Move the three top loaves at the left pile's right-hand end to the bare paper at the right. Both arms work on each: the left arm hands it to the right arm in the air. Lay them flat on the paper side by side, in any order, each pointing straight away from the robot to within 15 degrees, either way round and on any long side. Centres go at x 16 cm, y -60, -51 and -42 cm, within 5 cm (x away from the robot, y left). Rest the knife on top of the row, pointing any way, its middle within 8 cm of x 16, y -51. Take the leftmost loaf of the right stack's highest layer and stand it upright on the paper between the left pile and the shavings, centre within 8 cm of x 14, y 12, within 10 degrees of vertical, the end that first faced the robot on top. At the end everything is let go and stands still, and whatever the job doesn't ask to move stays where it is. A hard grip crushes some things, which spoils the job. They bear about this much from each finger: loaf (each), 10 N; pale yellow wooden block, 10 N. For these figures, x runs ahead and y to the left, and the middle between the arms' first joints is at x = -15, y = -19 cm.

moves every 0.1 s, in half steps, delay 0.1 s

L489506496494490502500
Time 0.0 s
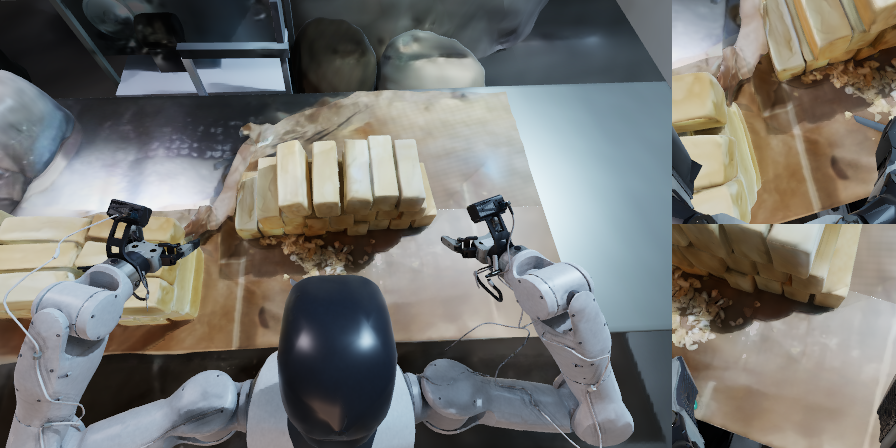C566 R575679327471561574594502535121e630688232 L407672321517560578598501478120e368676214

L480512493487482502500
L472518489481472502500
L462520486476464501500e511454504
L458524484472460499495e523424487
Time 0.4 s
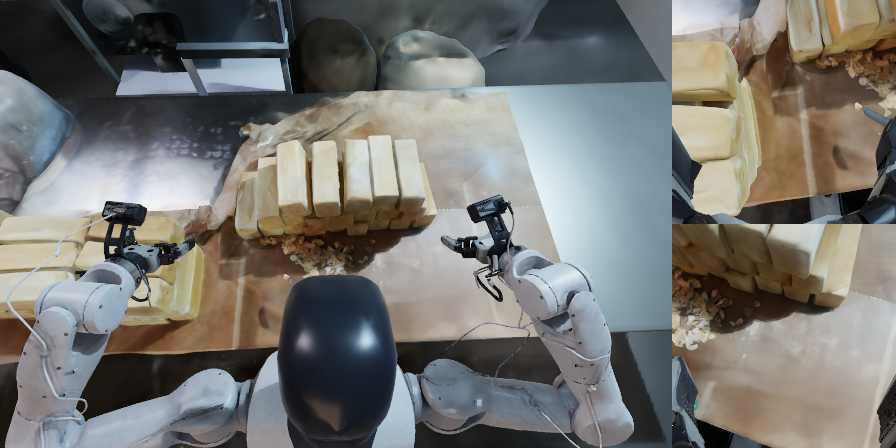C566 R575679327471561574594502535121e630688232 L401675319501570572600500498120e369672216

L447532480467452500495
L446536478466450495494
L446534478468450491500e548408491
L445534477470450490500e554410492
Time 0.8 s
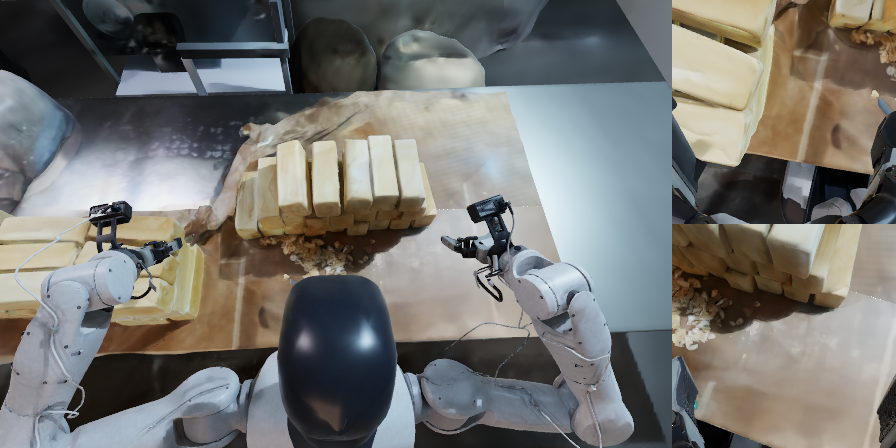C566 R575679327471561574594502535121e630688232 L391681314484585551594499533114e375657215

L438534474471448492500
L439538473474448485495
L443538471477448483495
L443540471479446483495e538450517
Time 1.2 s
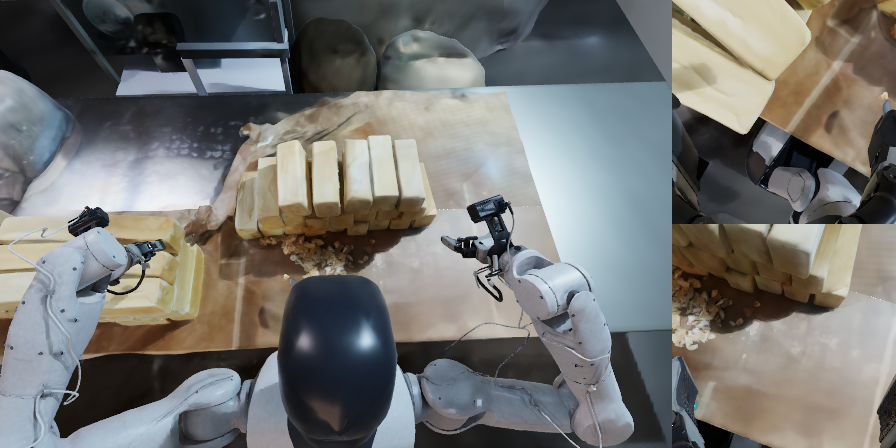C566 R575679327471561574594502535121e630688232 L380688309478594526576500566109e383644216

L441542469481446482500e539452518
L433542465482444483500
L438544464485444481500
L439546463490444480494
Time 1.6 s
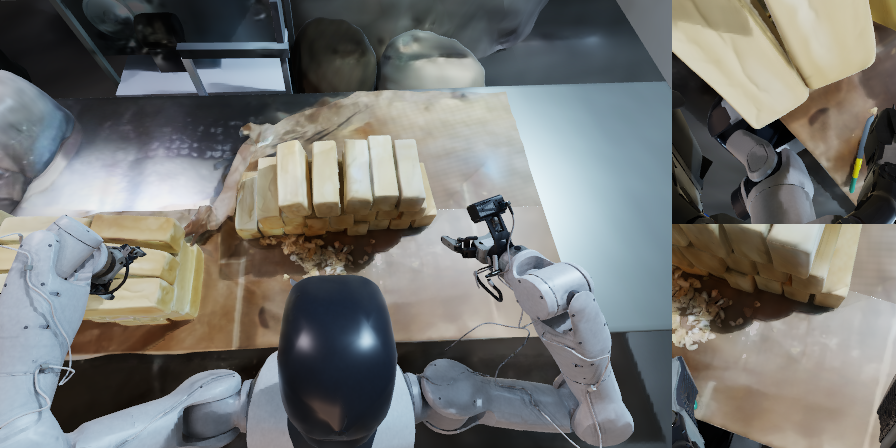C566 R575679327471561574594502535121e630688232 L369697302486599507545500590107e389638220

L434548462492444483494
L437544460493448488495
L444542462494454489500e528474534
L457530470497466492500e519482528
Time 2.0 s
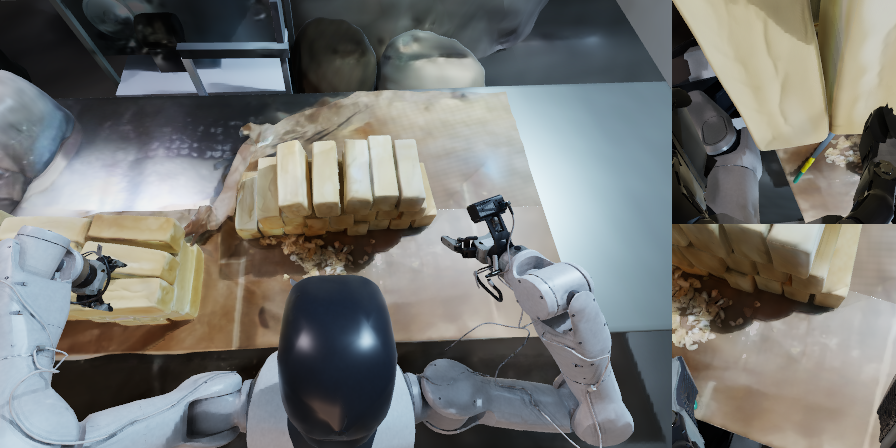C566 R575679327471561574594502535121e630688232 L359706296498600501509499600100e393633225

L465522477496474495500
L482510489499486498500
L493504498
Le506496508
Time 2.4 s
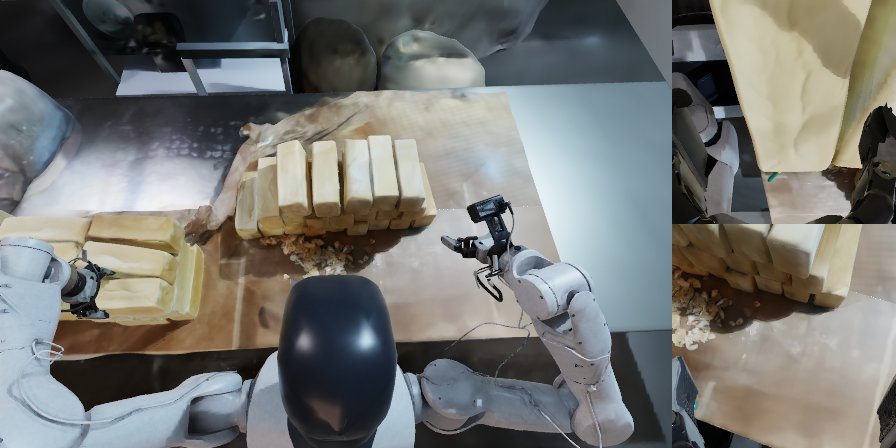C566 R575679327471561574594502535121e630688232 L354709293500600500498500600100e395631228

Le506496508
hold
hold
hold
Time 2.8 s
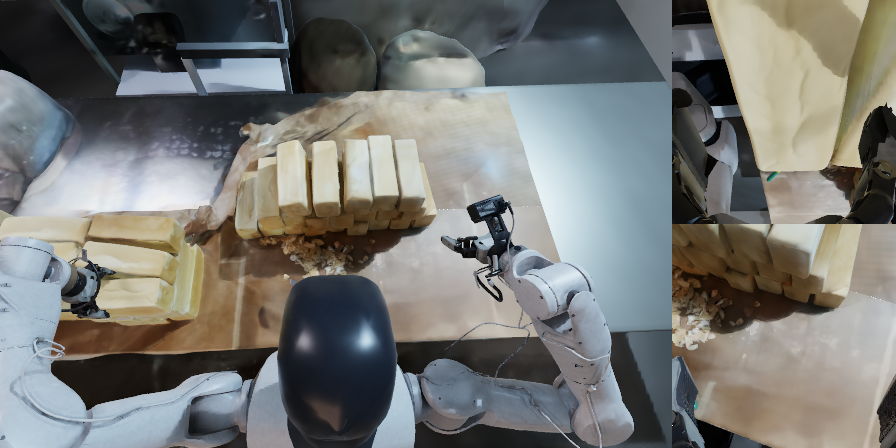C566 R575679327471561574594502535121e630688232 L354709293500600500498500600100e395631228

L499512498500498500500
L499524498500496500500
L500536500499496498500e503496518
L500540500e508492524
L498540494
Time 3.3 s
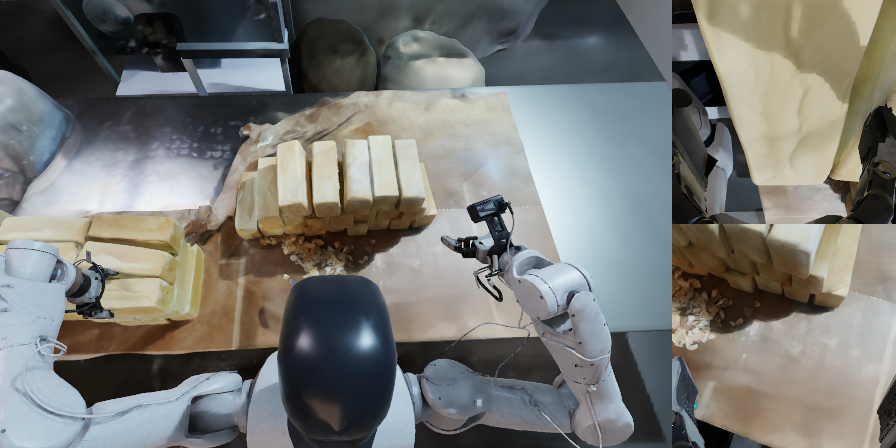C566 R575679327471561574594502535121e630688232 L354715294500600500496500600100e395631230

L499540496
L502532499e509494521
L504524499e520486530
L498512494497498502495
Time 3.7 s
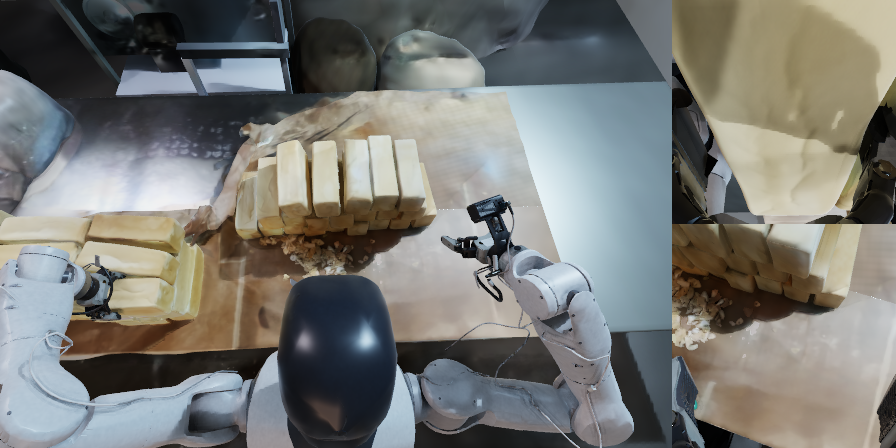C566 R575679327471561574594502535121e630688232 L354721294500600500496500600100e395631232

L499504496498498501495
L500502497500500500495
L500502497499500498495
L500502497499498498495
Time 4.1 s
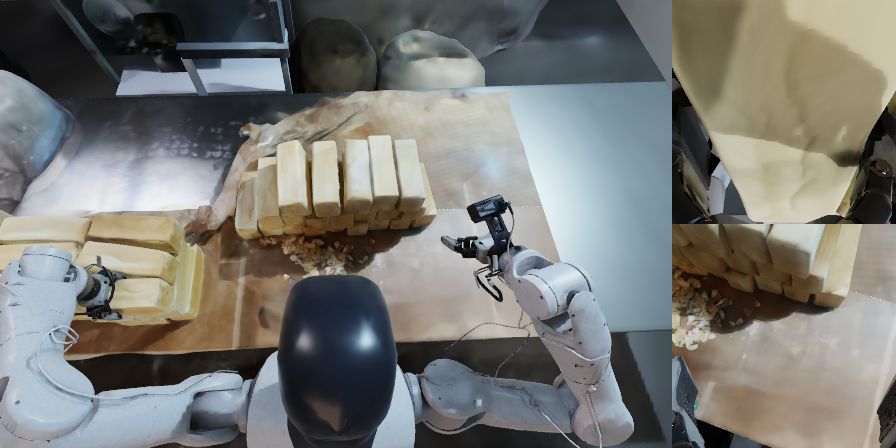C566 R575679327471561574594502535121e630688232 L354722294500600500496500600094e397630234

L499502498500498500495
L499502498500500500495
L500502497498500501495
L500502497498500501495
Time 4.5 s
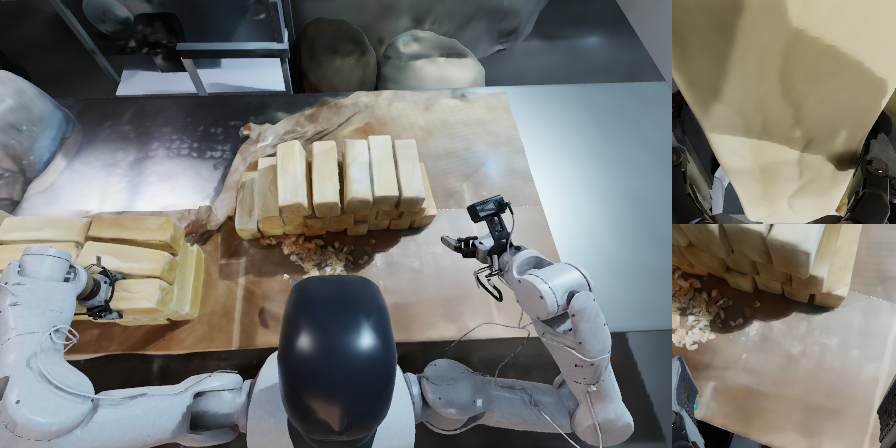C566 R575679327471561574594502535121e630688232 L354722294500600500495500600090e397630234

L499502498499500498508
hold
hold
hold
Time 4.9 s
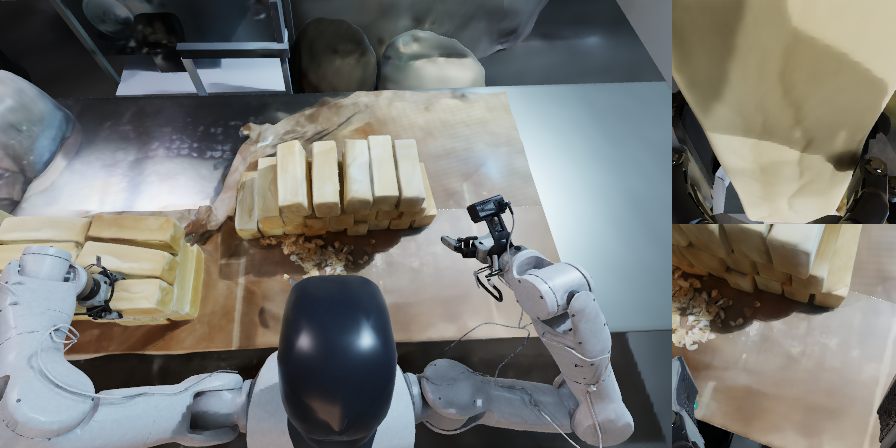C566 R575679327471561574594502535121e630688232 L354722293500600500495500600090e397630234

hold
hold
L500500500500500500506
hold
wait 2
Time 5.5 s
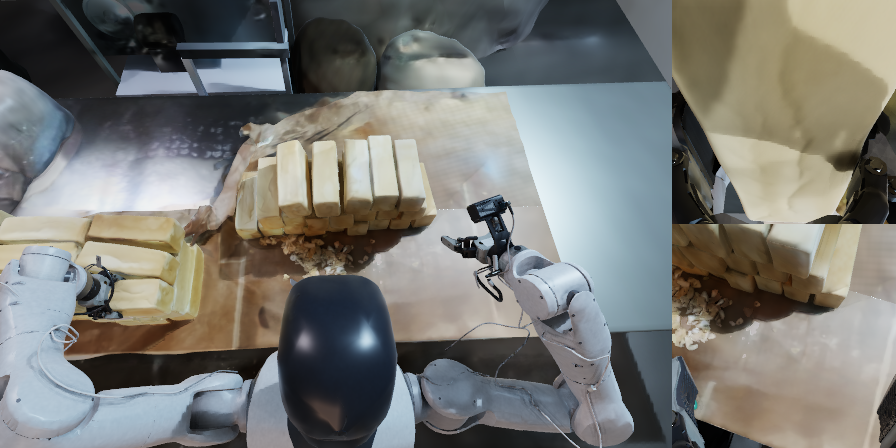C566 R575679327471561574594502535121e630688232 L354722293500600500495500600089e398629235

hold
L502478499
L503454498
L507420502e559466515
Re495476474 L512398506e576460520
Re493470468 L544398512
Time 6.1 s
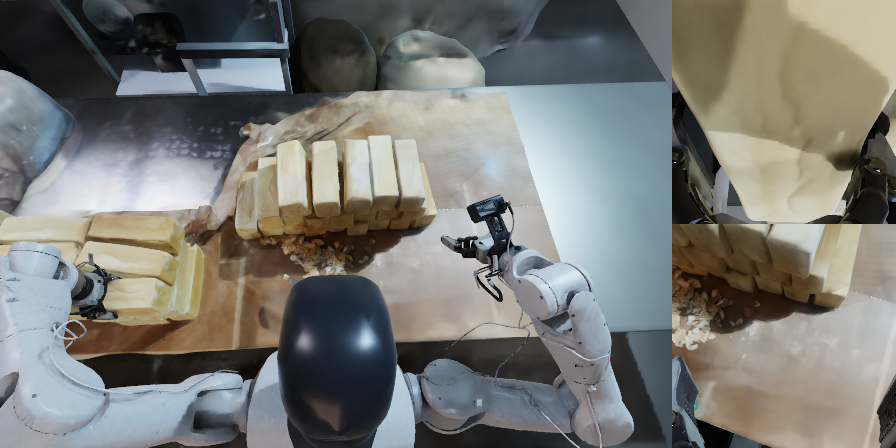C566 R574678327470560574593503536121e630688232 L357709292502600499495501600089e405625235

R504502499 L573408517
R492500499494502505500 L603426527507508502500
R484500499488504511500 L613442530510512503500e606474490
R476500498482506516500e490448490 L621460534518524501500e604480479
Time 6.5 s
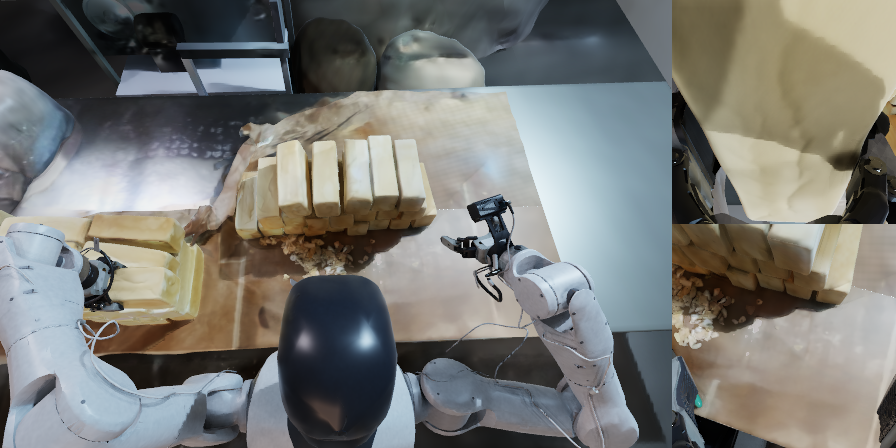C566 R574679327471563572594507533121e629683230 L376695296501600502498498600089e421620233

R472502496477508520500e483424475 L617474532522532503500
R472502499473510521500 L614486531526536498500
R463504501472510526500 L611490537529540495500
R458506501472508529500 L607494535531540494500e519506443
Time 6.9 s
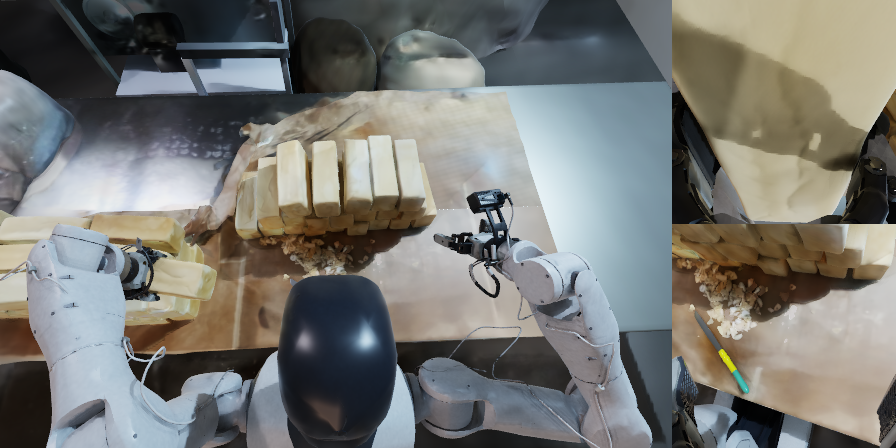C566 R567679325462569562593530523121e627675230 L398692303505598519522480595089e433618225

R456508498472504529500e486456505 L607494535531540491500e507508447
R456510501475504529500e489468508 L605496533530540490500
R456512501475504529500 L608496533529542485500
R450516500477500533500 L606498530528540484500
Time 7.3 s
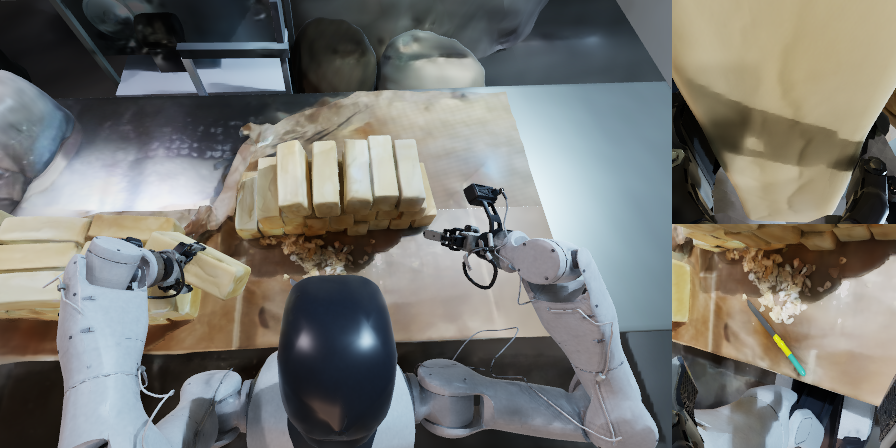C566 R559680324447570549583554512121e626672232 L420692310521591535546459579089e432620216

R448516502478498534500 L605500529528538481500
R446522501479494536500 L601504524529538478500
R444528502479492536500 L599508521526538475500
R442534499481490537495 L595512519525536473500e419514516
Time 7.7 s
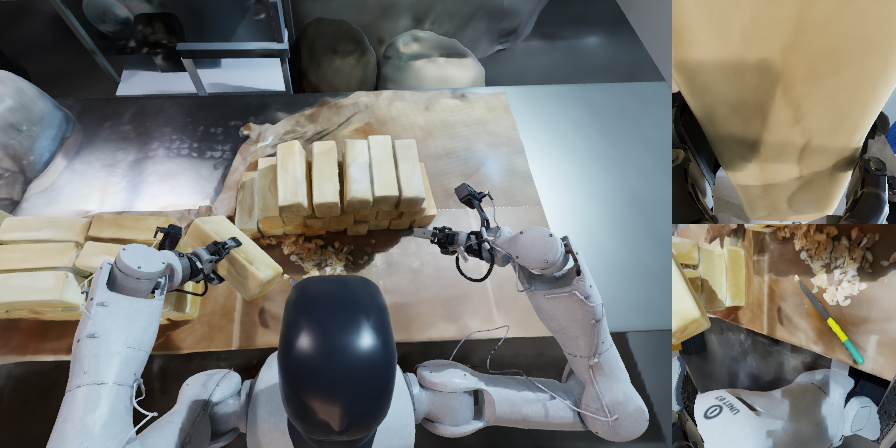C566 R549683323428559536565576505121e628678238 L439694315545578543556438554089e422622215

R440540500482490536495 L592516515524534472500e414518533
R437546500485488536493 L591518511521534469500
R439552499487486535500 L587520509520534467500
R436558498485482536494 L584524509518532464500
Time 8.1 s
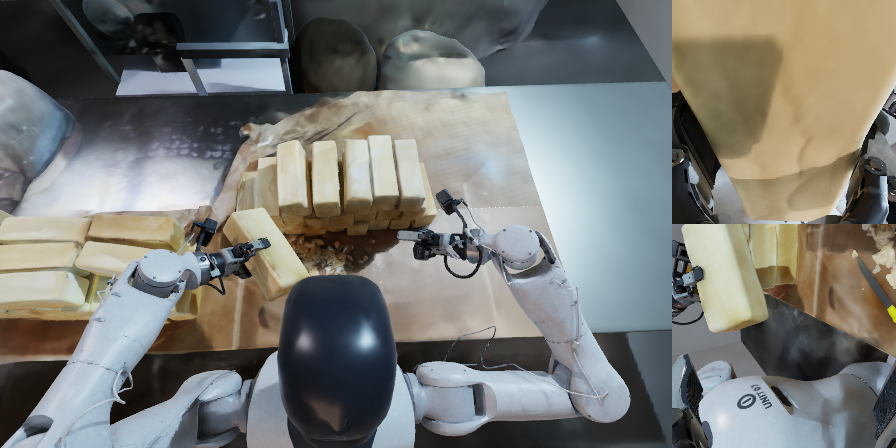C566 R537691322411540523542591503113e629685243 L457699318570559541551419529089e406626224

R437562500487482535500 L580526507515530464500
R438572502486484531495 L579528505512530463500
R437572503485482534500 L578526506511530462500
R441568505487484530500 L577526509510530460500e452576632
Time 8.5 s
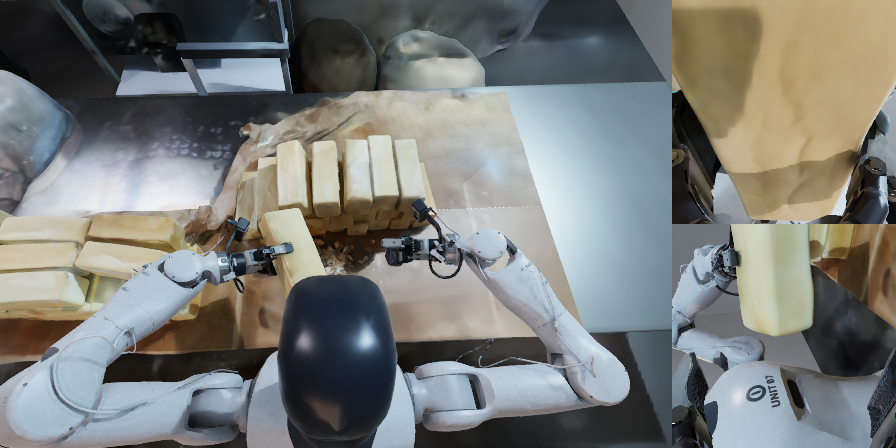C566 R525700321401514506514599504107e627680251 L473705318590534527533406510089e394635246

R444566505488486524500 L576528510509530458500e464590635
R452548503489488518500 L567524509505526461500
R462536503491492514500 L559522508503522468500
R475518507496498508500 L545516506502518476500
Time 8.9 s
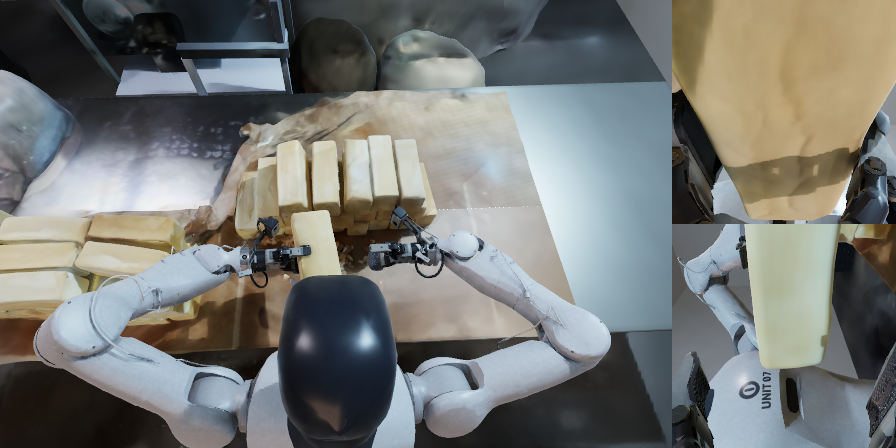C566 R518709320400500496500600501107e622675264 L487711320599508510508400501089e389649268

R485510506 L535510506499512483500e491566547
R486500508 L519500505501506492500e485544519
R486500508 L506490508502500493500
R486500508 L503488508
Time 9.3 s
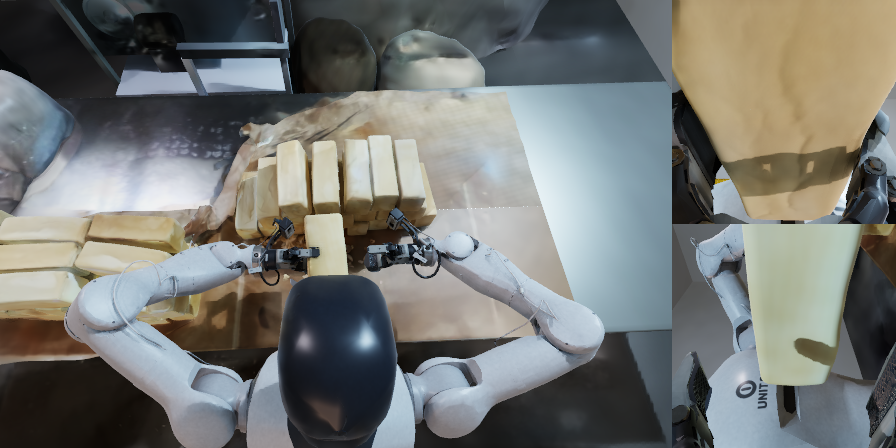C566 R518710320400500496500600501107e621676266 L491713320600502503502400501089e389658276

R486500508 L502490506
R491500504 L502488506
R495500504 L502488506
L501492504
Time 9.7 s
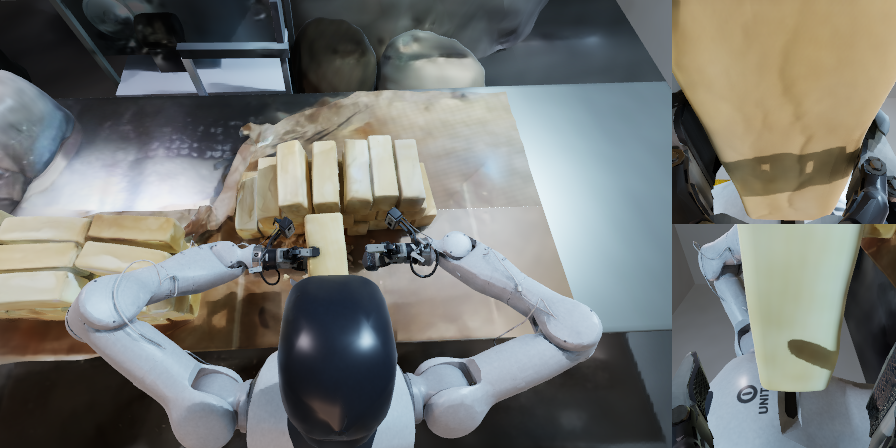C566 R516710321400499496499600500107e620675267 L491713320600501503501400501089e389658276

L500494503
hold
hold
hold
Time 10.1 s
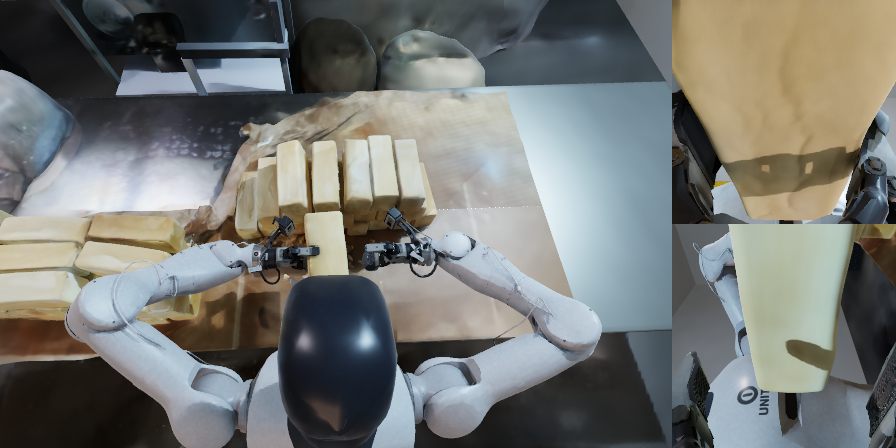C566 R516710321400499497499600499107e620675268 L491712320600501504501400500089e389658276

hold
R480500500
R460502500
R446502496
R442502494
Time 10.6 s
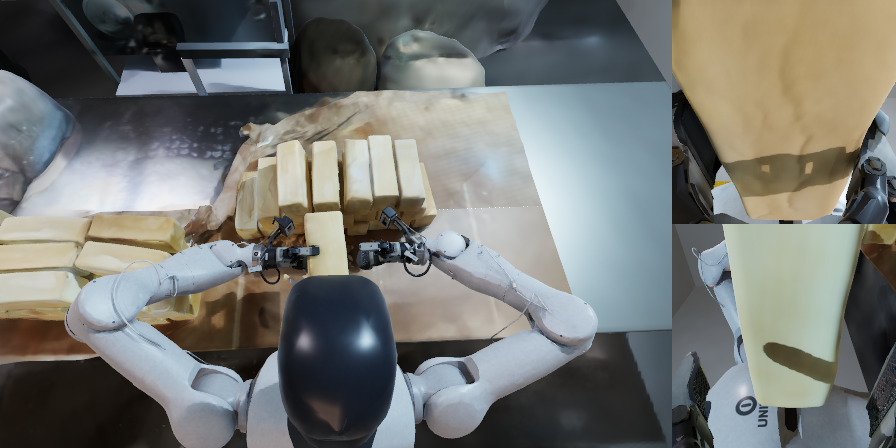C566 R510710322400499498499600500107e617673272 L491712320600500504500400500089e389658276

R444502492
R448502492
R460502493
R470502493
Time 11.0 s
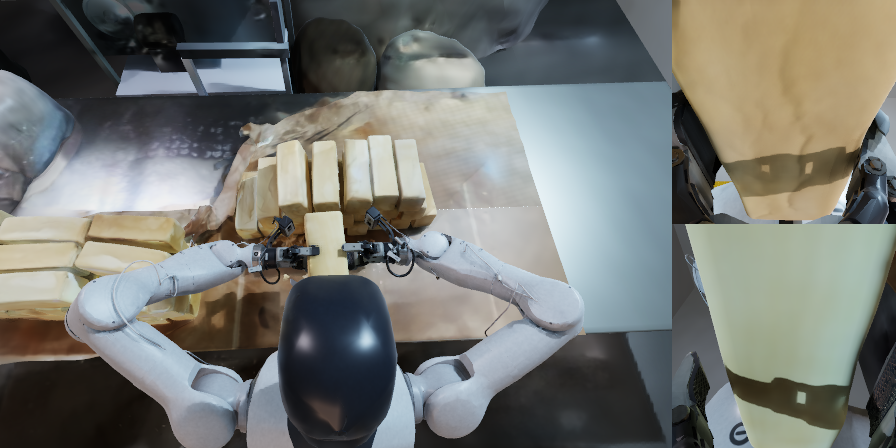C566 R499710321400499497499600500107e613671278 L491712320600500504500400500089e389658276

R486502495497498500495
R496500495497498500495
R500502497500498500495
R499500498500500500495
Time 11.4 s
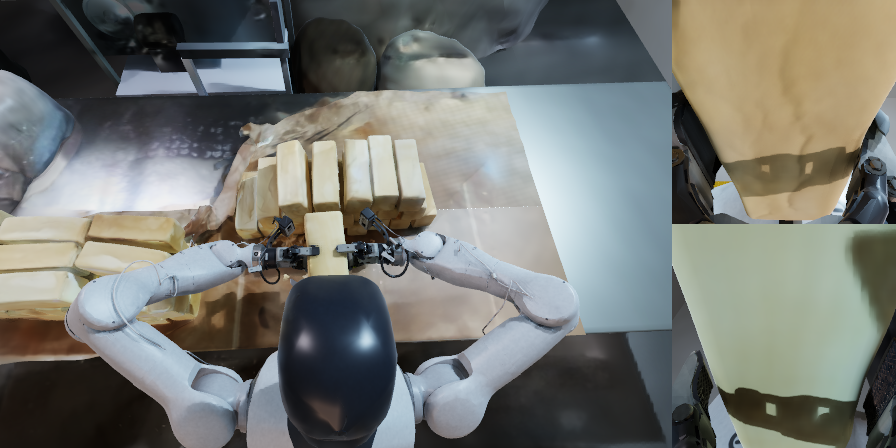C566 R498710321400499497499600499102e611671279 L491712320600500504500400500089e389658276

R499500498500500500495
R500500497500498500495
R502500499500500500495
R500500500500500500495
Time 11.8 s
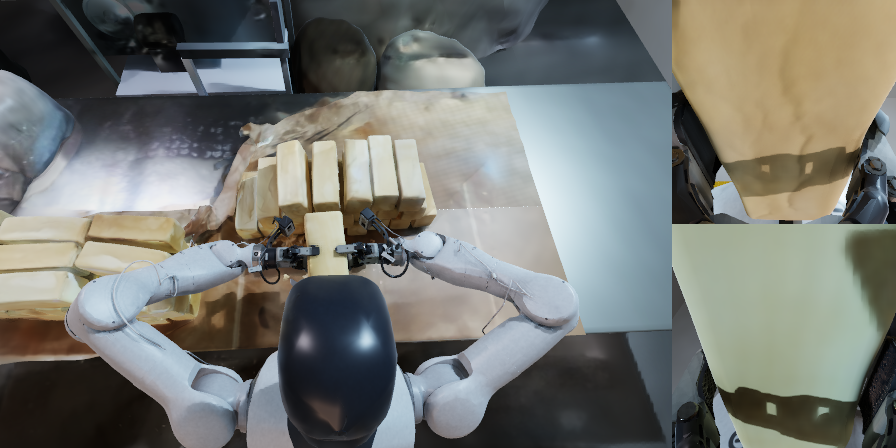C566 R498710321400499496499600499095e611671279 L491712320600500504500400500089e389658276

R500500500500500500495
R500502500500500500495
R500500500500500500495
R500500500500500500495
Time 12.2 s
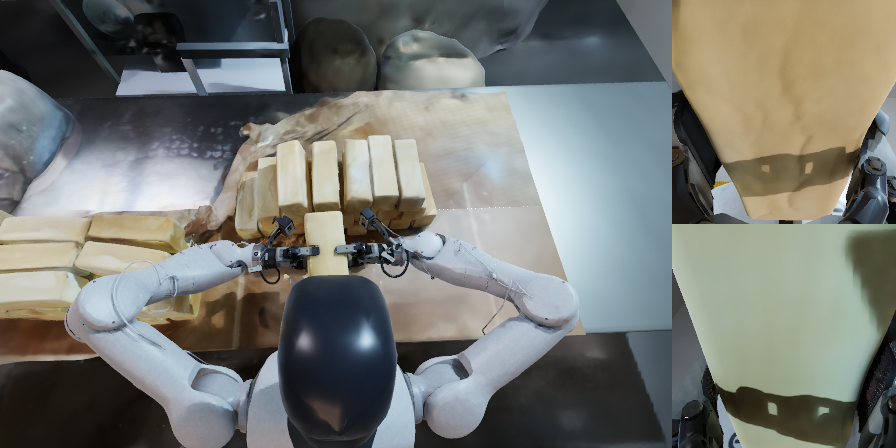C566 R498710321400499496499600499091e611671279 L491712320600500504500400500089e389658276

R500500500500500500495
R500500500500500500495
R500500500500500500508
hold
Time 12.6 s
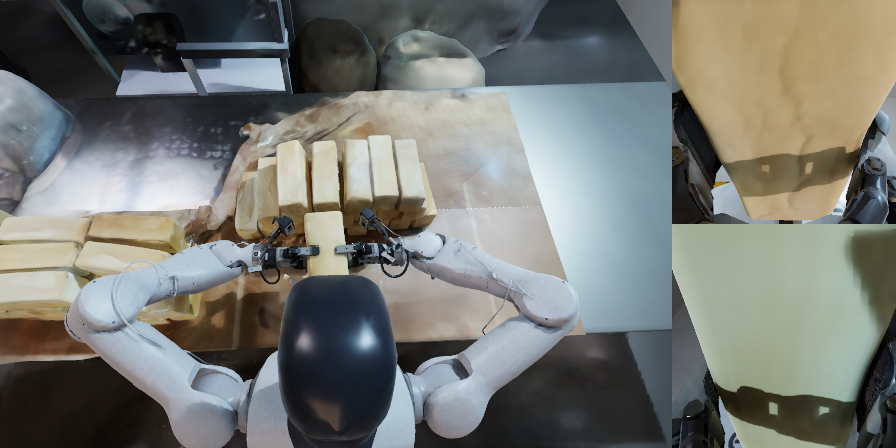C566 R498710321400499496499600499089e611671279 L491712320600500504500400500089e389658276

hold
hold
R500500500500500500506
hold
hold
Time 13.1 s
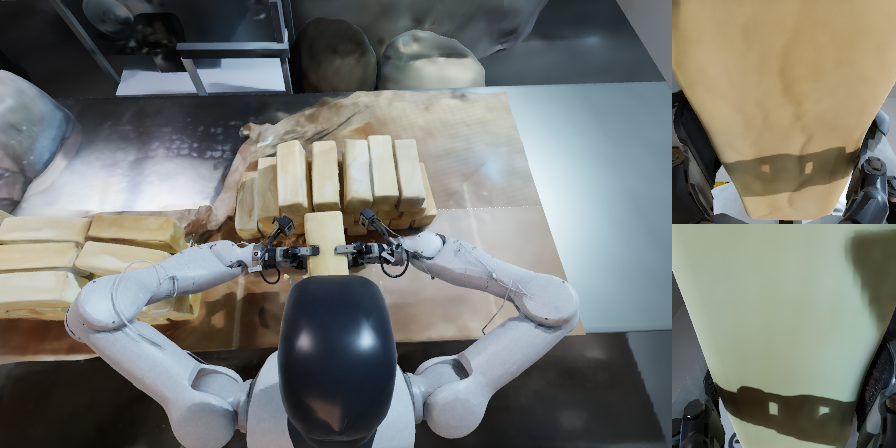C566 R498710321400499496499600499089e611671279 L491712320600500504500400500089e389658276

hold
hold
L500500500500500500516
L500500500500500500516
L500502500498500501510
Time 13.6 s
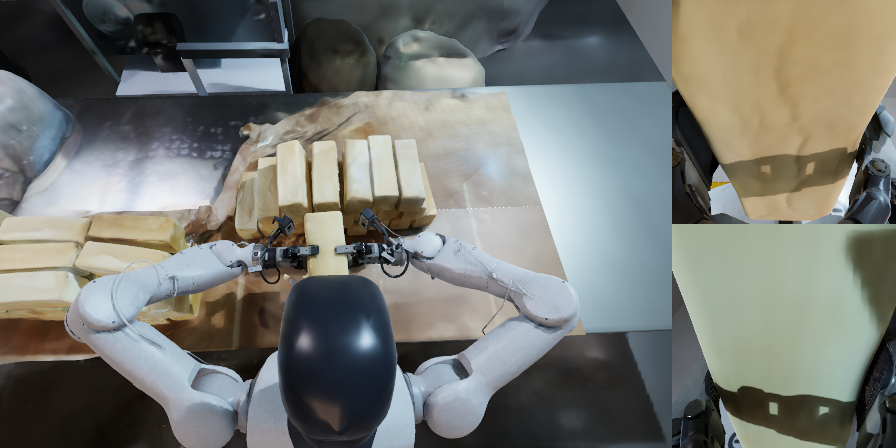C566 R498711321400499496499600499088e611671279 L491712320600500504500400500102e389658276

hold
hold
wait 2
R513498500 L476500498
R526498501 L453498498
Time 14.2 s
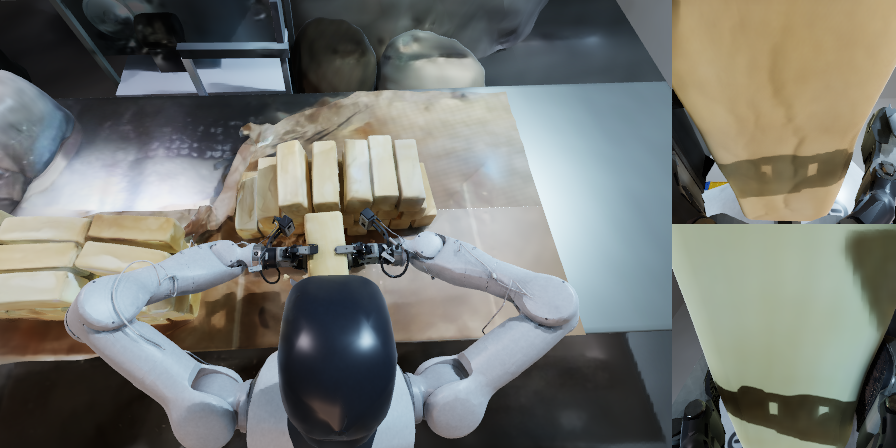C566 R498711320400499496499600499088e612671278 L490712320600501503501400501104e387659273

R548502504501500494500 L426494501501496502500
R562502506501502492500 L407490503501494504500e436524423
R582504505501504479500 L404480505499484518500e434510390
R596510500503502465500 L407468510500476530500
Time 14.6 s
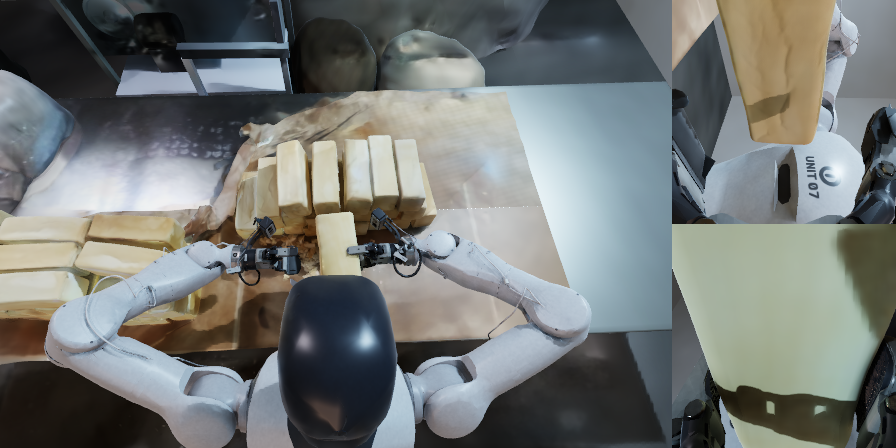C566 R510713320400508495509600498088e617671270 L472711320599509508508400503104e378660260

R596504500505502461500 L424458505500474533500
R591502501505502461500 L435460507498474534500
R588502501504502459500 L440460503497474532500
R588504501506502458500 L438462504495474534500
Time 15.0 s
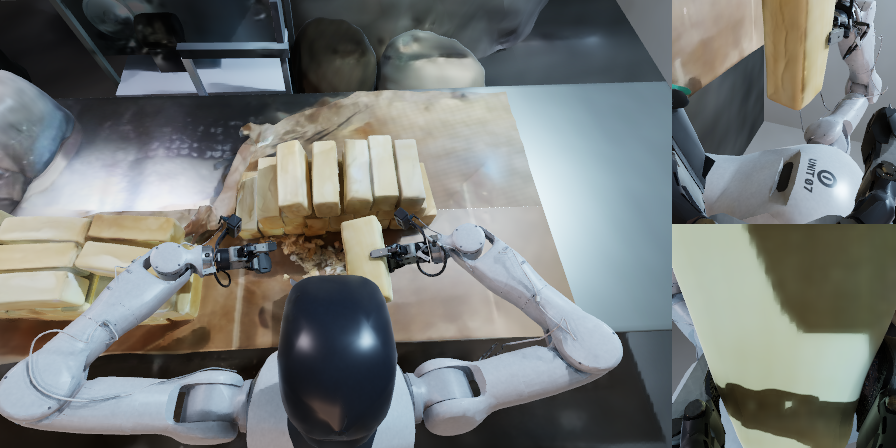C566 R529716319408539495539592499088e622669257 L457705321591534525532406511104e375655238

R590506499506502458500 L435466504494474535495
R591508501504502459500 L431468505492474536495
R593512500503502458500 L427474503488474534500
R593518500503502458500e481452475 L424476505487474532500e546454458
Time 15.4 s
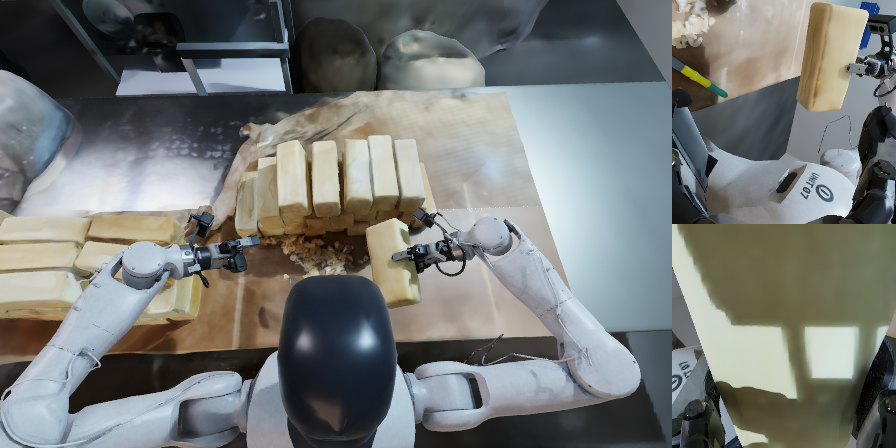C566 R548720318424565497565576502088e622664249 L444699321574557536551418526099e382644225

R596522500503502458500e479450479 L419478509486474531500e543460470
R600528499503502455500 L416478509486474531500
R603536500502502456500 L412482509483472531500
R604540499502502456500 L409486509480472530500
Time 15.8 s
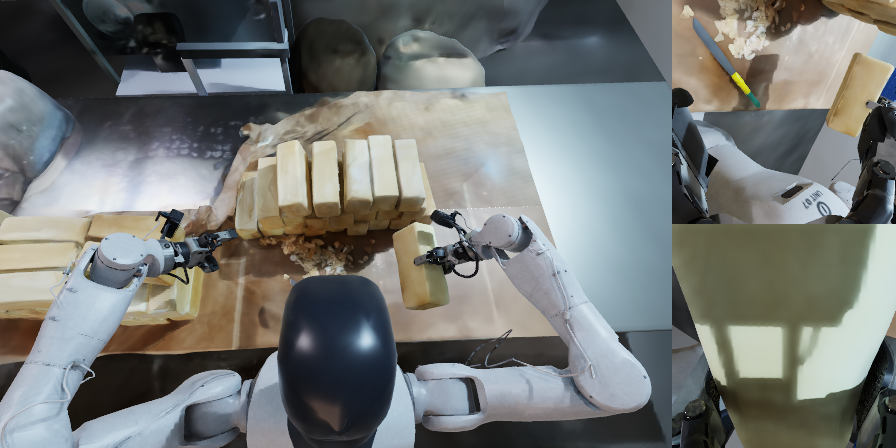C566 R568726318449586498586551503088e618656245 L427696322551576540561435546099e392635221

R607546499502502456500 L403490511479472529500
R607550499502502456500 L400494511479470529500
R608554496502502456500e473466508 L394498510477470525500
R606558495500502457500e475470514 L392500509475470524500e522482549
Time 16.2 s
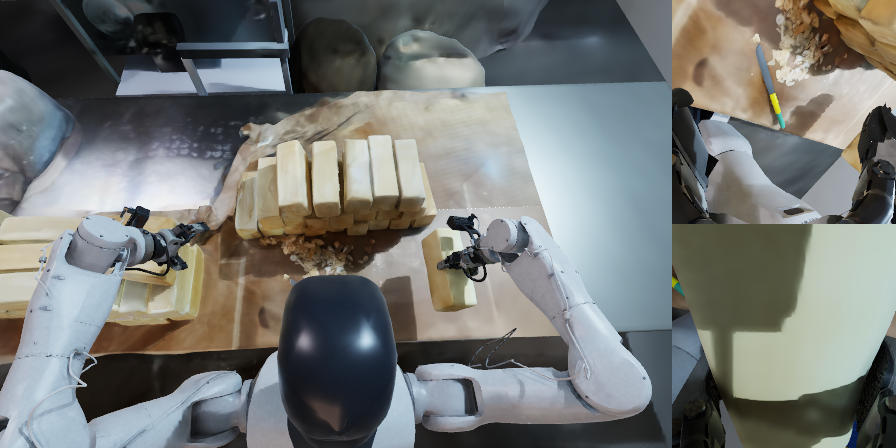C566 R590737318478598501598522504088e615651246 L407694323527590534560457568099e400628226

R591580494498502464500 L390500511474470522500e519486561
R571600494498502471500 L396498511475472519500
R536616491496500485500 L390506508475468519500
R510624490 L388516502473466518500
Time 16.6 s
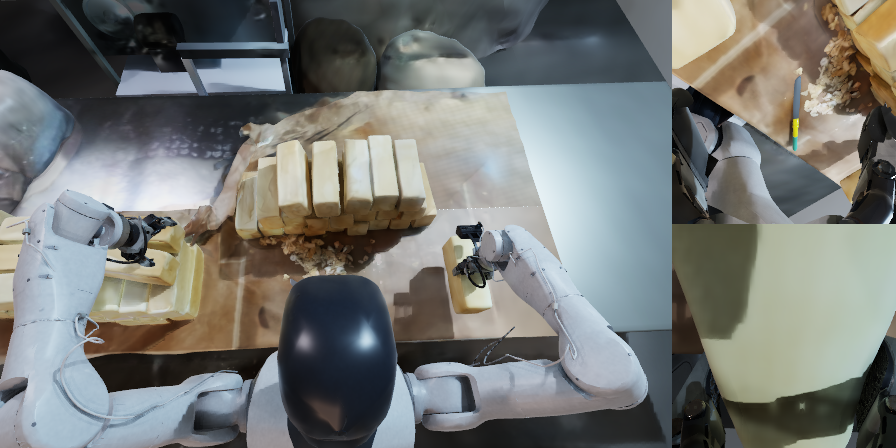C566 R604756318499600502600501503088e614651251 L385694325507598520547479586099e404626238

R501596492 L386534489474466512500
R500562493e517536519 L386548479477464510500
R504534502e513526510 L403556471484466505500
R503526500 L420558470488472504500e489518538
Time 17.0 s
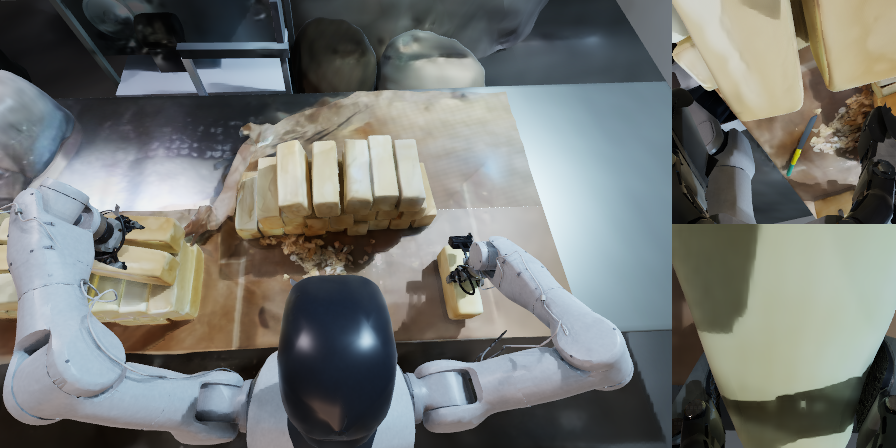C566 R604770317498600500600502504088e617658257 L363702321497600505526496597099e404628251

R504518502 L442546476492478503500e500512533
R504514502 L454532479492484503500
R504508502502502499514 L476514491497492502500
R506502501502502499512 L492506496
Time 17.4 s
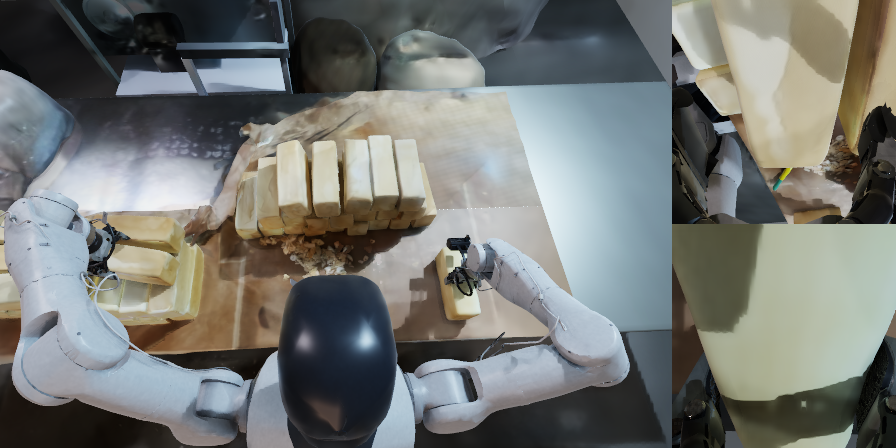C566 R604773317498600500600502503092e617660258 L354709318496600500514500599099e402630255

R506500501500502497507
R504502499
R503502498
R503502498
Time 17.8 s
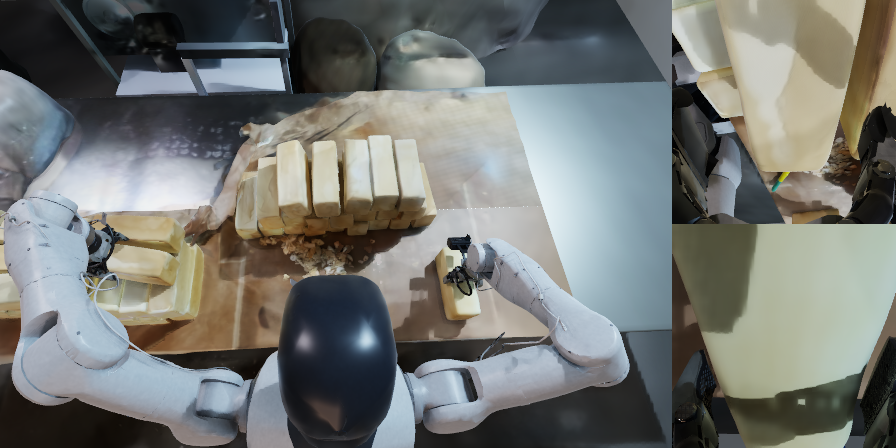C566 R604773317499600501600501503099e617659258 L354709317496600500514500599099e402631255

R500482500
R497460502
R489432506 Le516498515
R484414505501498502500 Le519496518
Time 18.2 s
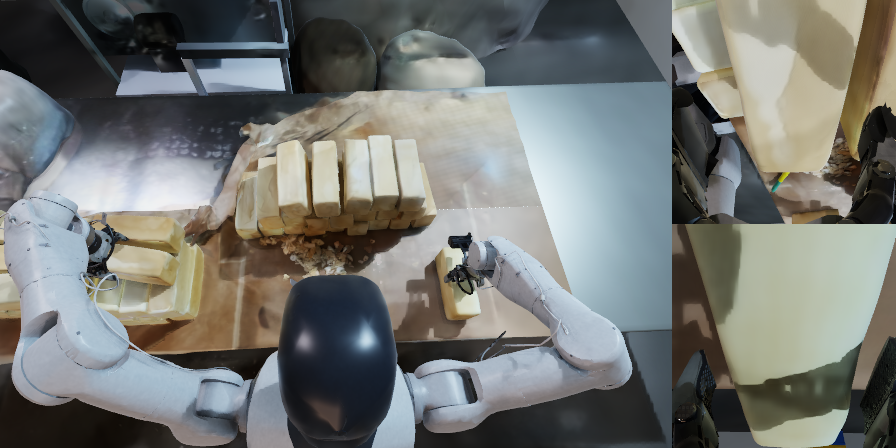C566 R603766317499600500600501502099e616656256 L355709318497600501514499599099e403631256

R459408509502498506500 L496500498
R437412510501500512500
R416424511501500514500
R406436511502500516500
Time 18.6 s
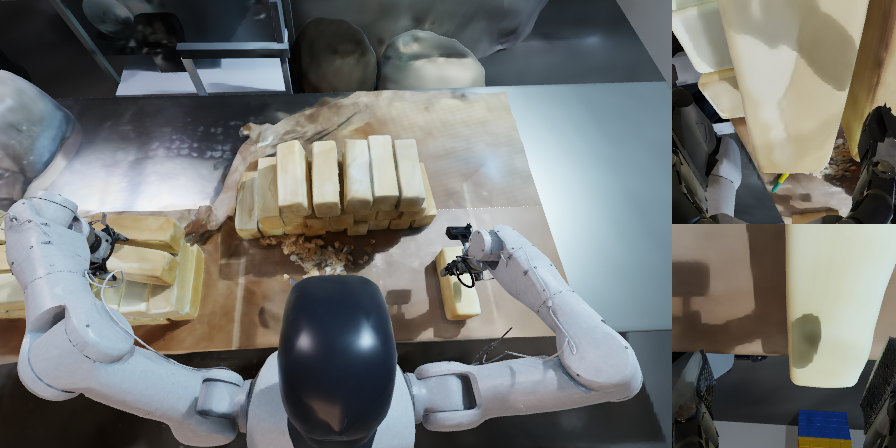C566 R591749318491600500600509502099e613651252 L354709317496600500514501599099e404630257

R400440508501498517500 Le516498515
R402442507501498517500 Le516498515
R412448507501498514500e496500508
R421456505500498513500e497500510
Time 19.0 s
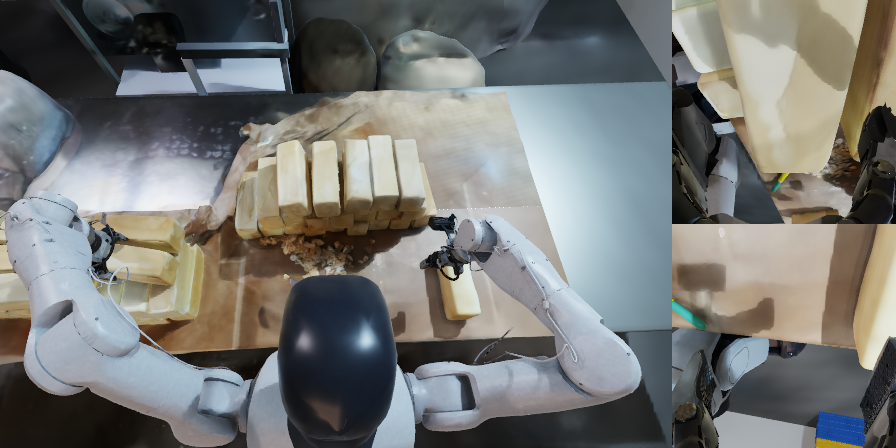C566 R571737320479598500598521502099e612649252 L354709317496600500514501599099e406630259

R440468503498498511500
R458476501499500508500
R481488502
R496496501
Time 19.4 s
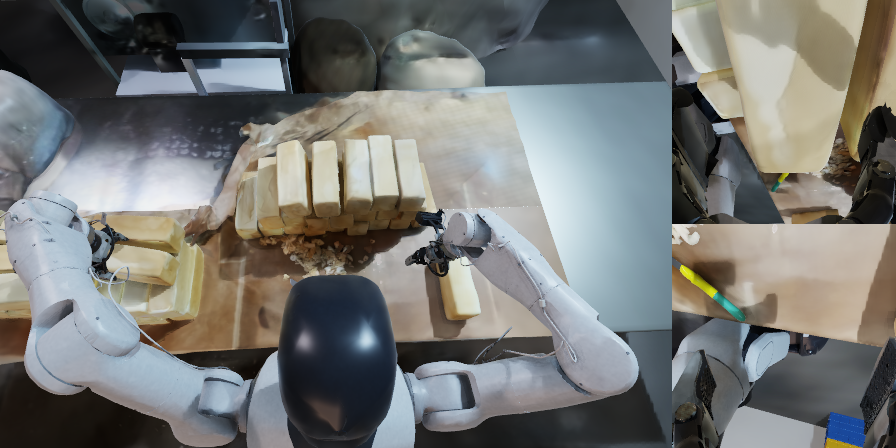C566 R561731320473596499596527503099e611648253 L354709317496600500514500599099e406630259

hold
hold
L500512500
L500524500500498497500
L500536497
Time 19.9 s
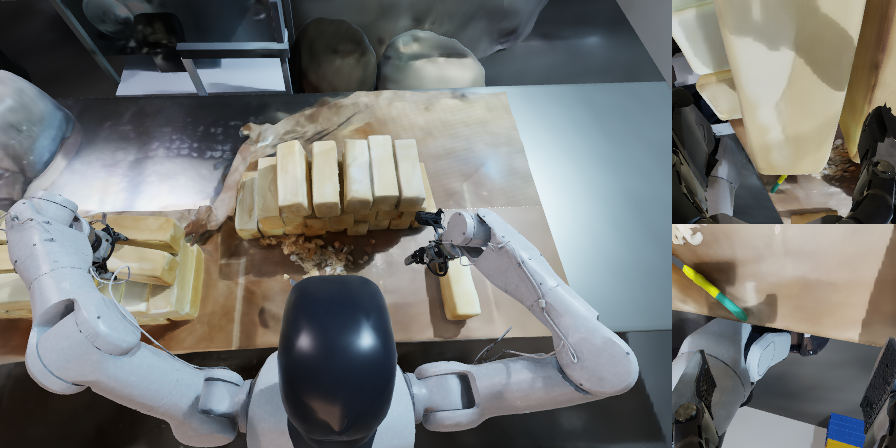C566 R561731320473596499596527503099e611648253 L354711318496600501514500599099e405630259

L500542497499498496500
L502544499498500494500
L500544497
L500534497e496510515
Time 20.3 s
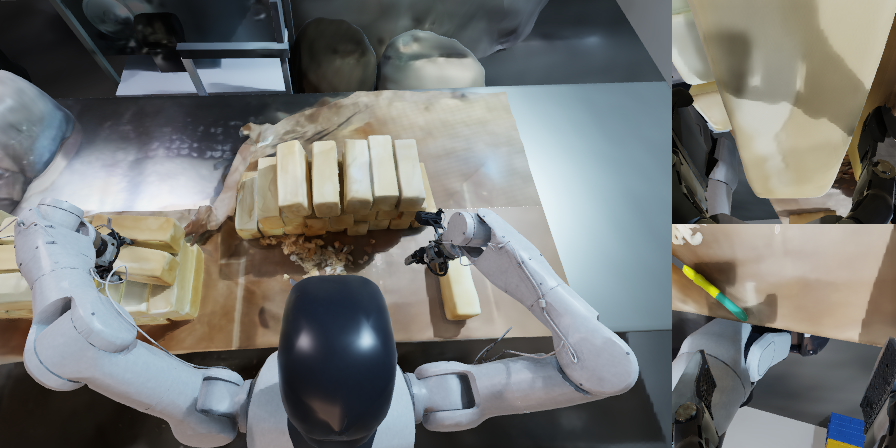C566 R561731320473596499596527502099e611648253 L353719318498600500513500599099e403632261

L502526499499500496500e501506514
L498514497497500500495
L499504498500500500495
L499502498500500500495
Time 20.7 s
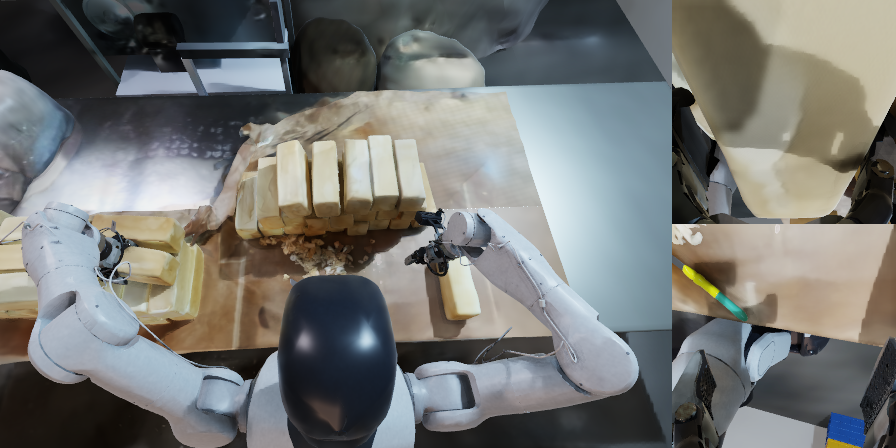C566 R562731320473596499596527502099e611648253 L354722318500600500513500599095e403633262

L499502498500498500495
L499502498500498500495
L499502496498500501495
L500502497498500501495
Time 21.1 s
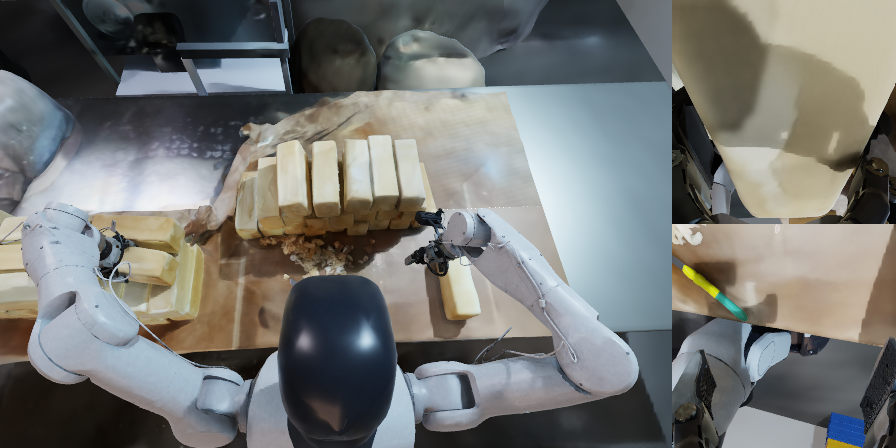C566 R562731320473596499596527502099e611648253 L354722318500600500513500599090e403633262

L500502497500500500495
L499502498500500500495
L500500500499500498495
L500500500499500498495
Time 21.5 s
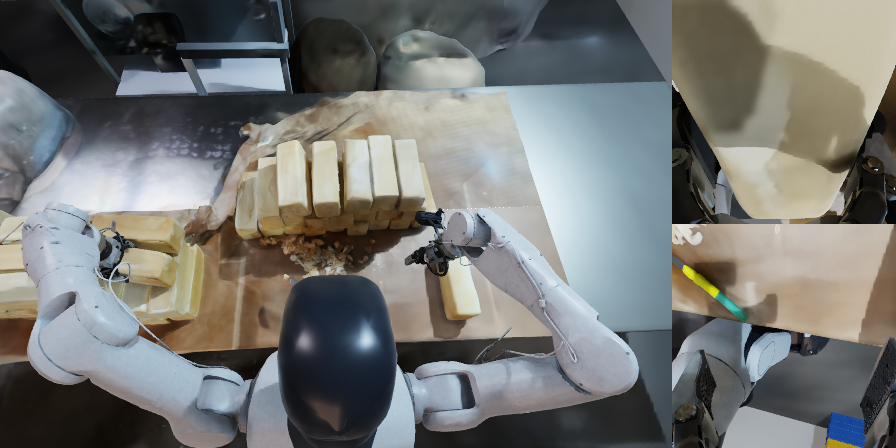C566 R562731320473596499596527502099e611648253 L354722318500600500513500599084e403633262

L500502500500500500495
L500500500500500500495
L500500500500500500495
L500500500500500500508
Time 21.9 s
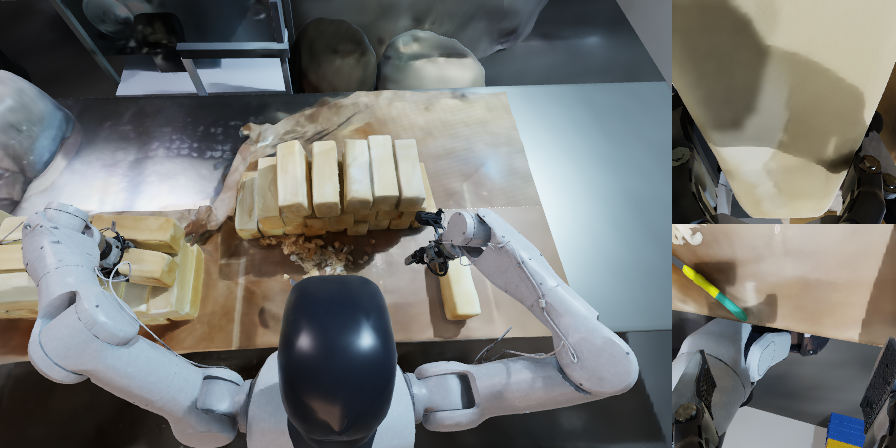C566 R561731320473596499596527502099e611648253 L354722318500600500513500599081e403633262

hold
hold
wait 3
L500500500500500500506
hold
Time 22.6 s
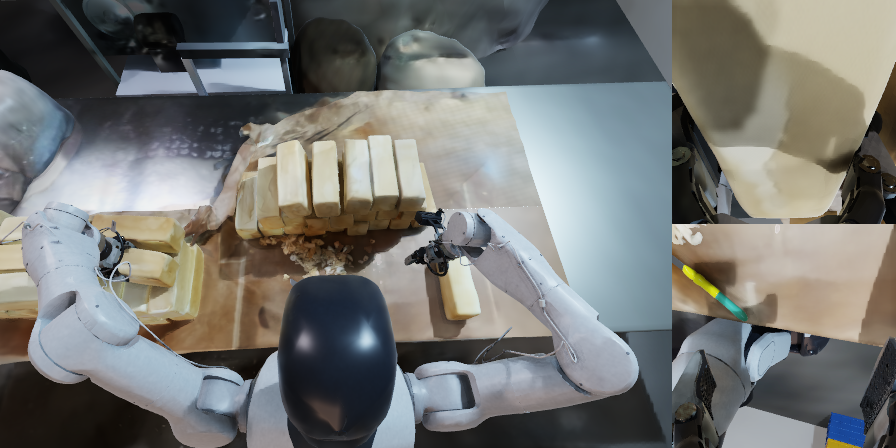C566 R561731320473596499596527502099e611648253 L354722318500600500513500599081e403633262

hold
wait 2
L502476499
L503452498
L510416503
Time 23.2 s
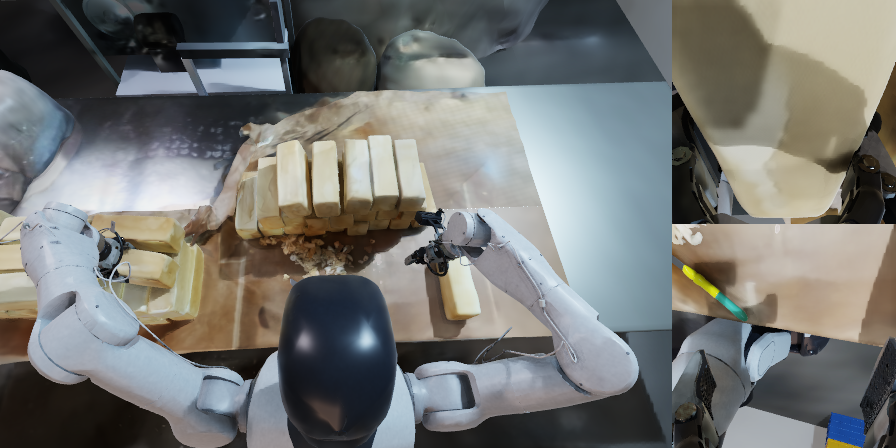C566 R561731320473596499596527502099e611648253 L355719316501600498513502599080e405632261

L516394505
L549396505
L581404504
L610424502507506500500
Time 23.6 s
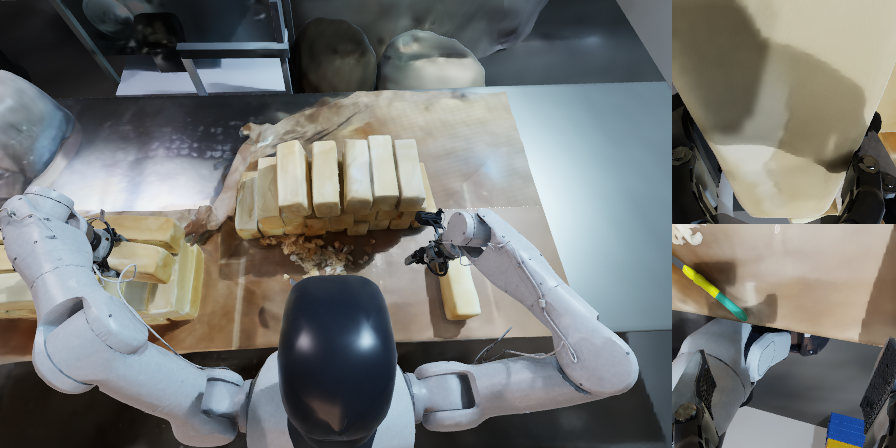C566 R561731320473596499596527502099e611648253 L364700316500600498512502599080e414626256

L621440504513510500500
L628460500519520498500
L632472502528530497500
R491494502500500507500 L630484502531536491500
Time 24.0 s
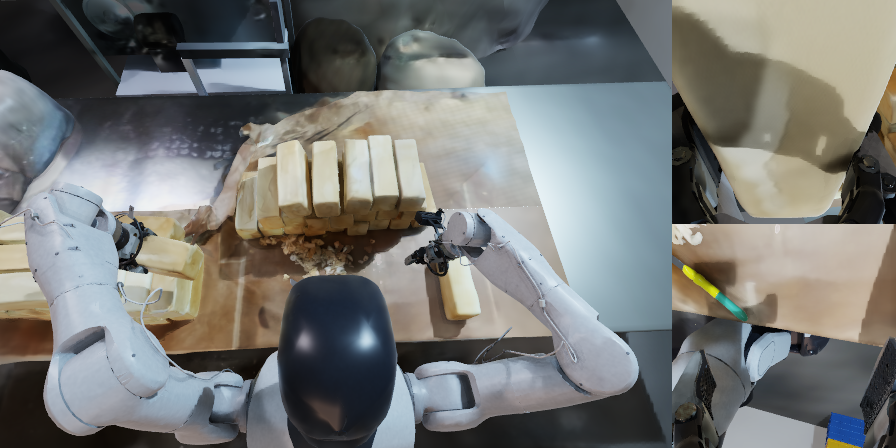C566 R561731320473596499596527502099e612649253 L389693316503599511525489596080e426620243

R482486503499500516500 L627490502534538489500
R471478505499500526500 L624494501535538486500
R465474504500500533500 L626494500534538485500
R458470504499500538500 L621496501531536481500
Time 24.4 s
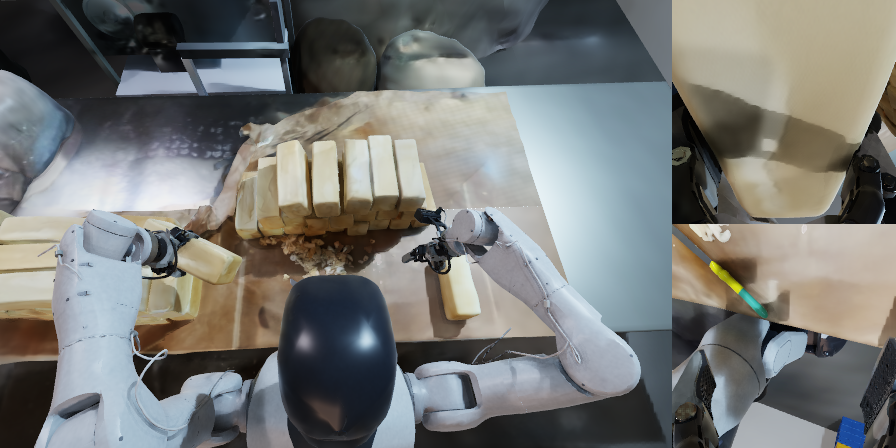C566 R556727321457590499590543502099e615653253 L415692317518593531547464581080e428619226

R454468505499500541500e523534500 L618498500530536480500
R451472505500500543500 L612504503530536477500
R450476503499500541500 L608508503529536475500e437520473
R448476502497500542500 L602512503527534472500e426522491
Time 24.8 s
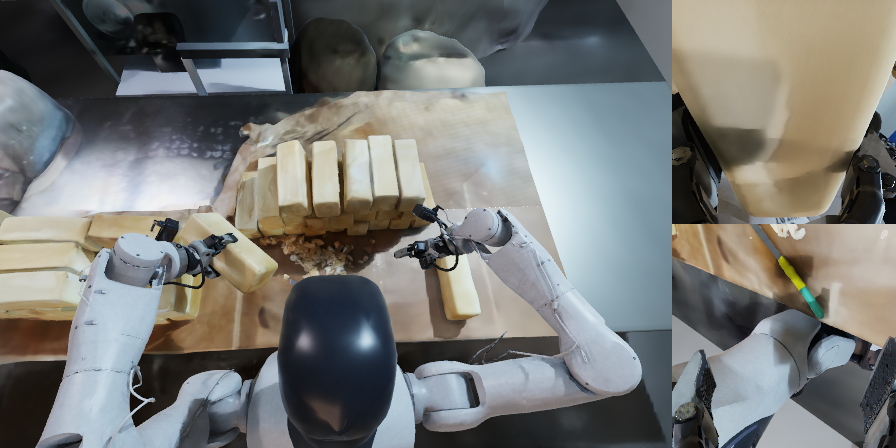C566 R546720321432573498573568502099e620661253 L437694317542581542557441557080e420621218

R448478502498500544500 L600512502526536468500
R447482503500500543500 L594518504523534467500
R444484500497500542500 L589522505522532466500
R445486497497500542500 L587526502518532464500
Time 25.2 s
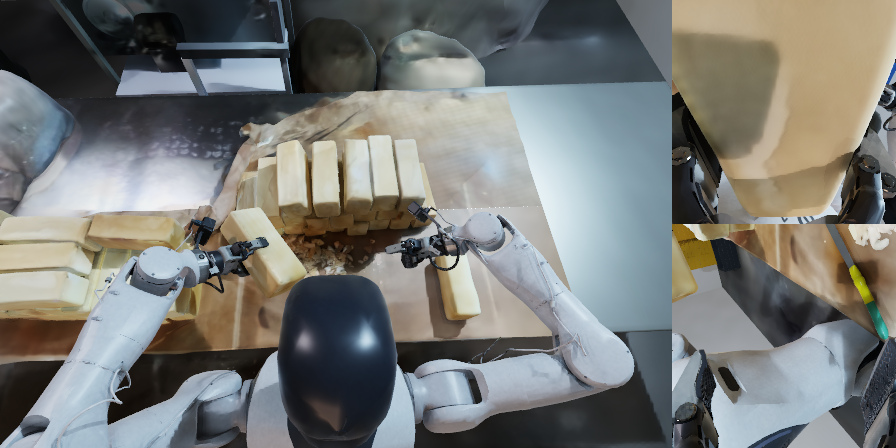C566 R535715322412548497548588501099e623669255 L456698318569560541552420530080e405626224

R445488497497500542500 L582528503517532462500
R444490495497500542500 L579530505514530462500
R442492494496500541500 L578530506511530462500
R448494494495500536500 L577530509510530460500e452576632
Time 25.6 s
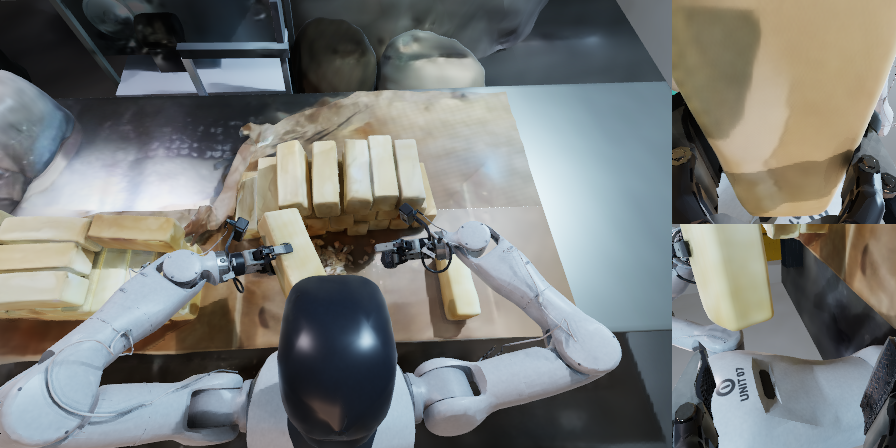C566 R524711322402518497518598501099e623674260 L473704319590535527533406510080e393635245

R454496495497498532500 L577530509509530458500e468588637
R465500497497498522496 L569526508504526462500
R475504497496500515500 L560526507502524466500
R486500498499500508500 L546520505502518476500
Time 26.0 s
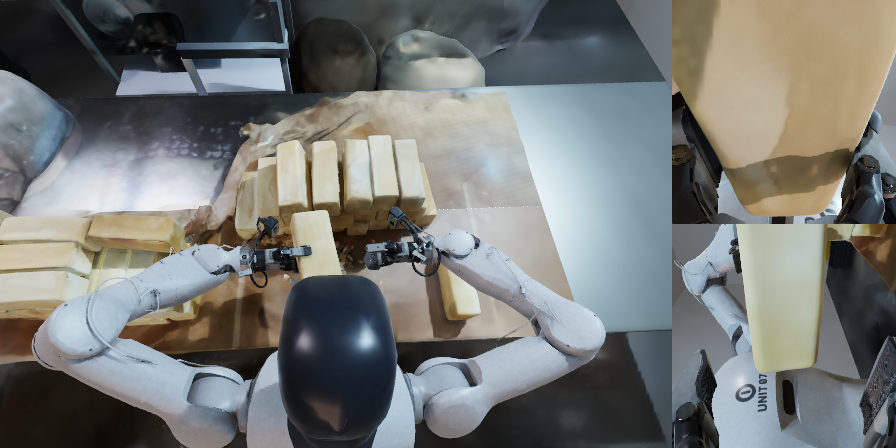C566 R517710321400500497500600500097e621676266 L487710320599508509508400501080e388650267

R495502496 L535514506499512483500e495564549
R497498500 L519502505500506490500e487544520
L505494506
L501492504
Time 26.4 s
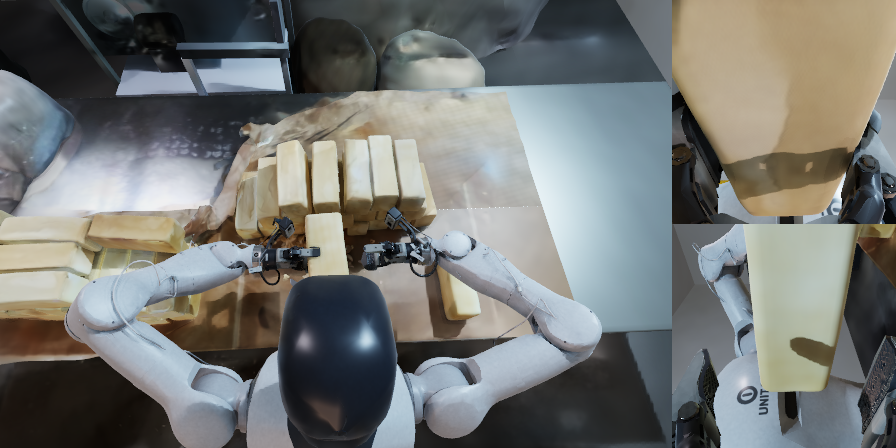C566 R516710321400500496500600499096e621677267 L491713320600501504501400502080e388659276

L502492503
L502492503
L502492503
L501494502
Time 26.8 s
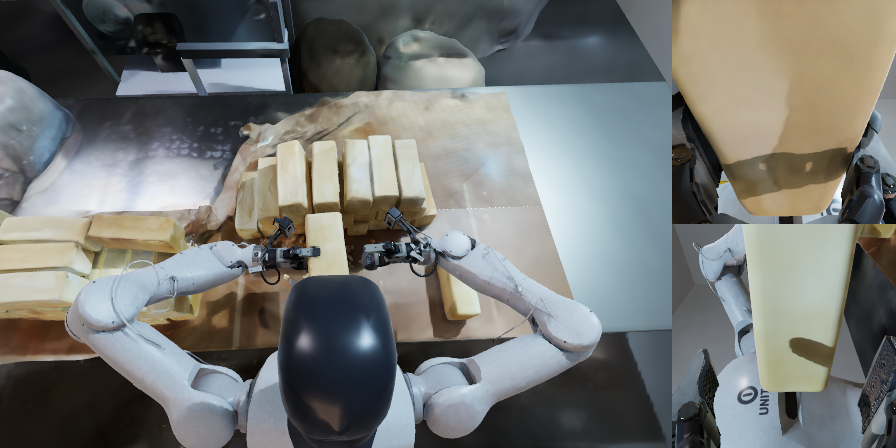C566 R516710321400499496499600499096e621677267 L491713320600501504501400501080e388659276

L501496502
hold
hold
hold
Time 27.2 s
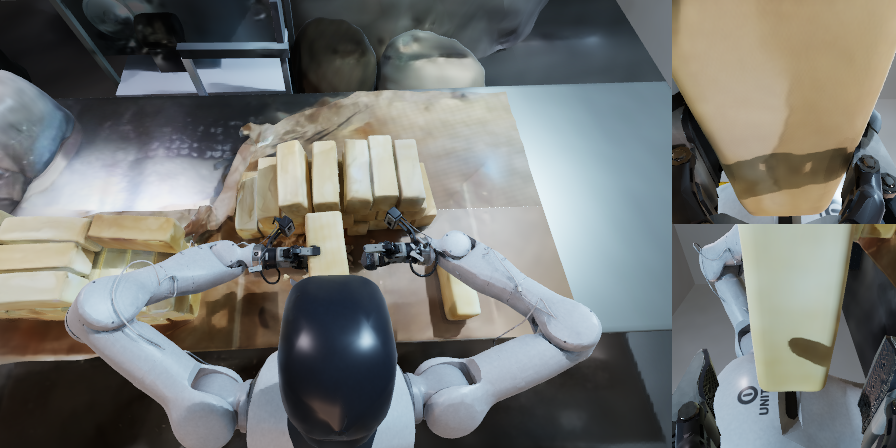C566 R516710321400499496499600499096e620676269 L491712321600500504500400501080e388659276

hold
R481502502
R461504505
R447504500
R443504498
R444502495
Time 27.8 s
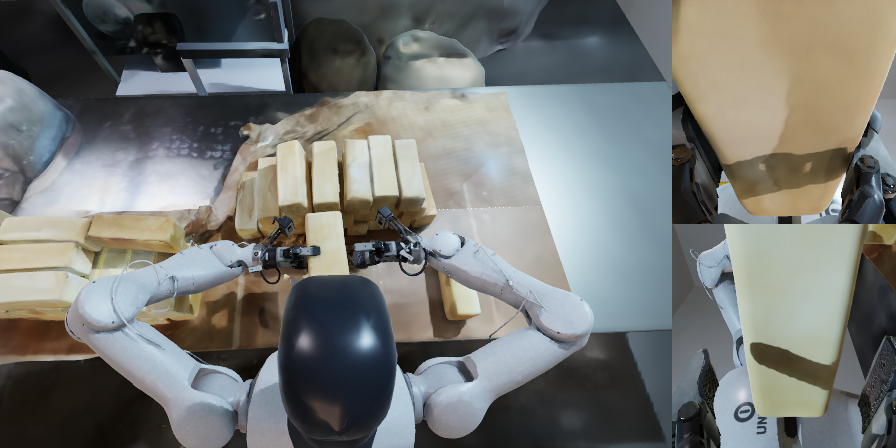C566 R507710322400499497499600500096e616674274 L491712320600500504500400501080e388659276

R446502496
R461502495
R472502496
R486500498498498501495
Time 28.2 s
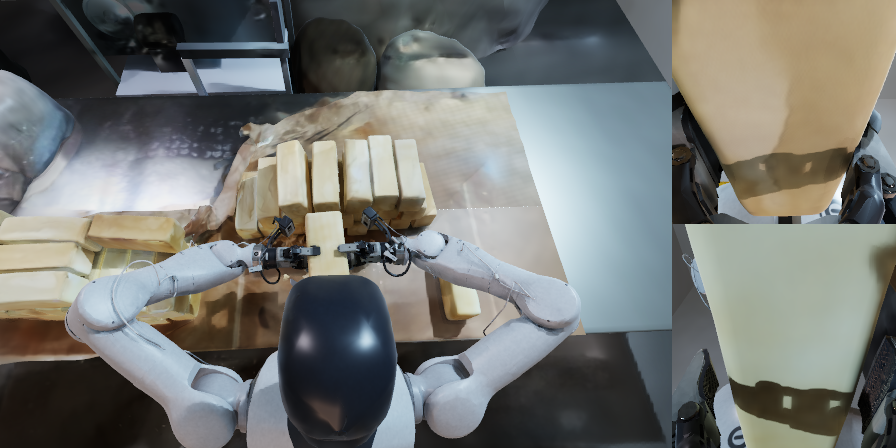C566 R498711322400499497499600499096e612672279 L491712320600500504500400501080e388659276

R496500498500498500495
R501502502500500500495
R501500502500500500495
R501500502500500500495
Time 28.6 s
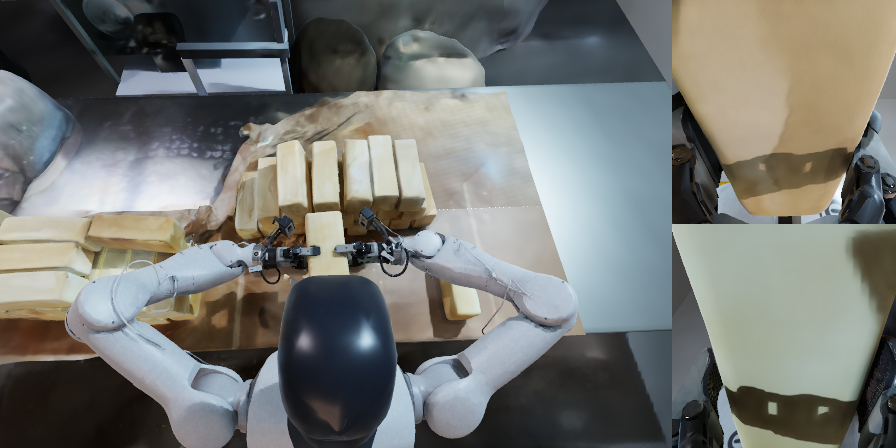C566 R497711321400499496499600499089e611672280 L491712320600500504500400501080e388659276

R501500502500500500495
R500500500500500500495
R500500500500500500495
R500500500500500500495
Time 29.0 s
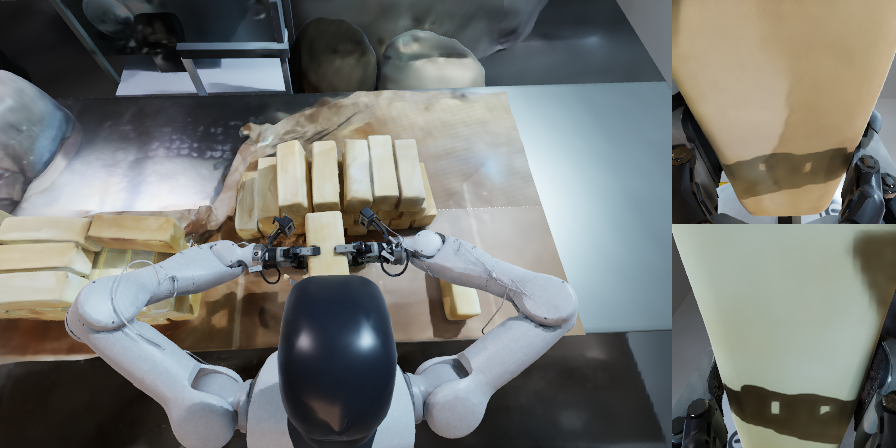C566 R498711321400499496499600499084e611672280 L491712321600500504500400501080e388659276

R500500500500500500495
R500500500500500500495
R500500500500500500495
R500500500500500500508
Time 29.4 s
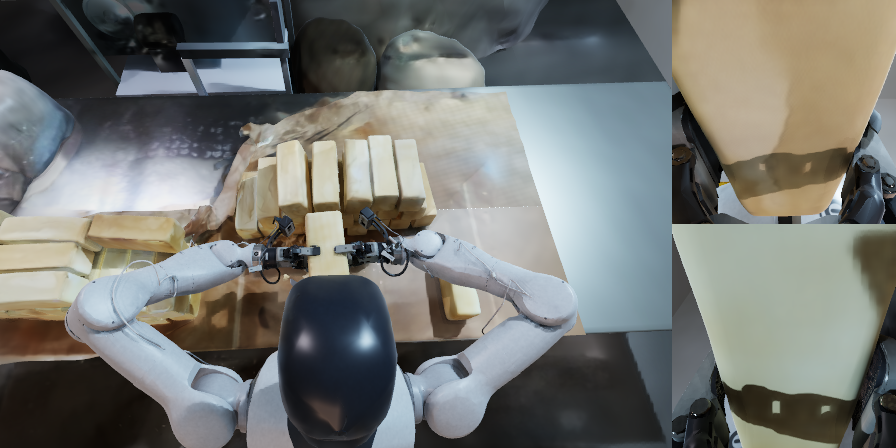C566 R498711322400499496499600499081e611672280 L491712321600500504500400501080e388659276

hold
hold
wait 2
R500500500500500500506
hold
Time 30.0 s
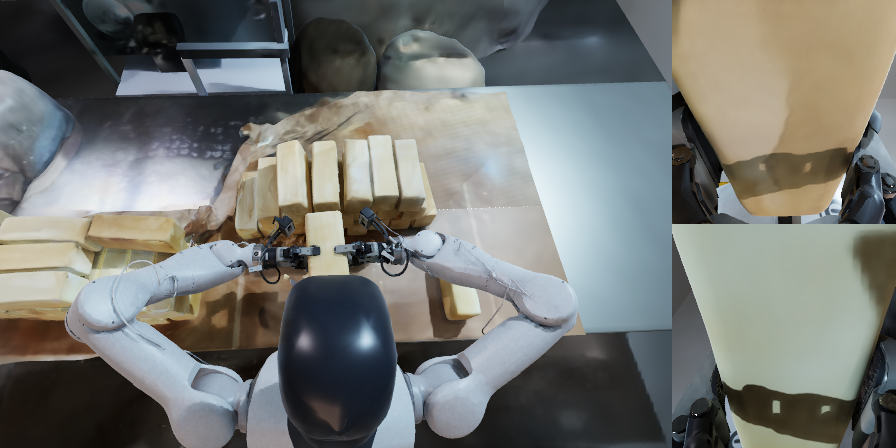C566 R498711322400499496499600499081e611672280 L491712321600500504500400501080e388659276

hold
hold
hold
L499500498500500500516
L499500498500500500516
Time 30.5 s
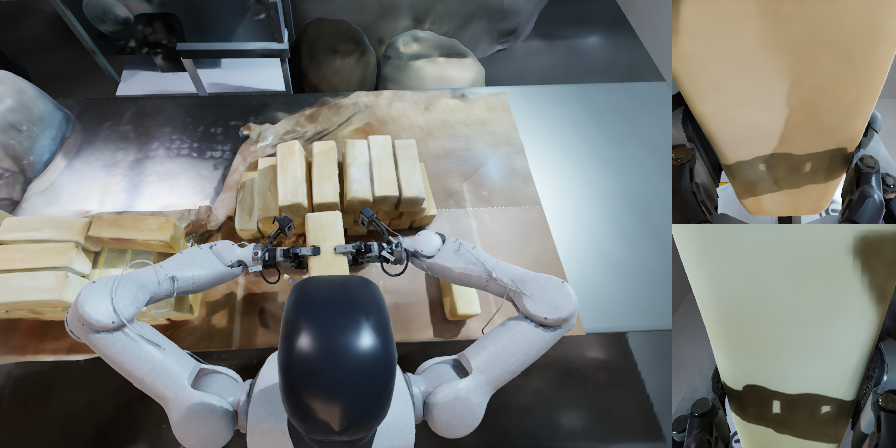C566 R498711321400499496499600499080e611672280 L491712321600500504500400501085e388659276

L500500500500500500511
hold
hold
hold
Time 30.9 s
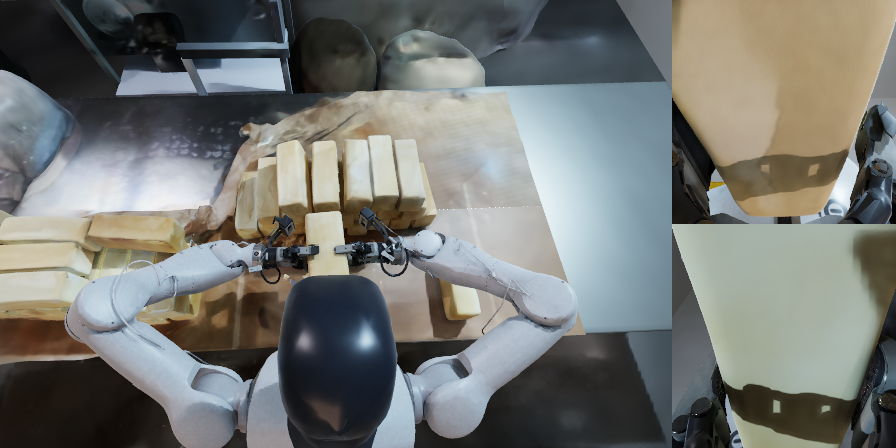C566 R498711321400499496499600499080e612672279 L491712320600500504500400500096e387659274

hold
R513498500 L474500499
R526498501 L450498498
R550502502501502494500 L418494502501496504500
R568504504500502487500 L401490502502492509500e436520416
R581506501502502473500 L402478507500480520500e433508382
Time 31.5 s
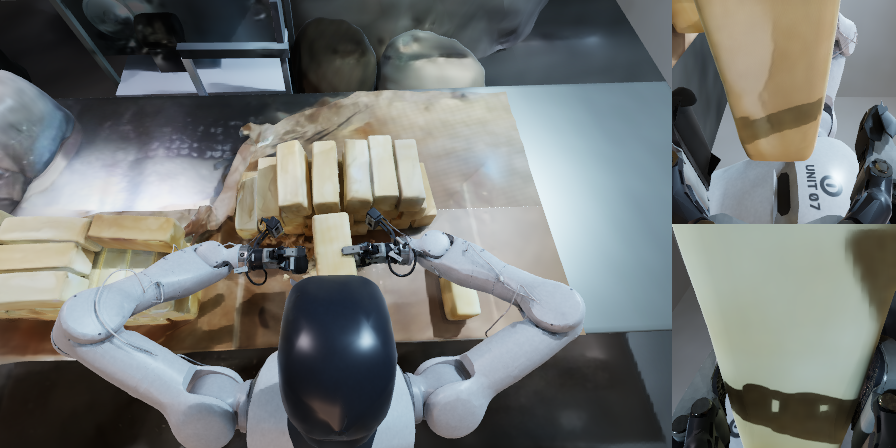C566 R506712321400504495504600498080e616672273 L477711319600504505504400501096e381660264

R584508499504502459500 L412466507499472528500
R579504498506502455500 L428458504500472533500
R572502496506502458500 L435458507500472533500
R571504494505500456500 L438460504498472534500
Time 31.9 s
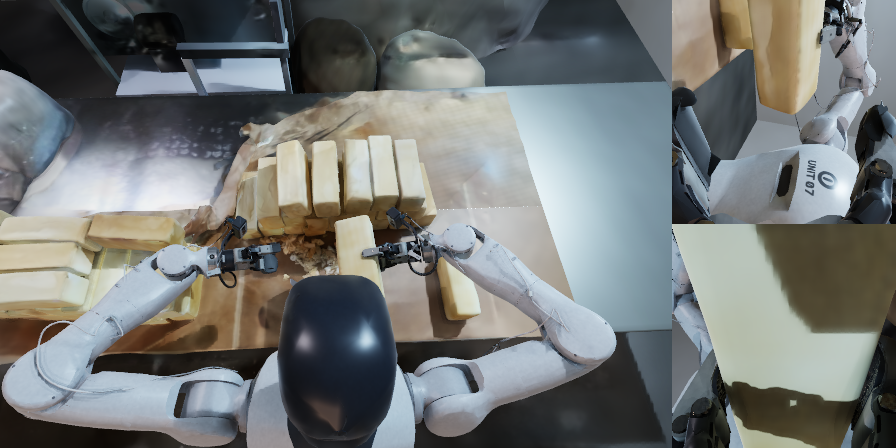C566 R523716320407536496536593499080e621669261 L460707321593529524527404508096e374657240

R571506494505500456500 L437462503497470535500
R572510498506502455500 L434466505495470536500
R574514499505502454500 L429470506492470536500
R576518498503500455500 L426474508491470534500e549450445
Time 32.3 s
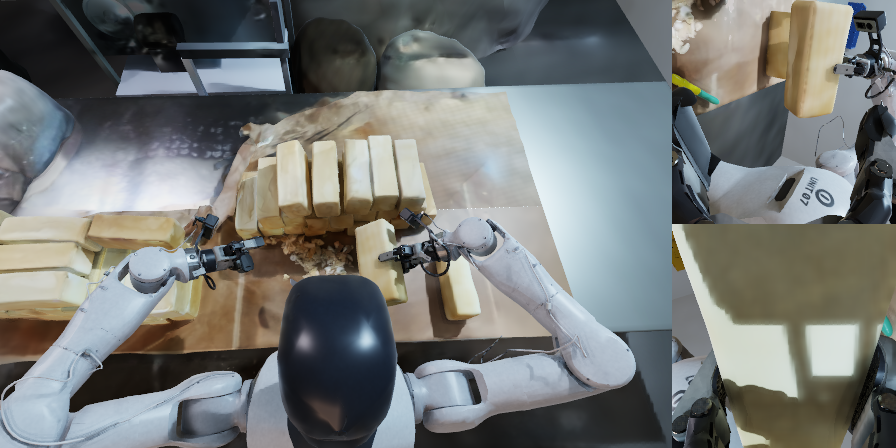C566 R537720318424565497565576501080e621663253 L447700321576552540547415522096e381646224

R576524498503502455500 L424476510489470536500e547458457
R576530498503502455500 L421476515488470534500
R576534495502500453500 L419476519487470532500
R580542497502502453500 L416482521486468531500
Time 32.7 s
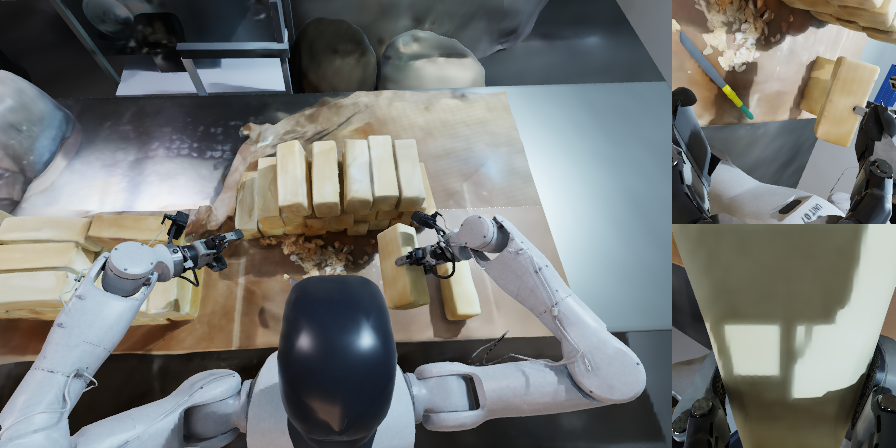C566 R553727317450586498586550503080e617655250 L431696324550572547559431542096e391636218

R582548495502502453500 L413486521485468529500
R582554495502502453500 L408490525482468529500
R582558495501500454500 L403494528481466527500
R576580495500500457500 L402496529479466526500
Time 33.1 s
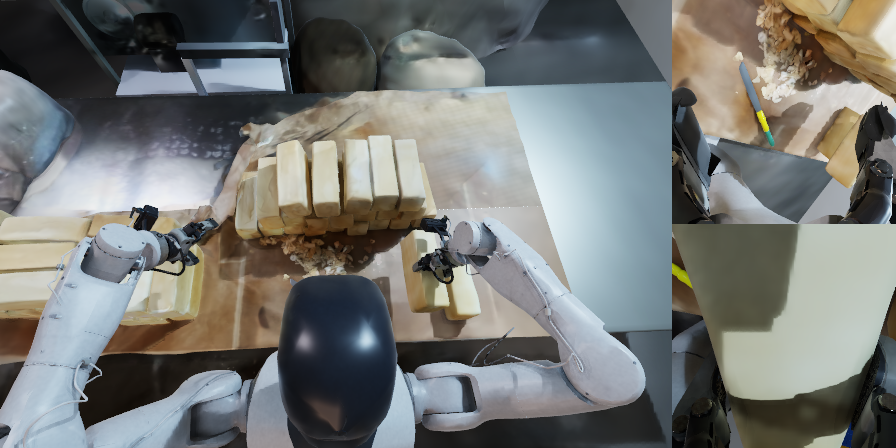C566 R570738317481598501598519503080e612649251 L412694328523586545559451564096e401628223

R569602495500502460500 L400498531478468524500
R540622490497500477500 L399498532475468524500
R514632489497500492500 L399500532474466522500
R503602488 L397504533476466521500
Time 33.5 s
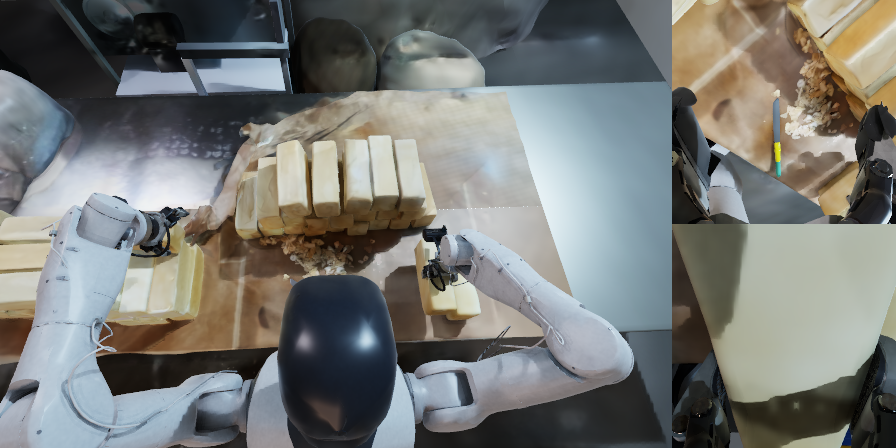C566 R579761317499600502600501503080e610650260 L392694334498595532547473584096e408624239

R503570490 L393510531475466519500
R503540500 L387530530474462515500e531524627
R503528500 L383544531477460513500e523544636
R502518503 L391556522480464510500
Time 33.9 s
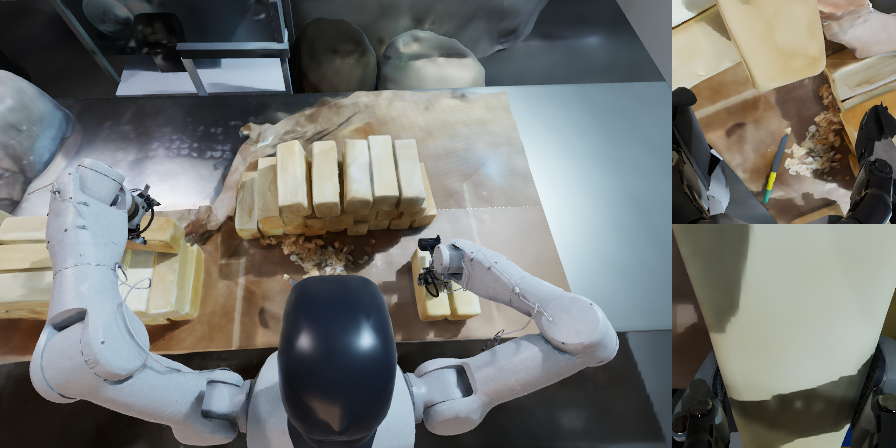C566 R579771316498600500600502503080e611655266 L370699340483598512525492597096e412628260

R504514502 L409558519486468505500
R504508502499500498514 L435548514491478502500
R504504502499500498512 L452536509494484502500e500544556
R498464504502500499507 L475516504498492501500e515524536
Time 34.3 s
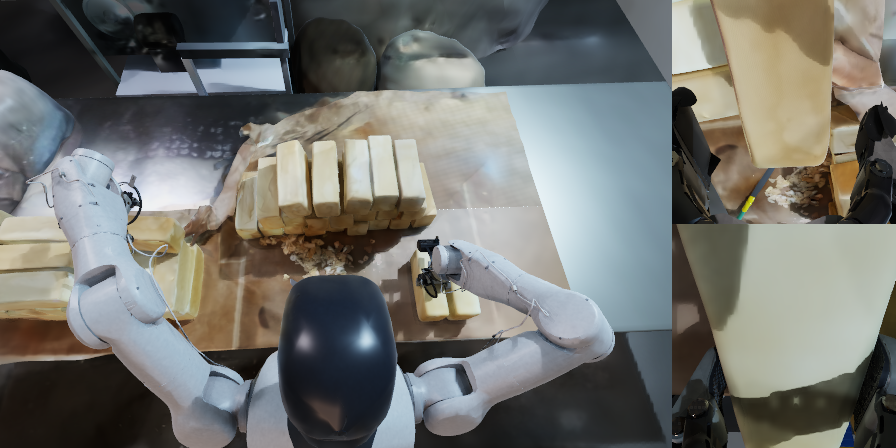C566 R579773316498600500600502503091e611655266 L356708344481598502507499600096e411638275

R492430503 L486504498
R477402513502500503500 L497498500
R464390512502500506500
R439394516502500513500 Le519506515
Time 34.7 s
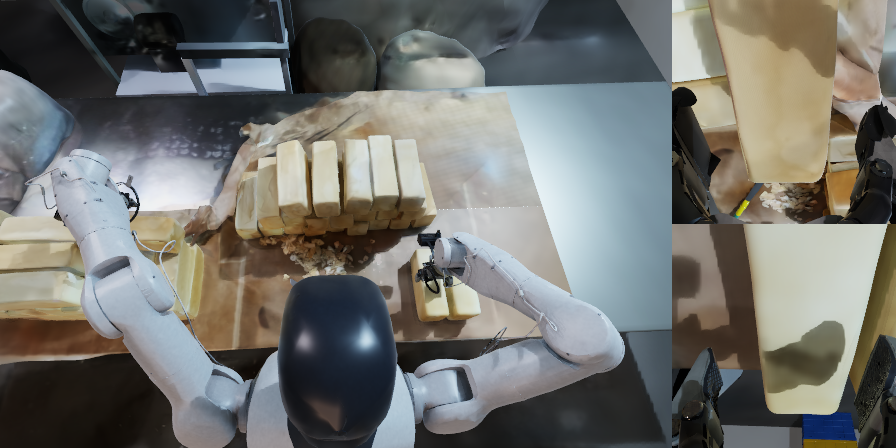C566 R574755316495600499600505503091e609650261 L355709343479598501507500600096e413640279

R421406518503500520500 Le522506519
R411416518503500523500 L494498495
R408418515501500524500
R431438512501500517500
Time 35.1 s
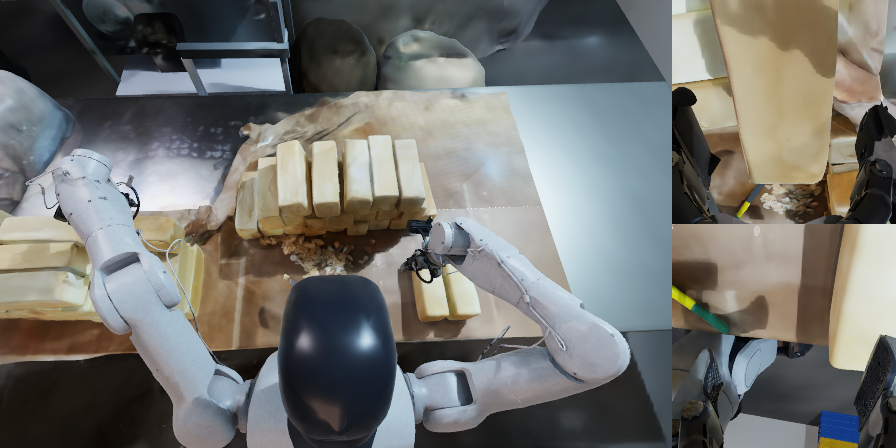C566 R555737319478598499597522503091e608647258 L355709343479598501507500600096e415640280

R453458511501500512500 Le516508515
R478482504e504506505 Le516508515
R497496502 L496500498
hold
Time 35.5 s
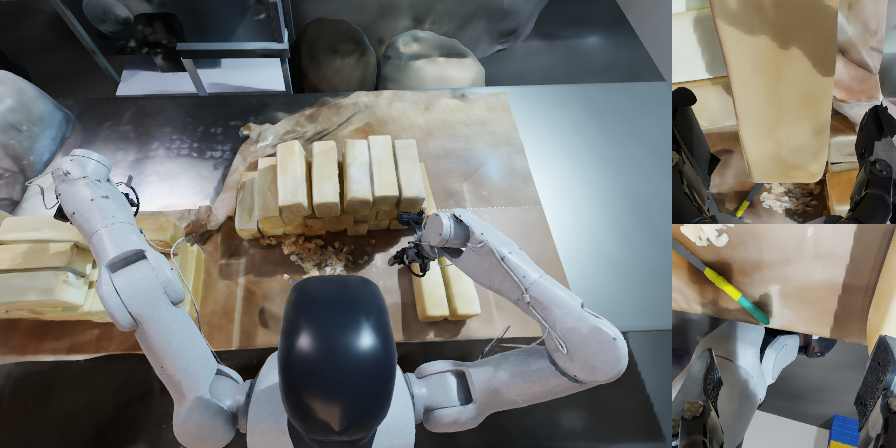C566 R549731320473596499596527503091e607646258 L355709343479598501506500600096e416641281

hold
R503502500
R503502500
hold
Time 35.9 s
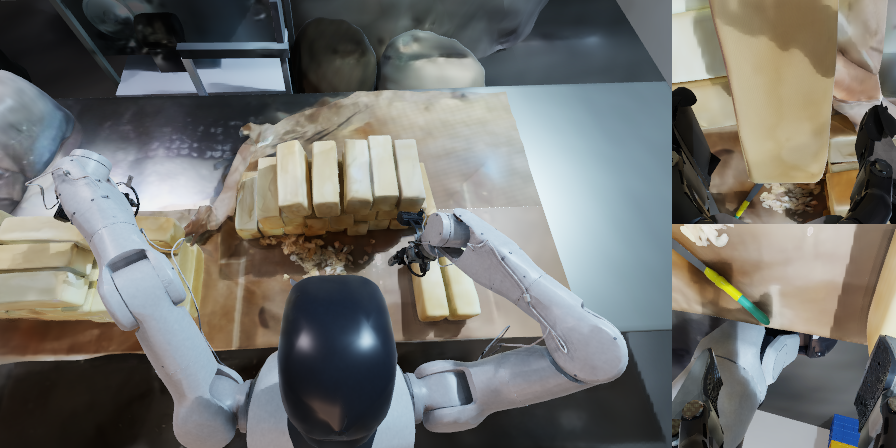C566 R549731320473596499596527503091e608647259 L355709343479598501507500600096e416641281

hold
hold
L500512500499498498500
L499524498498496494500
L498536497498496491500
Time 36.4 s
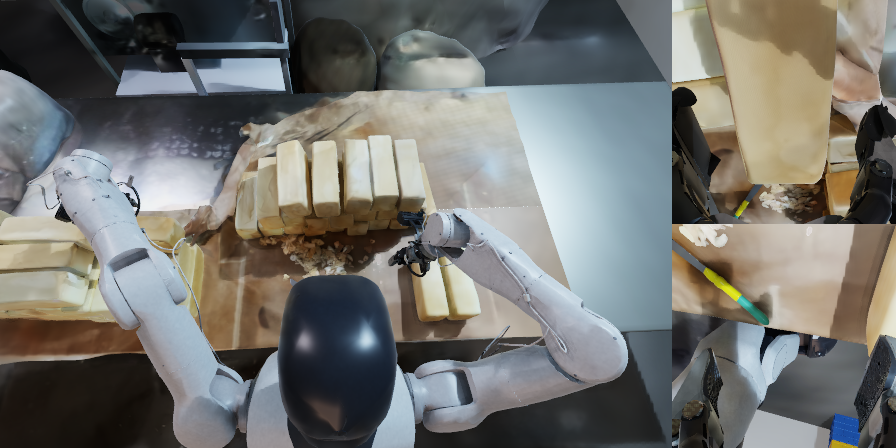C566 R549731320473596499596527503091e608647259 L355711343481598501506501600096e416642282

L495540496500498490500
L493542498500500490500
L492540499500498493500e486524515
L493532500500498493500e494522515
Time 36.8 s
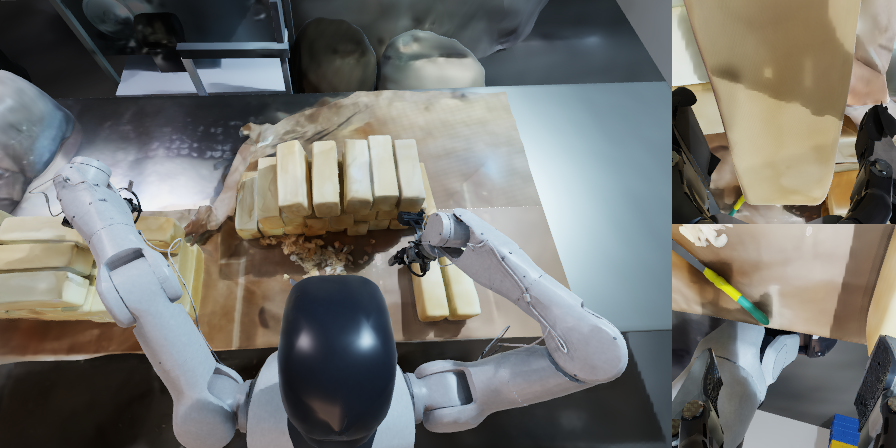C566 R549731320473596499596527503091e608647259 L354719343488599501505500600096e413645284

L492522496
L494512499499500498495
L496506498500500500495
L496502498500500500495
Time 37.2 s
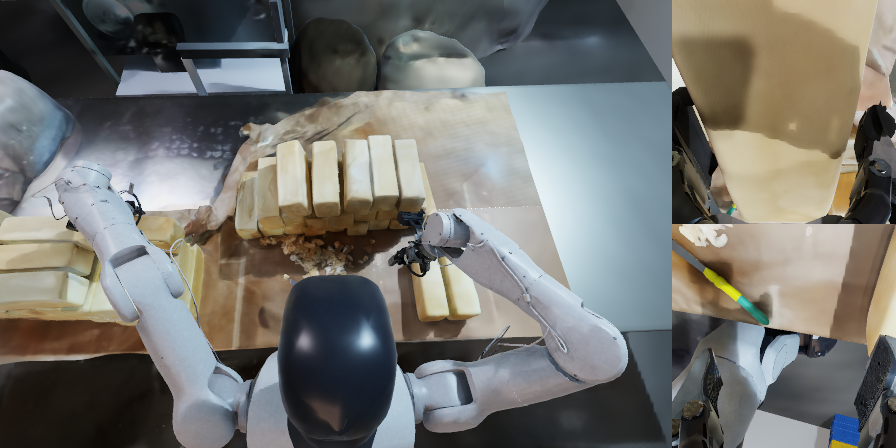C566 R549731320473596499596527503091e608647259 L353722343489599500505500600092e412648285

L499502498500500500495
L499500498500500500495
L499500498500500500495
L499502498500500500495
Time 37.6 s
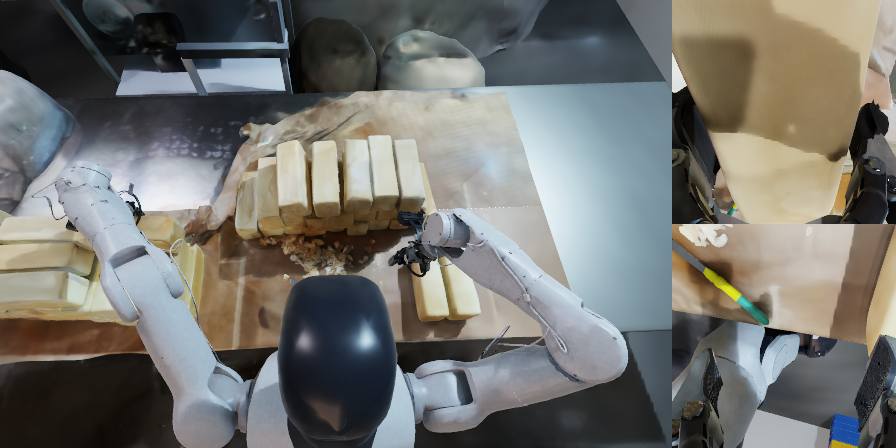C566 R549731320473596499596527503091e608647259 L353722343489599500505500600087e412648285

L499502498500500500495
L499502498500500500495
L499500498500500500495
L499500498500498500508
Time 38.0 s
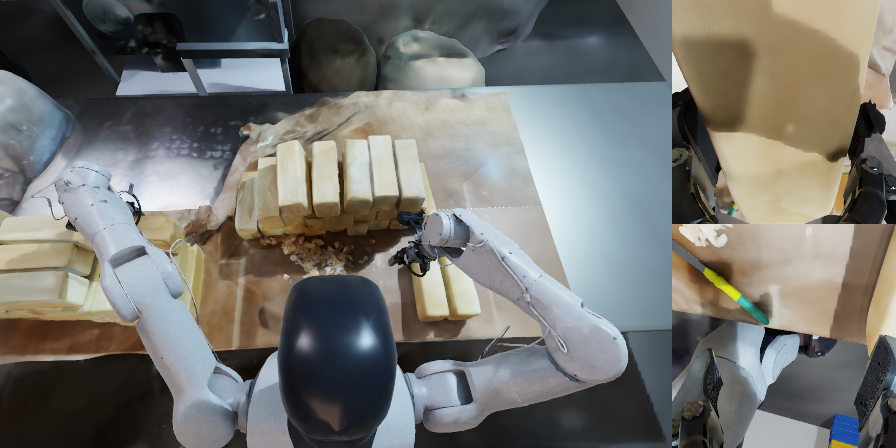C566 R549731320473596499596527503091e608647259 L353722343489599500505500600084e412648285

hold
hold
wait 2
L500502500500500500506
hold
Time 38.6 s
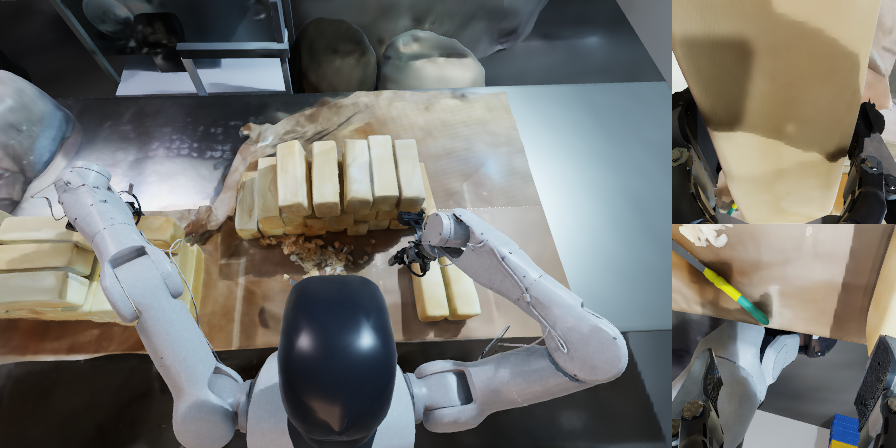C566 R549731320473596499596527503091e608647259 L353722343489599500504500600084e412648285

hold
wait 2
L508488497
L514474495
L534452492504510499500
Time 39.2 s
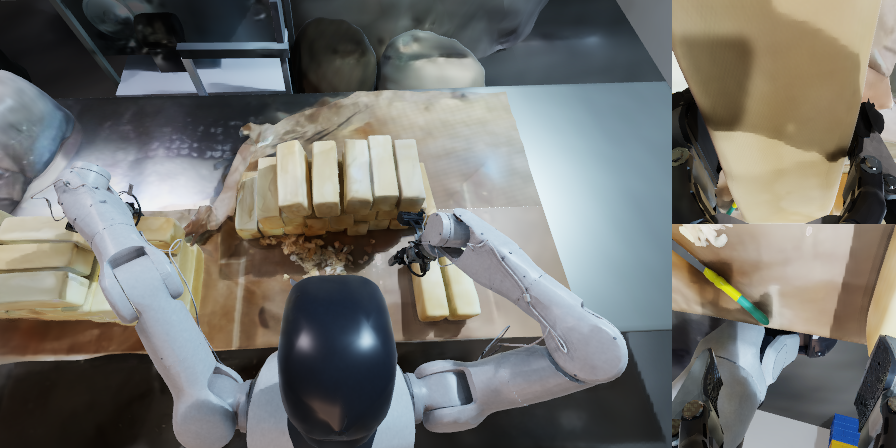C566 R549731320473596499596527503091e608647259 L354721342490599499504501600083e413644283

L550436492513518500500
L563436487522530499500
L574444484526540495500
L583452480528540491500
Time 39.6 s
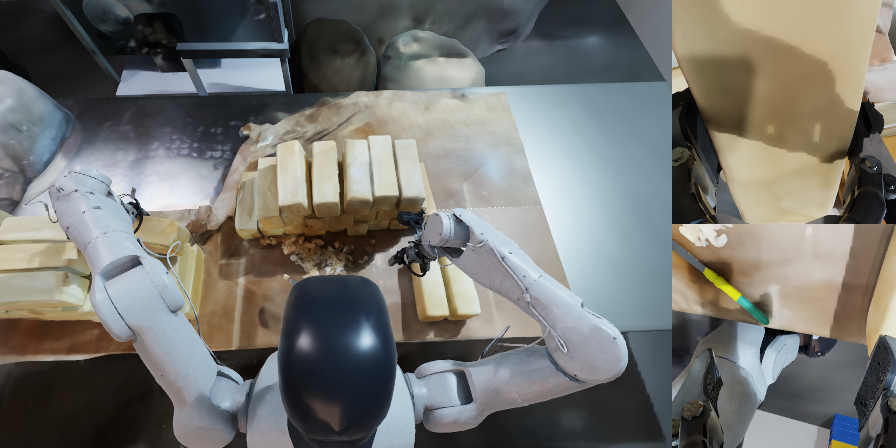C566 R549731320473596499596527503091e608647259 L365711339493599514524488596083e419633272

L583456480530540490500
R496494501500500507500 L587462479530538487500
R490486503499500516500 L591466481529536485500
R482476503499500526500 L595472480529536483500e486474402
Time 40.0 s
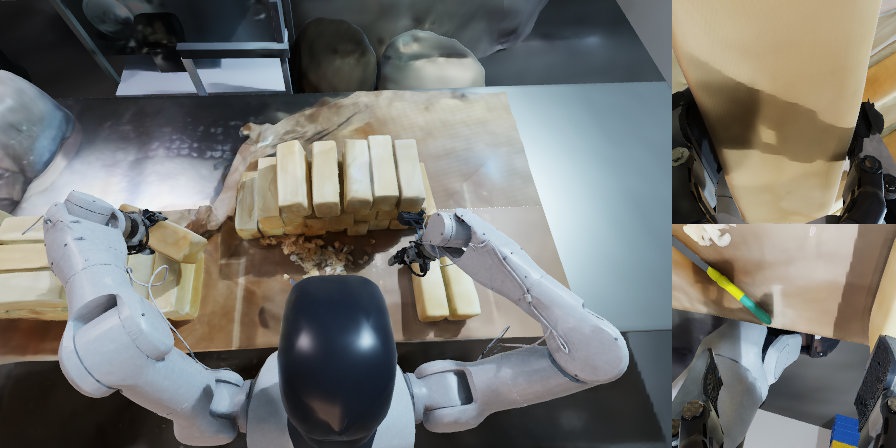C566 R548730320468595499595532503091e610649258 L383705334509594533547467582083e422623254

R479472506500500533500 L597476482531536481500e473484405
R475470507499502538500 L601478484530536477500
R469468506499502541500 L601478481527536477500
R467472503497500542500 L600482479526536475500
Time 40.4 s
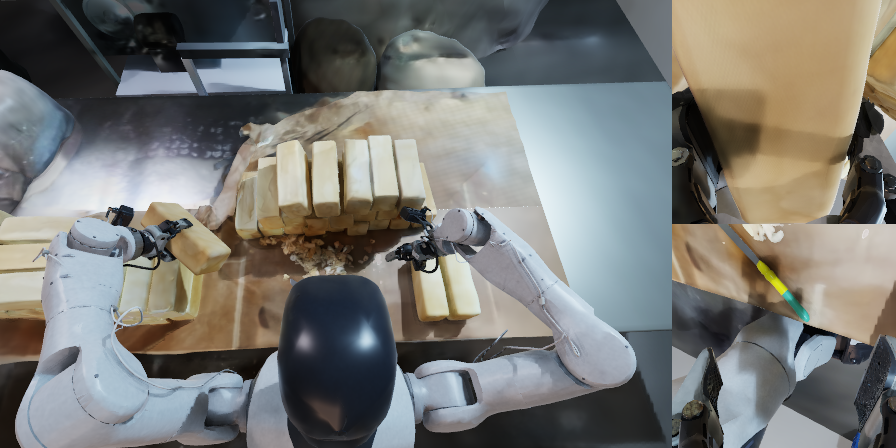C566 R542724321444583498583556502091e616656256 L402702330533583546559444559083e417621238

R465474504498500544500 L601484481525534473500
R464476502500500543500 L607488482523534470500
R461478502499500541500 L609490482521534469500e435528471
R460480500497500542500 L615496483520532467500e428534484
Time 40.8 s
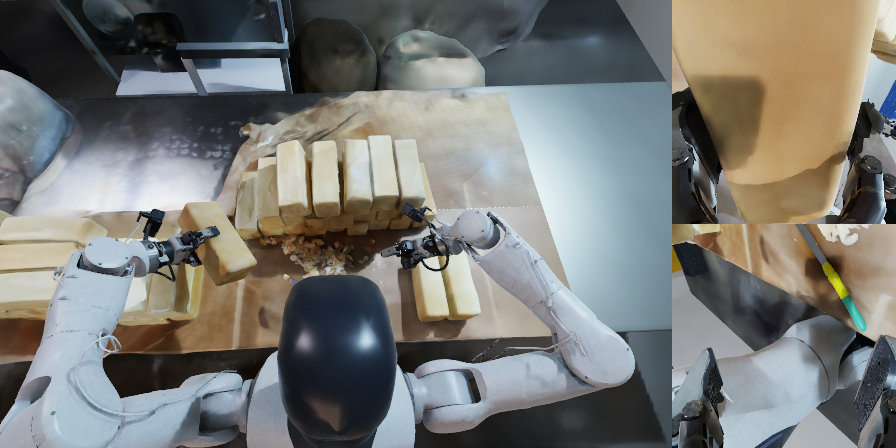C566 R535718321421562497562579502091e621666256 L423701325560566546556425534083e408624232

R460482500497502542500 L622496485521532464500
R460484500497502542500 L625506486516532465500
R458486497499500541500 L624514488513530465500
R455490497499500541505 L627520489511526464500
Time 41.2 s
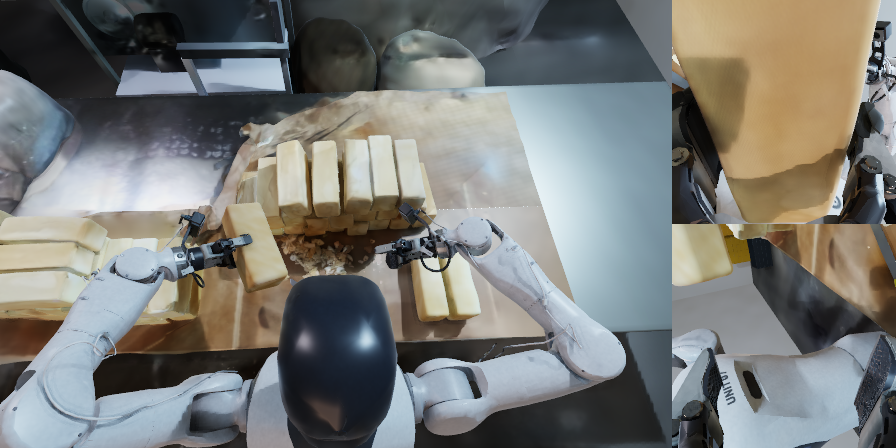C566 R527713322406534497534594501091e624674258 L448703323583542538540409513083e395632237

R454490495497500542505 L626524490508524464500e444560585
R458494494496498538500 L627528489506524465500e452570602
R464498495496498531500 L627524492505524464500
R472500496497500522500 L613524490503522468500
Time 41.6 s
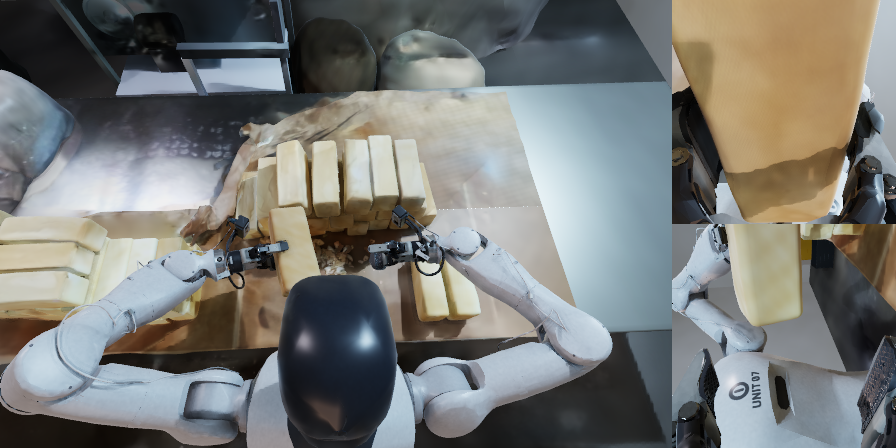C566 R519710321400506497506600500096e623677263 L474708321595517525517402502083e387644255

R480500497498500517500 L598524493501518472500
R489500498499500508500 L575520496500514480500e500568576
R494502499 L555514496501510484500e489566548
L524498505502504489500
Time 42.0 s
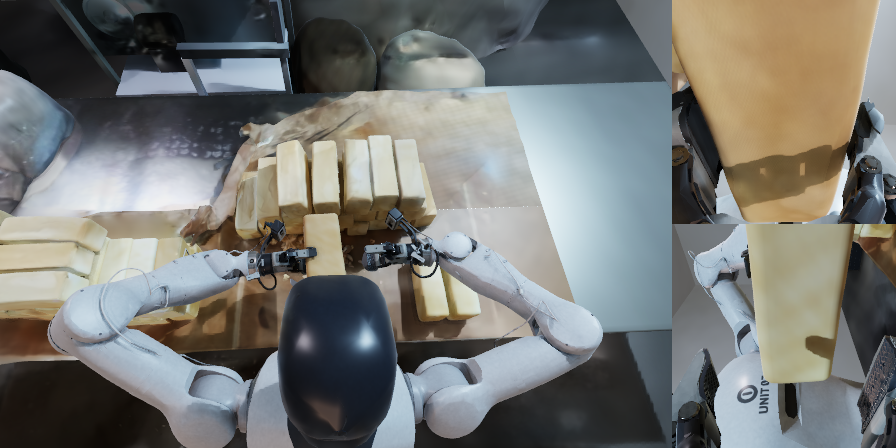C566 R517710321400499497499600499096e622679266 L490713320599502515502400501083e388654271

L507496502
L501494504
L501494502
L501494502
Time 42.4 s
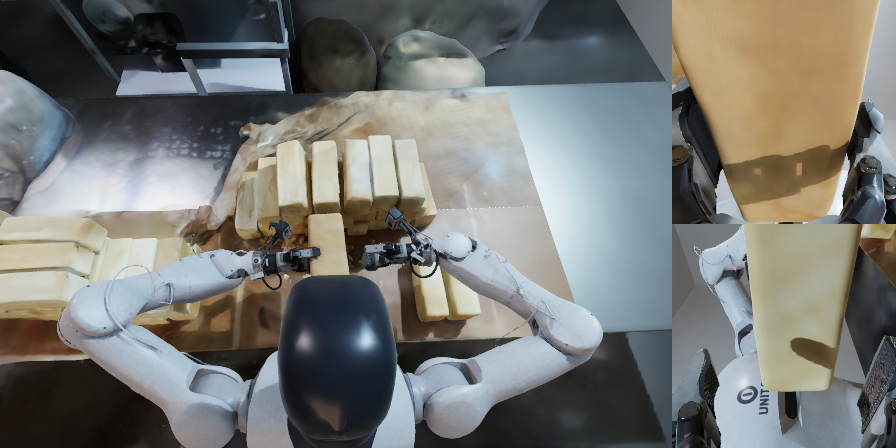C566 R516710321400499497499600499096e622679266 L491713320599501514501400501083e387657273

L501494502
L501494502
L501496502
hold
hold
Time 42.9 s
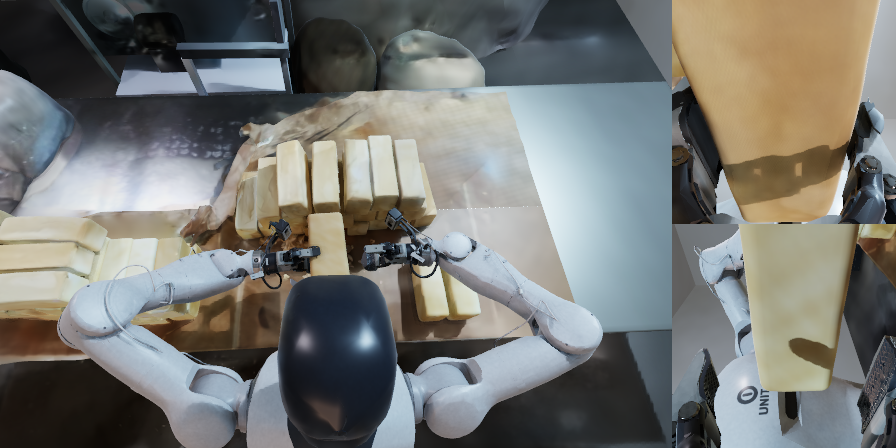C566 R516710321400499497499600499096e621678267 L491712321599501514500400501083e387657273

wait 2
R481502502
R461506505
R447506500
R443506498
R445502497
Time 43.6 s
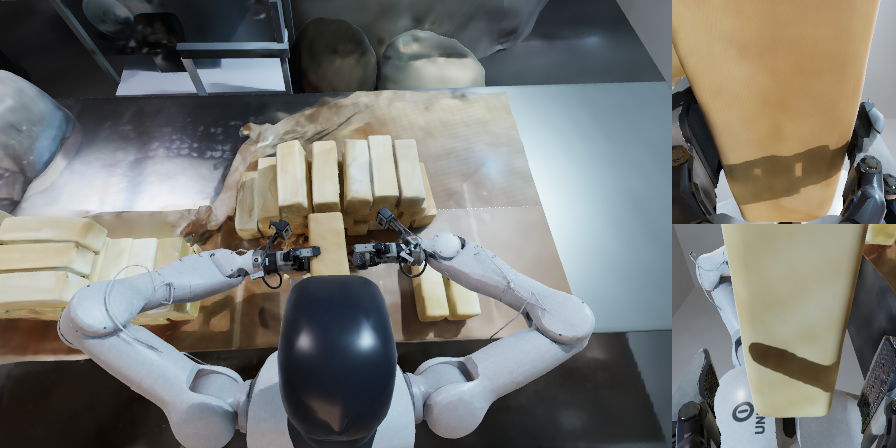C566 R507711322400499498499600500096e618676273 L491712321599501514500400500083e387657273

R446502496
R459500496
R472500496
R487500500498498501495
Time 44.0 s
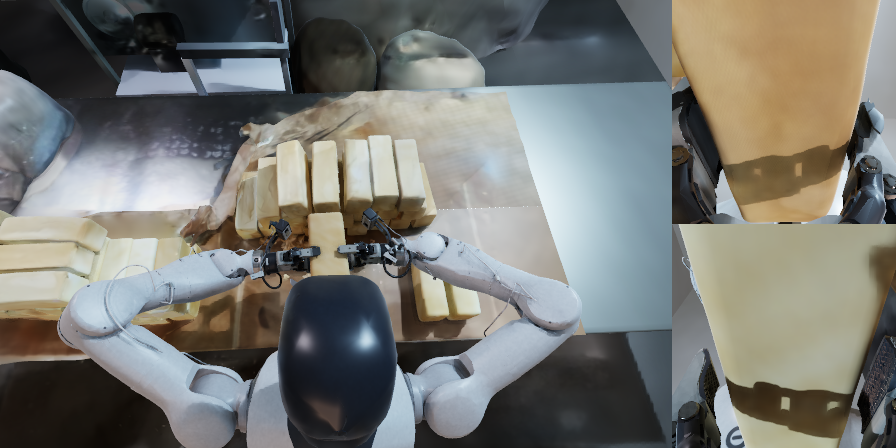C566 R498711321400499497499600499096e613674278 L491712321599501514500400500083e387657273

R496500498498498501495
R501500502500500500495
R501500502500500500495
R501500502500500500495
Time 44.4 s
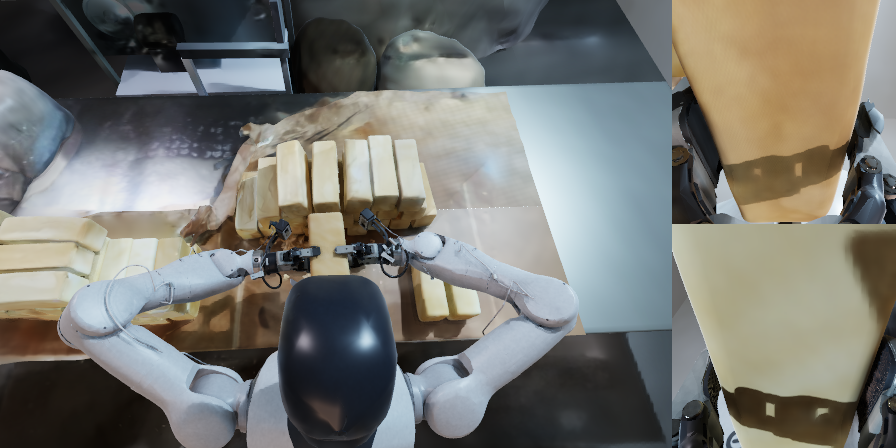C566 R497711321400499496499600499089e613674279 L491712321599501514500400500083e387657273

R501500502500500500495
R501500502500500500495
R501500502500500500495
R501500502500500500495
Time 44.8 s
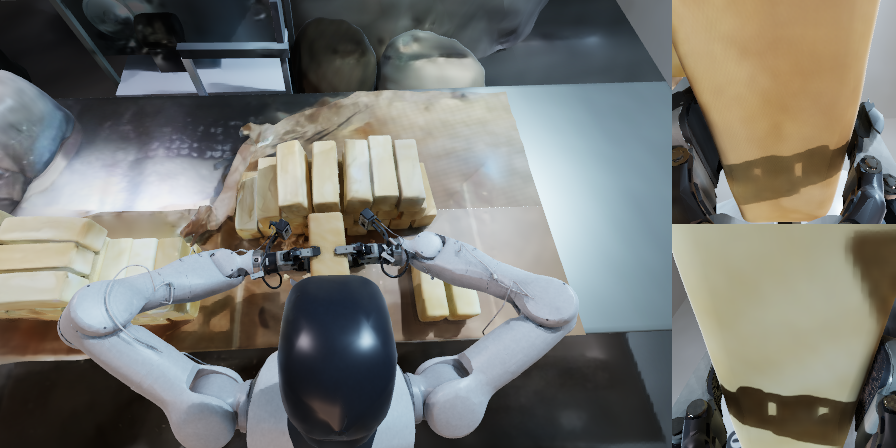C566 R498711321400499496499600499085e613674279 L491712321599500514500400500083e387657273

R501500502500500500495
R501500502500500500508
hold
hold
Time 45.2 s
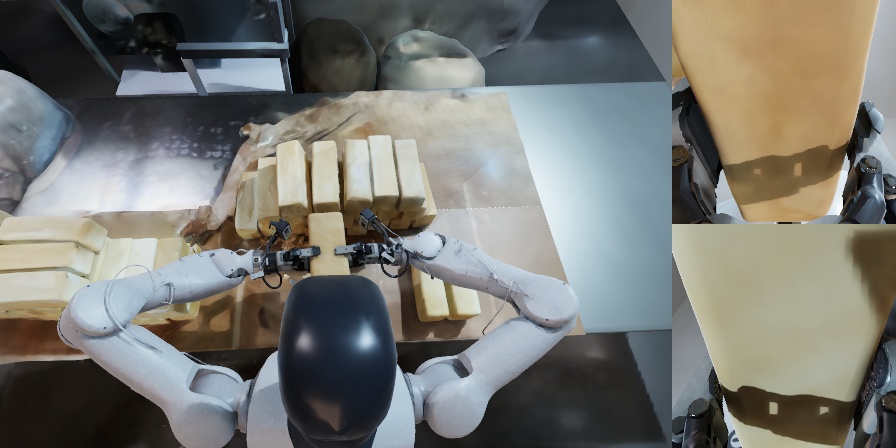C566 R498711321400499496499600499084e613674279 L491712321599500514500400500083e387657273

hold
hold
R500500500500500500506
hold
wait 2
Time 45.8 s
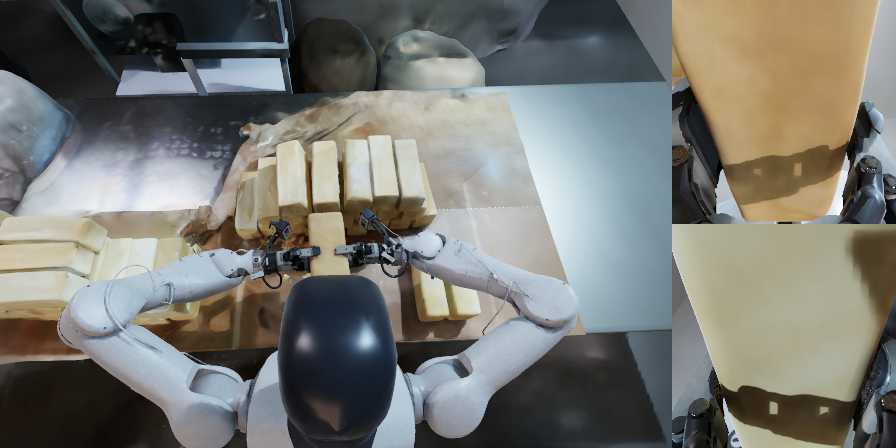C566 R498711321400499496499600499083e613674279 L491712321599500514500400500083e387657273

hold
L500500500500500500516
L500500500500500500517
L500502500500500500511
hold
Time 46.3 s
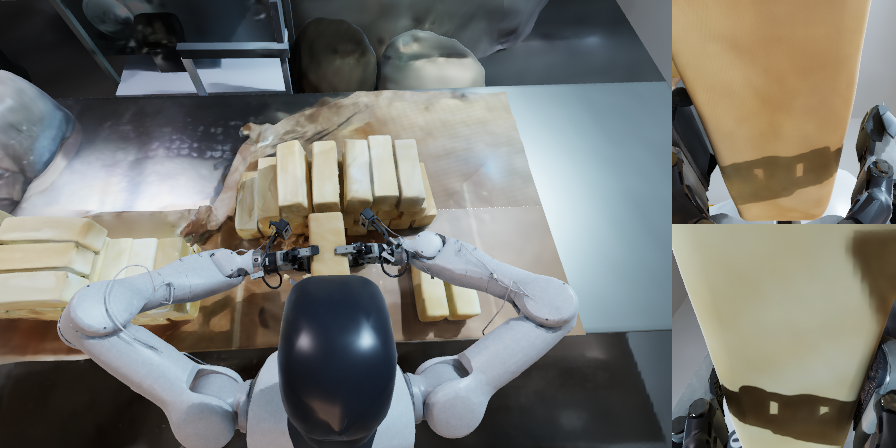C566 R498712321400499496499600499083e613674279 L491712321599500514500400500099e387657273

hold
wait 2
R513498500 L477500500
R526498501 L455498497
R550502502500502493500 L424494502500496503500e442524434
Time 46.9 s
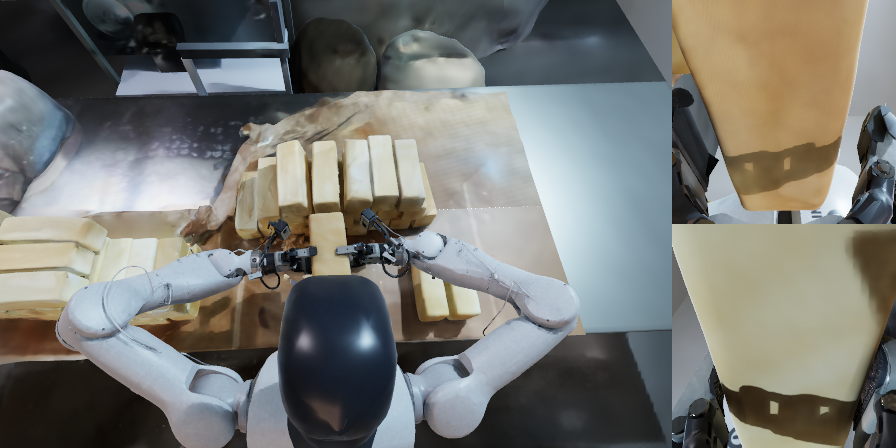C566 R500711321400499495499600499083e614674276 L487712320599500513500400500099e384658269

R567504502500502487500 L407492503500496507500e436528416
R576504500502502473500 L406488516502488519500
R579508498504502459500 L416488521503484533500
R576502498506500458500 L433482518506486538505
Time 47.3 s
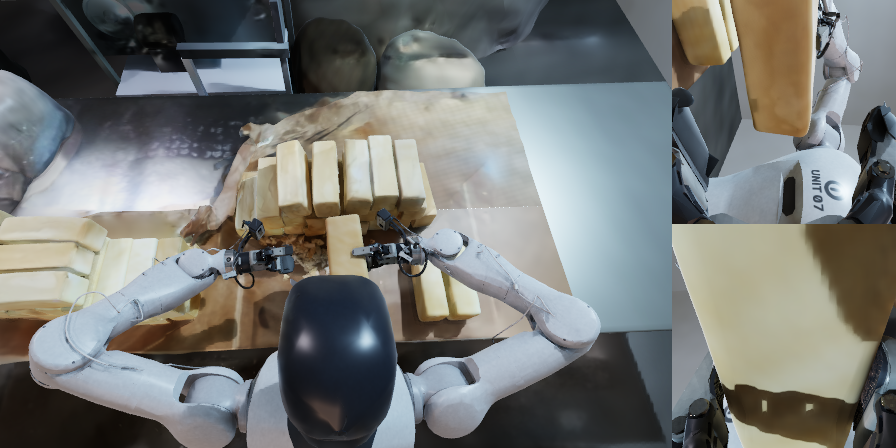C566 R515715320402520496520598499083e620673266 L469712322597516519516401502099e376659254

R569502495506500458500 L445482517509486538505
R566504498505502456500 L448486517512486539506
R565504496505502456500 L448488517512488539500
R562510496505500456500 L449488519512488539500
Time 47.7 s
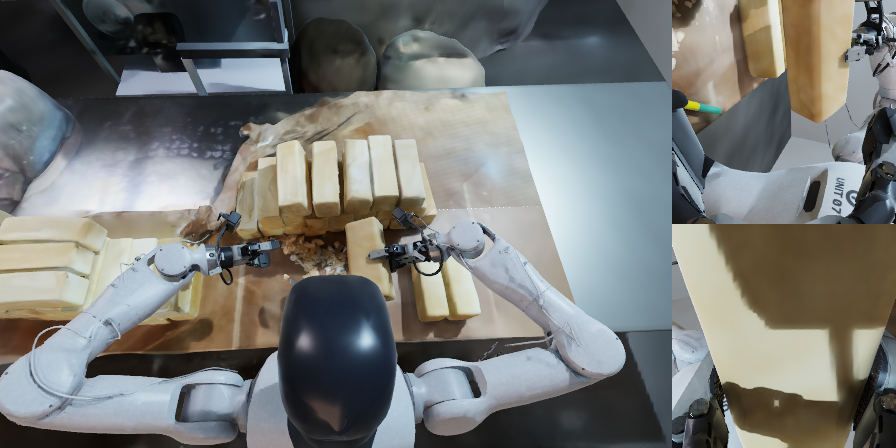C566 R529718319414551497551586500083e622669257 L457710325586541530544410499106e377651241

R559514495505500456500 L449490519515488539500
R556518495503500455500 L449492516517490539505
R554522494502500456500e475444487 L449492516519490538505
R548530494501500454500 L449492516519490538505e522474463
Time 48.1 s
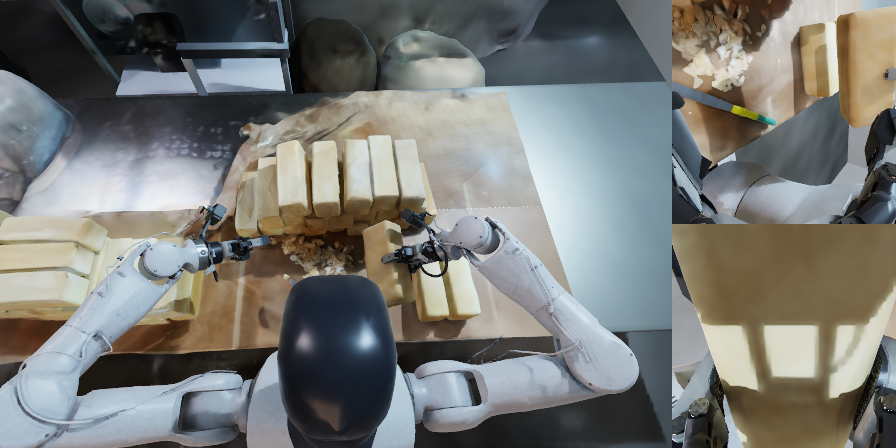C566 R540722318434575498575566503083e620661253 L446709329568559542568427493110e382643233

R547536492502502453500 L451492515518492537500e522478466
R540542493502500453500 L454490515521494534500
R535546493502500453500 L451492515524496535500
R530556493501500452500 L451494515524496535505
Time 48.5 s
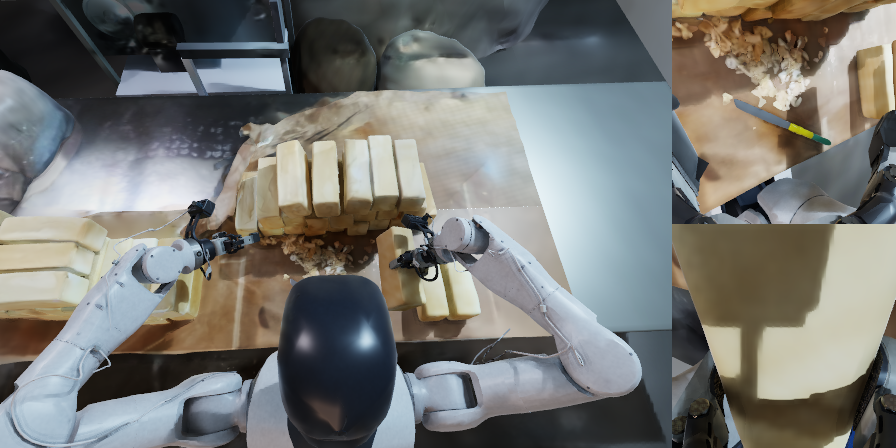C566 R549731317464593500593536503083e612650255 L436707333549568555585449487112e387637227

R526564491499500453500 L451494515524496535505
R524586492499500456500 L457496510521498531505
R524606492500498457500 L463496508519500525500
R514622489498498474500 L473498508515500519500
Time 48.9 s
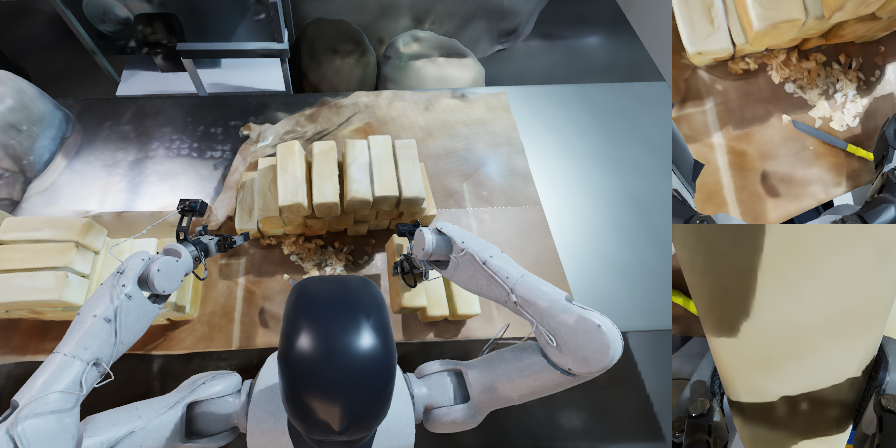C566 R554748316495600502600505502083e602645265 L426706336532567567595473482119e391634223

R504630489496498491500 L481498505510500513500
R504600489 L490500500505500506500
R504568492
R503540500
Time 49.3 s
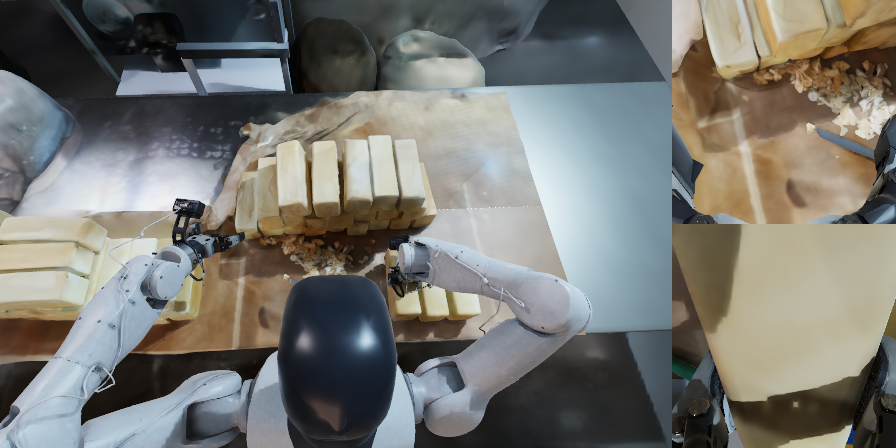C566 R554769315499600500600501503083e599651277 L424705337528565570596479481119e393634221

R503528500
R503518500
R504514502
R504508502502500499514
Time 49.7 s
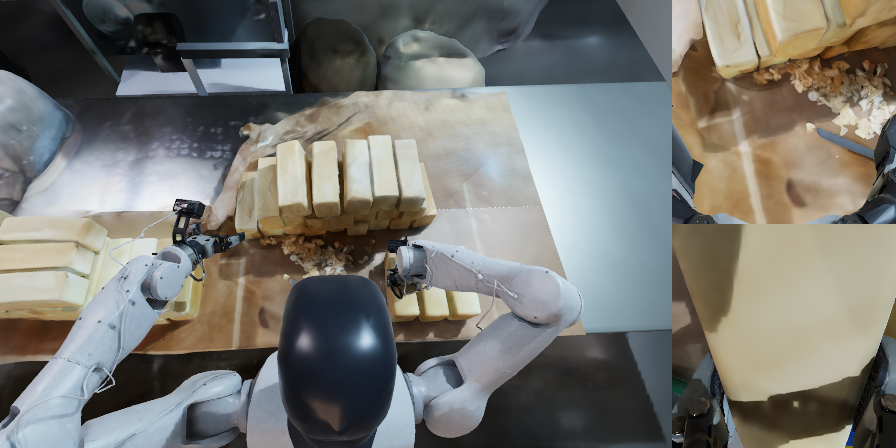C566 R554773315499600500600501503083e599653280 L424705337528565570596479481119e393634221

R504504502502500499512
R503502500500502500507
hold
hold
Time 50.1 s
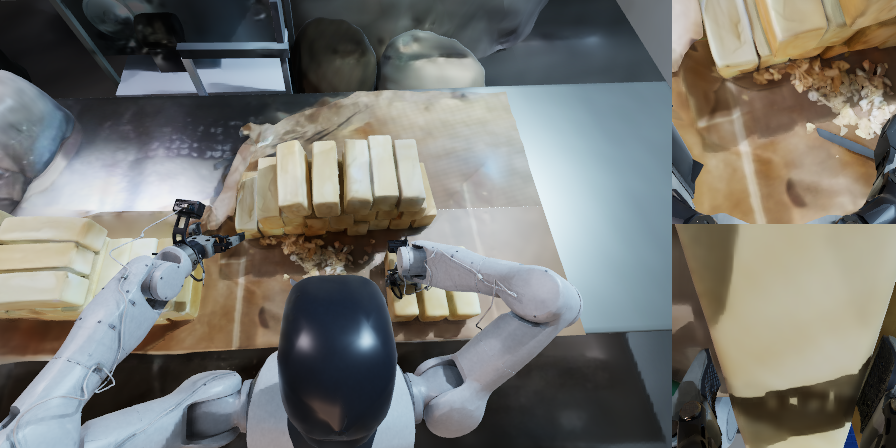C566 R554773315498600500600502503094e599653280 L424705337528565570596479481119e393634221

hold
R502478499
R500456500
R493428500502498499500
R490412500502496499500
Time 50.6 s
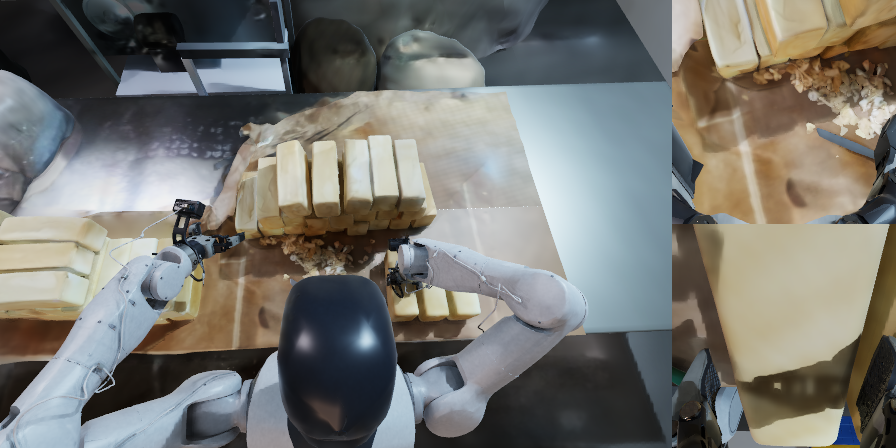C566 R554765314499600499600501503094e598650277 L424705337528565570596479481119e393634221

R460420493503480500495
R432436484503464500495
R418464475500456500492
R418484475500456500492
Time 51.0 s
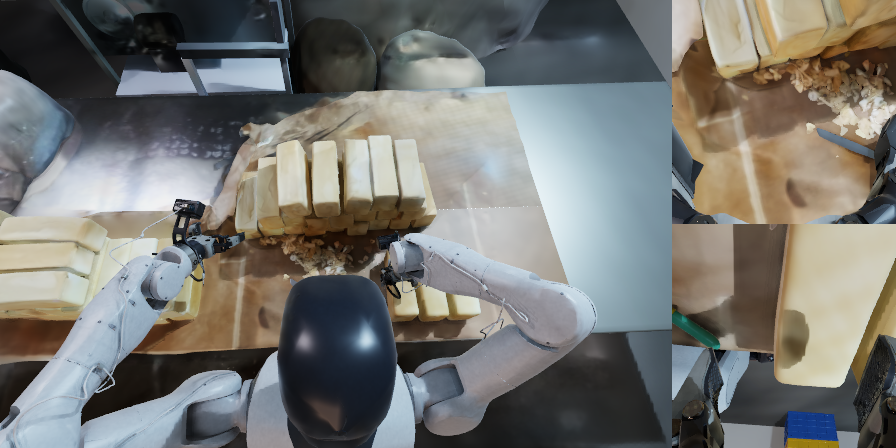C566 R542752312499600500597501524088e593643273 L424705337528565570596479481119e393634221

R419498469500458500492
R417504467500458500492
R415514464499456498492
R415522461499456498492
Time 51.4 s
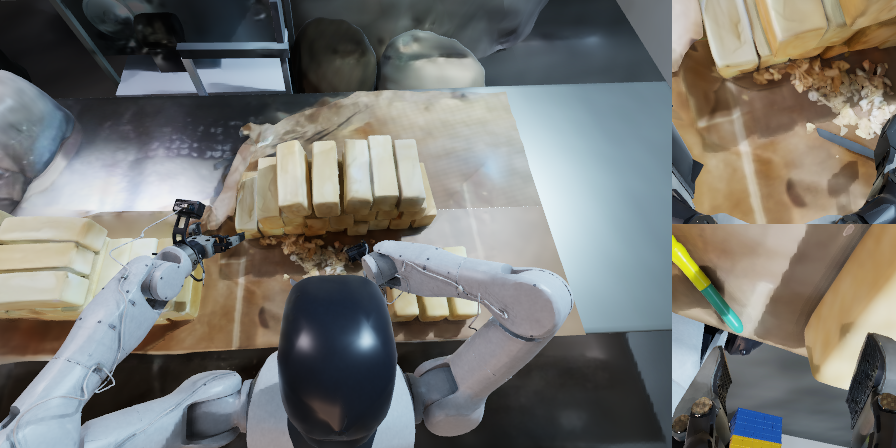C566 R526753305499600500586501552077e581641279 L424705337528565570596479481119e393634221

R415534457500456500492
R415546454500456500492
R421562452497460500492
R426572456497464500492
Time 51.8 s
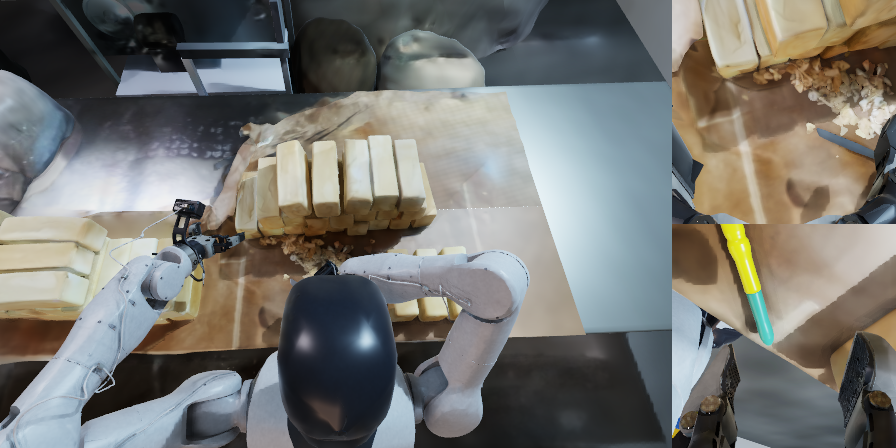C566 R509762296499600500566501575066e566644287 L424705337528565570596479481119e393634221

R450572468497476500492
R473570478497486500492
R493554490499494498492
R501540494499498498492
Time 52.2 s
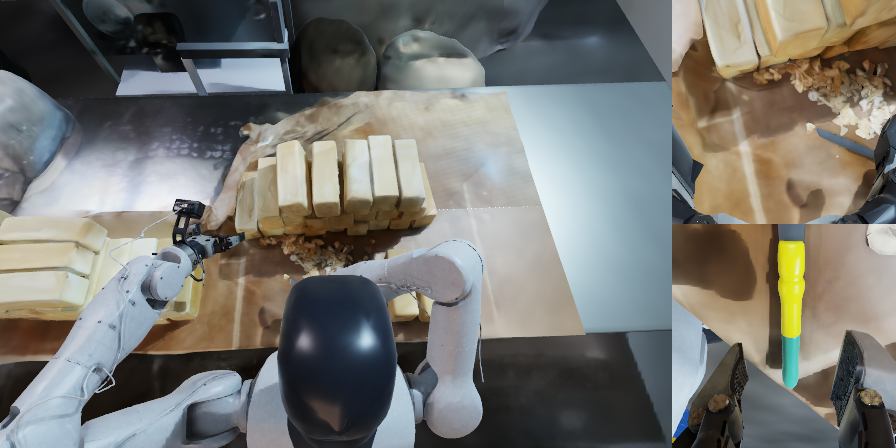C566 R502775292499600499556501583055e555651294 L424705337528565570596479481119e393634221

R500520500500500500492
R503506500500500500494
hold
hold
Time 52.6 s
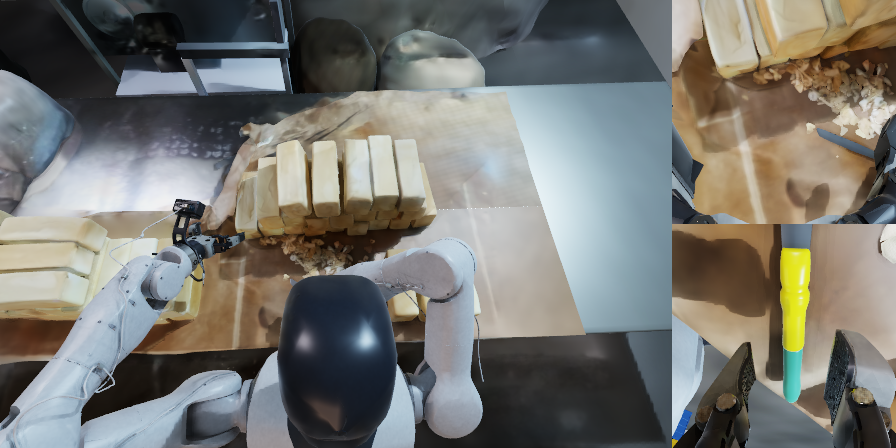C566 R502777292499600499556501583047e553654296 L424705337528565570596479481119e393634221

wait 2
R503512498
R506522495
R508532491
R507536492
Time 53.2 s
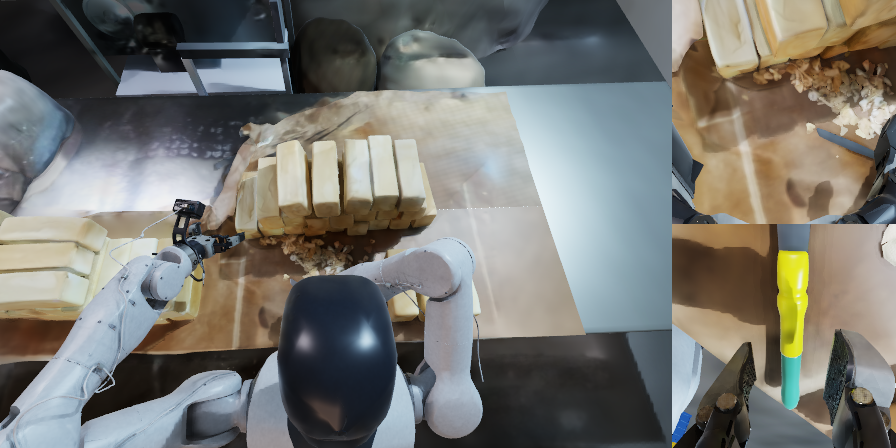C566 R503781292498600500556501583047e552656297 L424705337528565570596479481119e393634221

R504536495
R502534499
R500528500
R502520499
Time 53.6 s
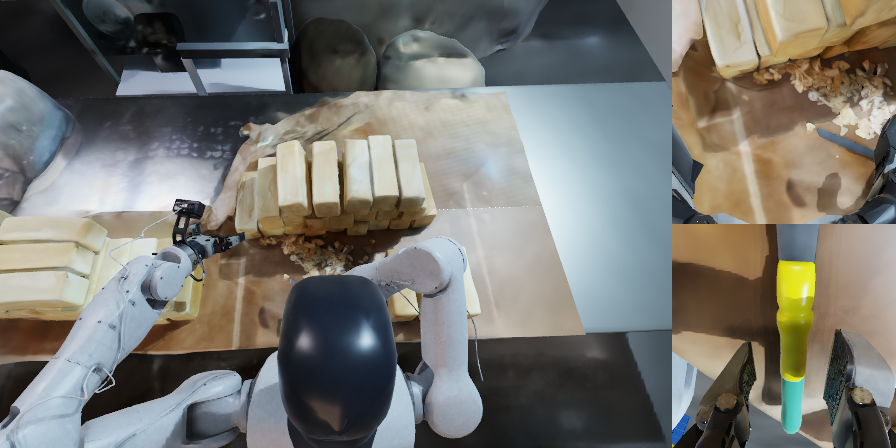C566 R503787291499600499556501583047e550660299 L424705337528565570596479481119e393634221

R500510500500502500495
R500504500500502500495
R500502500500500500491
R500502500499500498491
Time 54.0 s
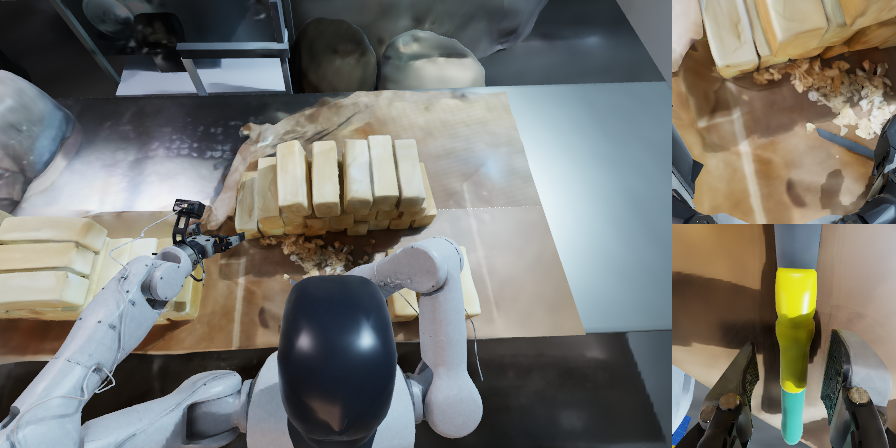C566 R503789291498600499556501583040e550661300 L424705337528565570596479481119e393634221

R500502500499500498491
R500500500500500500491
R500500497500500500491
R502500499500500500491
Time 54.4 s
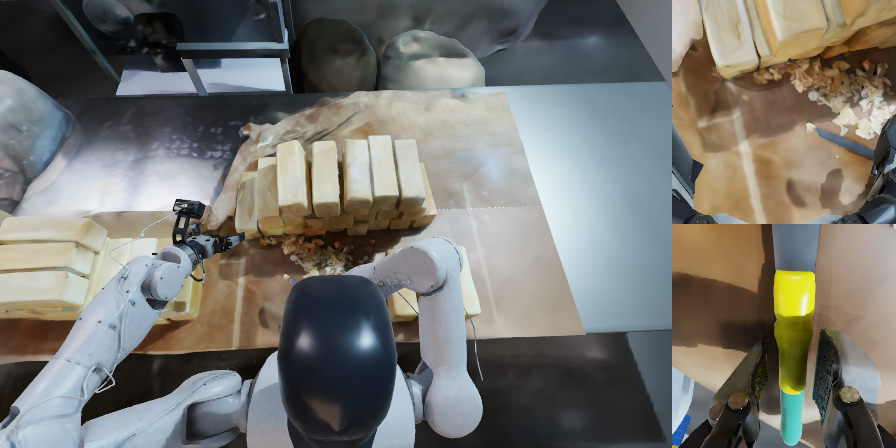C566 R503789291499600499556501583027e549661300 L424705337528565570596479481119e393634221

R500500500500500500491
R500500500500500500491
R500500500500500500491
R500500500500500500491
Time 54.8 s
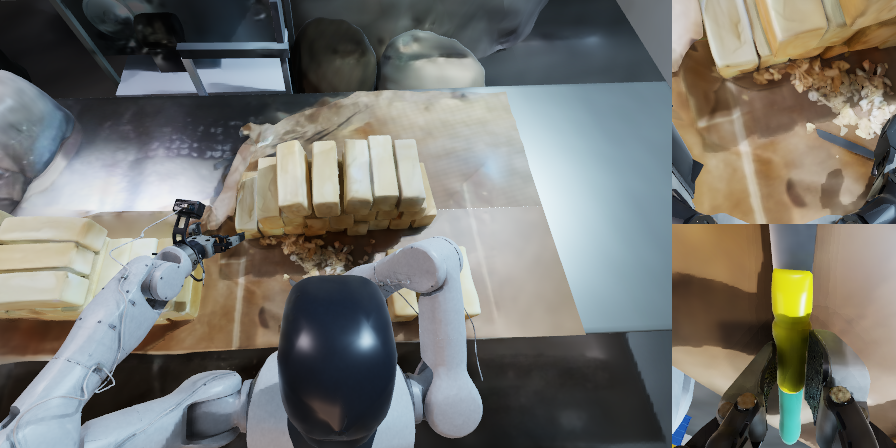C566 R503789291499600499556501583018e549661300 L424705337528565570596479481119e393634221

R500500500500500500495
R500500500500500500495
R500500500500500500495
R500500500500500500505
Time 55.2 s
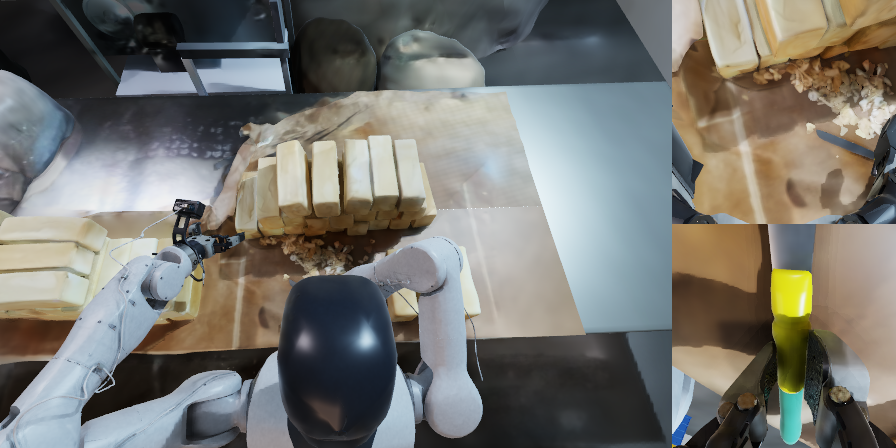C566 R503789291499600499556501583018e550660300 L424705337528565570596479481119e393634221

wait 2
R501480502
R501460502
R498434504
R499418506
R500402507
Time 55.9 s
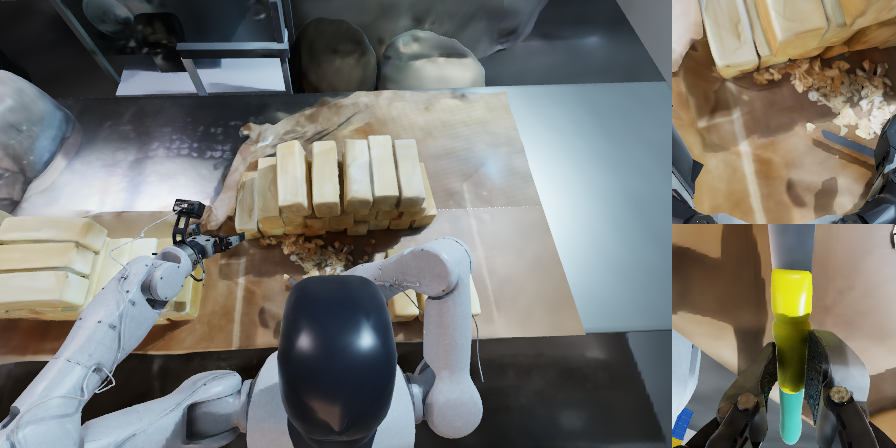C566 R504777291500600498556502582018e555653295 L424705337528565570596479481119e393634221

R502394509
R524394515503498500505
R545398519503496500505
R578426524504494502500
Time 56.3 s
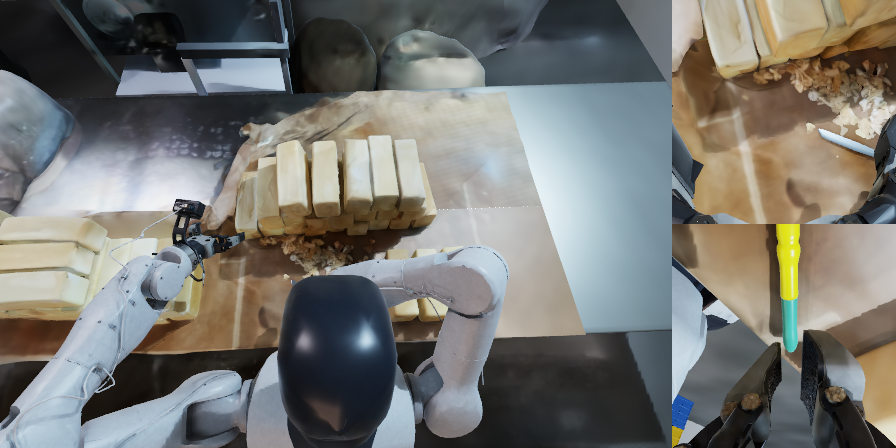C566 R509757292500600498555502584010e564642286 L424705337528565570596479481119e393634221

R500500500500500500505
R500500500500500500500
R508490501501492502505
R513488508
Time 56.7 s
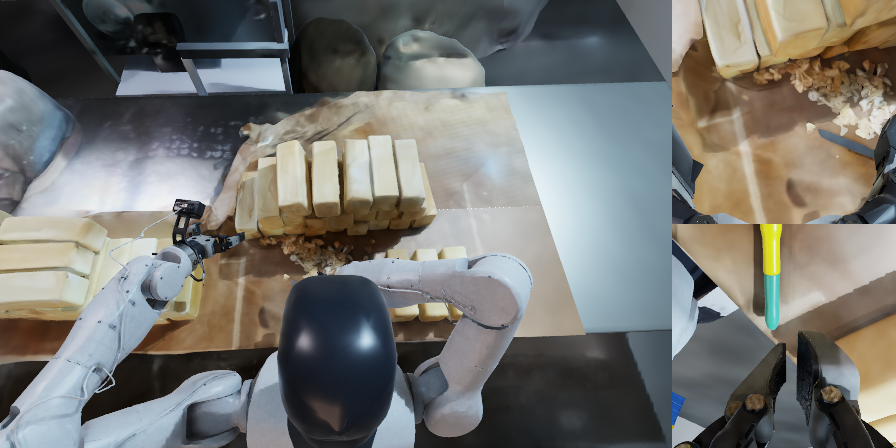C566 R513753294499600499553501585005e570639282 L424705337528565570596479481119e393634221

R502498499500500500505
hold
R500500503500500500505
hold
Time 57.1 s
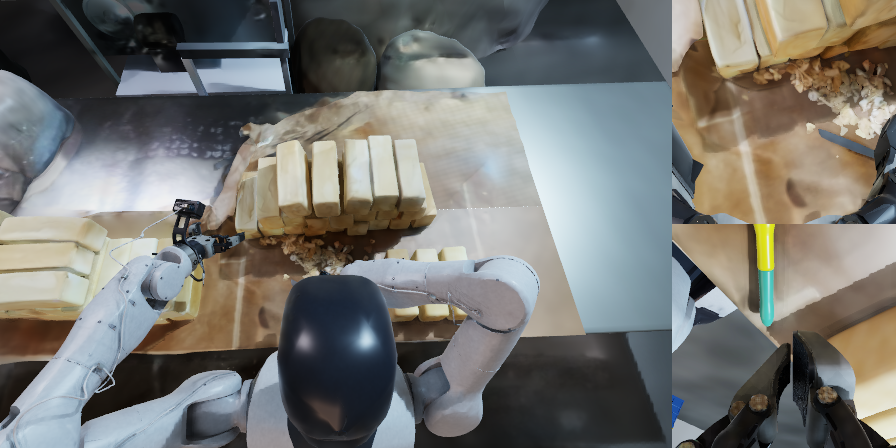C566 R514753294499600499553501585000e572639281 L424705337528565570596479481119e393634221

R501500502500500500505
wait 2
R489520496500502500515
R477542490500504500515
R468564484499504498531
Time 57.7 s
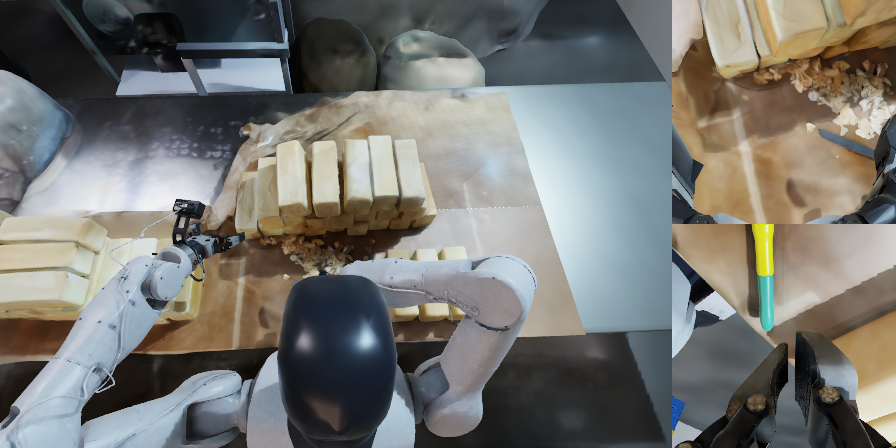C566 R512757294499600500555501584012e568641284 L424705337528565570596479481119e393634221

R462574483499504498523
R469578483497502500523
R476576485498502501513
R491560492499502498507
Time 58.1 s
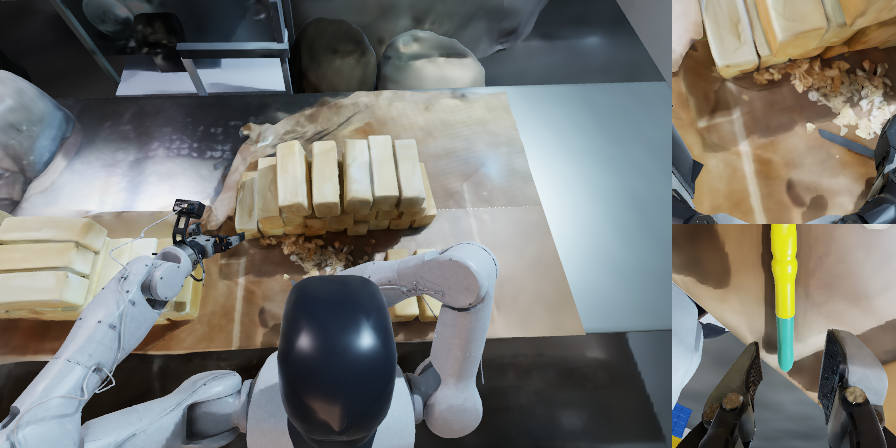C566 R505772292498600500557501582044e558648292 L424705337528565570596479481119e393634221

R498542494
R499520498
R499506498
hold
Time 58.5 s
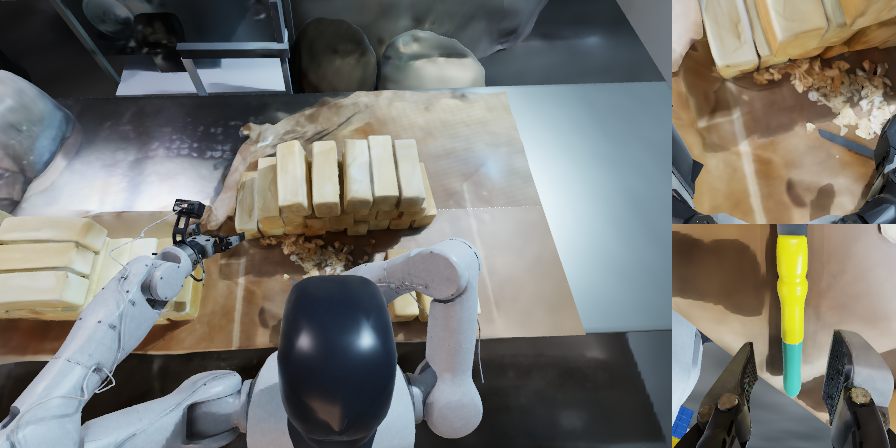C566 R505777291500600499557501582045e555653296 L424705337528565570596479481119e393634221

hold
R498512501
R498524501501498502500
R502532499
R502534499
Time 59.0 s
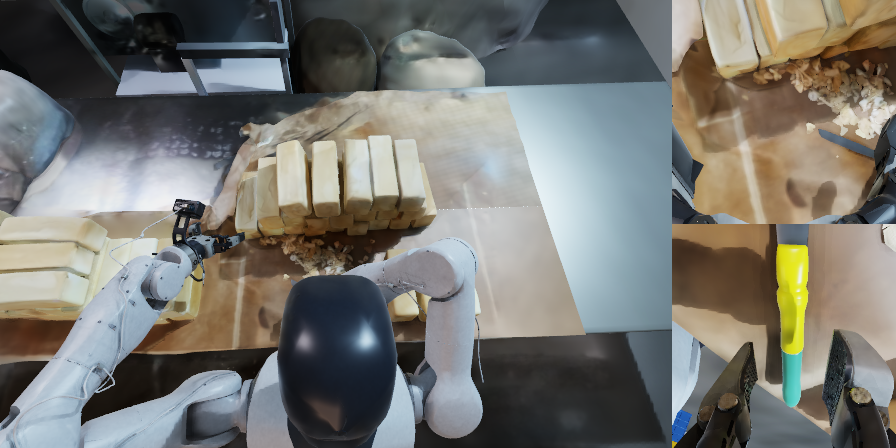C566 R504781291499600500556501583045e553655297 L424705337528565570596479481119e393634221

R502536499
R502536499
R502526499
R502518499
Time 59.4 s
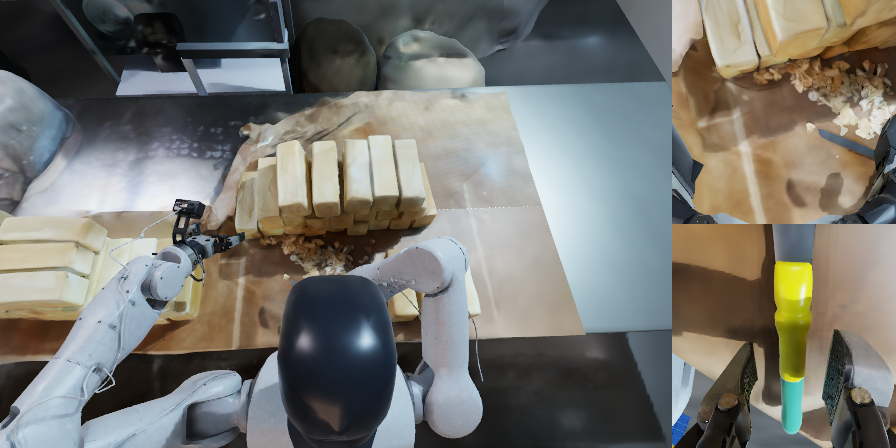C566 R505787291499600500556501583045e551660299 L424705337528565570596479481119e393634221

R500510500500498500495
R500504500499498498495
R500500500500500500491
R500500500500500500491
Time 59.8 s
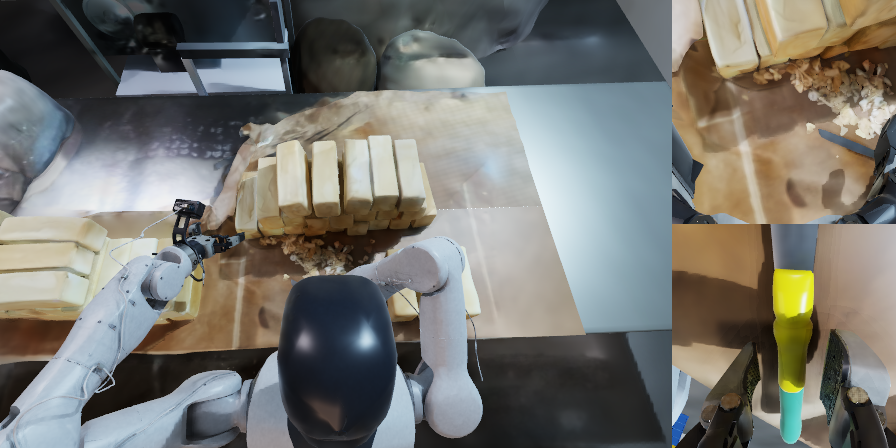C566 R504789291499600500556501583039e550661300 L424705337528565570596479481119e393634221

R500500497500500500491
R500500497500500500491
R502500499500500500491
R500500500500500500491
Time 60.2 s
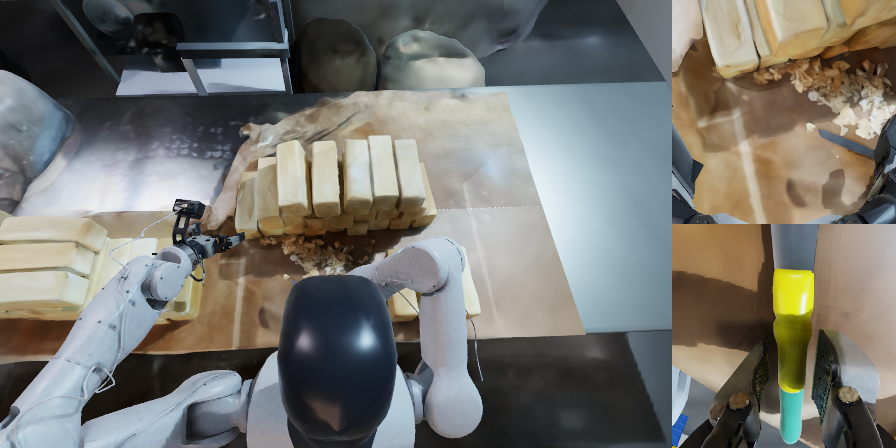C566 R505789291499600500556501583026e550661300 L424705337528565570596479481119e393634221

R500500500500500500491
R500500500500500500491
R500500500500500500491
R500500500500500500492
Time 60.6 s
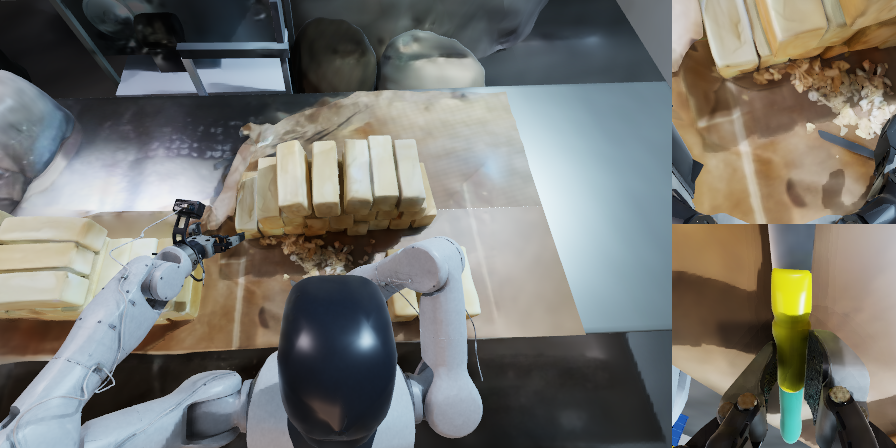C566 R505789291499600500556501583018e550661300 L424705337528565570596479481119e393634221

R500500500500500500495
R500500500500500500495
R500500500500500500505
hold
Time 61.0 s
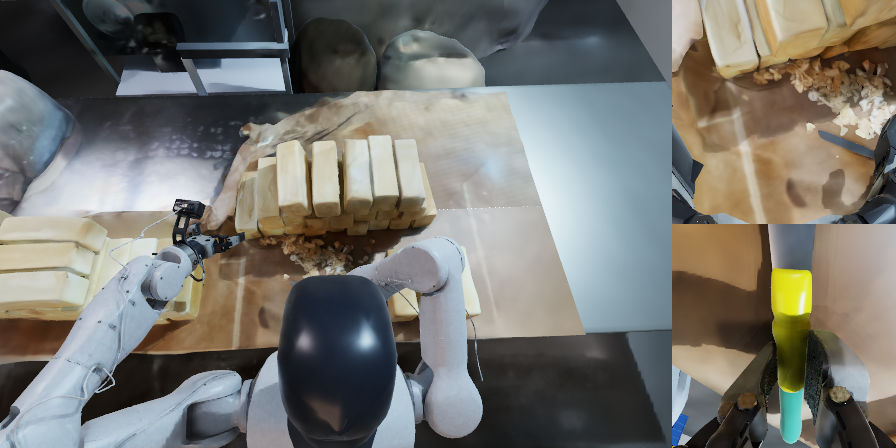C566 R505789291499600500556501583017e551659299 L424705337528565570596479481119e393634221

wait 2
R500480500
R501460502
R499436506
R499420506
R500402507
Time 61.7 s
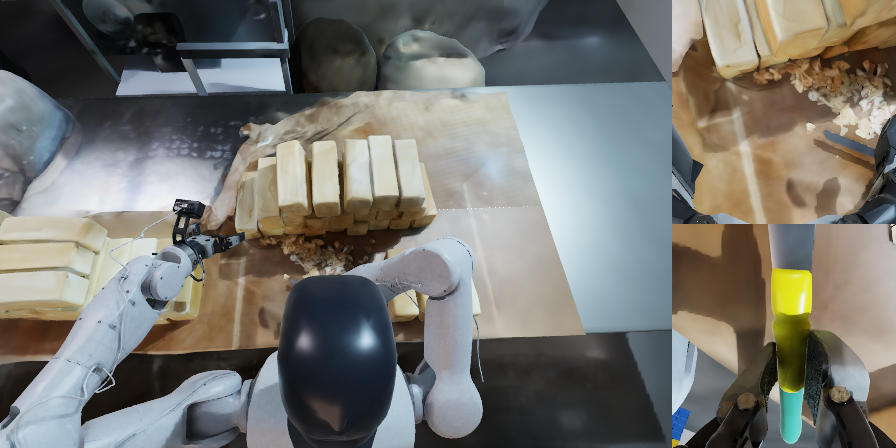C566 R505777291500600499556501583018e556652295 L424705337528565570596479481119e393634221

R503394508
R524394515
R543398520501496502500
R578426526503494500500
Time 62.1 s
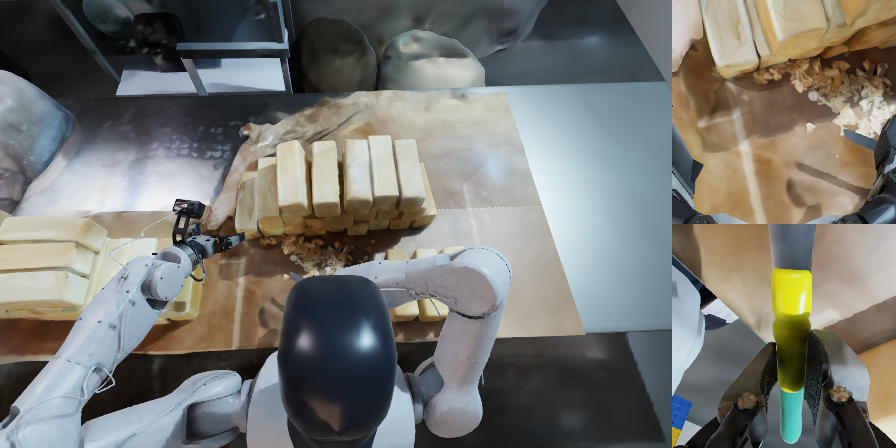C566 R510757292500600498554502584018e568642284 L424705337528565570596479481119e393634221

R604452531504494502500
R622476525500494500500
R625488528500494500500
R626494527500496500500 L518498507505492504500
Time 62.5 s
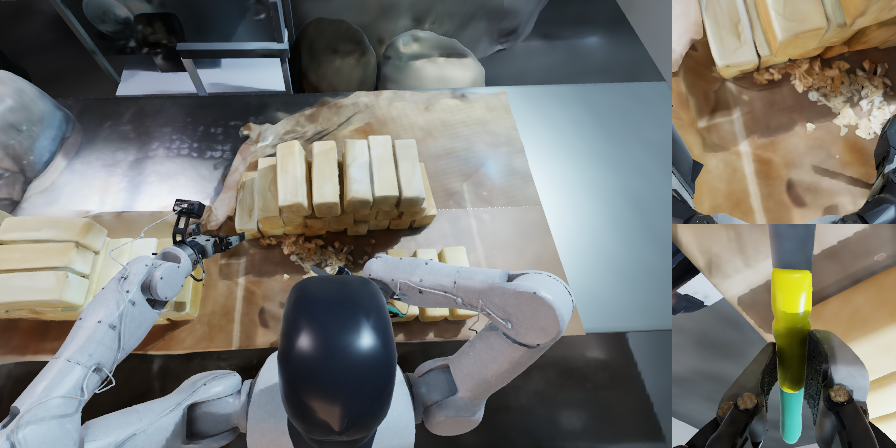C566 R534750298500600499548501588018e589640271 L424705337528565570596479481119e393633222

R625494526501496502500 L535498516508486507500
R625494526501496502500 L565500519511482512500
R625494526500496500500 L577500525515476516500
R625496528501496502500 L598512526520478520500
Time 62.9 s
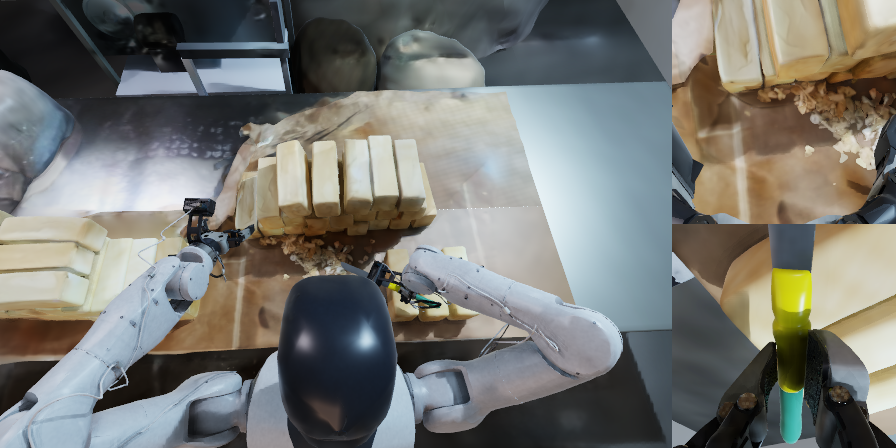C566 R560750303500600499542501591018e606646258 L433704342510559580599488497119e399629231

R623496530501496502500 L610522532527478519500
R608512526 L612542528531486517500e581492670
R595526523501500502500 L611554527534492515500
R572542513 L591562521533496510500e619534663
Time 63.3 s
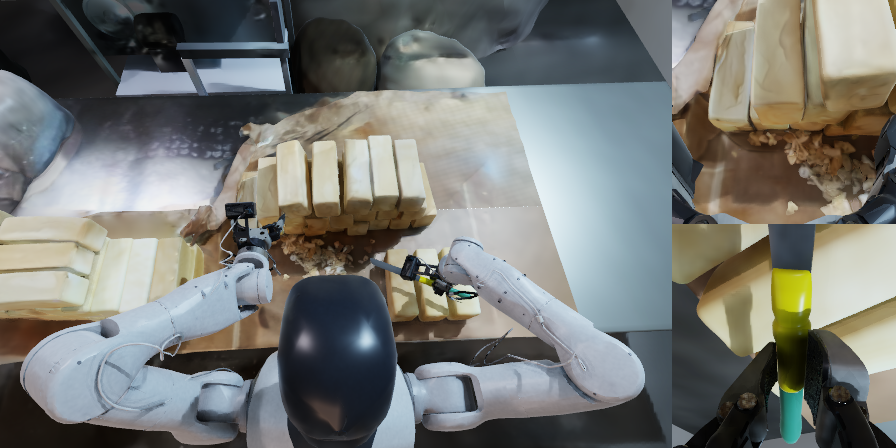C566 R583752308500600499539501592018e616654249 L452707349491537592599498511119e415627256

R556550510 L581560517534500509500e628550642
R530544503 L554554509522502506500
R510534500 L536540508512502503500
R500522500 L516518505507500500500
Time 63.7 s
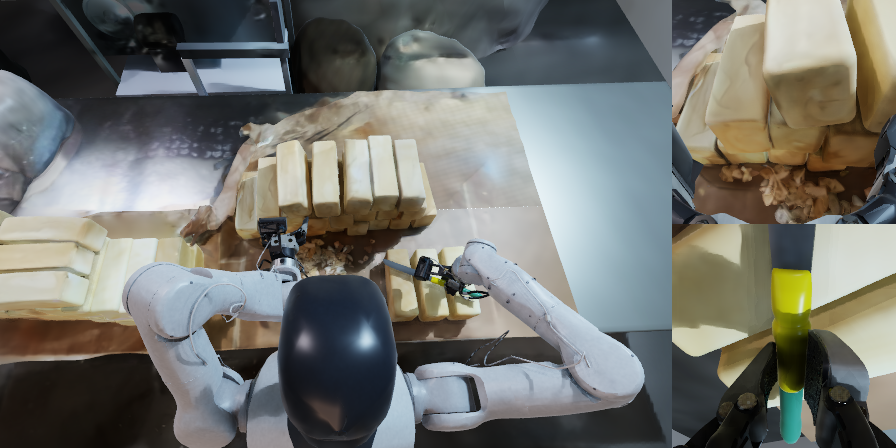C566 R590761310499600499539501592018e620660248 L463716352489518598599500511119e434633277

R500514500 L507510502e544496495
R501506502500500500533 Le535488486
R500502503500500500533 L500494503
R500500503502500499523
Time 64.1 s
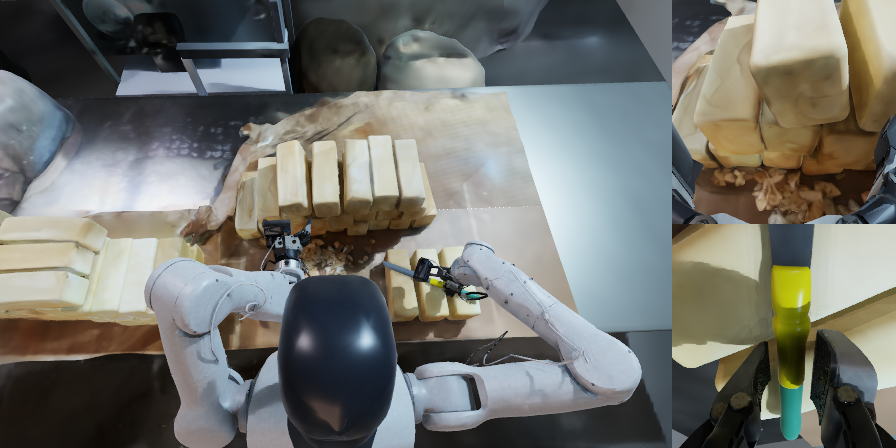C566 R590762309499600499539502592044e621661249 L464717352490517598599500510119e440634278

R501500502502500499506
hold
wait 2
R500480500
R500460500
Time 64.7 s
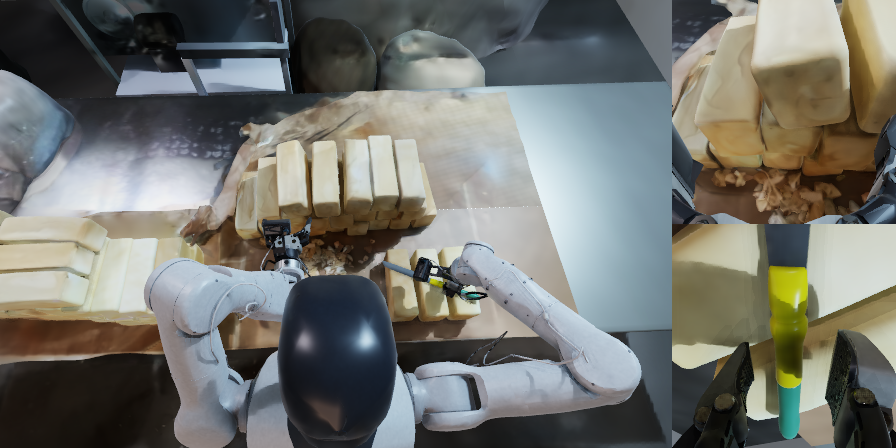C566 R590761309499600499540501592050e620660248 L464717352490517598599499510119e440634278

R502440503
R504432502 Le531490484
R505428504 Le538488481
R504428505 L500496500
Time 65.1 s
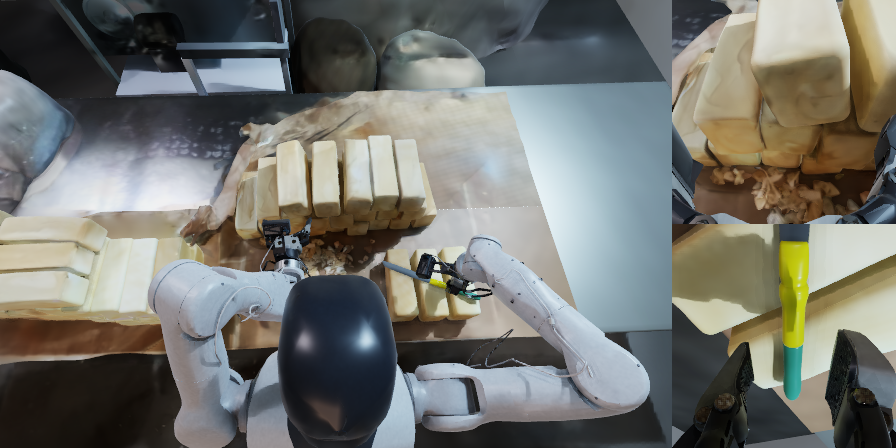C566 R590749309499600498539502592050e618655245 L464717352490517598599499510119e442633277

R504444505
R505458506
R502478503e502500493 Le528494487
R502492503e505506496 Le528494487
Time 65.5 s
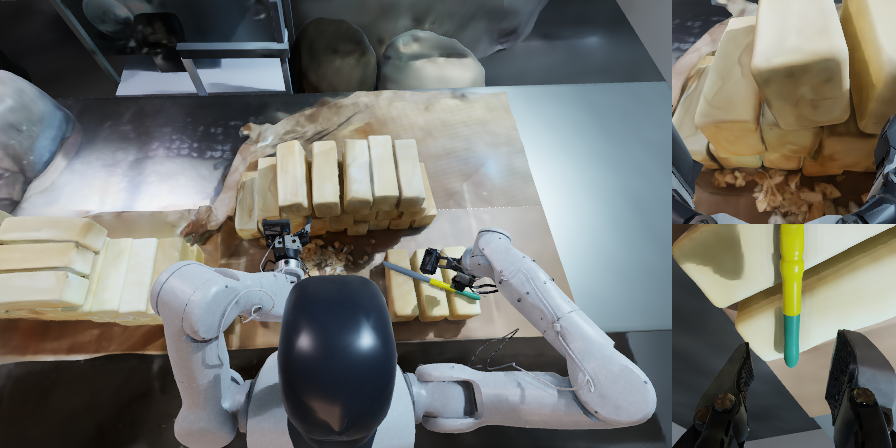C566 R590740310500600499539501592050e615651242 L464717352490517598599499511119e444633276

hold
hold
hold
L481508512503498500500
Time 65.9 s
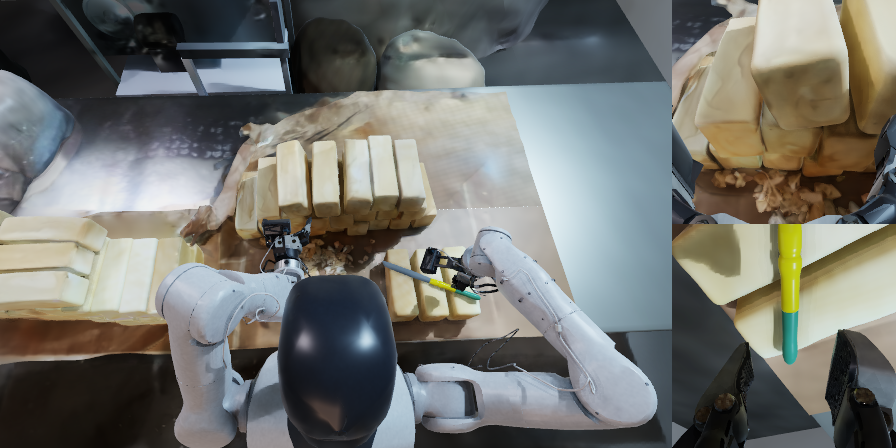C566 R590740310500600499539501592050e616651241 L464717352490517598599499511119e446633276

L464512525508498501500
L439520542512498503500
L423528551515498504500
L435522540510498503500e510532533
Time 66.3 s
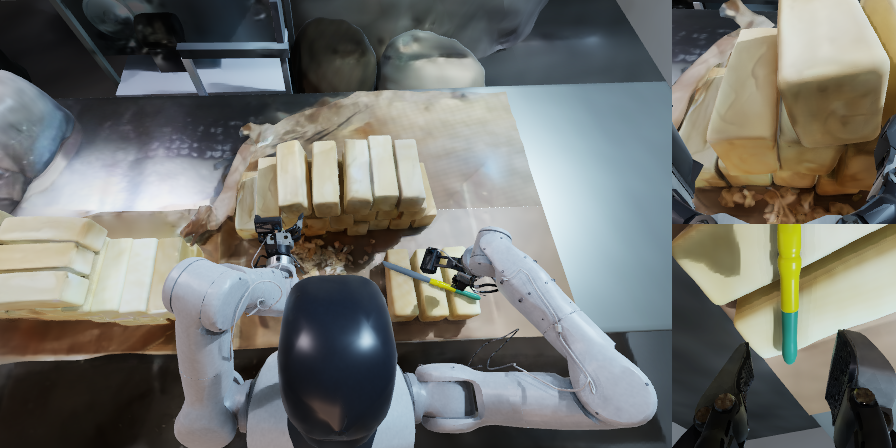C566 R590740310500600499539501592050e616651241 L454720360489508599599499511119e446637280

L458512527e510514513
L473500518
L474498512
L474500509
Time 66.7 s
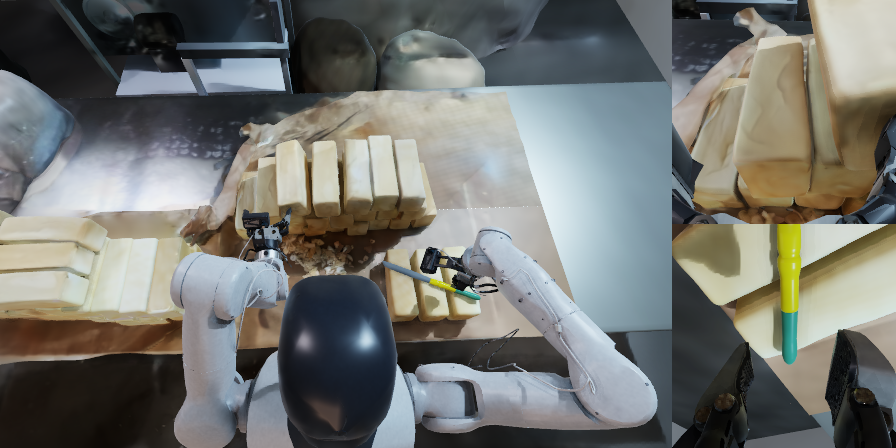C566 R590740310500600499539501592050e616651241 L447722364490507599599500511120e446640284

L477500510
L483498508
L486498505
L508498494502510499500
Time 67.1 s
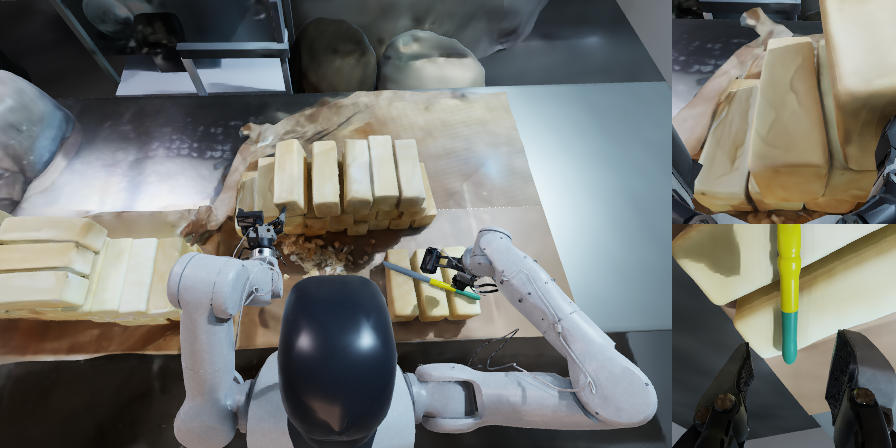C566 R590740310500600499539501592050e616651241 L444722365489507599599500511120e445640284

L528498484502520499500
L561500481500512500500
L590498487
L594498491
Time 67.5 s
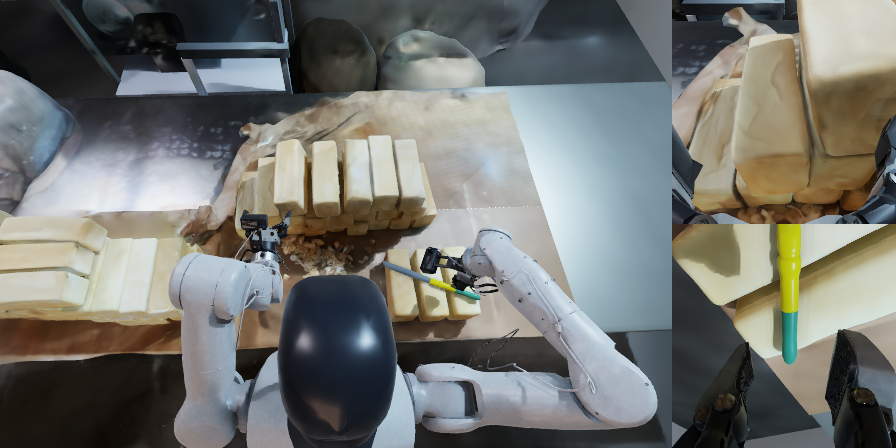C566 R590740310500600499539501592050e616651241 L454722361496508600600500504120e447640283

L570496497
L536496501
L514496502
hold
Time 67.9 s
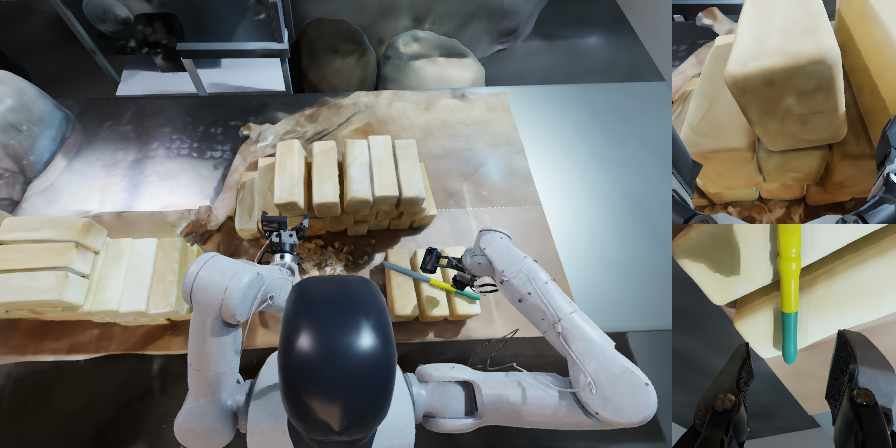C566 R590740310500600499539501592050e616651241 L463722361497507600600500503120e452640283

hold
L508498517500498500500
L514498532500496500500
L513500538
L506500538
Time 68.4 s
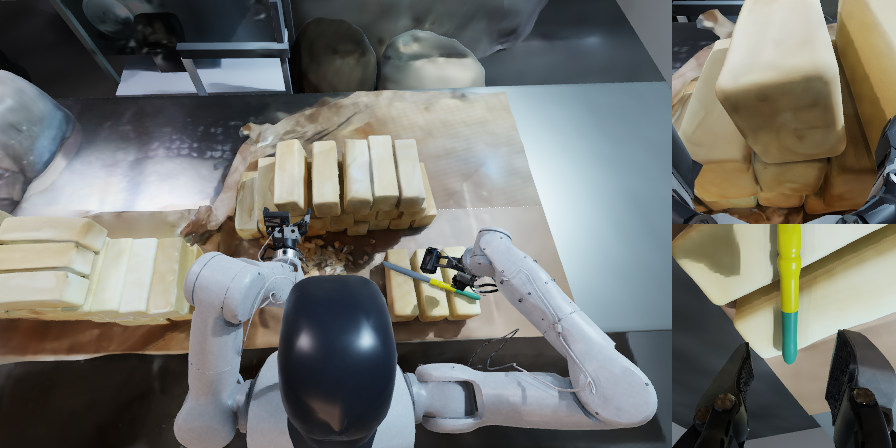C566 R590740310500600499539501592050e616651241 L464722366496507600600500504120e451641284

L499500538e482512516
L499500538e478512517
L497500530
L499500521
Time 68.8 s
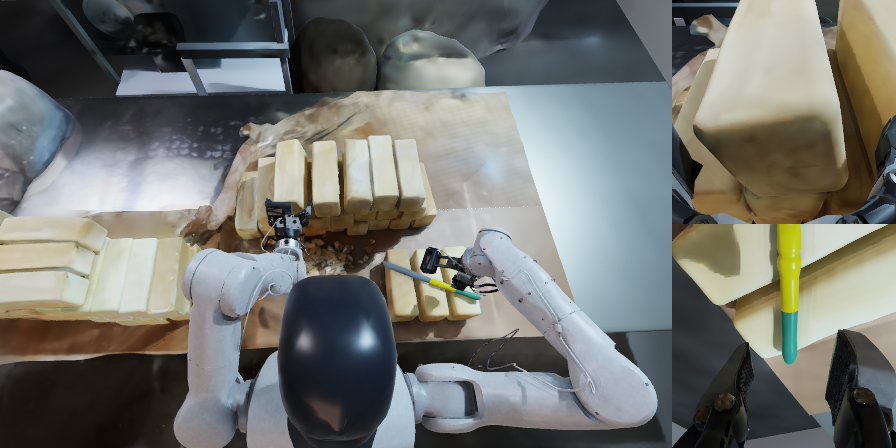C566 R590740310500600499539501592050e616651241 L465722373496507600600500504120e450643286

L498500511500498500495
L498500504500498500495
L501500502500500500495
L501500502500500500495
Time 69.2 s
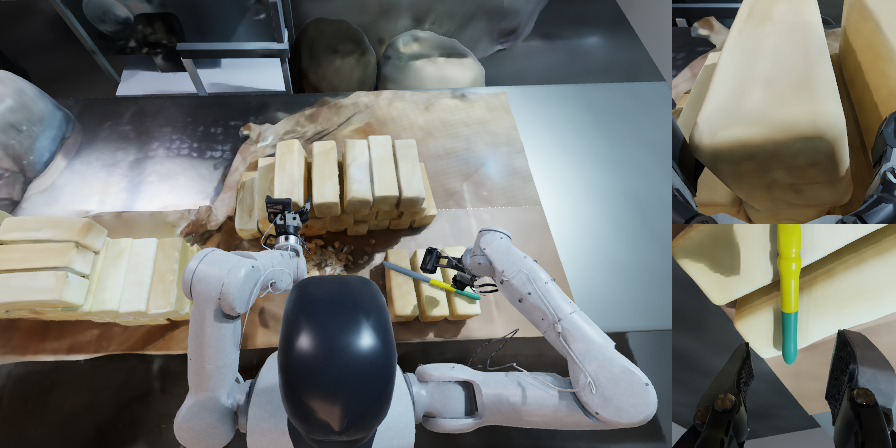C566 R590740310500600499539501592050e616651241 L464722374495507600600500505115e449644286

L501500502500500500495
L501500502500500500495
L500500500500500500495
L500500500500500500495
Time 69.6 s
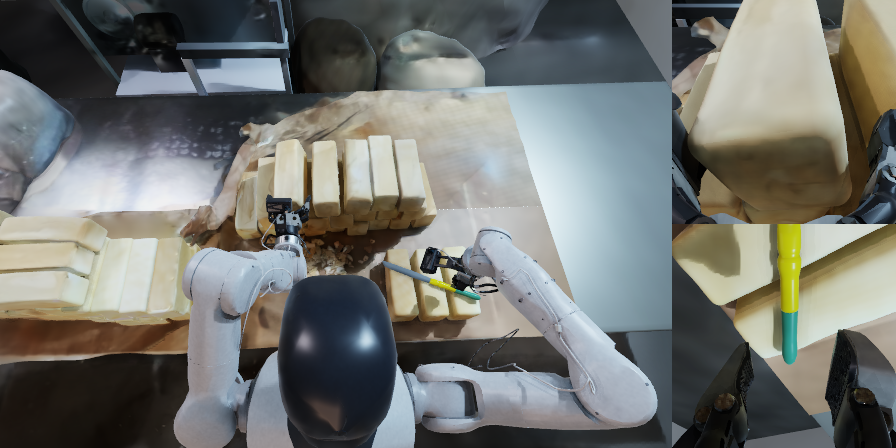C566 R590740310500600499539501592050e616651241 L464722374495507600600500505110e449644286

L500500500500500500495
L500500500500500500495
L500500500500500500495
L500500500500500500508
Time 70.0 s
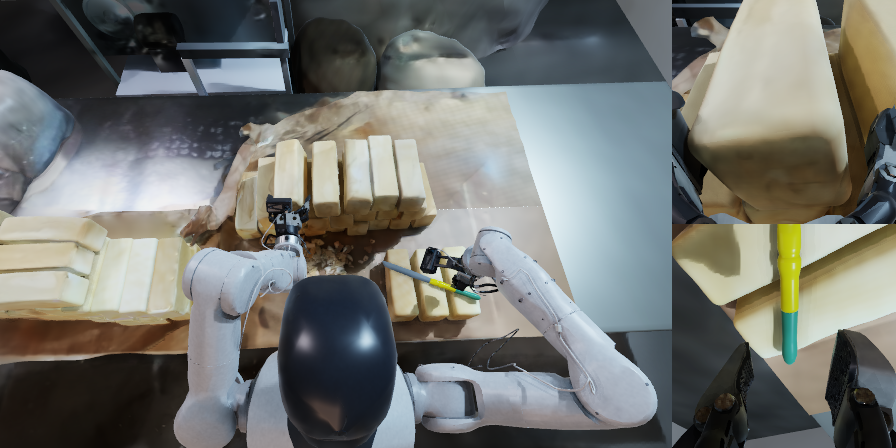C566 R590740310500600499539501592050e616651241 L464722374495507600600500505107e449644286

hold
hold
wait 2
L500500500502500499505
hold
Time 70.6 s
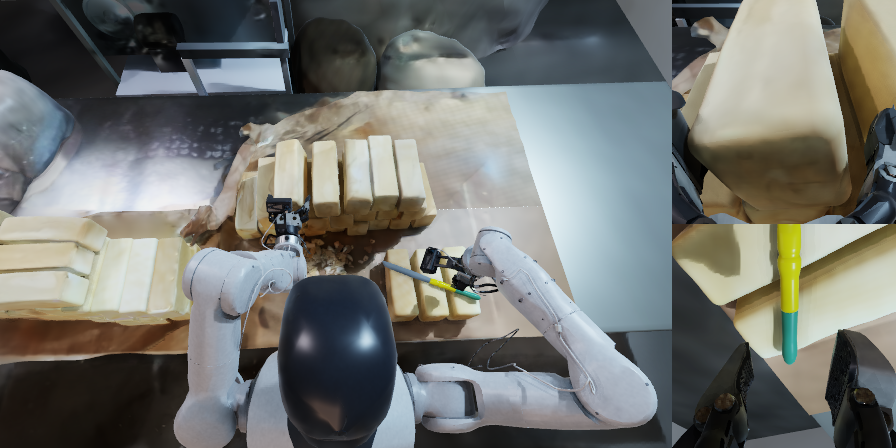C566 R590740310500600499539501592050e616651241 L464722374495507600600500505107e449644286

hold
hold
hold
L501496494497500500500
L501494492494500499500
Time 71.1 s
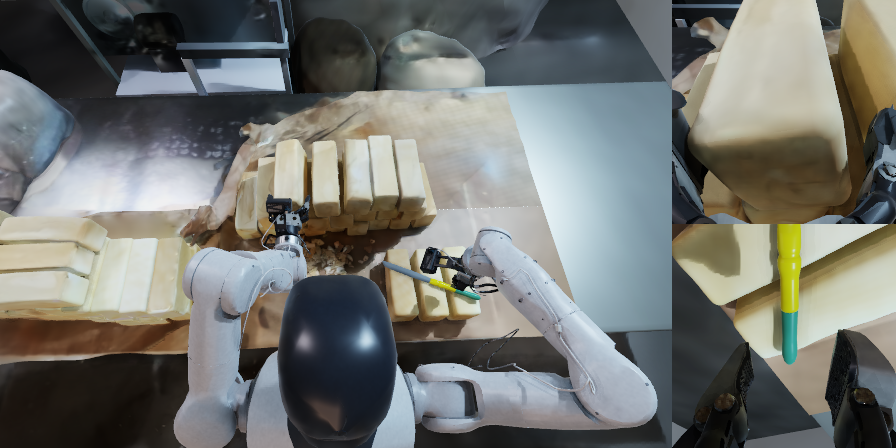C566 R590740310500600499539501592050e616651241 L464722374495507600600500505106e449643285

L501484479492502499500
L500474467487500500500
L503462460483500501500
L503454458482500499500e459438433
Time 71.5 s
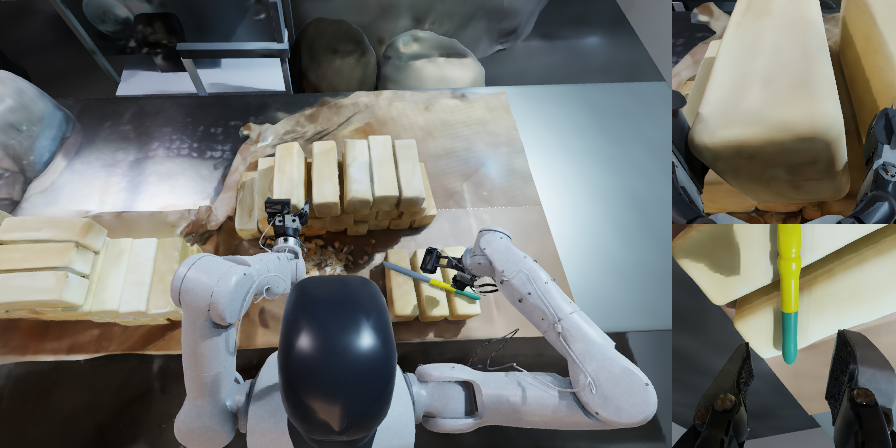C566 R590740310500600499539501592050e616651241 L464719368495518598600500505106e446635278

L503446458479500499500e452438421
L503444460476502498500
L504438469475502497500
L503436475472500496500
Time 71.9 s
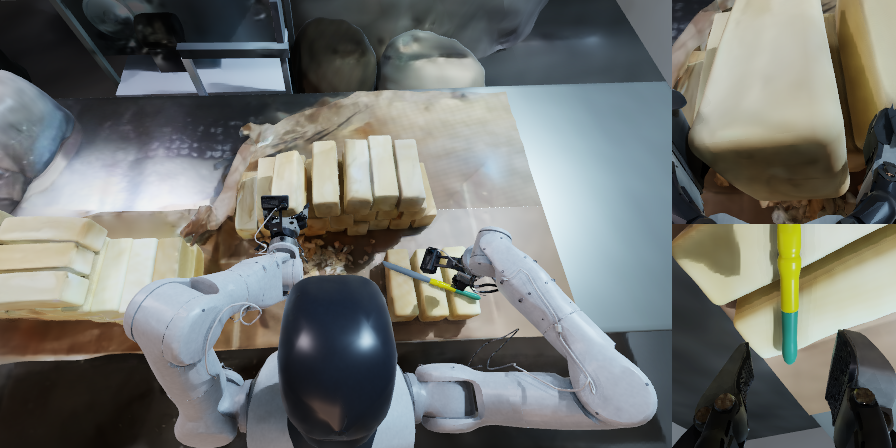C566 R590740310500600499539501592050e616651241 L464711360495538592600501505106e438625263

L505436484473500498500
L503436490473500498500
L502440499473500498500
L502442506475500497500
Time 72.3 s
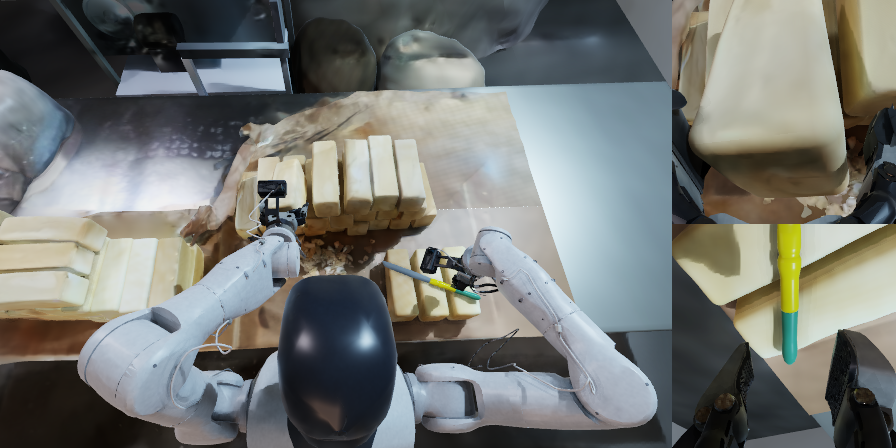C566 R590740310500600499539501592050e616651241 L465702356496560580600501504106e432620252

L500448513475498497500
L497452520472498496500
L498458527472500499500
L498464534472500499500
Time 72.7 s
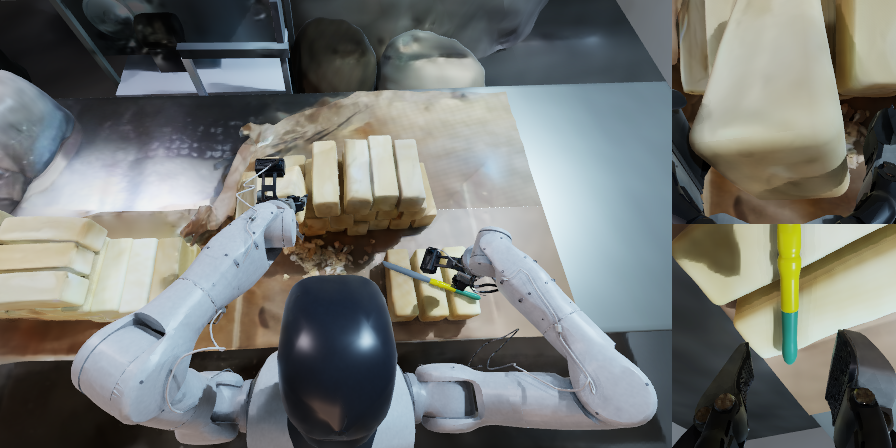C566 R590740310500600499539501592050e616651241 L465694358497577564600501504106e432621253

L499470538473498498500
L497476542476498498500
L496482551476498498500
L496484558476498498500
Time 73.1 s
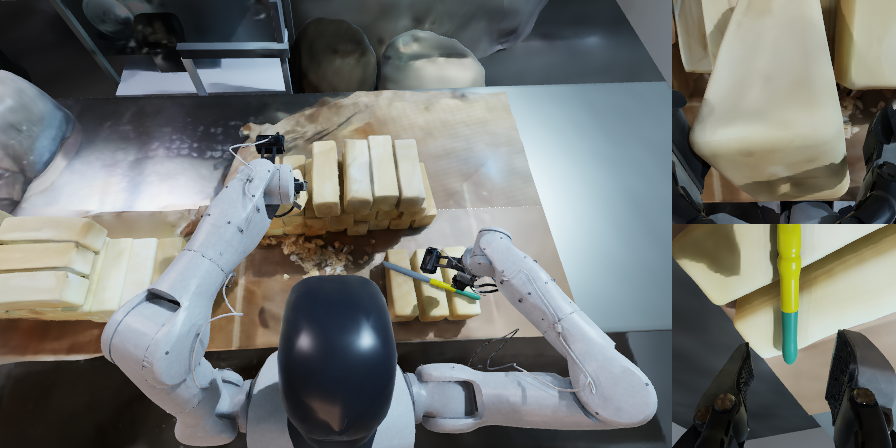C566 R590740310500600499539501592050e616651241 L465690365498589546600500504106e438626264

L496490558479500499500
L497494552482500499500
L496496541486498498500
L498498534490498500500
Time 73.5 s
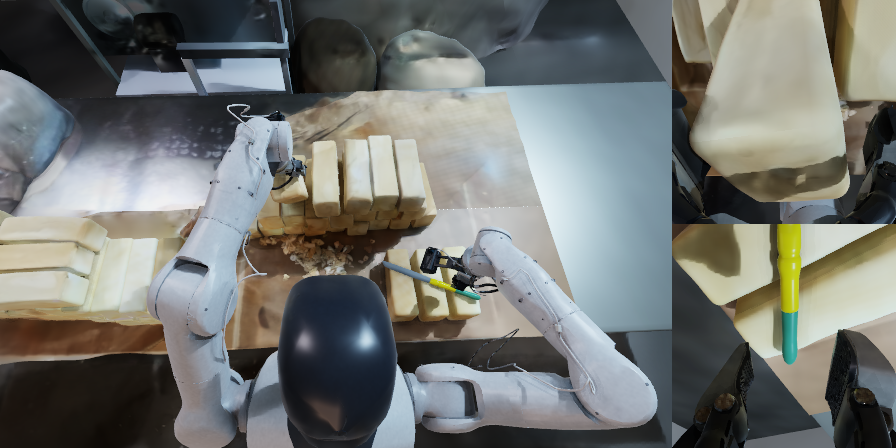C566 R590740310500600499539501592050e616651241 L464689374498595531600500504105e443635279

L499492521
L500486513
L497480500
L497480492
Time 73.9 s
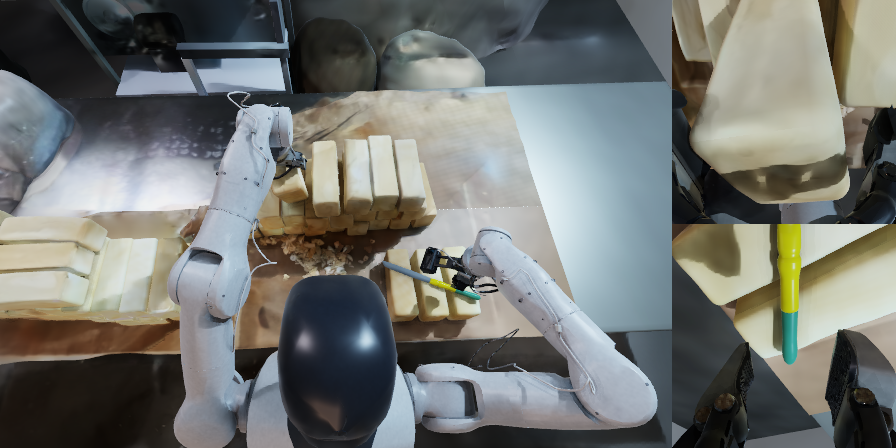C566 R590740310500600499539501592050e616651241 L464687376498596529600501505105e445639283

L496478478
L493476465502502499500
L488480448
L485488434502504499500
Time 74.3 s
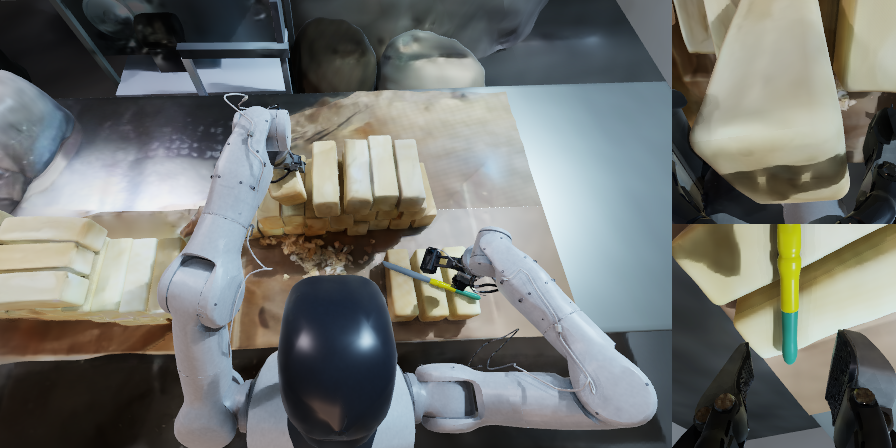C566 R590740310500600499539501592050e616651241 L463685370498596529600501503105e442633276

L480494415500508500500
L479496403502510499500
L473504402502510499500
L469510403502512499500
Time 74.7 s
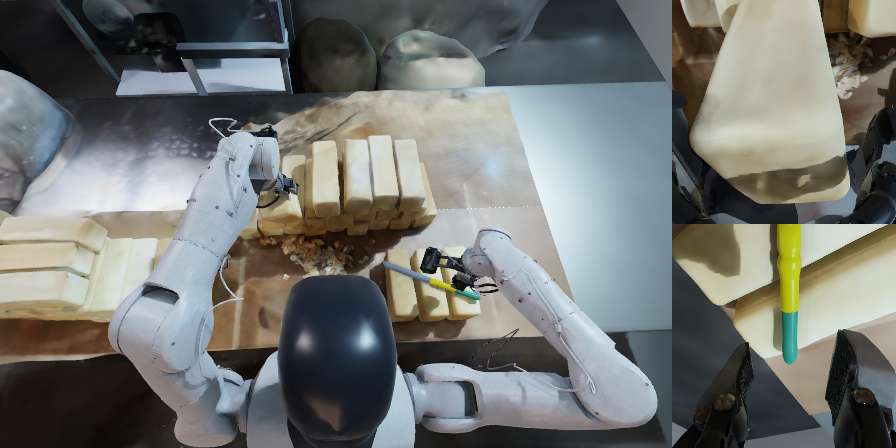C566 R590740310500600499539501592050e616651241 L459685352500596529600500497105e434624260

L459524410500514500500
L453532418500514500500
L446544428502514499500
L444552437502516499500
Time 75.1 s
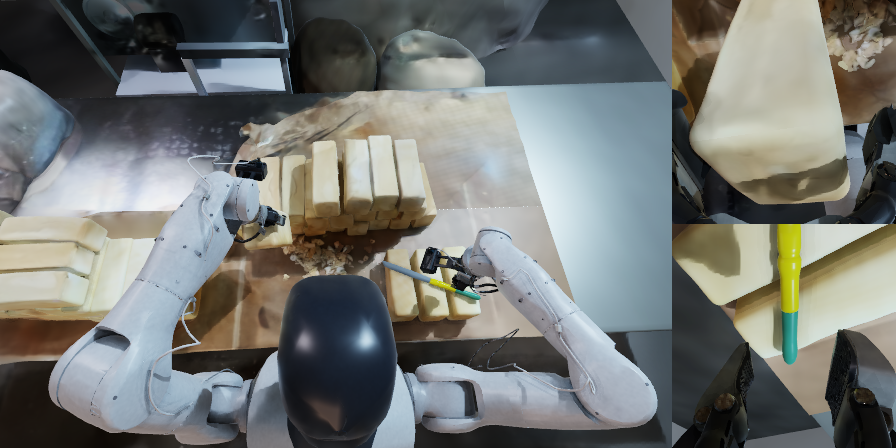C566 R590740310500600499539501592050e616651241 L449693335503596529599501486105e423620245

L442558441500516500500
L443560445500516500505
L443560448502516499500
L443562448500516497500
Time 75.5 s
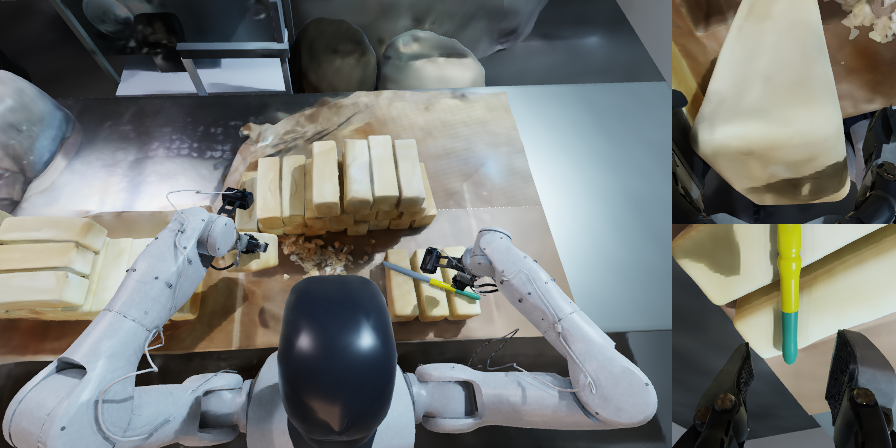C566 R590740310500600499539501592050e616651241 L437706324506596528596502474104e411622235

L443562448500516497500
L443562448500516497500
L444562450500516497500
L446562448500516497500
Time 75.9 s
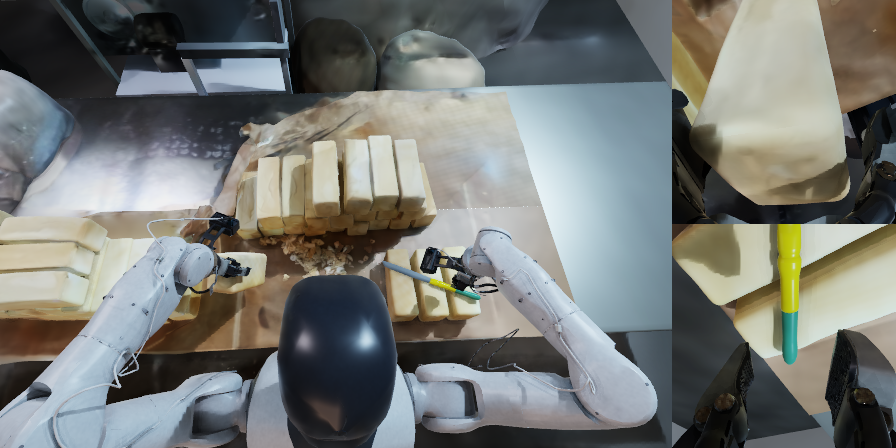C566 R590740310500600499539501592050e616651241 L424719313510596527592501461104e401627227

L453554455500512497500
L460546460500510497500e461530469
L468536471500510497500e468528474
L477530477500508497500
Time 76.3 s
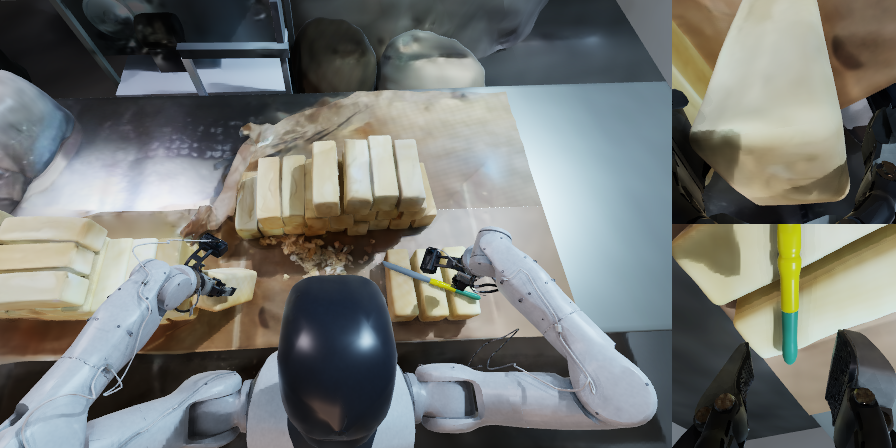C566 R590740310500600499539501592050e616651241 L415729305513596525588500453104e395632221

L484520485
L489514488502504499500
L498506497
hold
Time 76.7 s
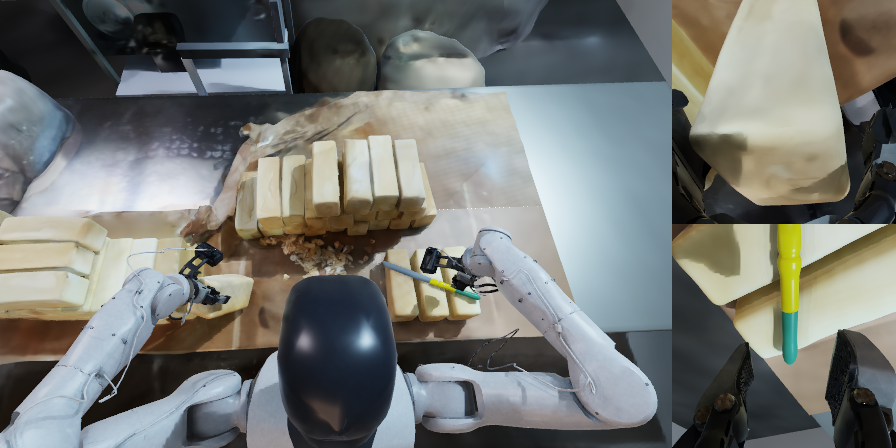C566 R590740310500600499539501592050e616651241 L412732302513596525587501451104e393634219

L504498502
L504498502
L504498502
hold
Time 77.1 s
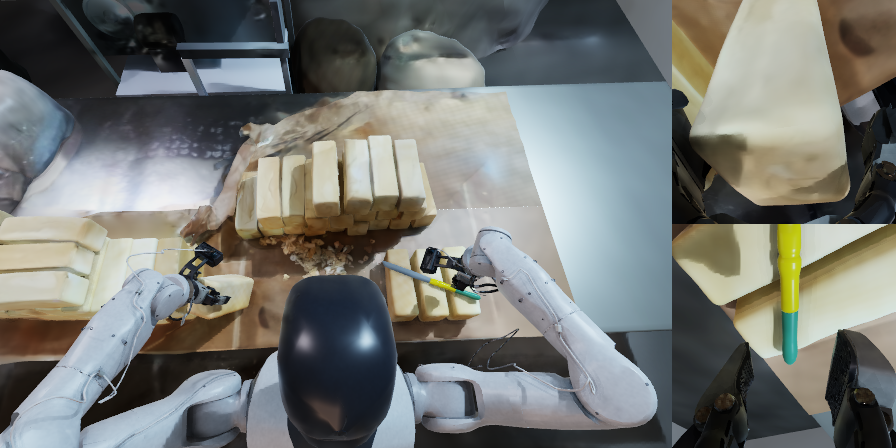C566 R590740310500600499539501592050e616651241 L412732302514596525587501450104e392634219

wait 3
L501508502
L500514500
L500520500
L501522502497498500500
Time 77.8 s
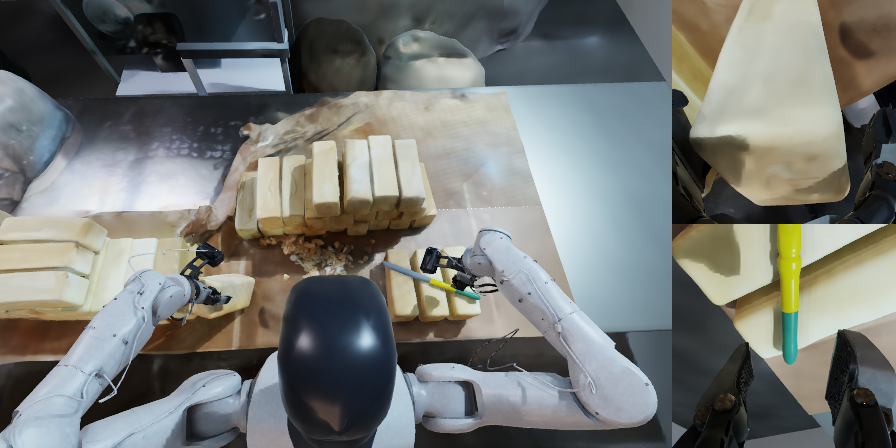C566 R590740310500600499539501592050e616651241 L412734303514595526587501450104e392635221

L508518511491498504500
L513512520486500508500
L517508535481502512500
L521508541475500514500
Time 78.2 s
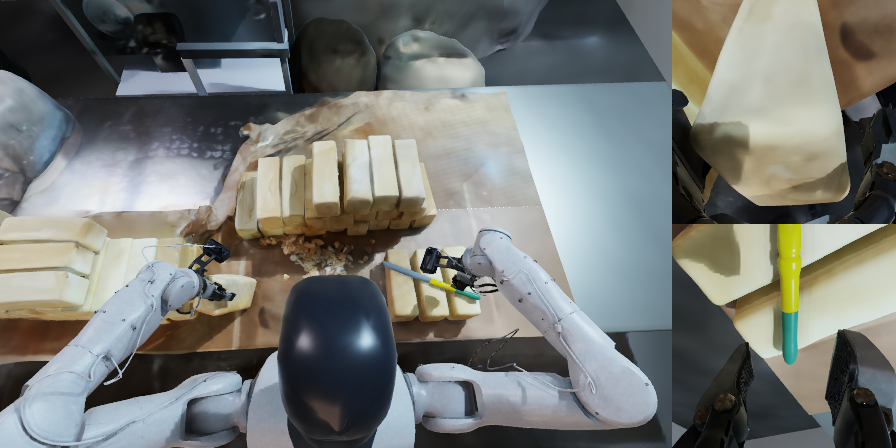C566 R590740310500600499539501592050e616651241 L415737307510598518587500451104e392634232

L524510545474500515500
L525512546474502515500
L520514540478502514500
L515514534481502512500
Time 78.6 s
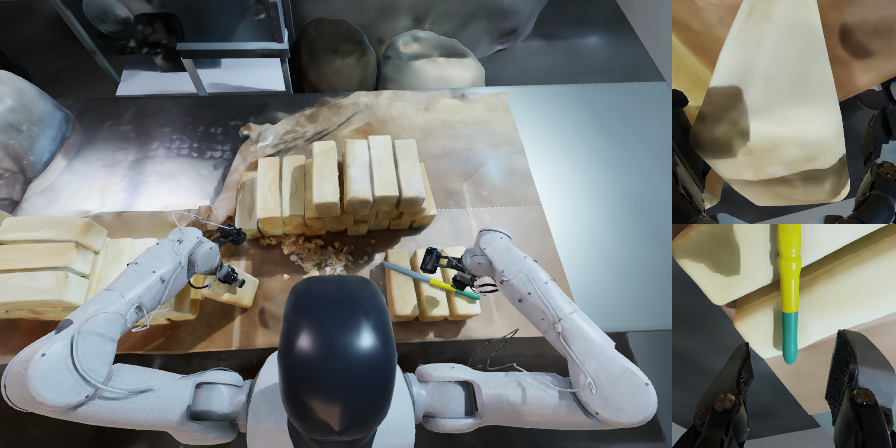C566 R590740310500600499539501592050e616651241 L420738316500600500587500451104e399632252

L510510523486500508500
L505508516492500506500
L500504507495500504517
L498502501498500501517
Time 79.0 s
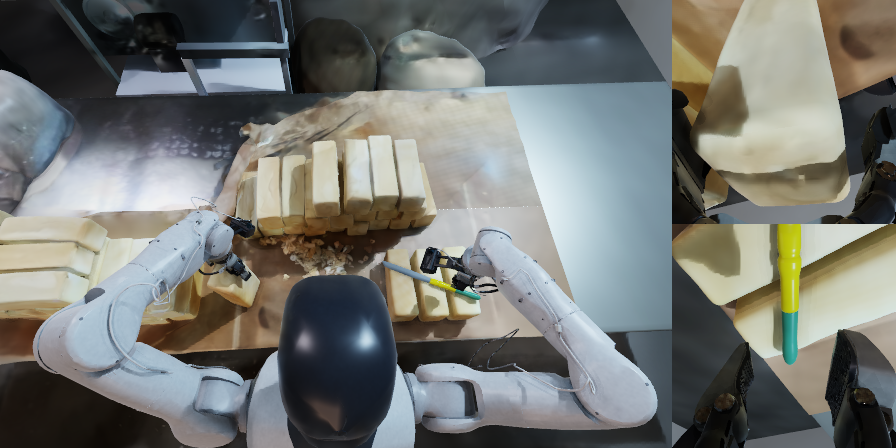C566 R590740310500600499539501592050e616651241 L422739320496600494587500450109e404633262

L498502497498500501511
L498502497
L498502497
L498502497
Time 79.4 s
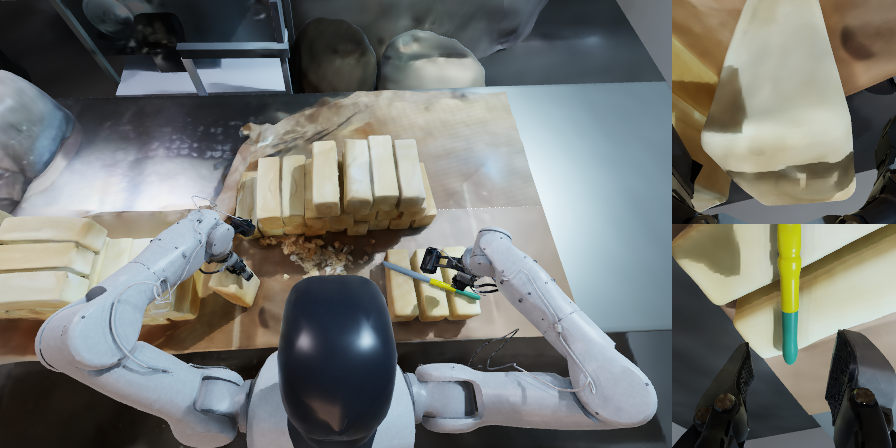C566 R590740310500600499539501592050e616651241 L422740320496600494587500450120e404632261

L498502497
L499482498
L499462498
L498438504504500499500
L501426504508500497500
L498418504520500490500
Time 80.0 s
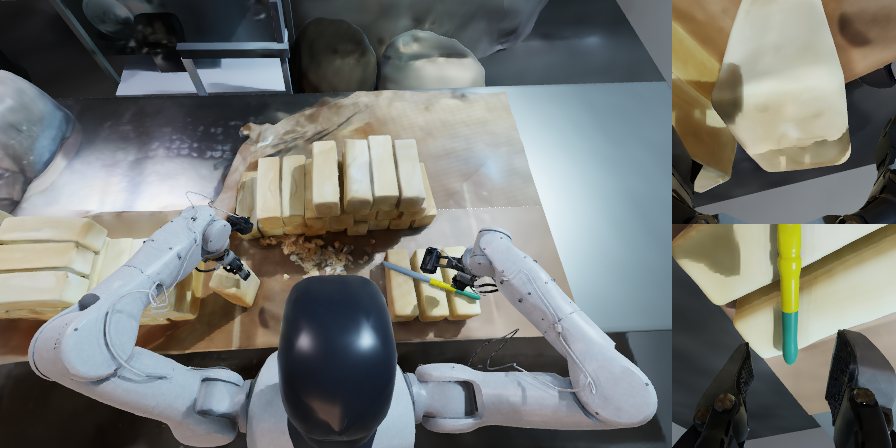C566 R590740310500600499539501592050e616651241 L422729319496600494587500450120e403630255

L496414501529500483500
L495432496526498485500
L498454497520498490500
L499478498509500496500e475512471
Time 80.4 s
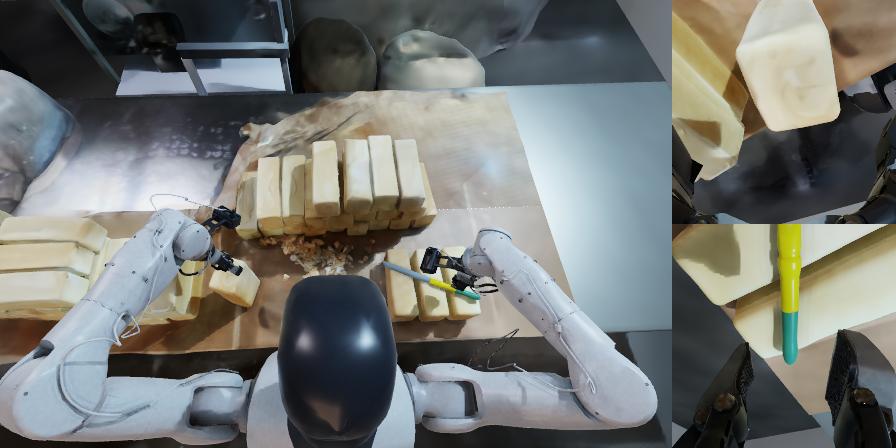C566 R590740310500600499539501592050e616651241 L421716318506599511587501451120e398630241

L500492500e484510492
hold
hold
hold
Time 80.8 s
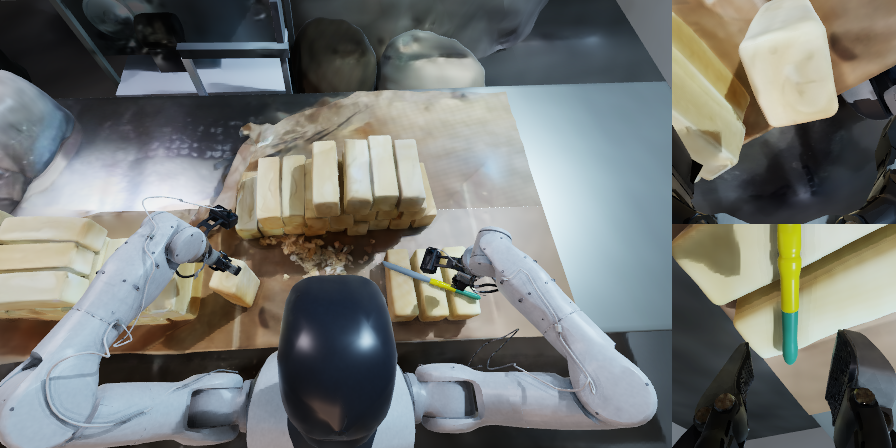C566 R590740310500600499539501592050e616651241 L421715318506599512587501450120e395631239

hold
hold
hold
hold
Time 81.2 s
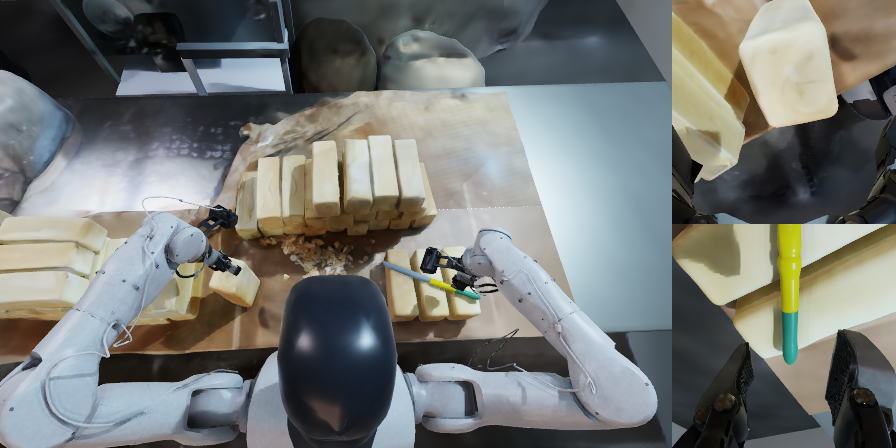C566 R590740310500600499539501592050e616651241 L421715318506599512587501451120e395631239

hold
hold
hold
hold
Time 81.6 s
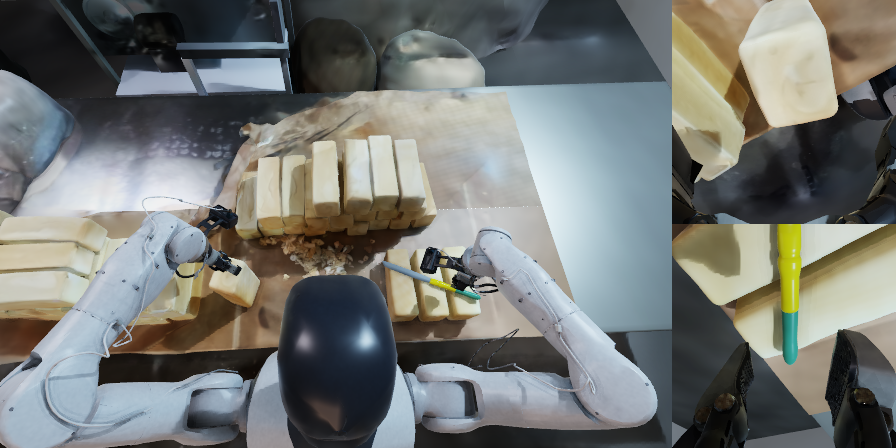C566 R590740310500600499539501592050e616651241 L421715318506599512587501451120e395631239

hold
hold
hold
hold
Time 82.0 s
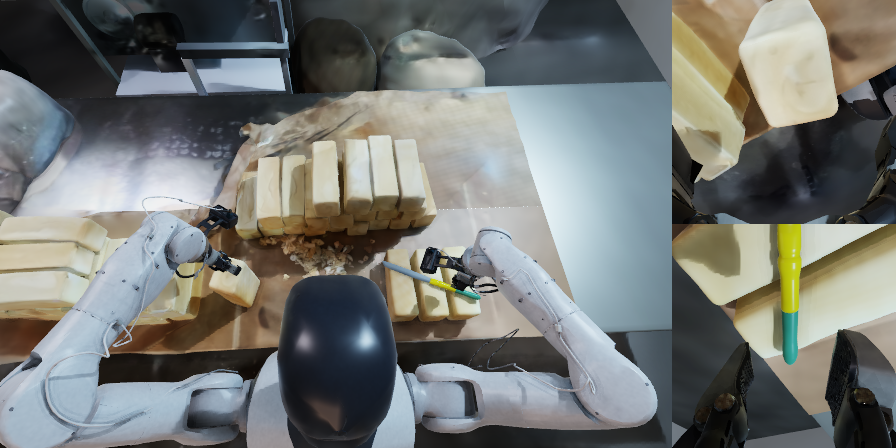C566 R590740310500600499539501592050e616651241 L421715318506599512587501451120e395631239

done
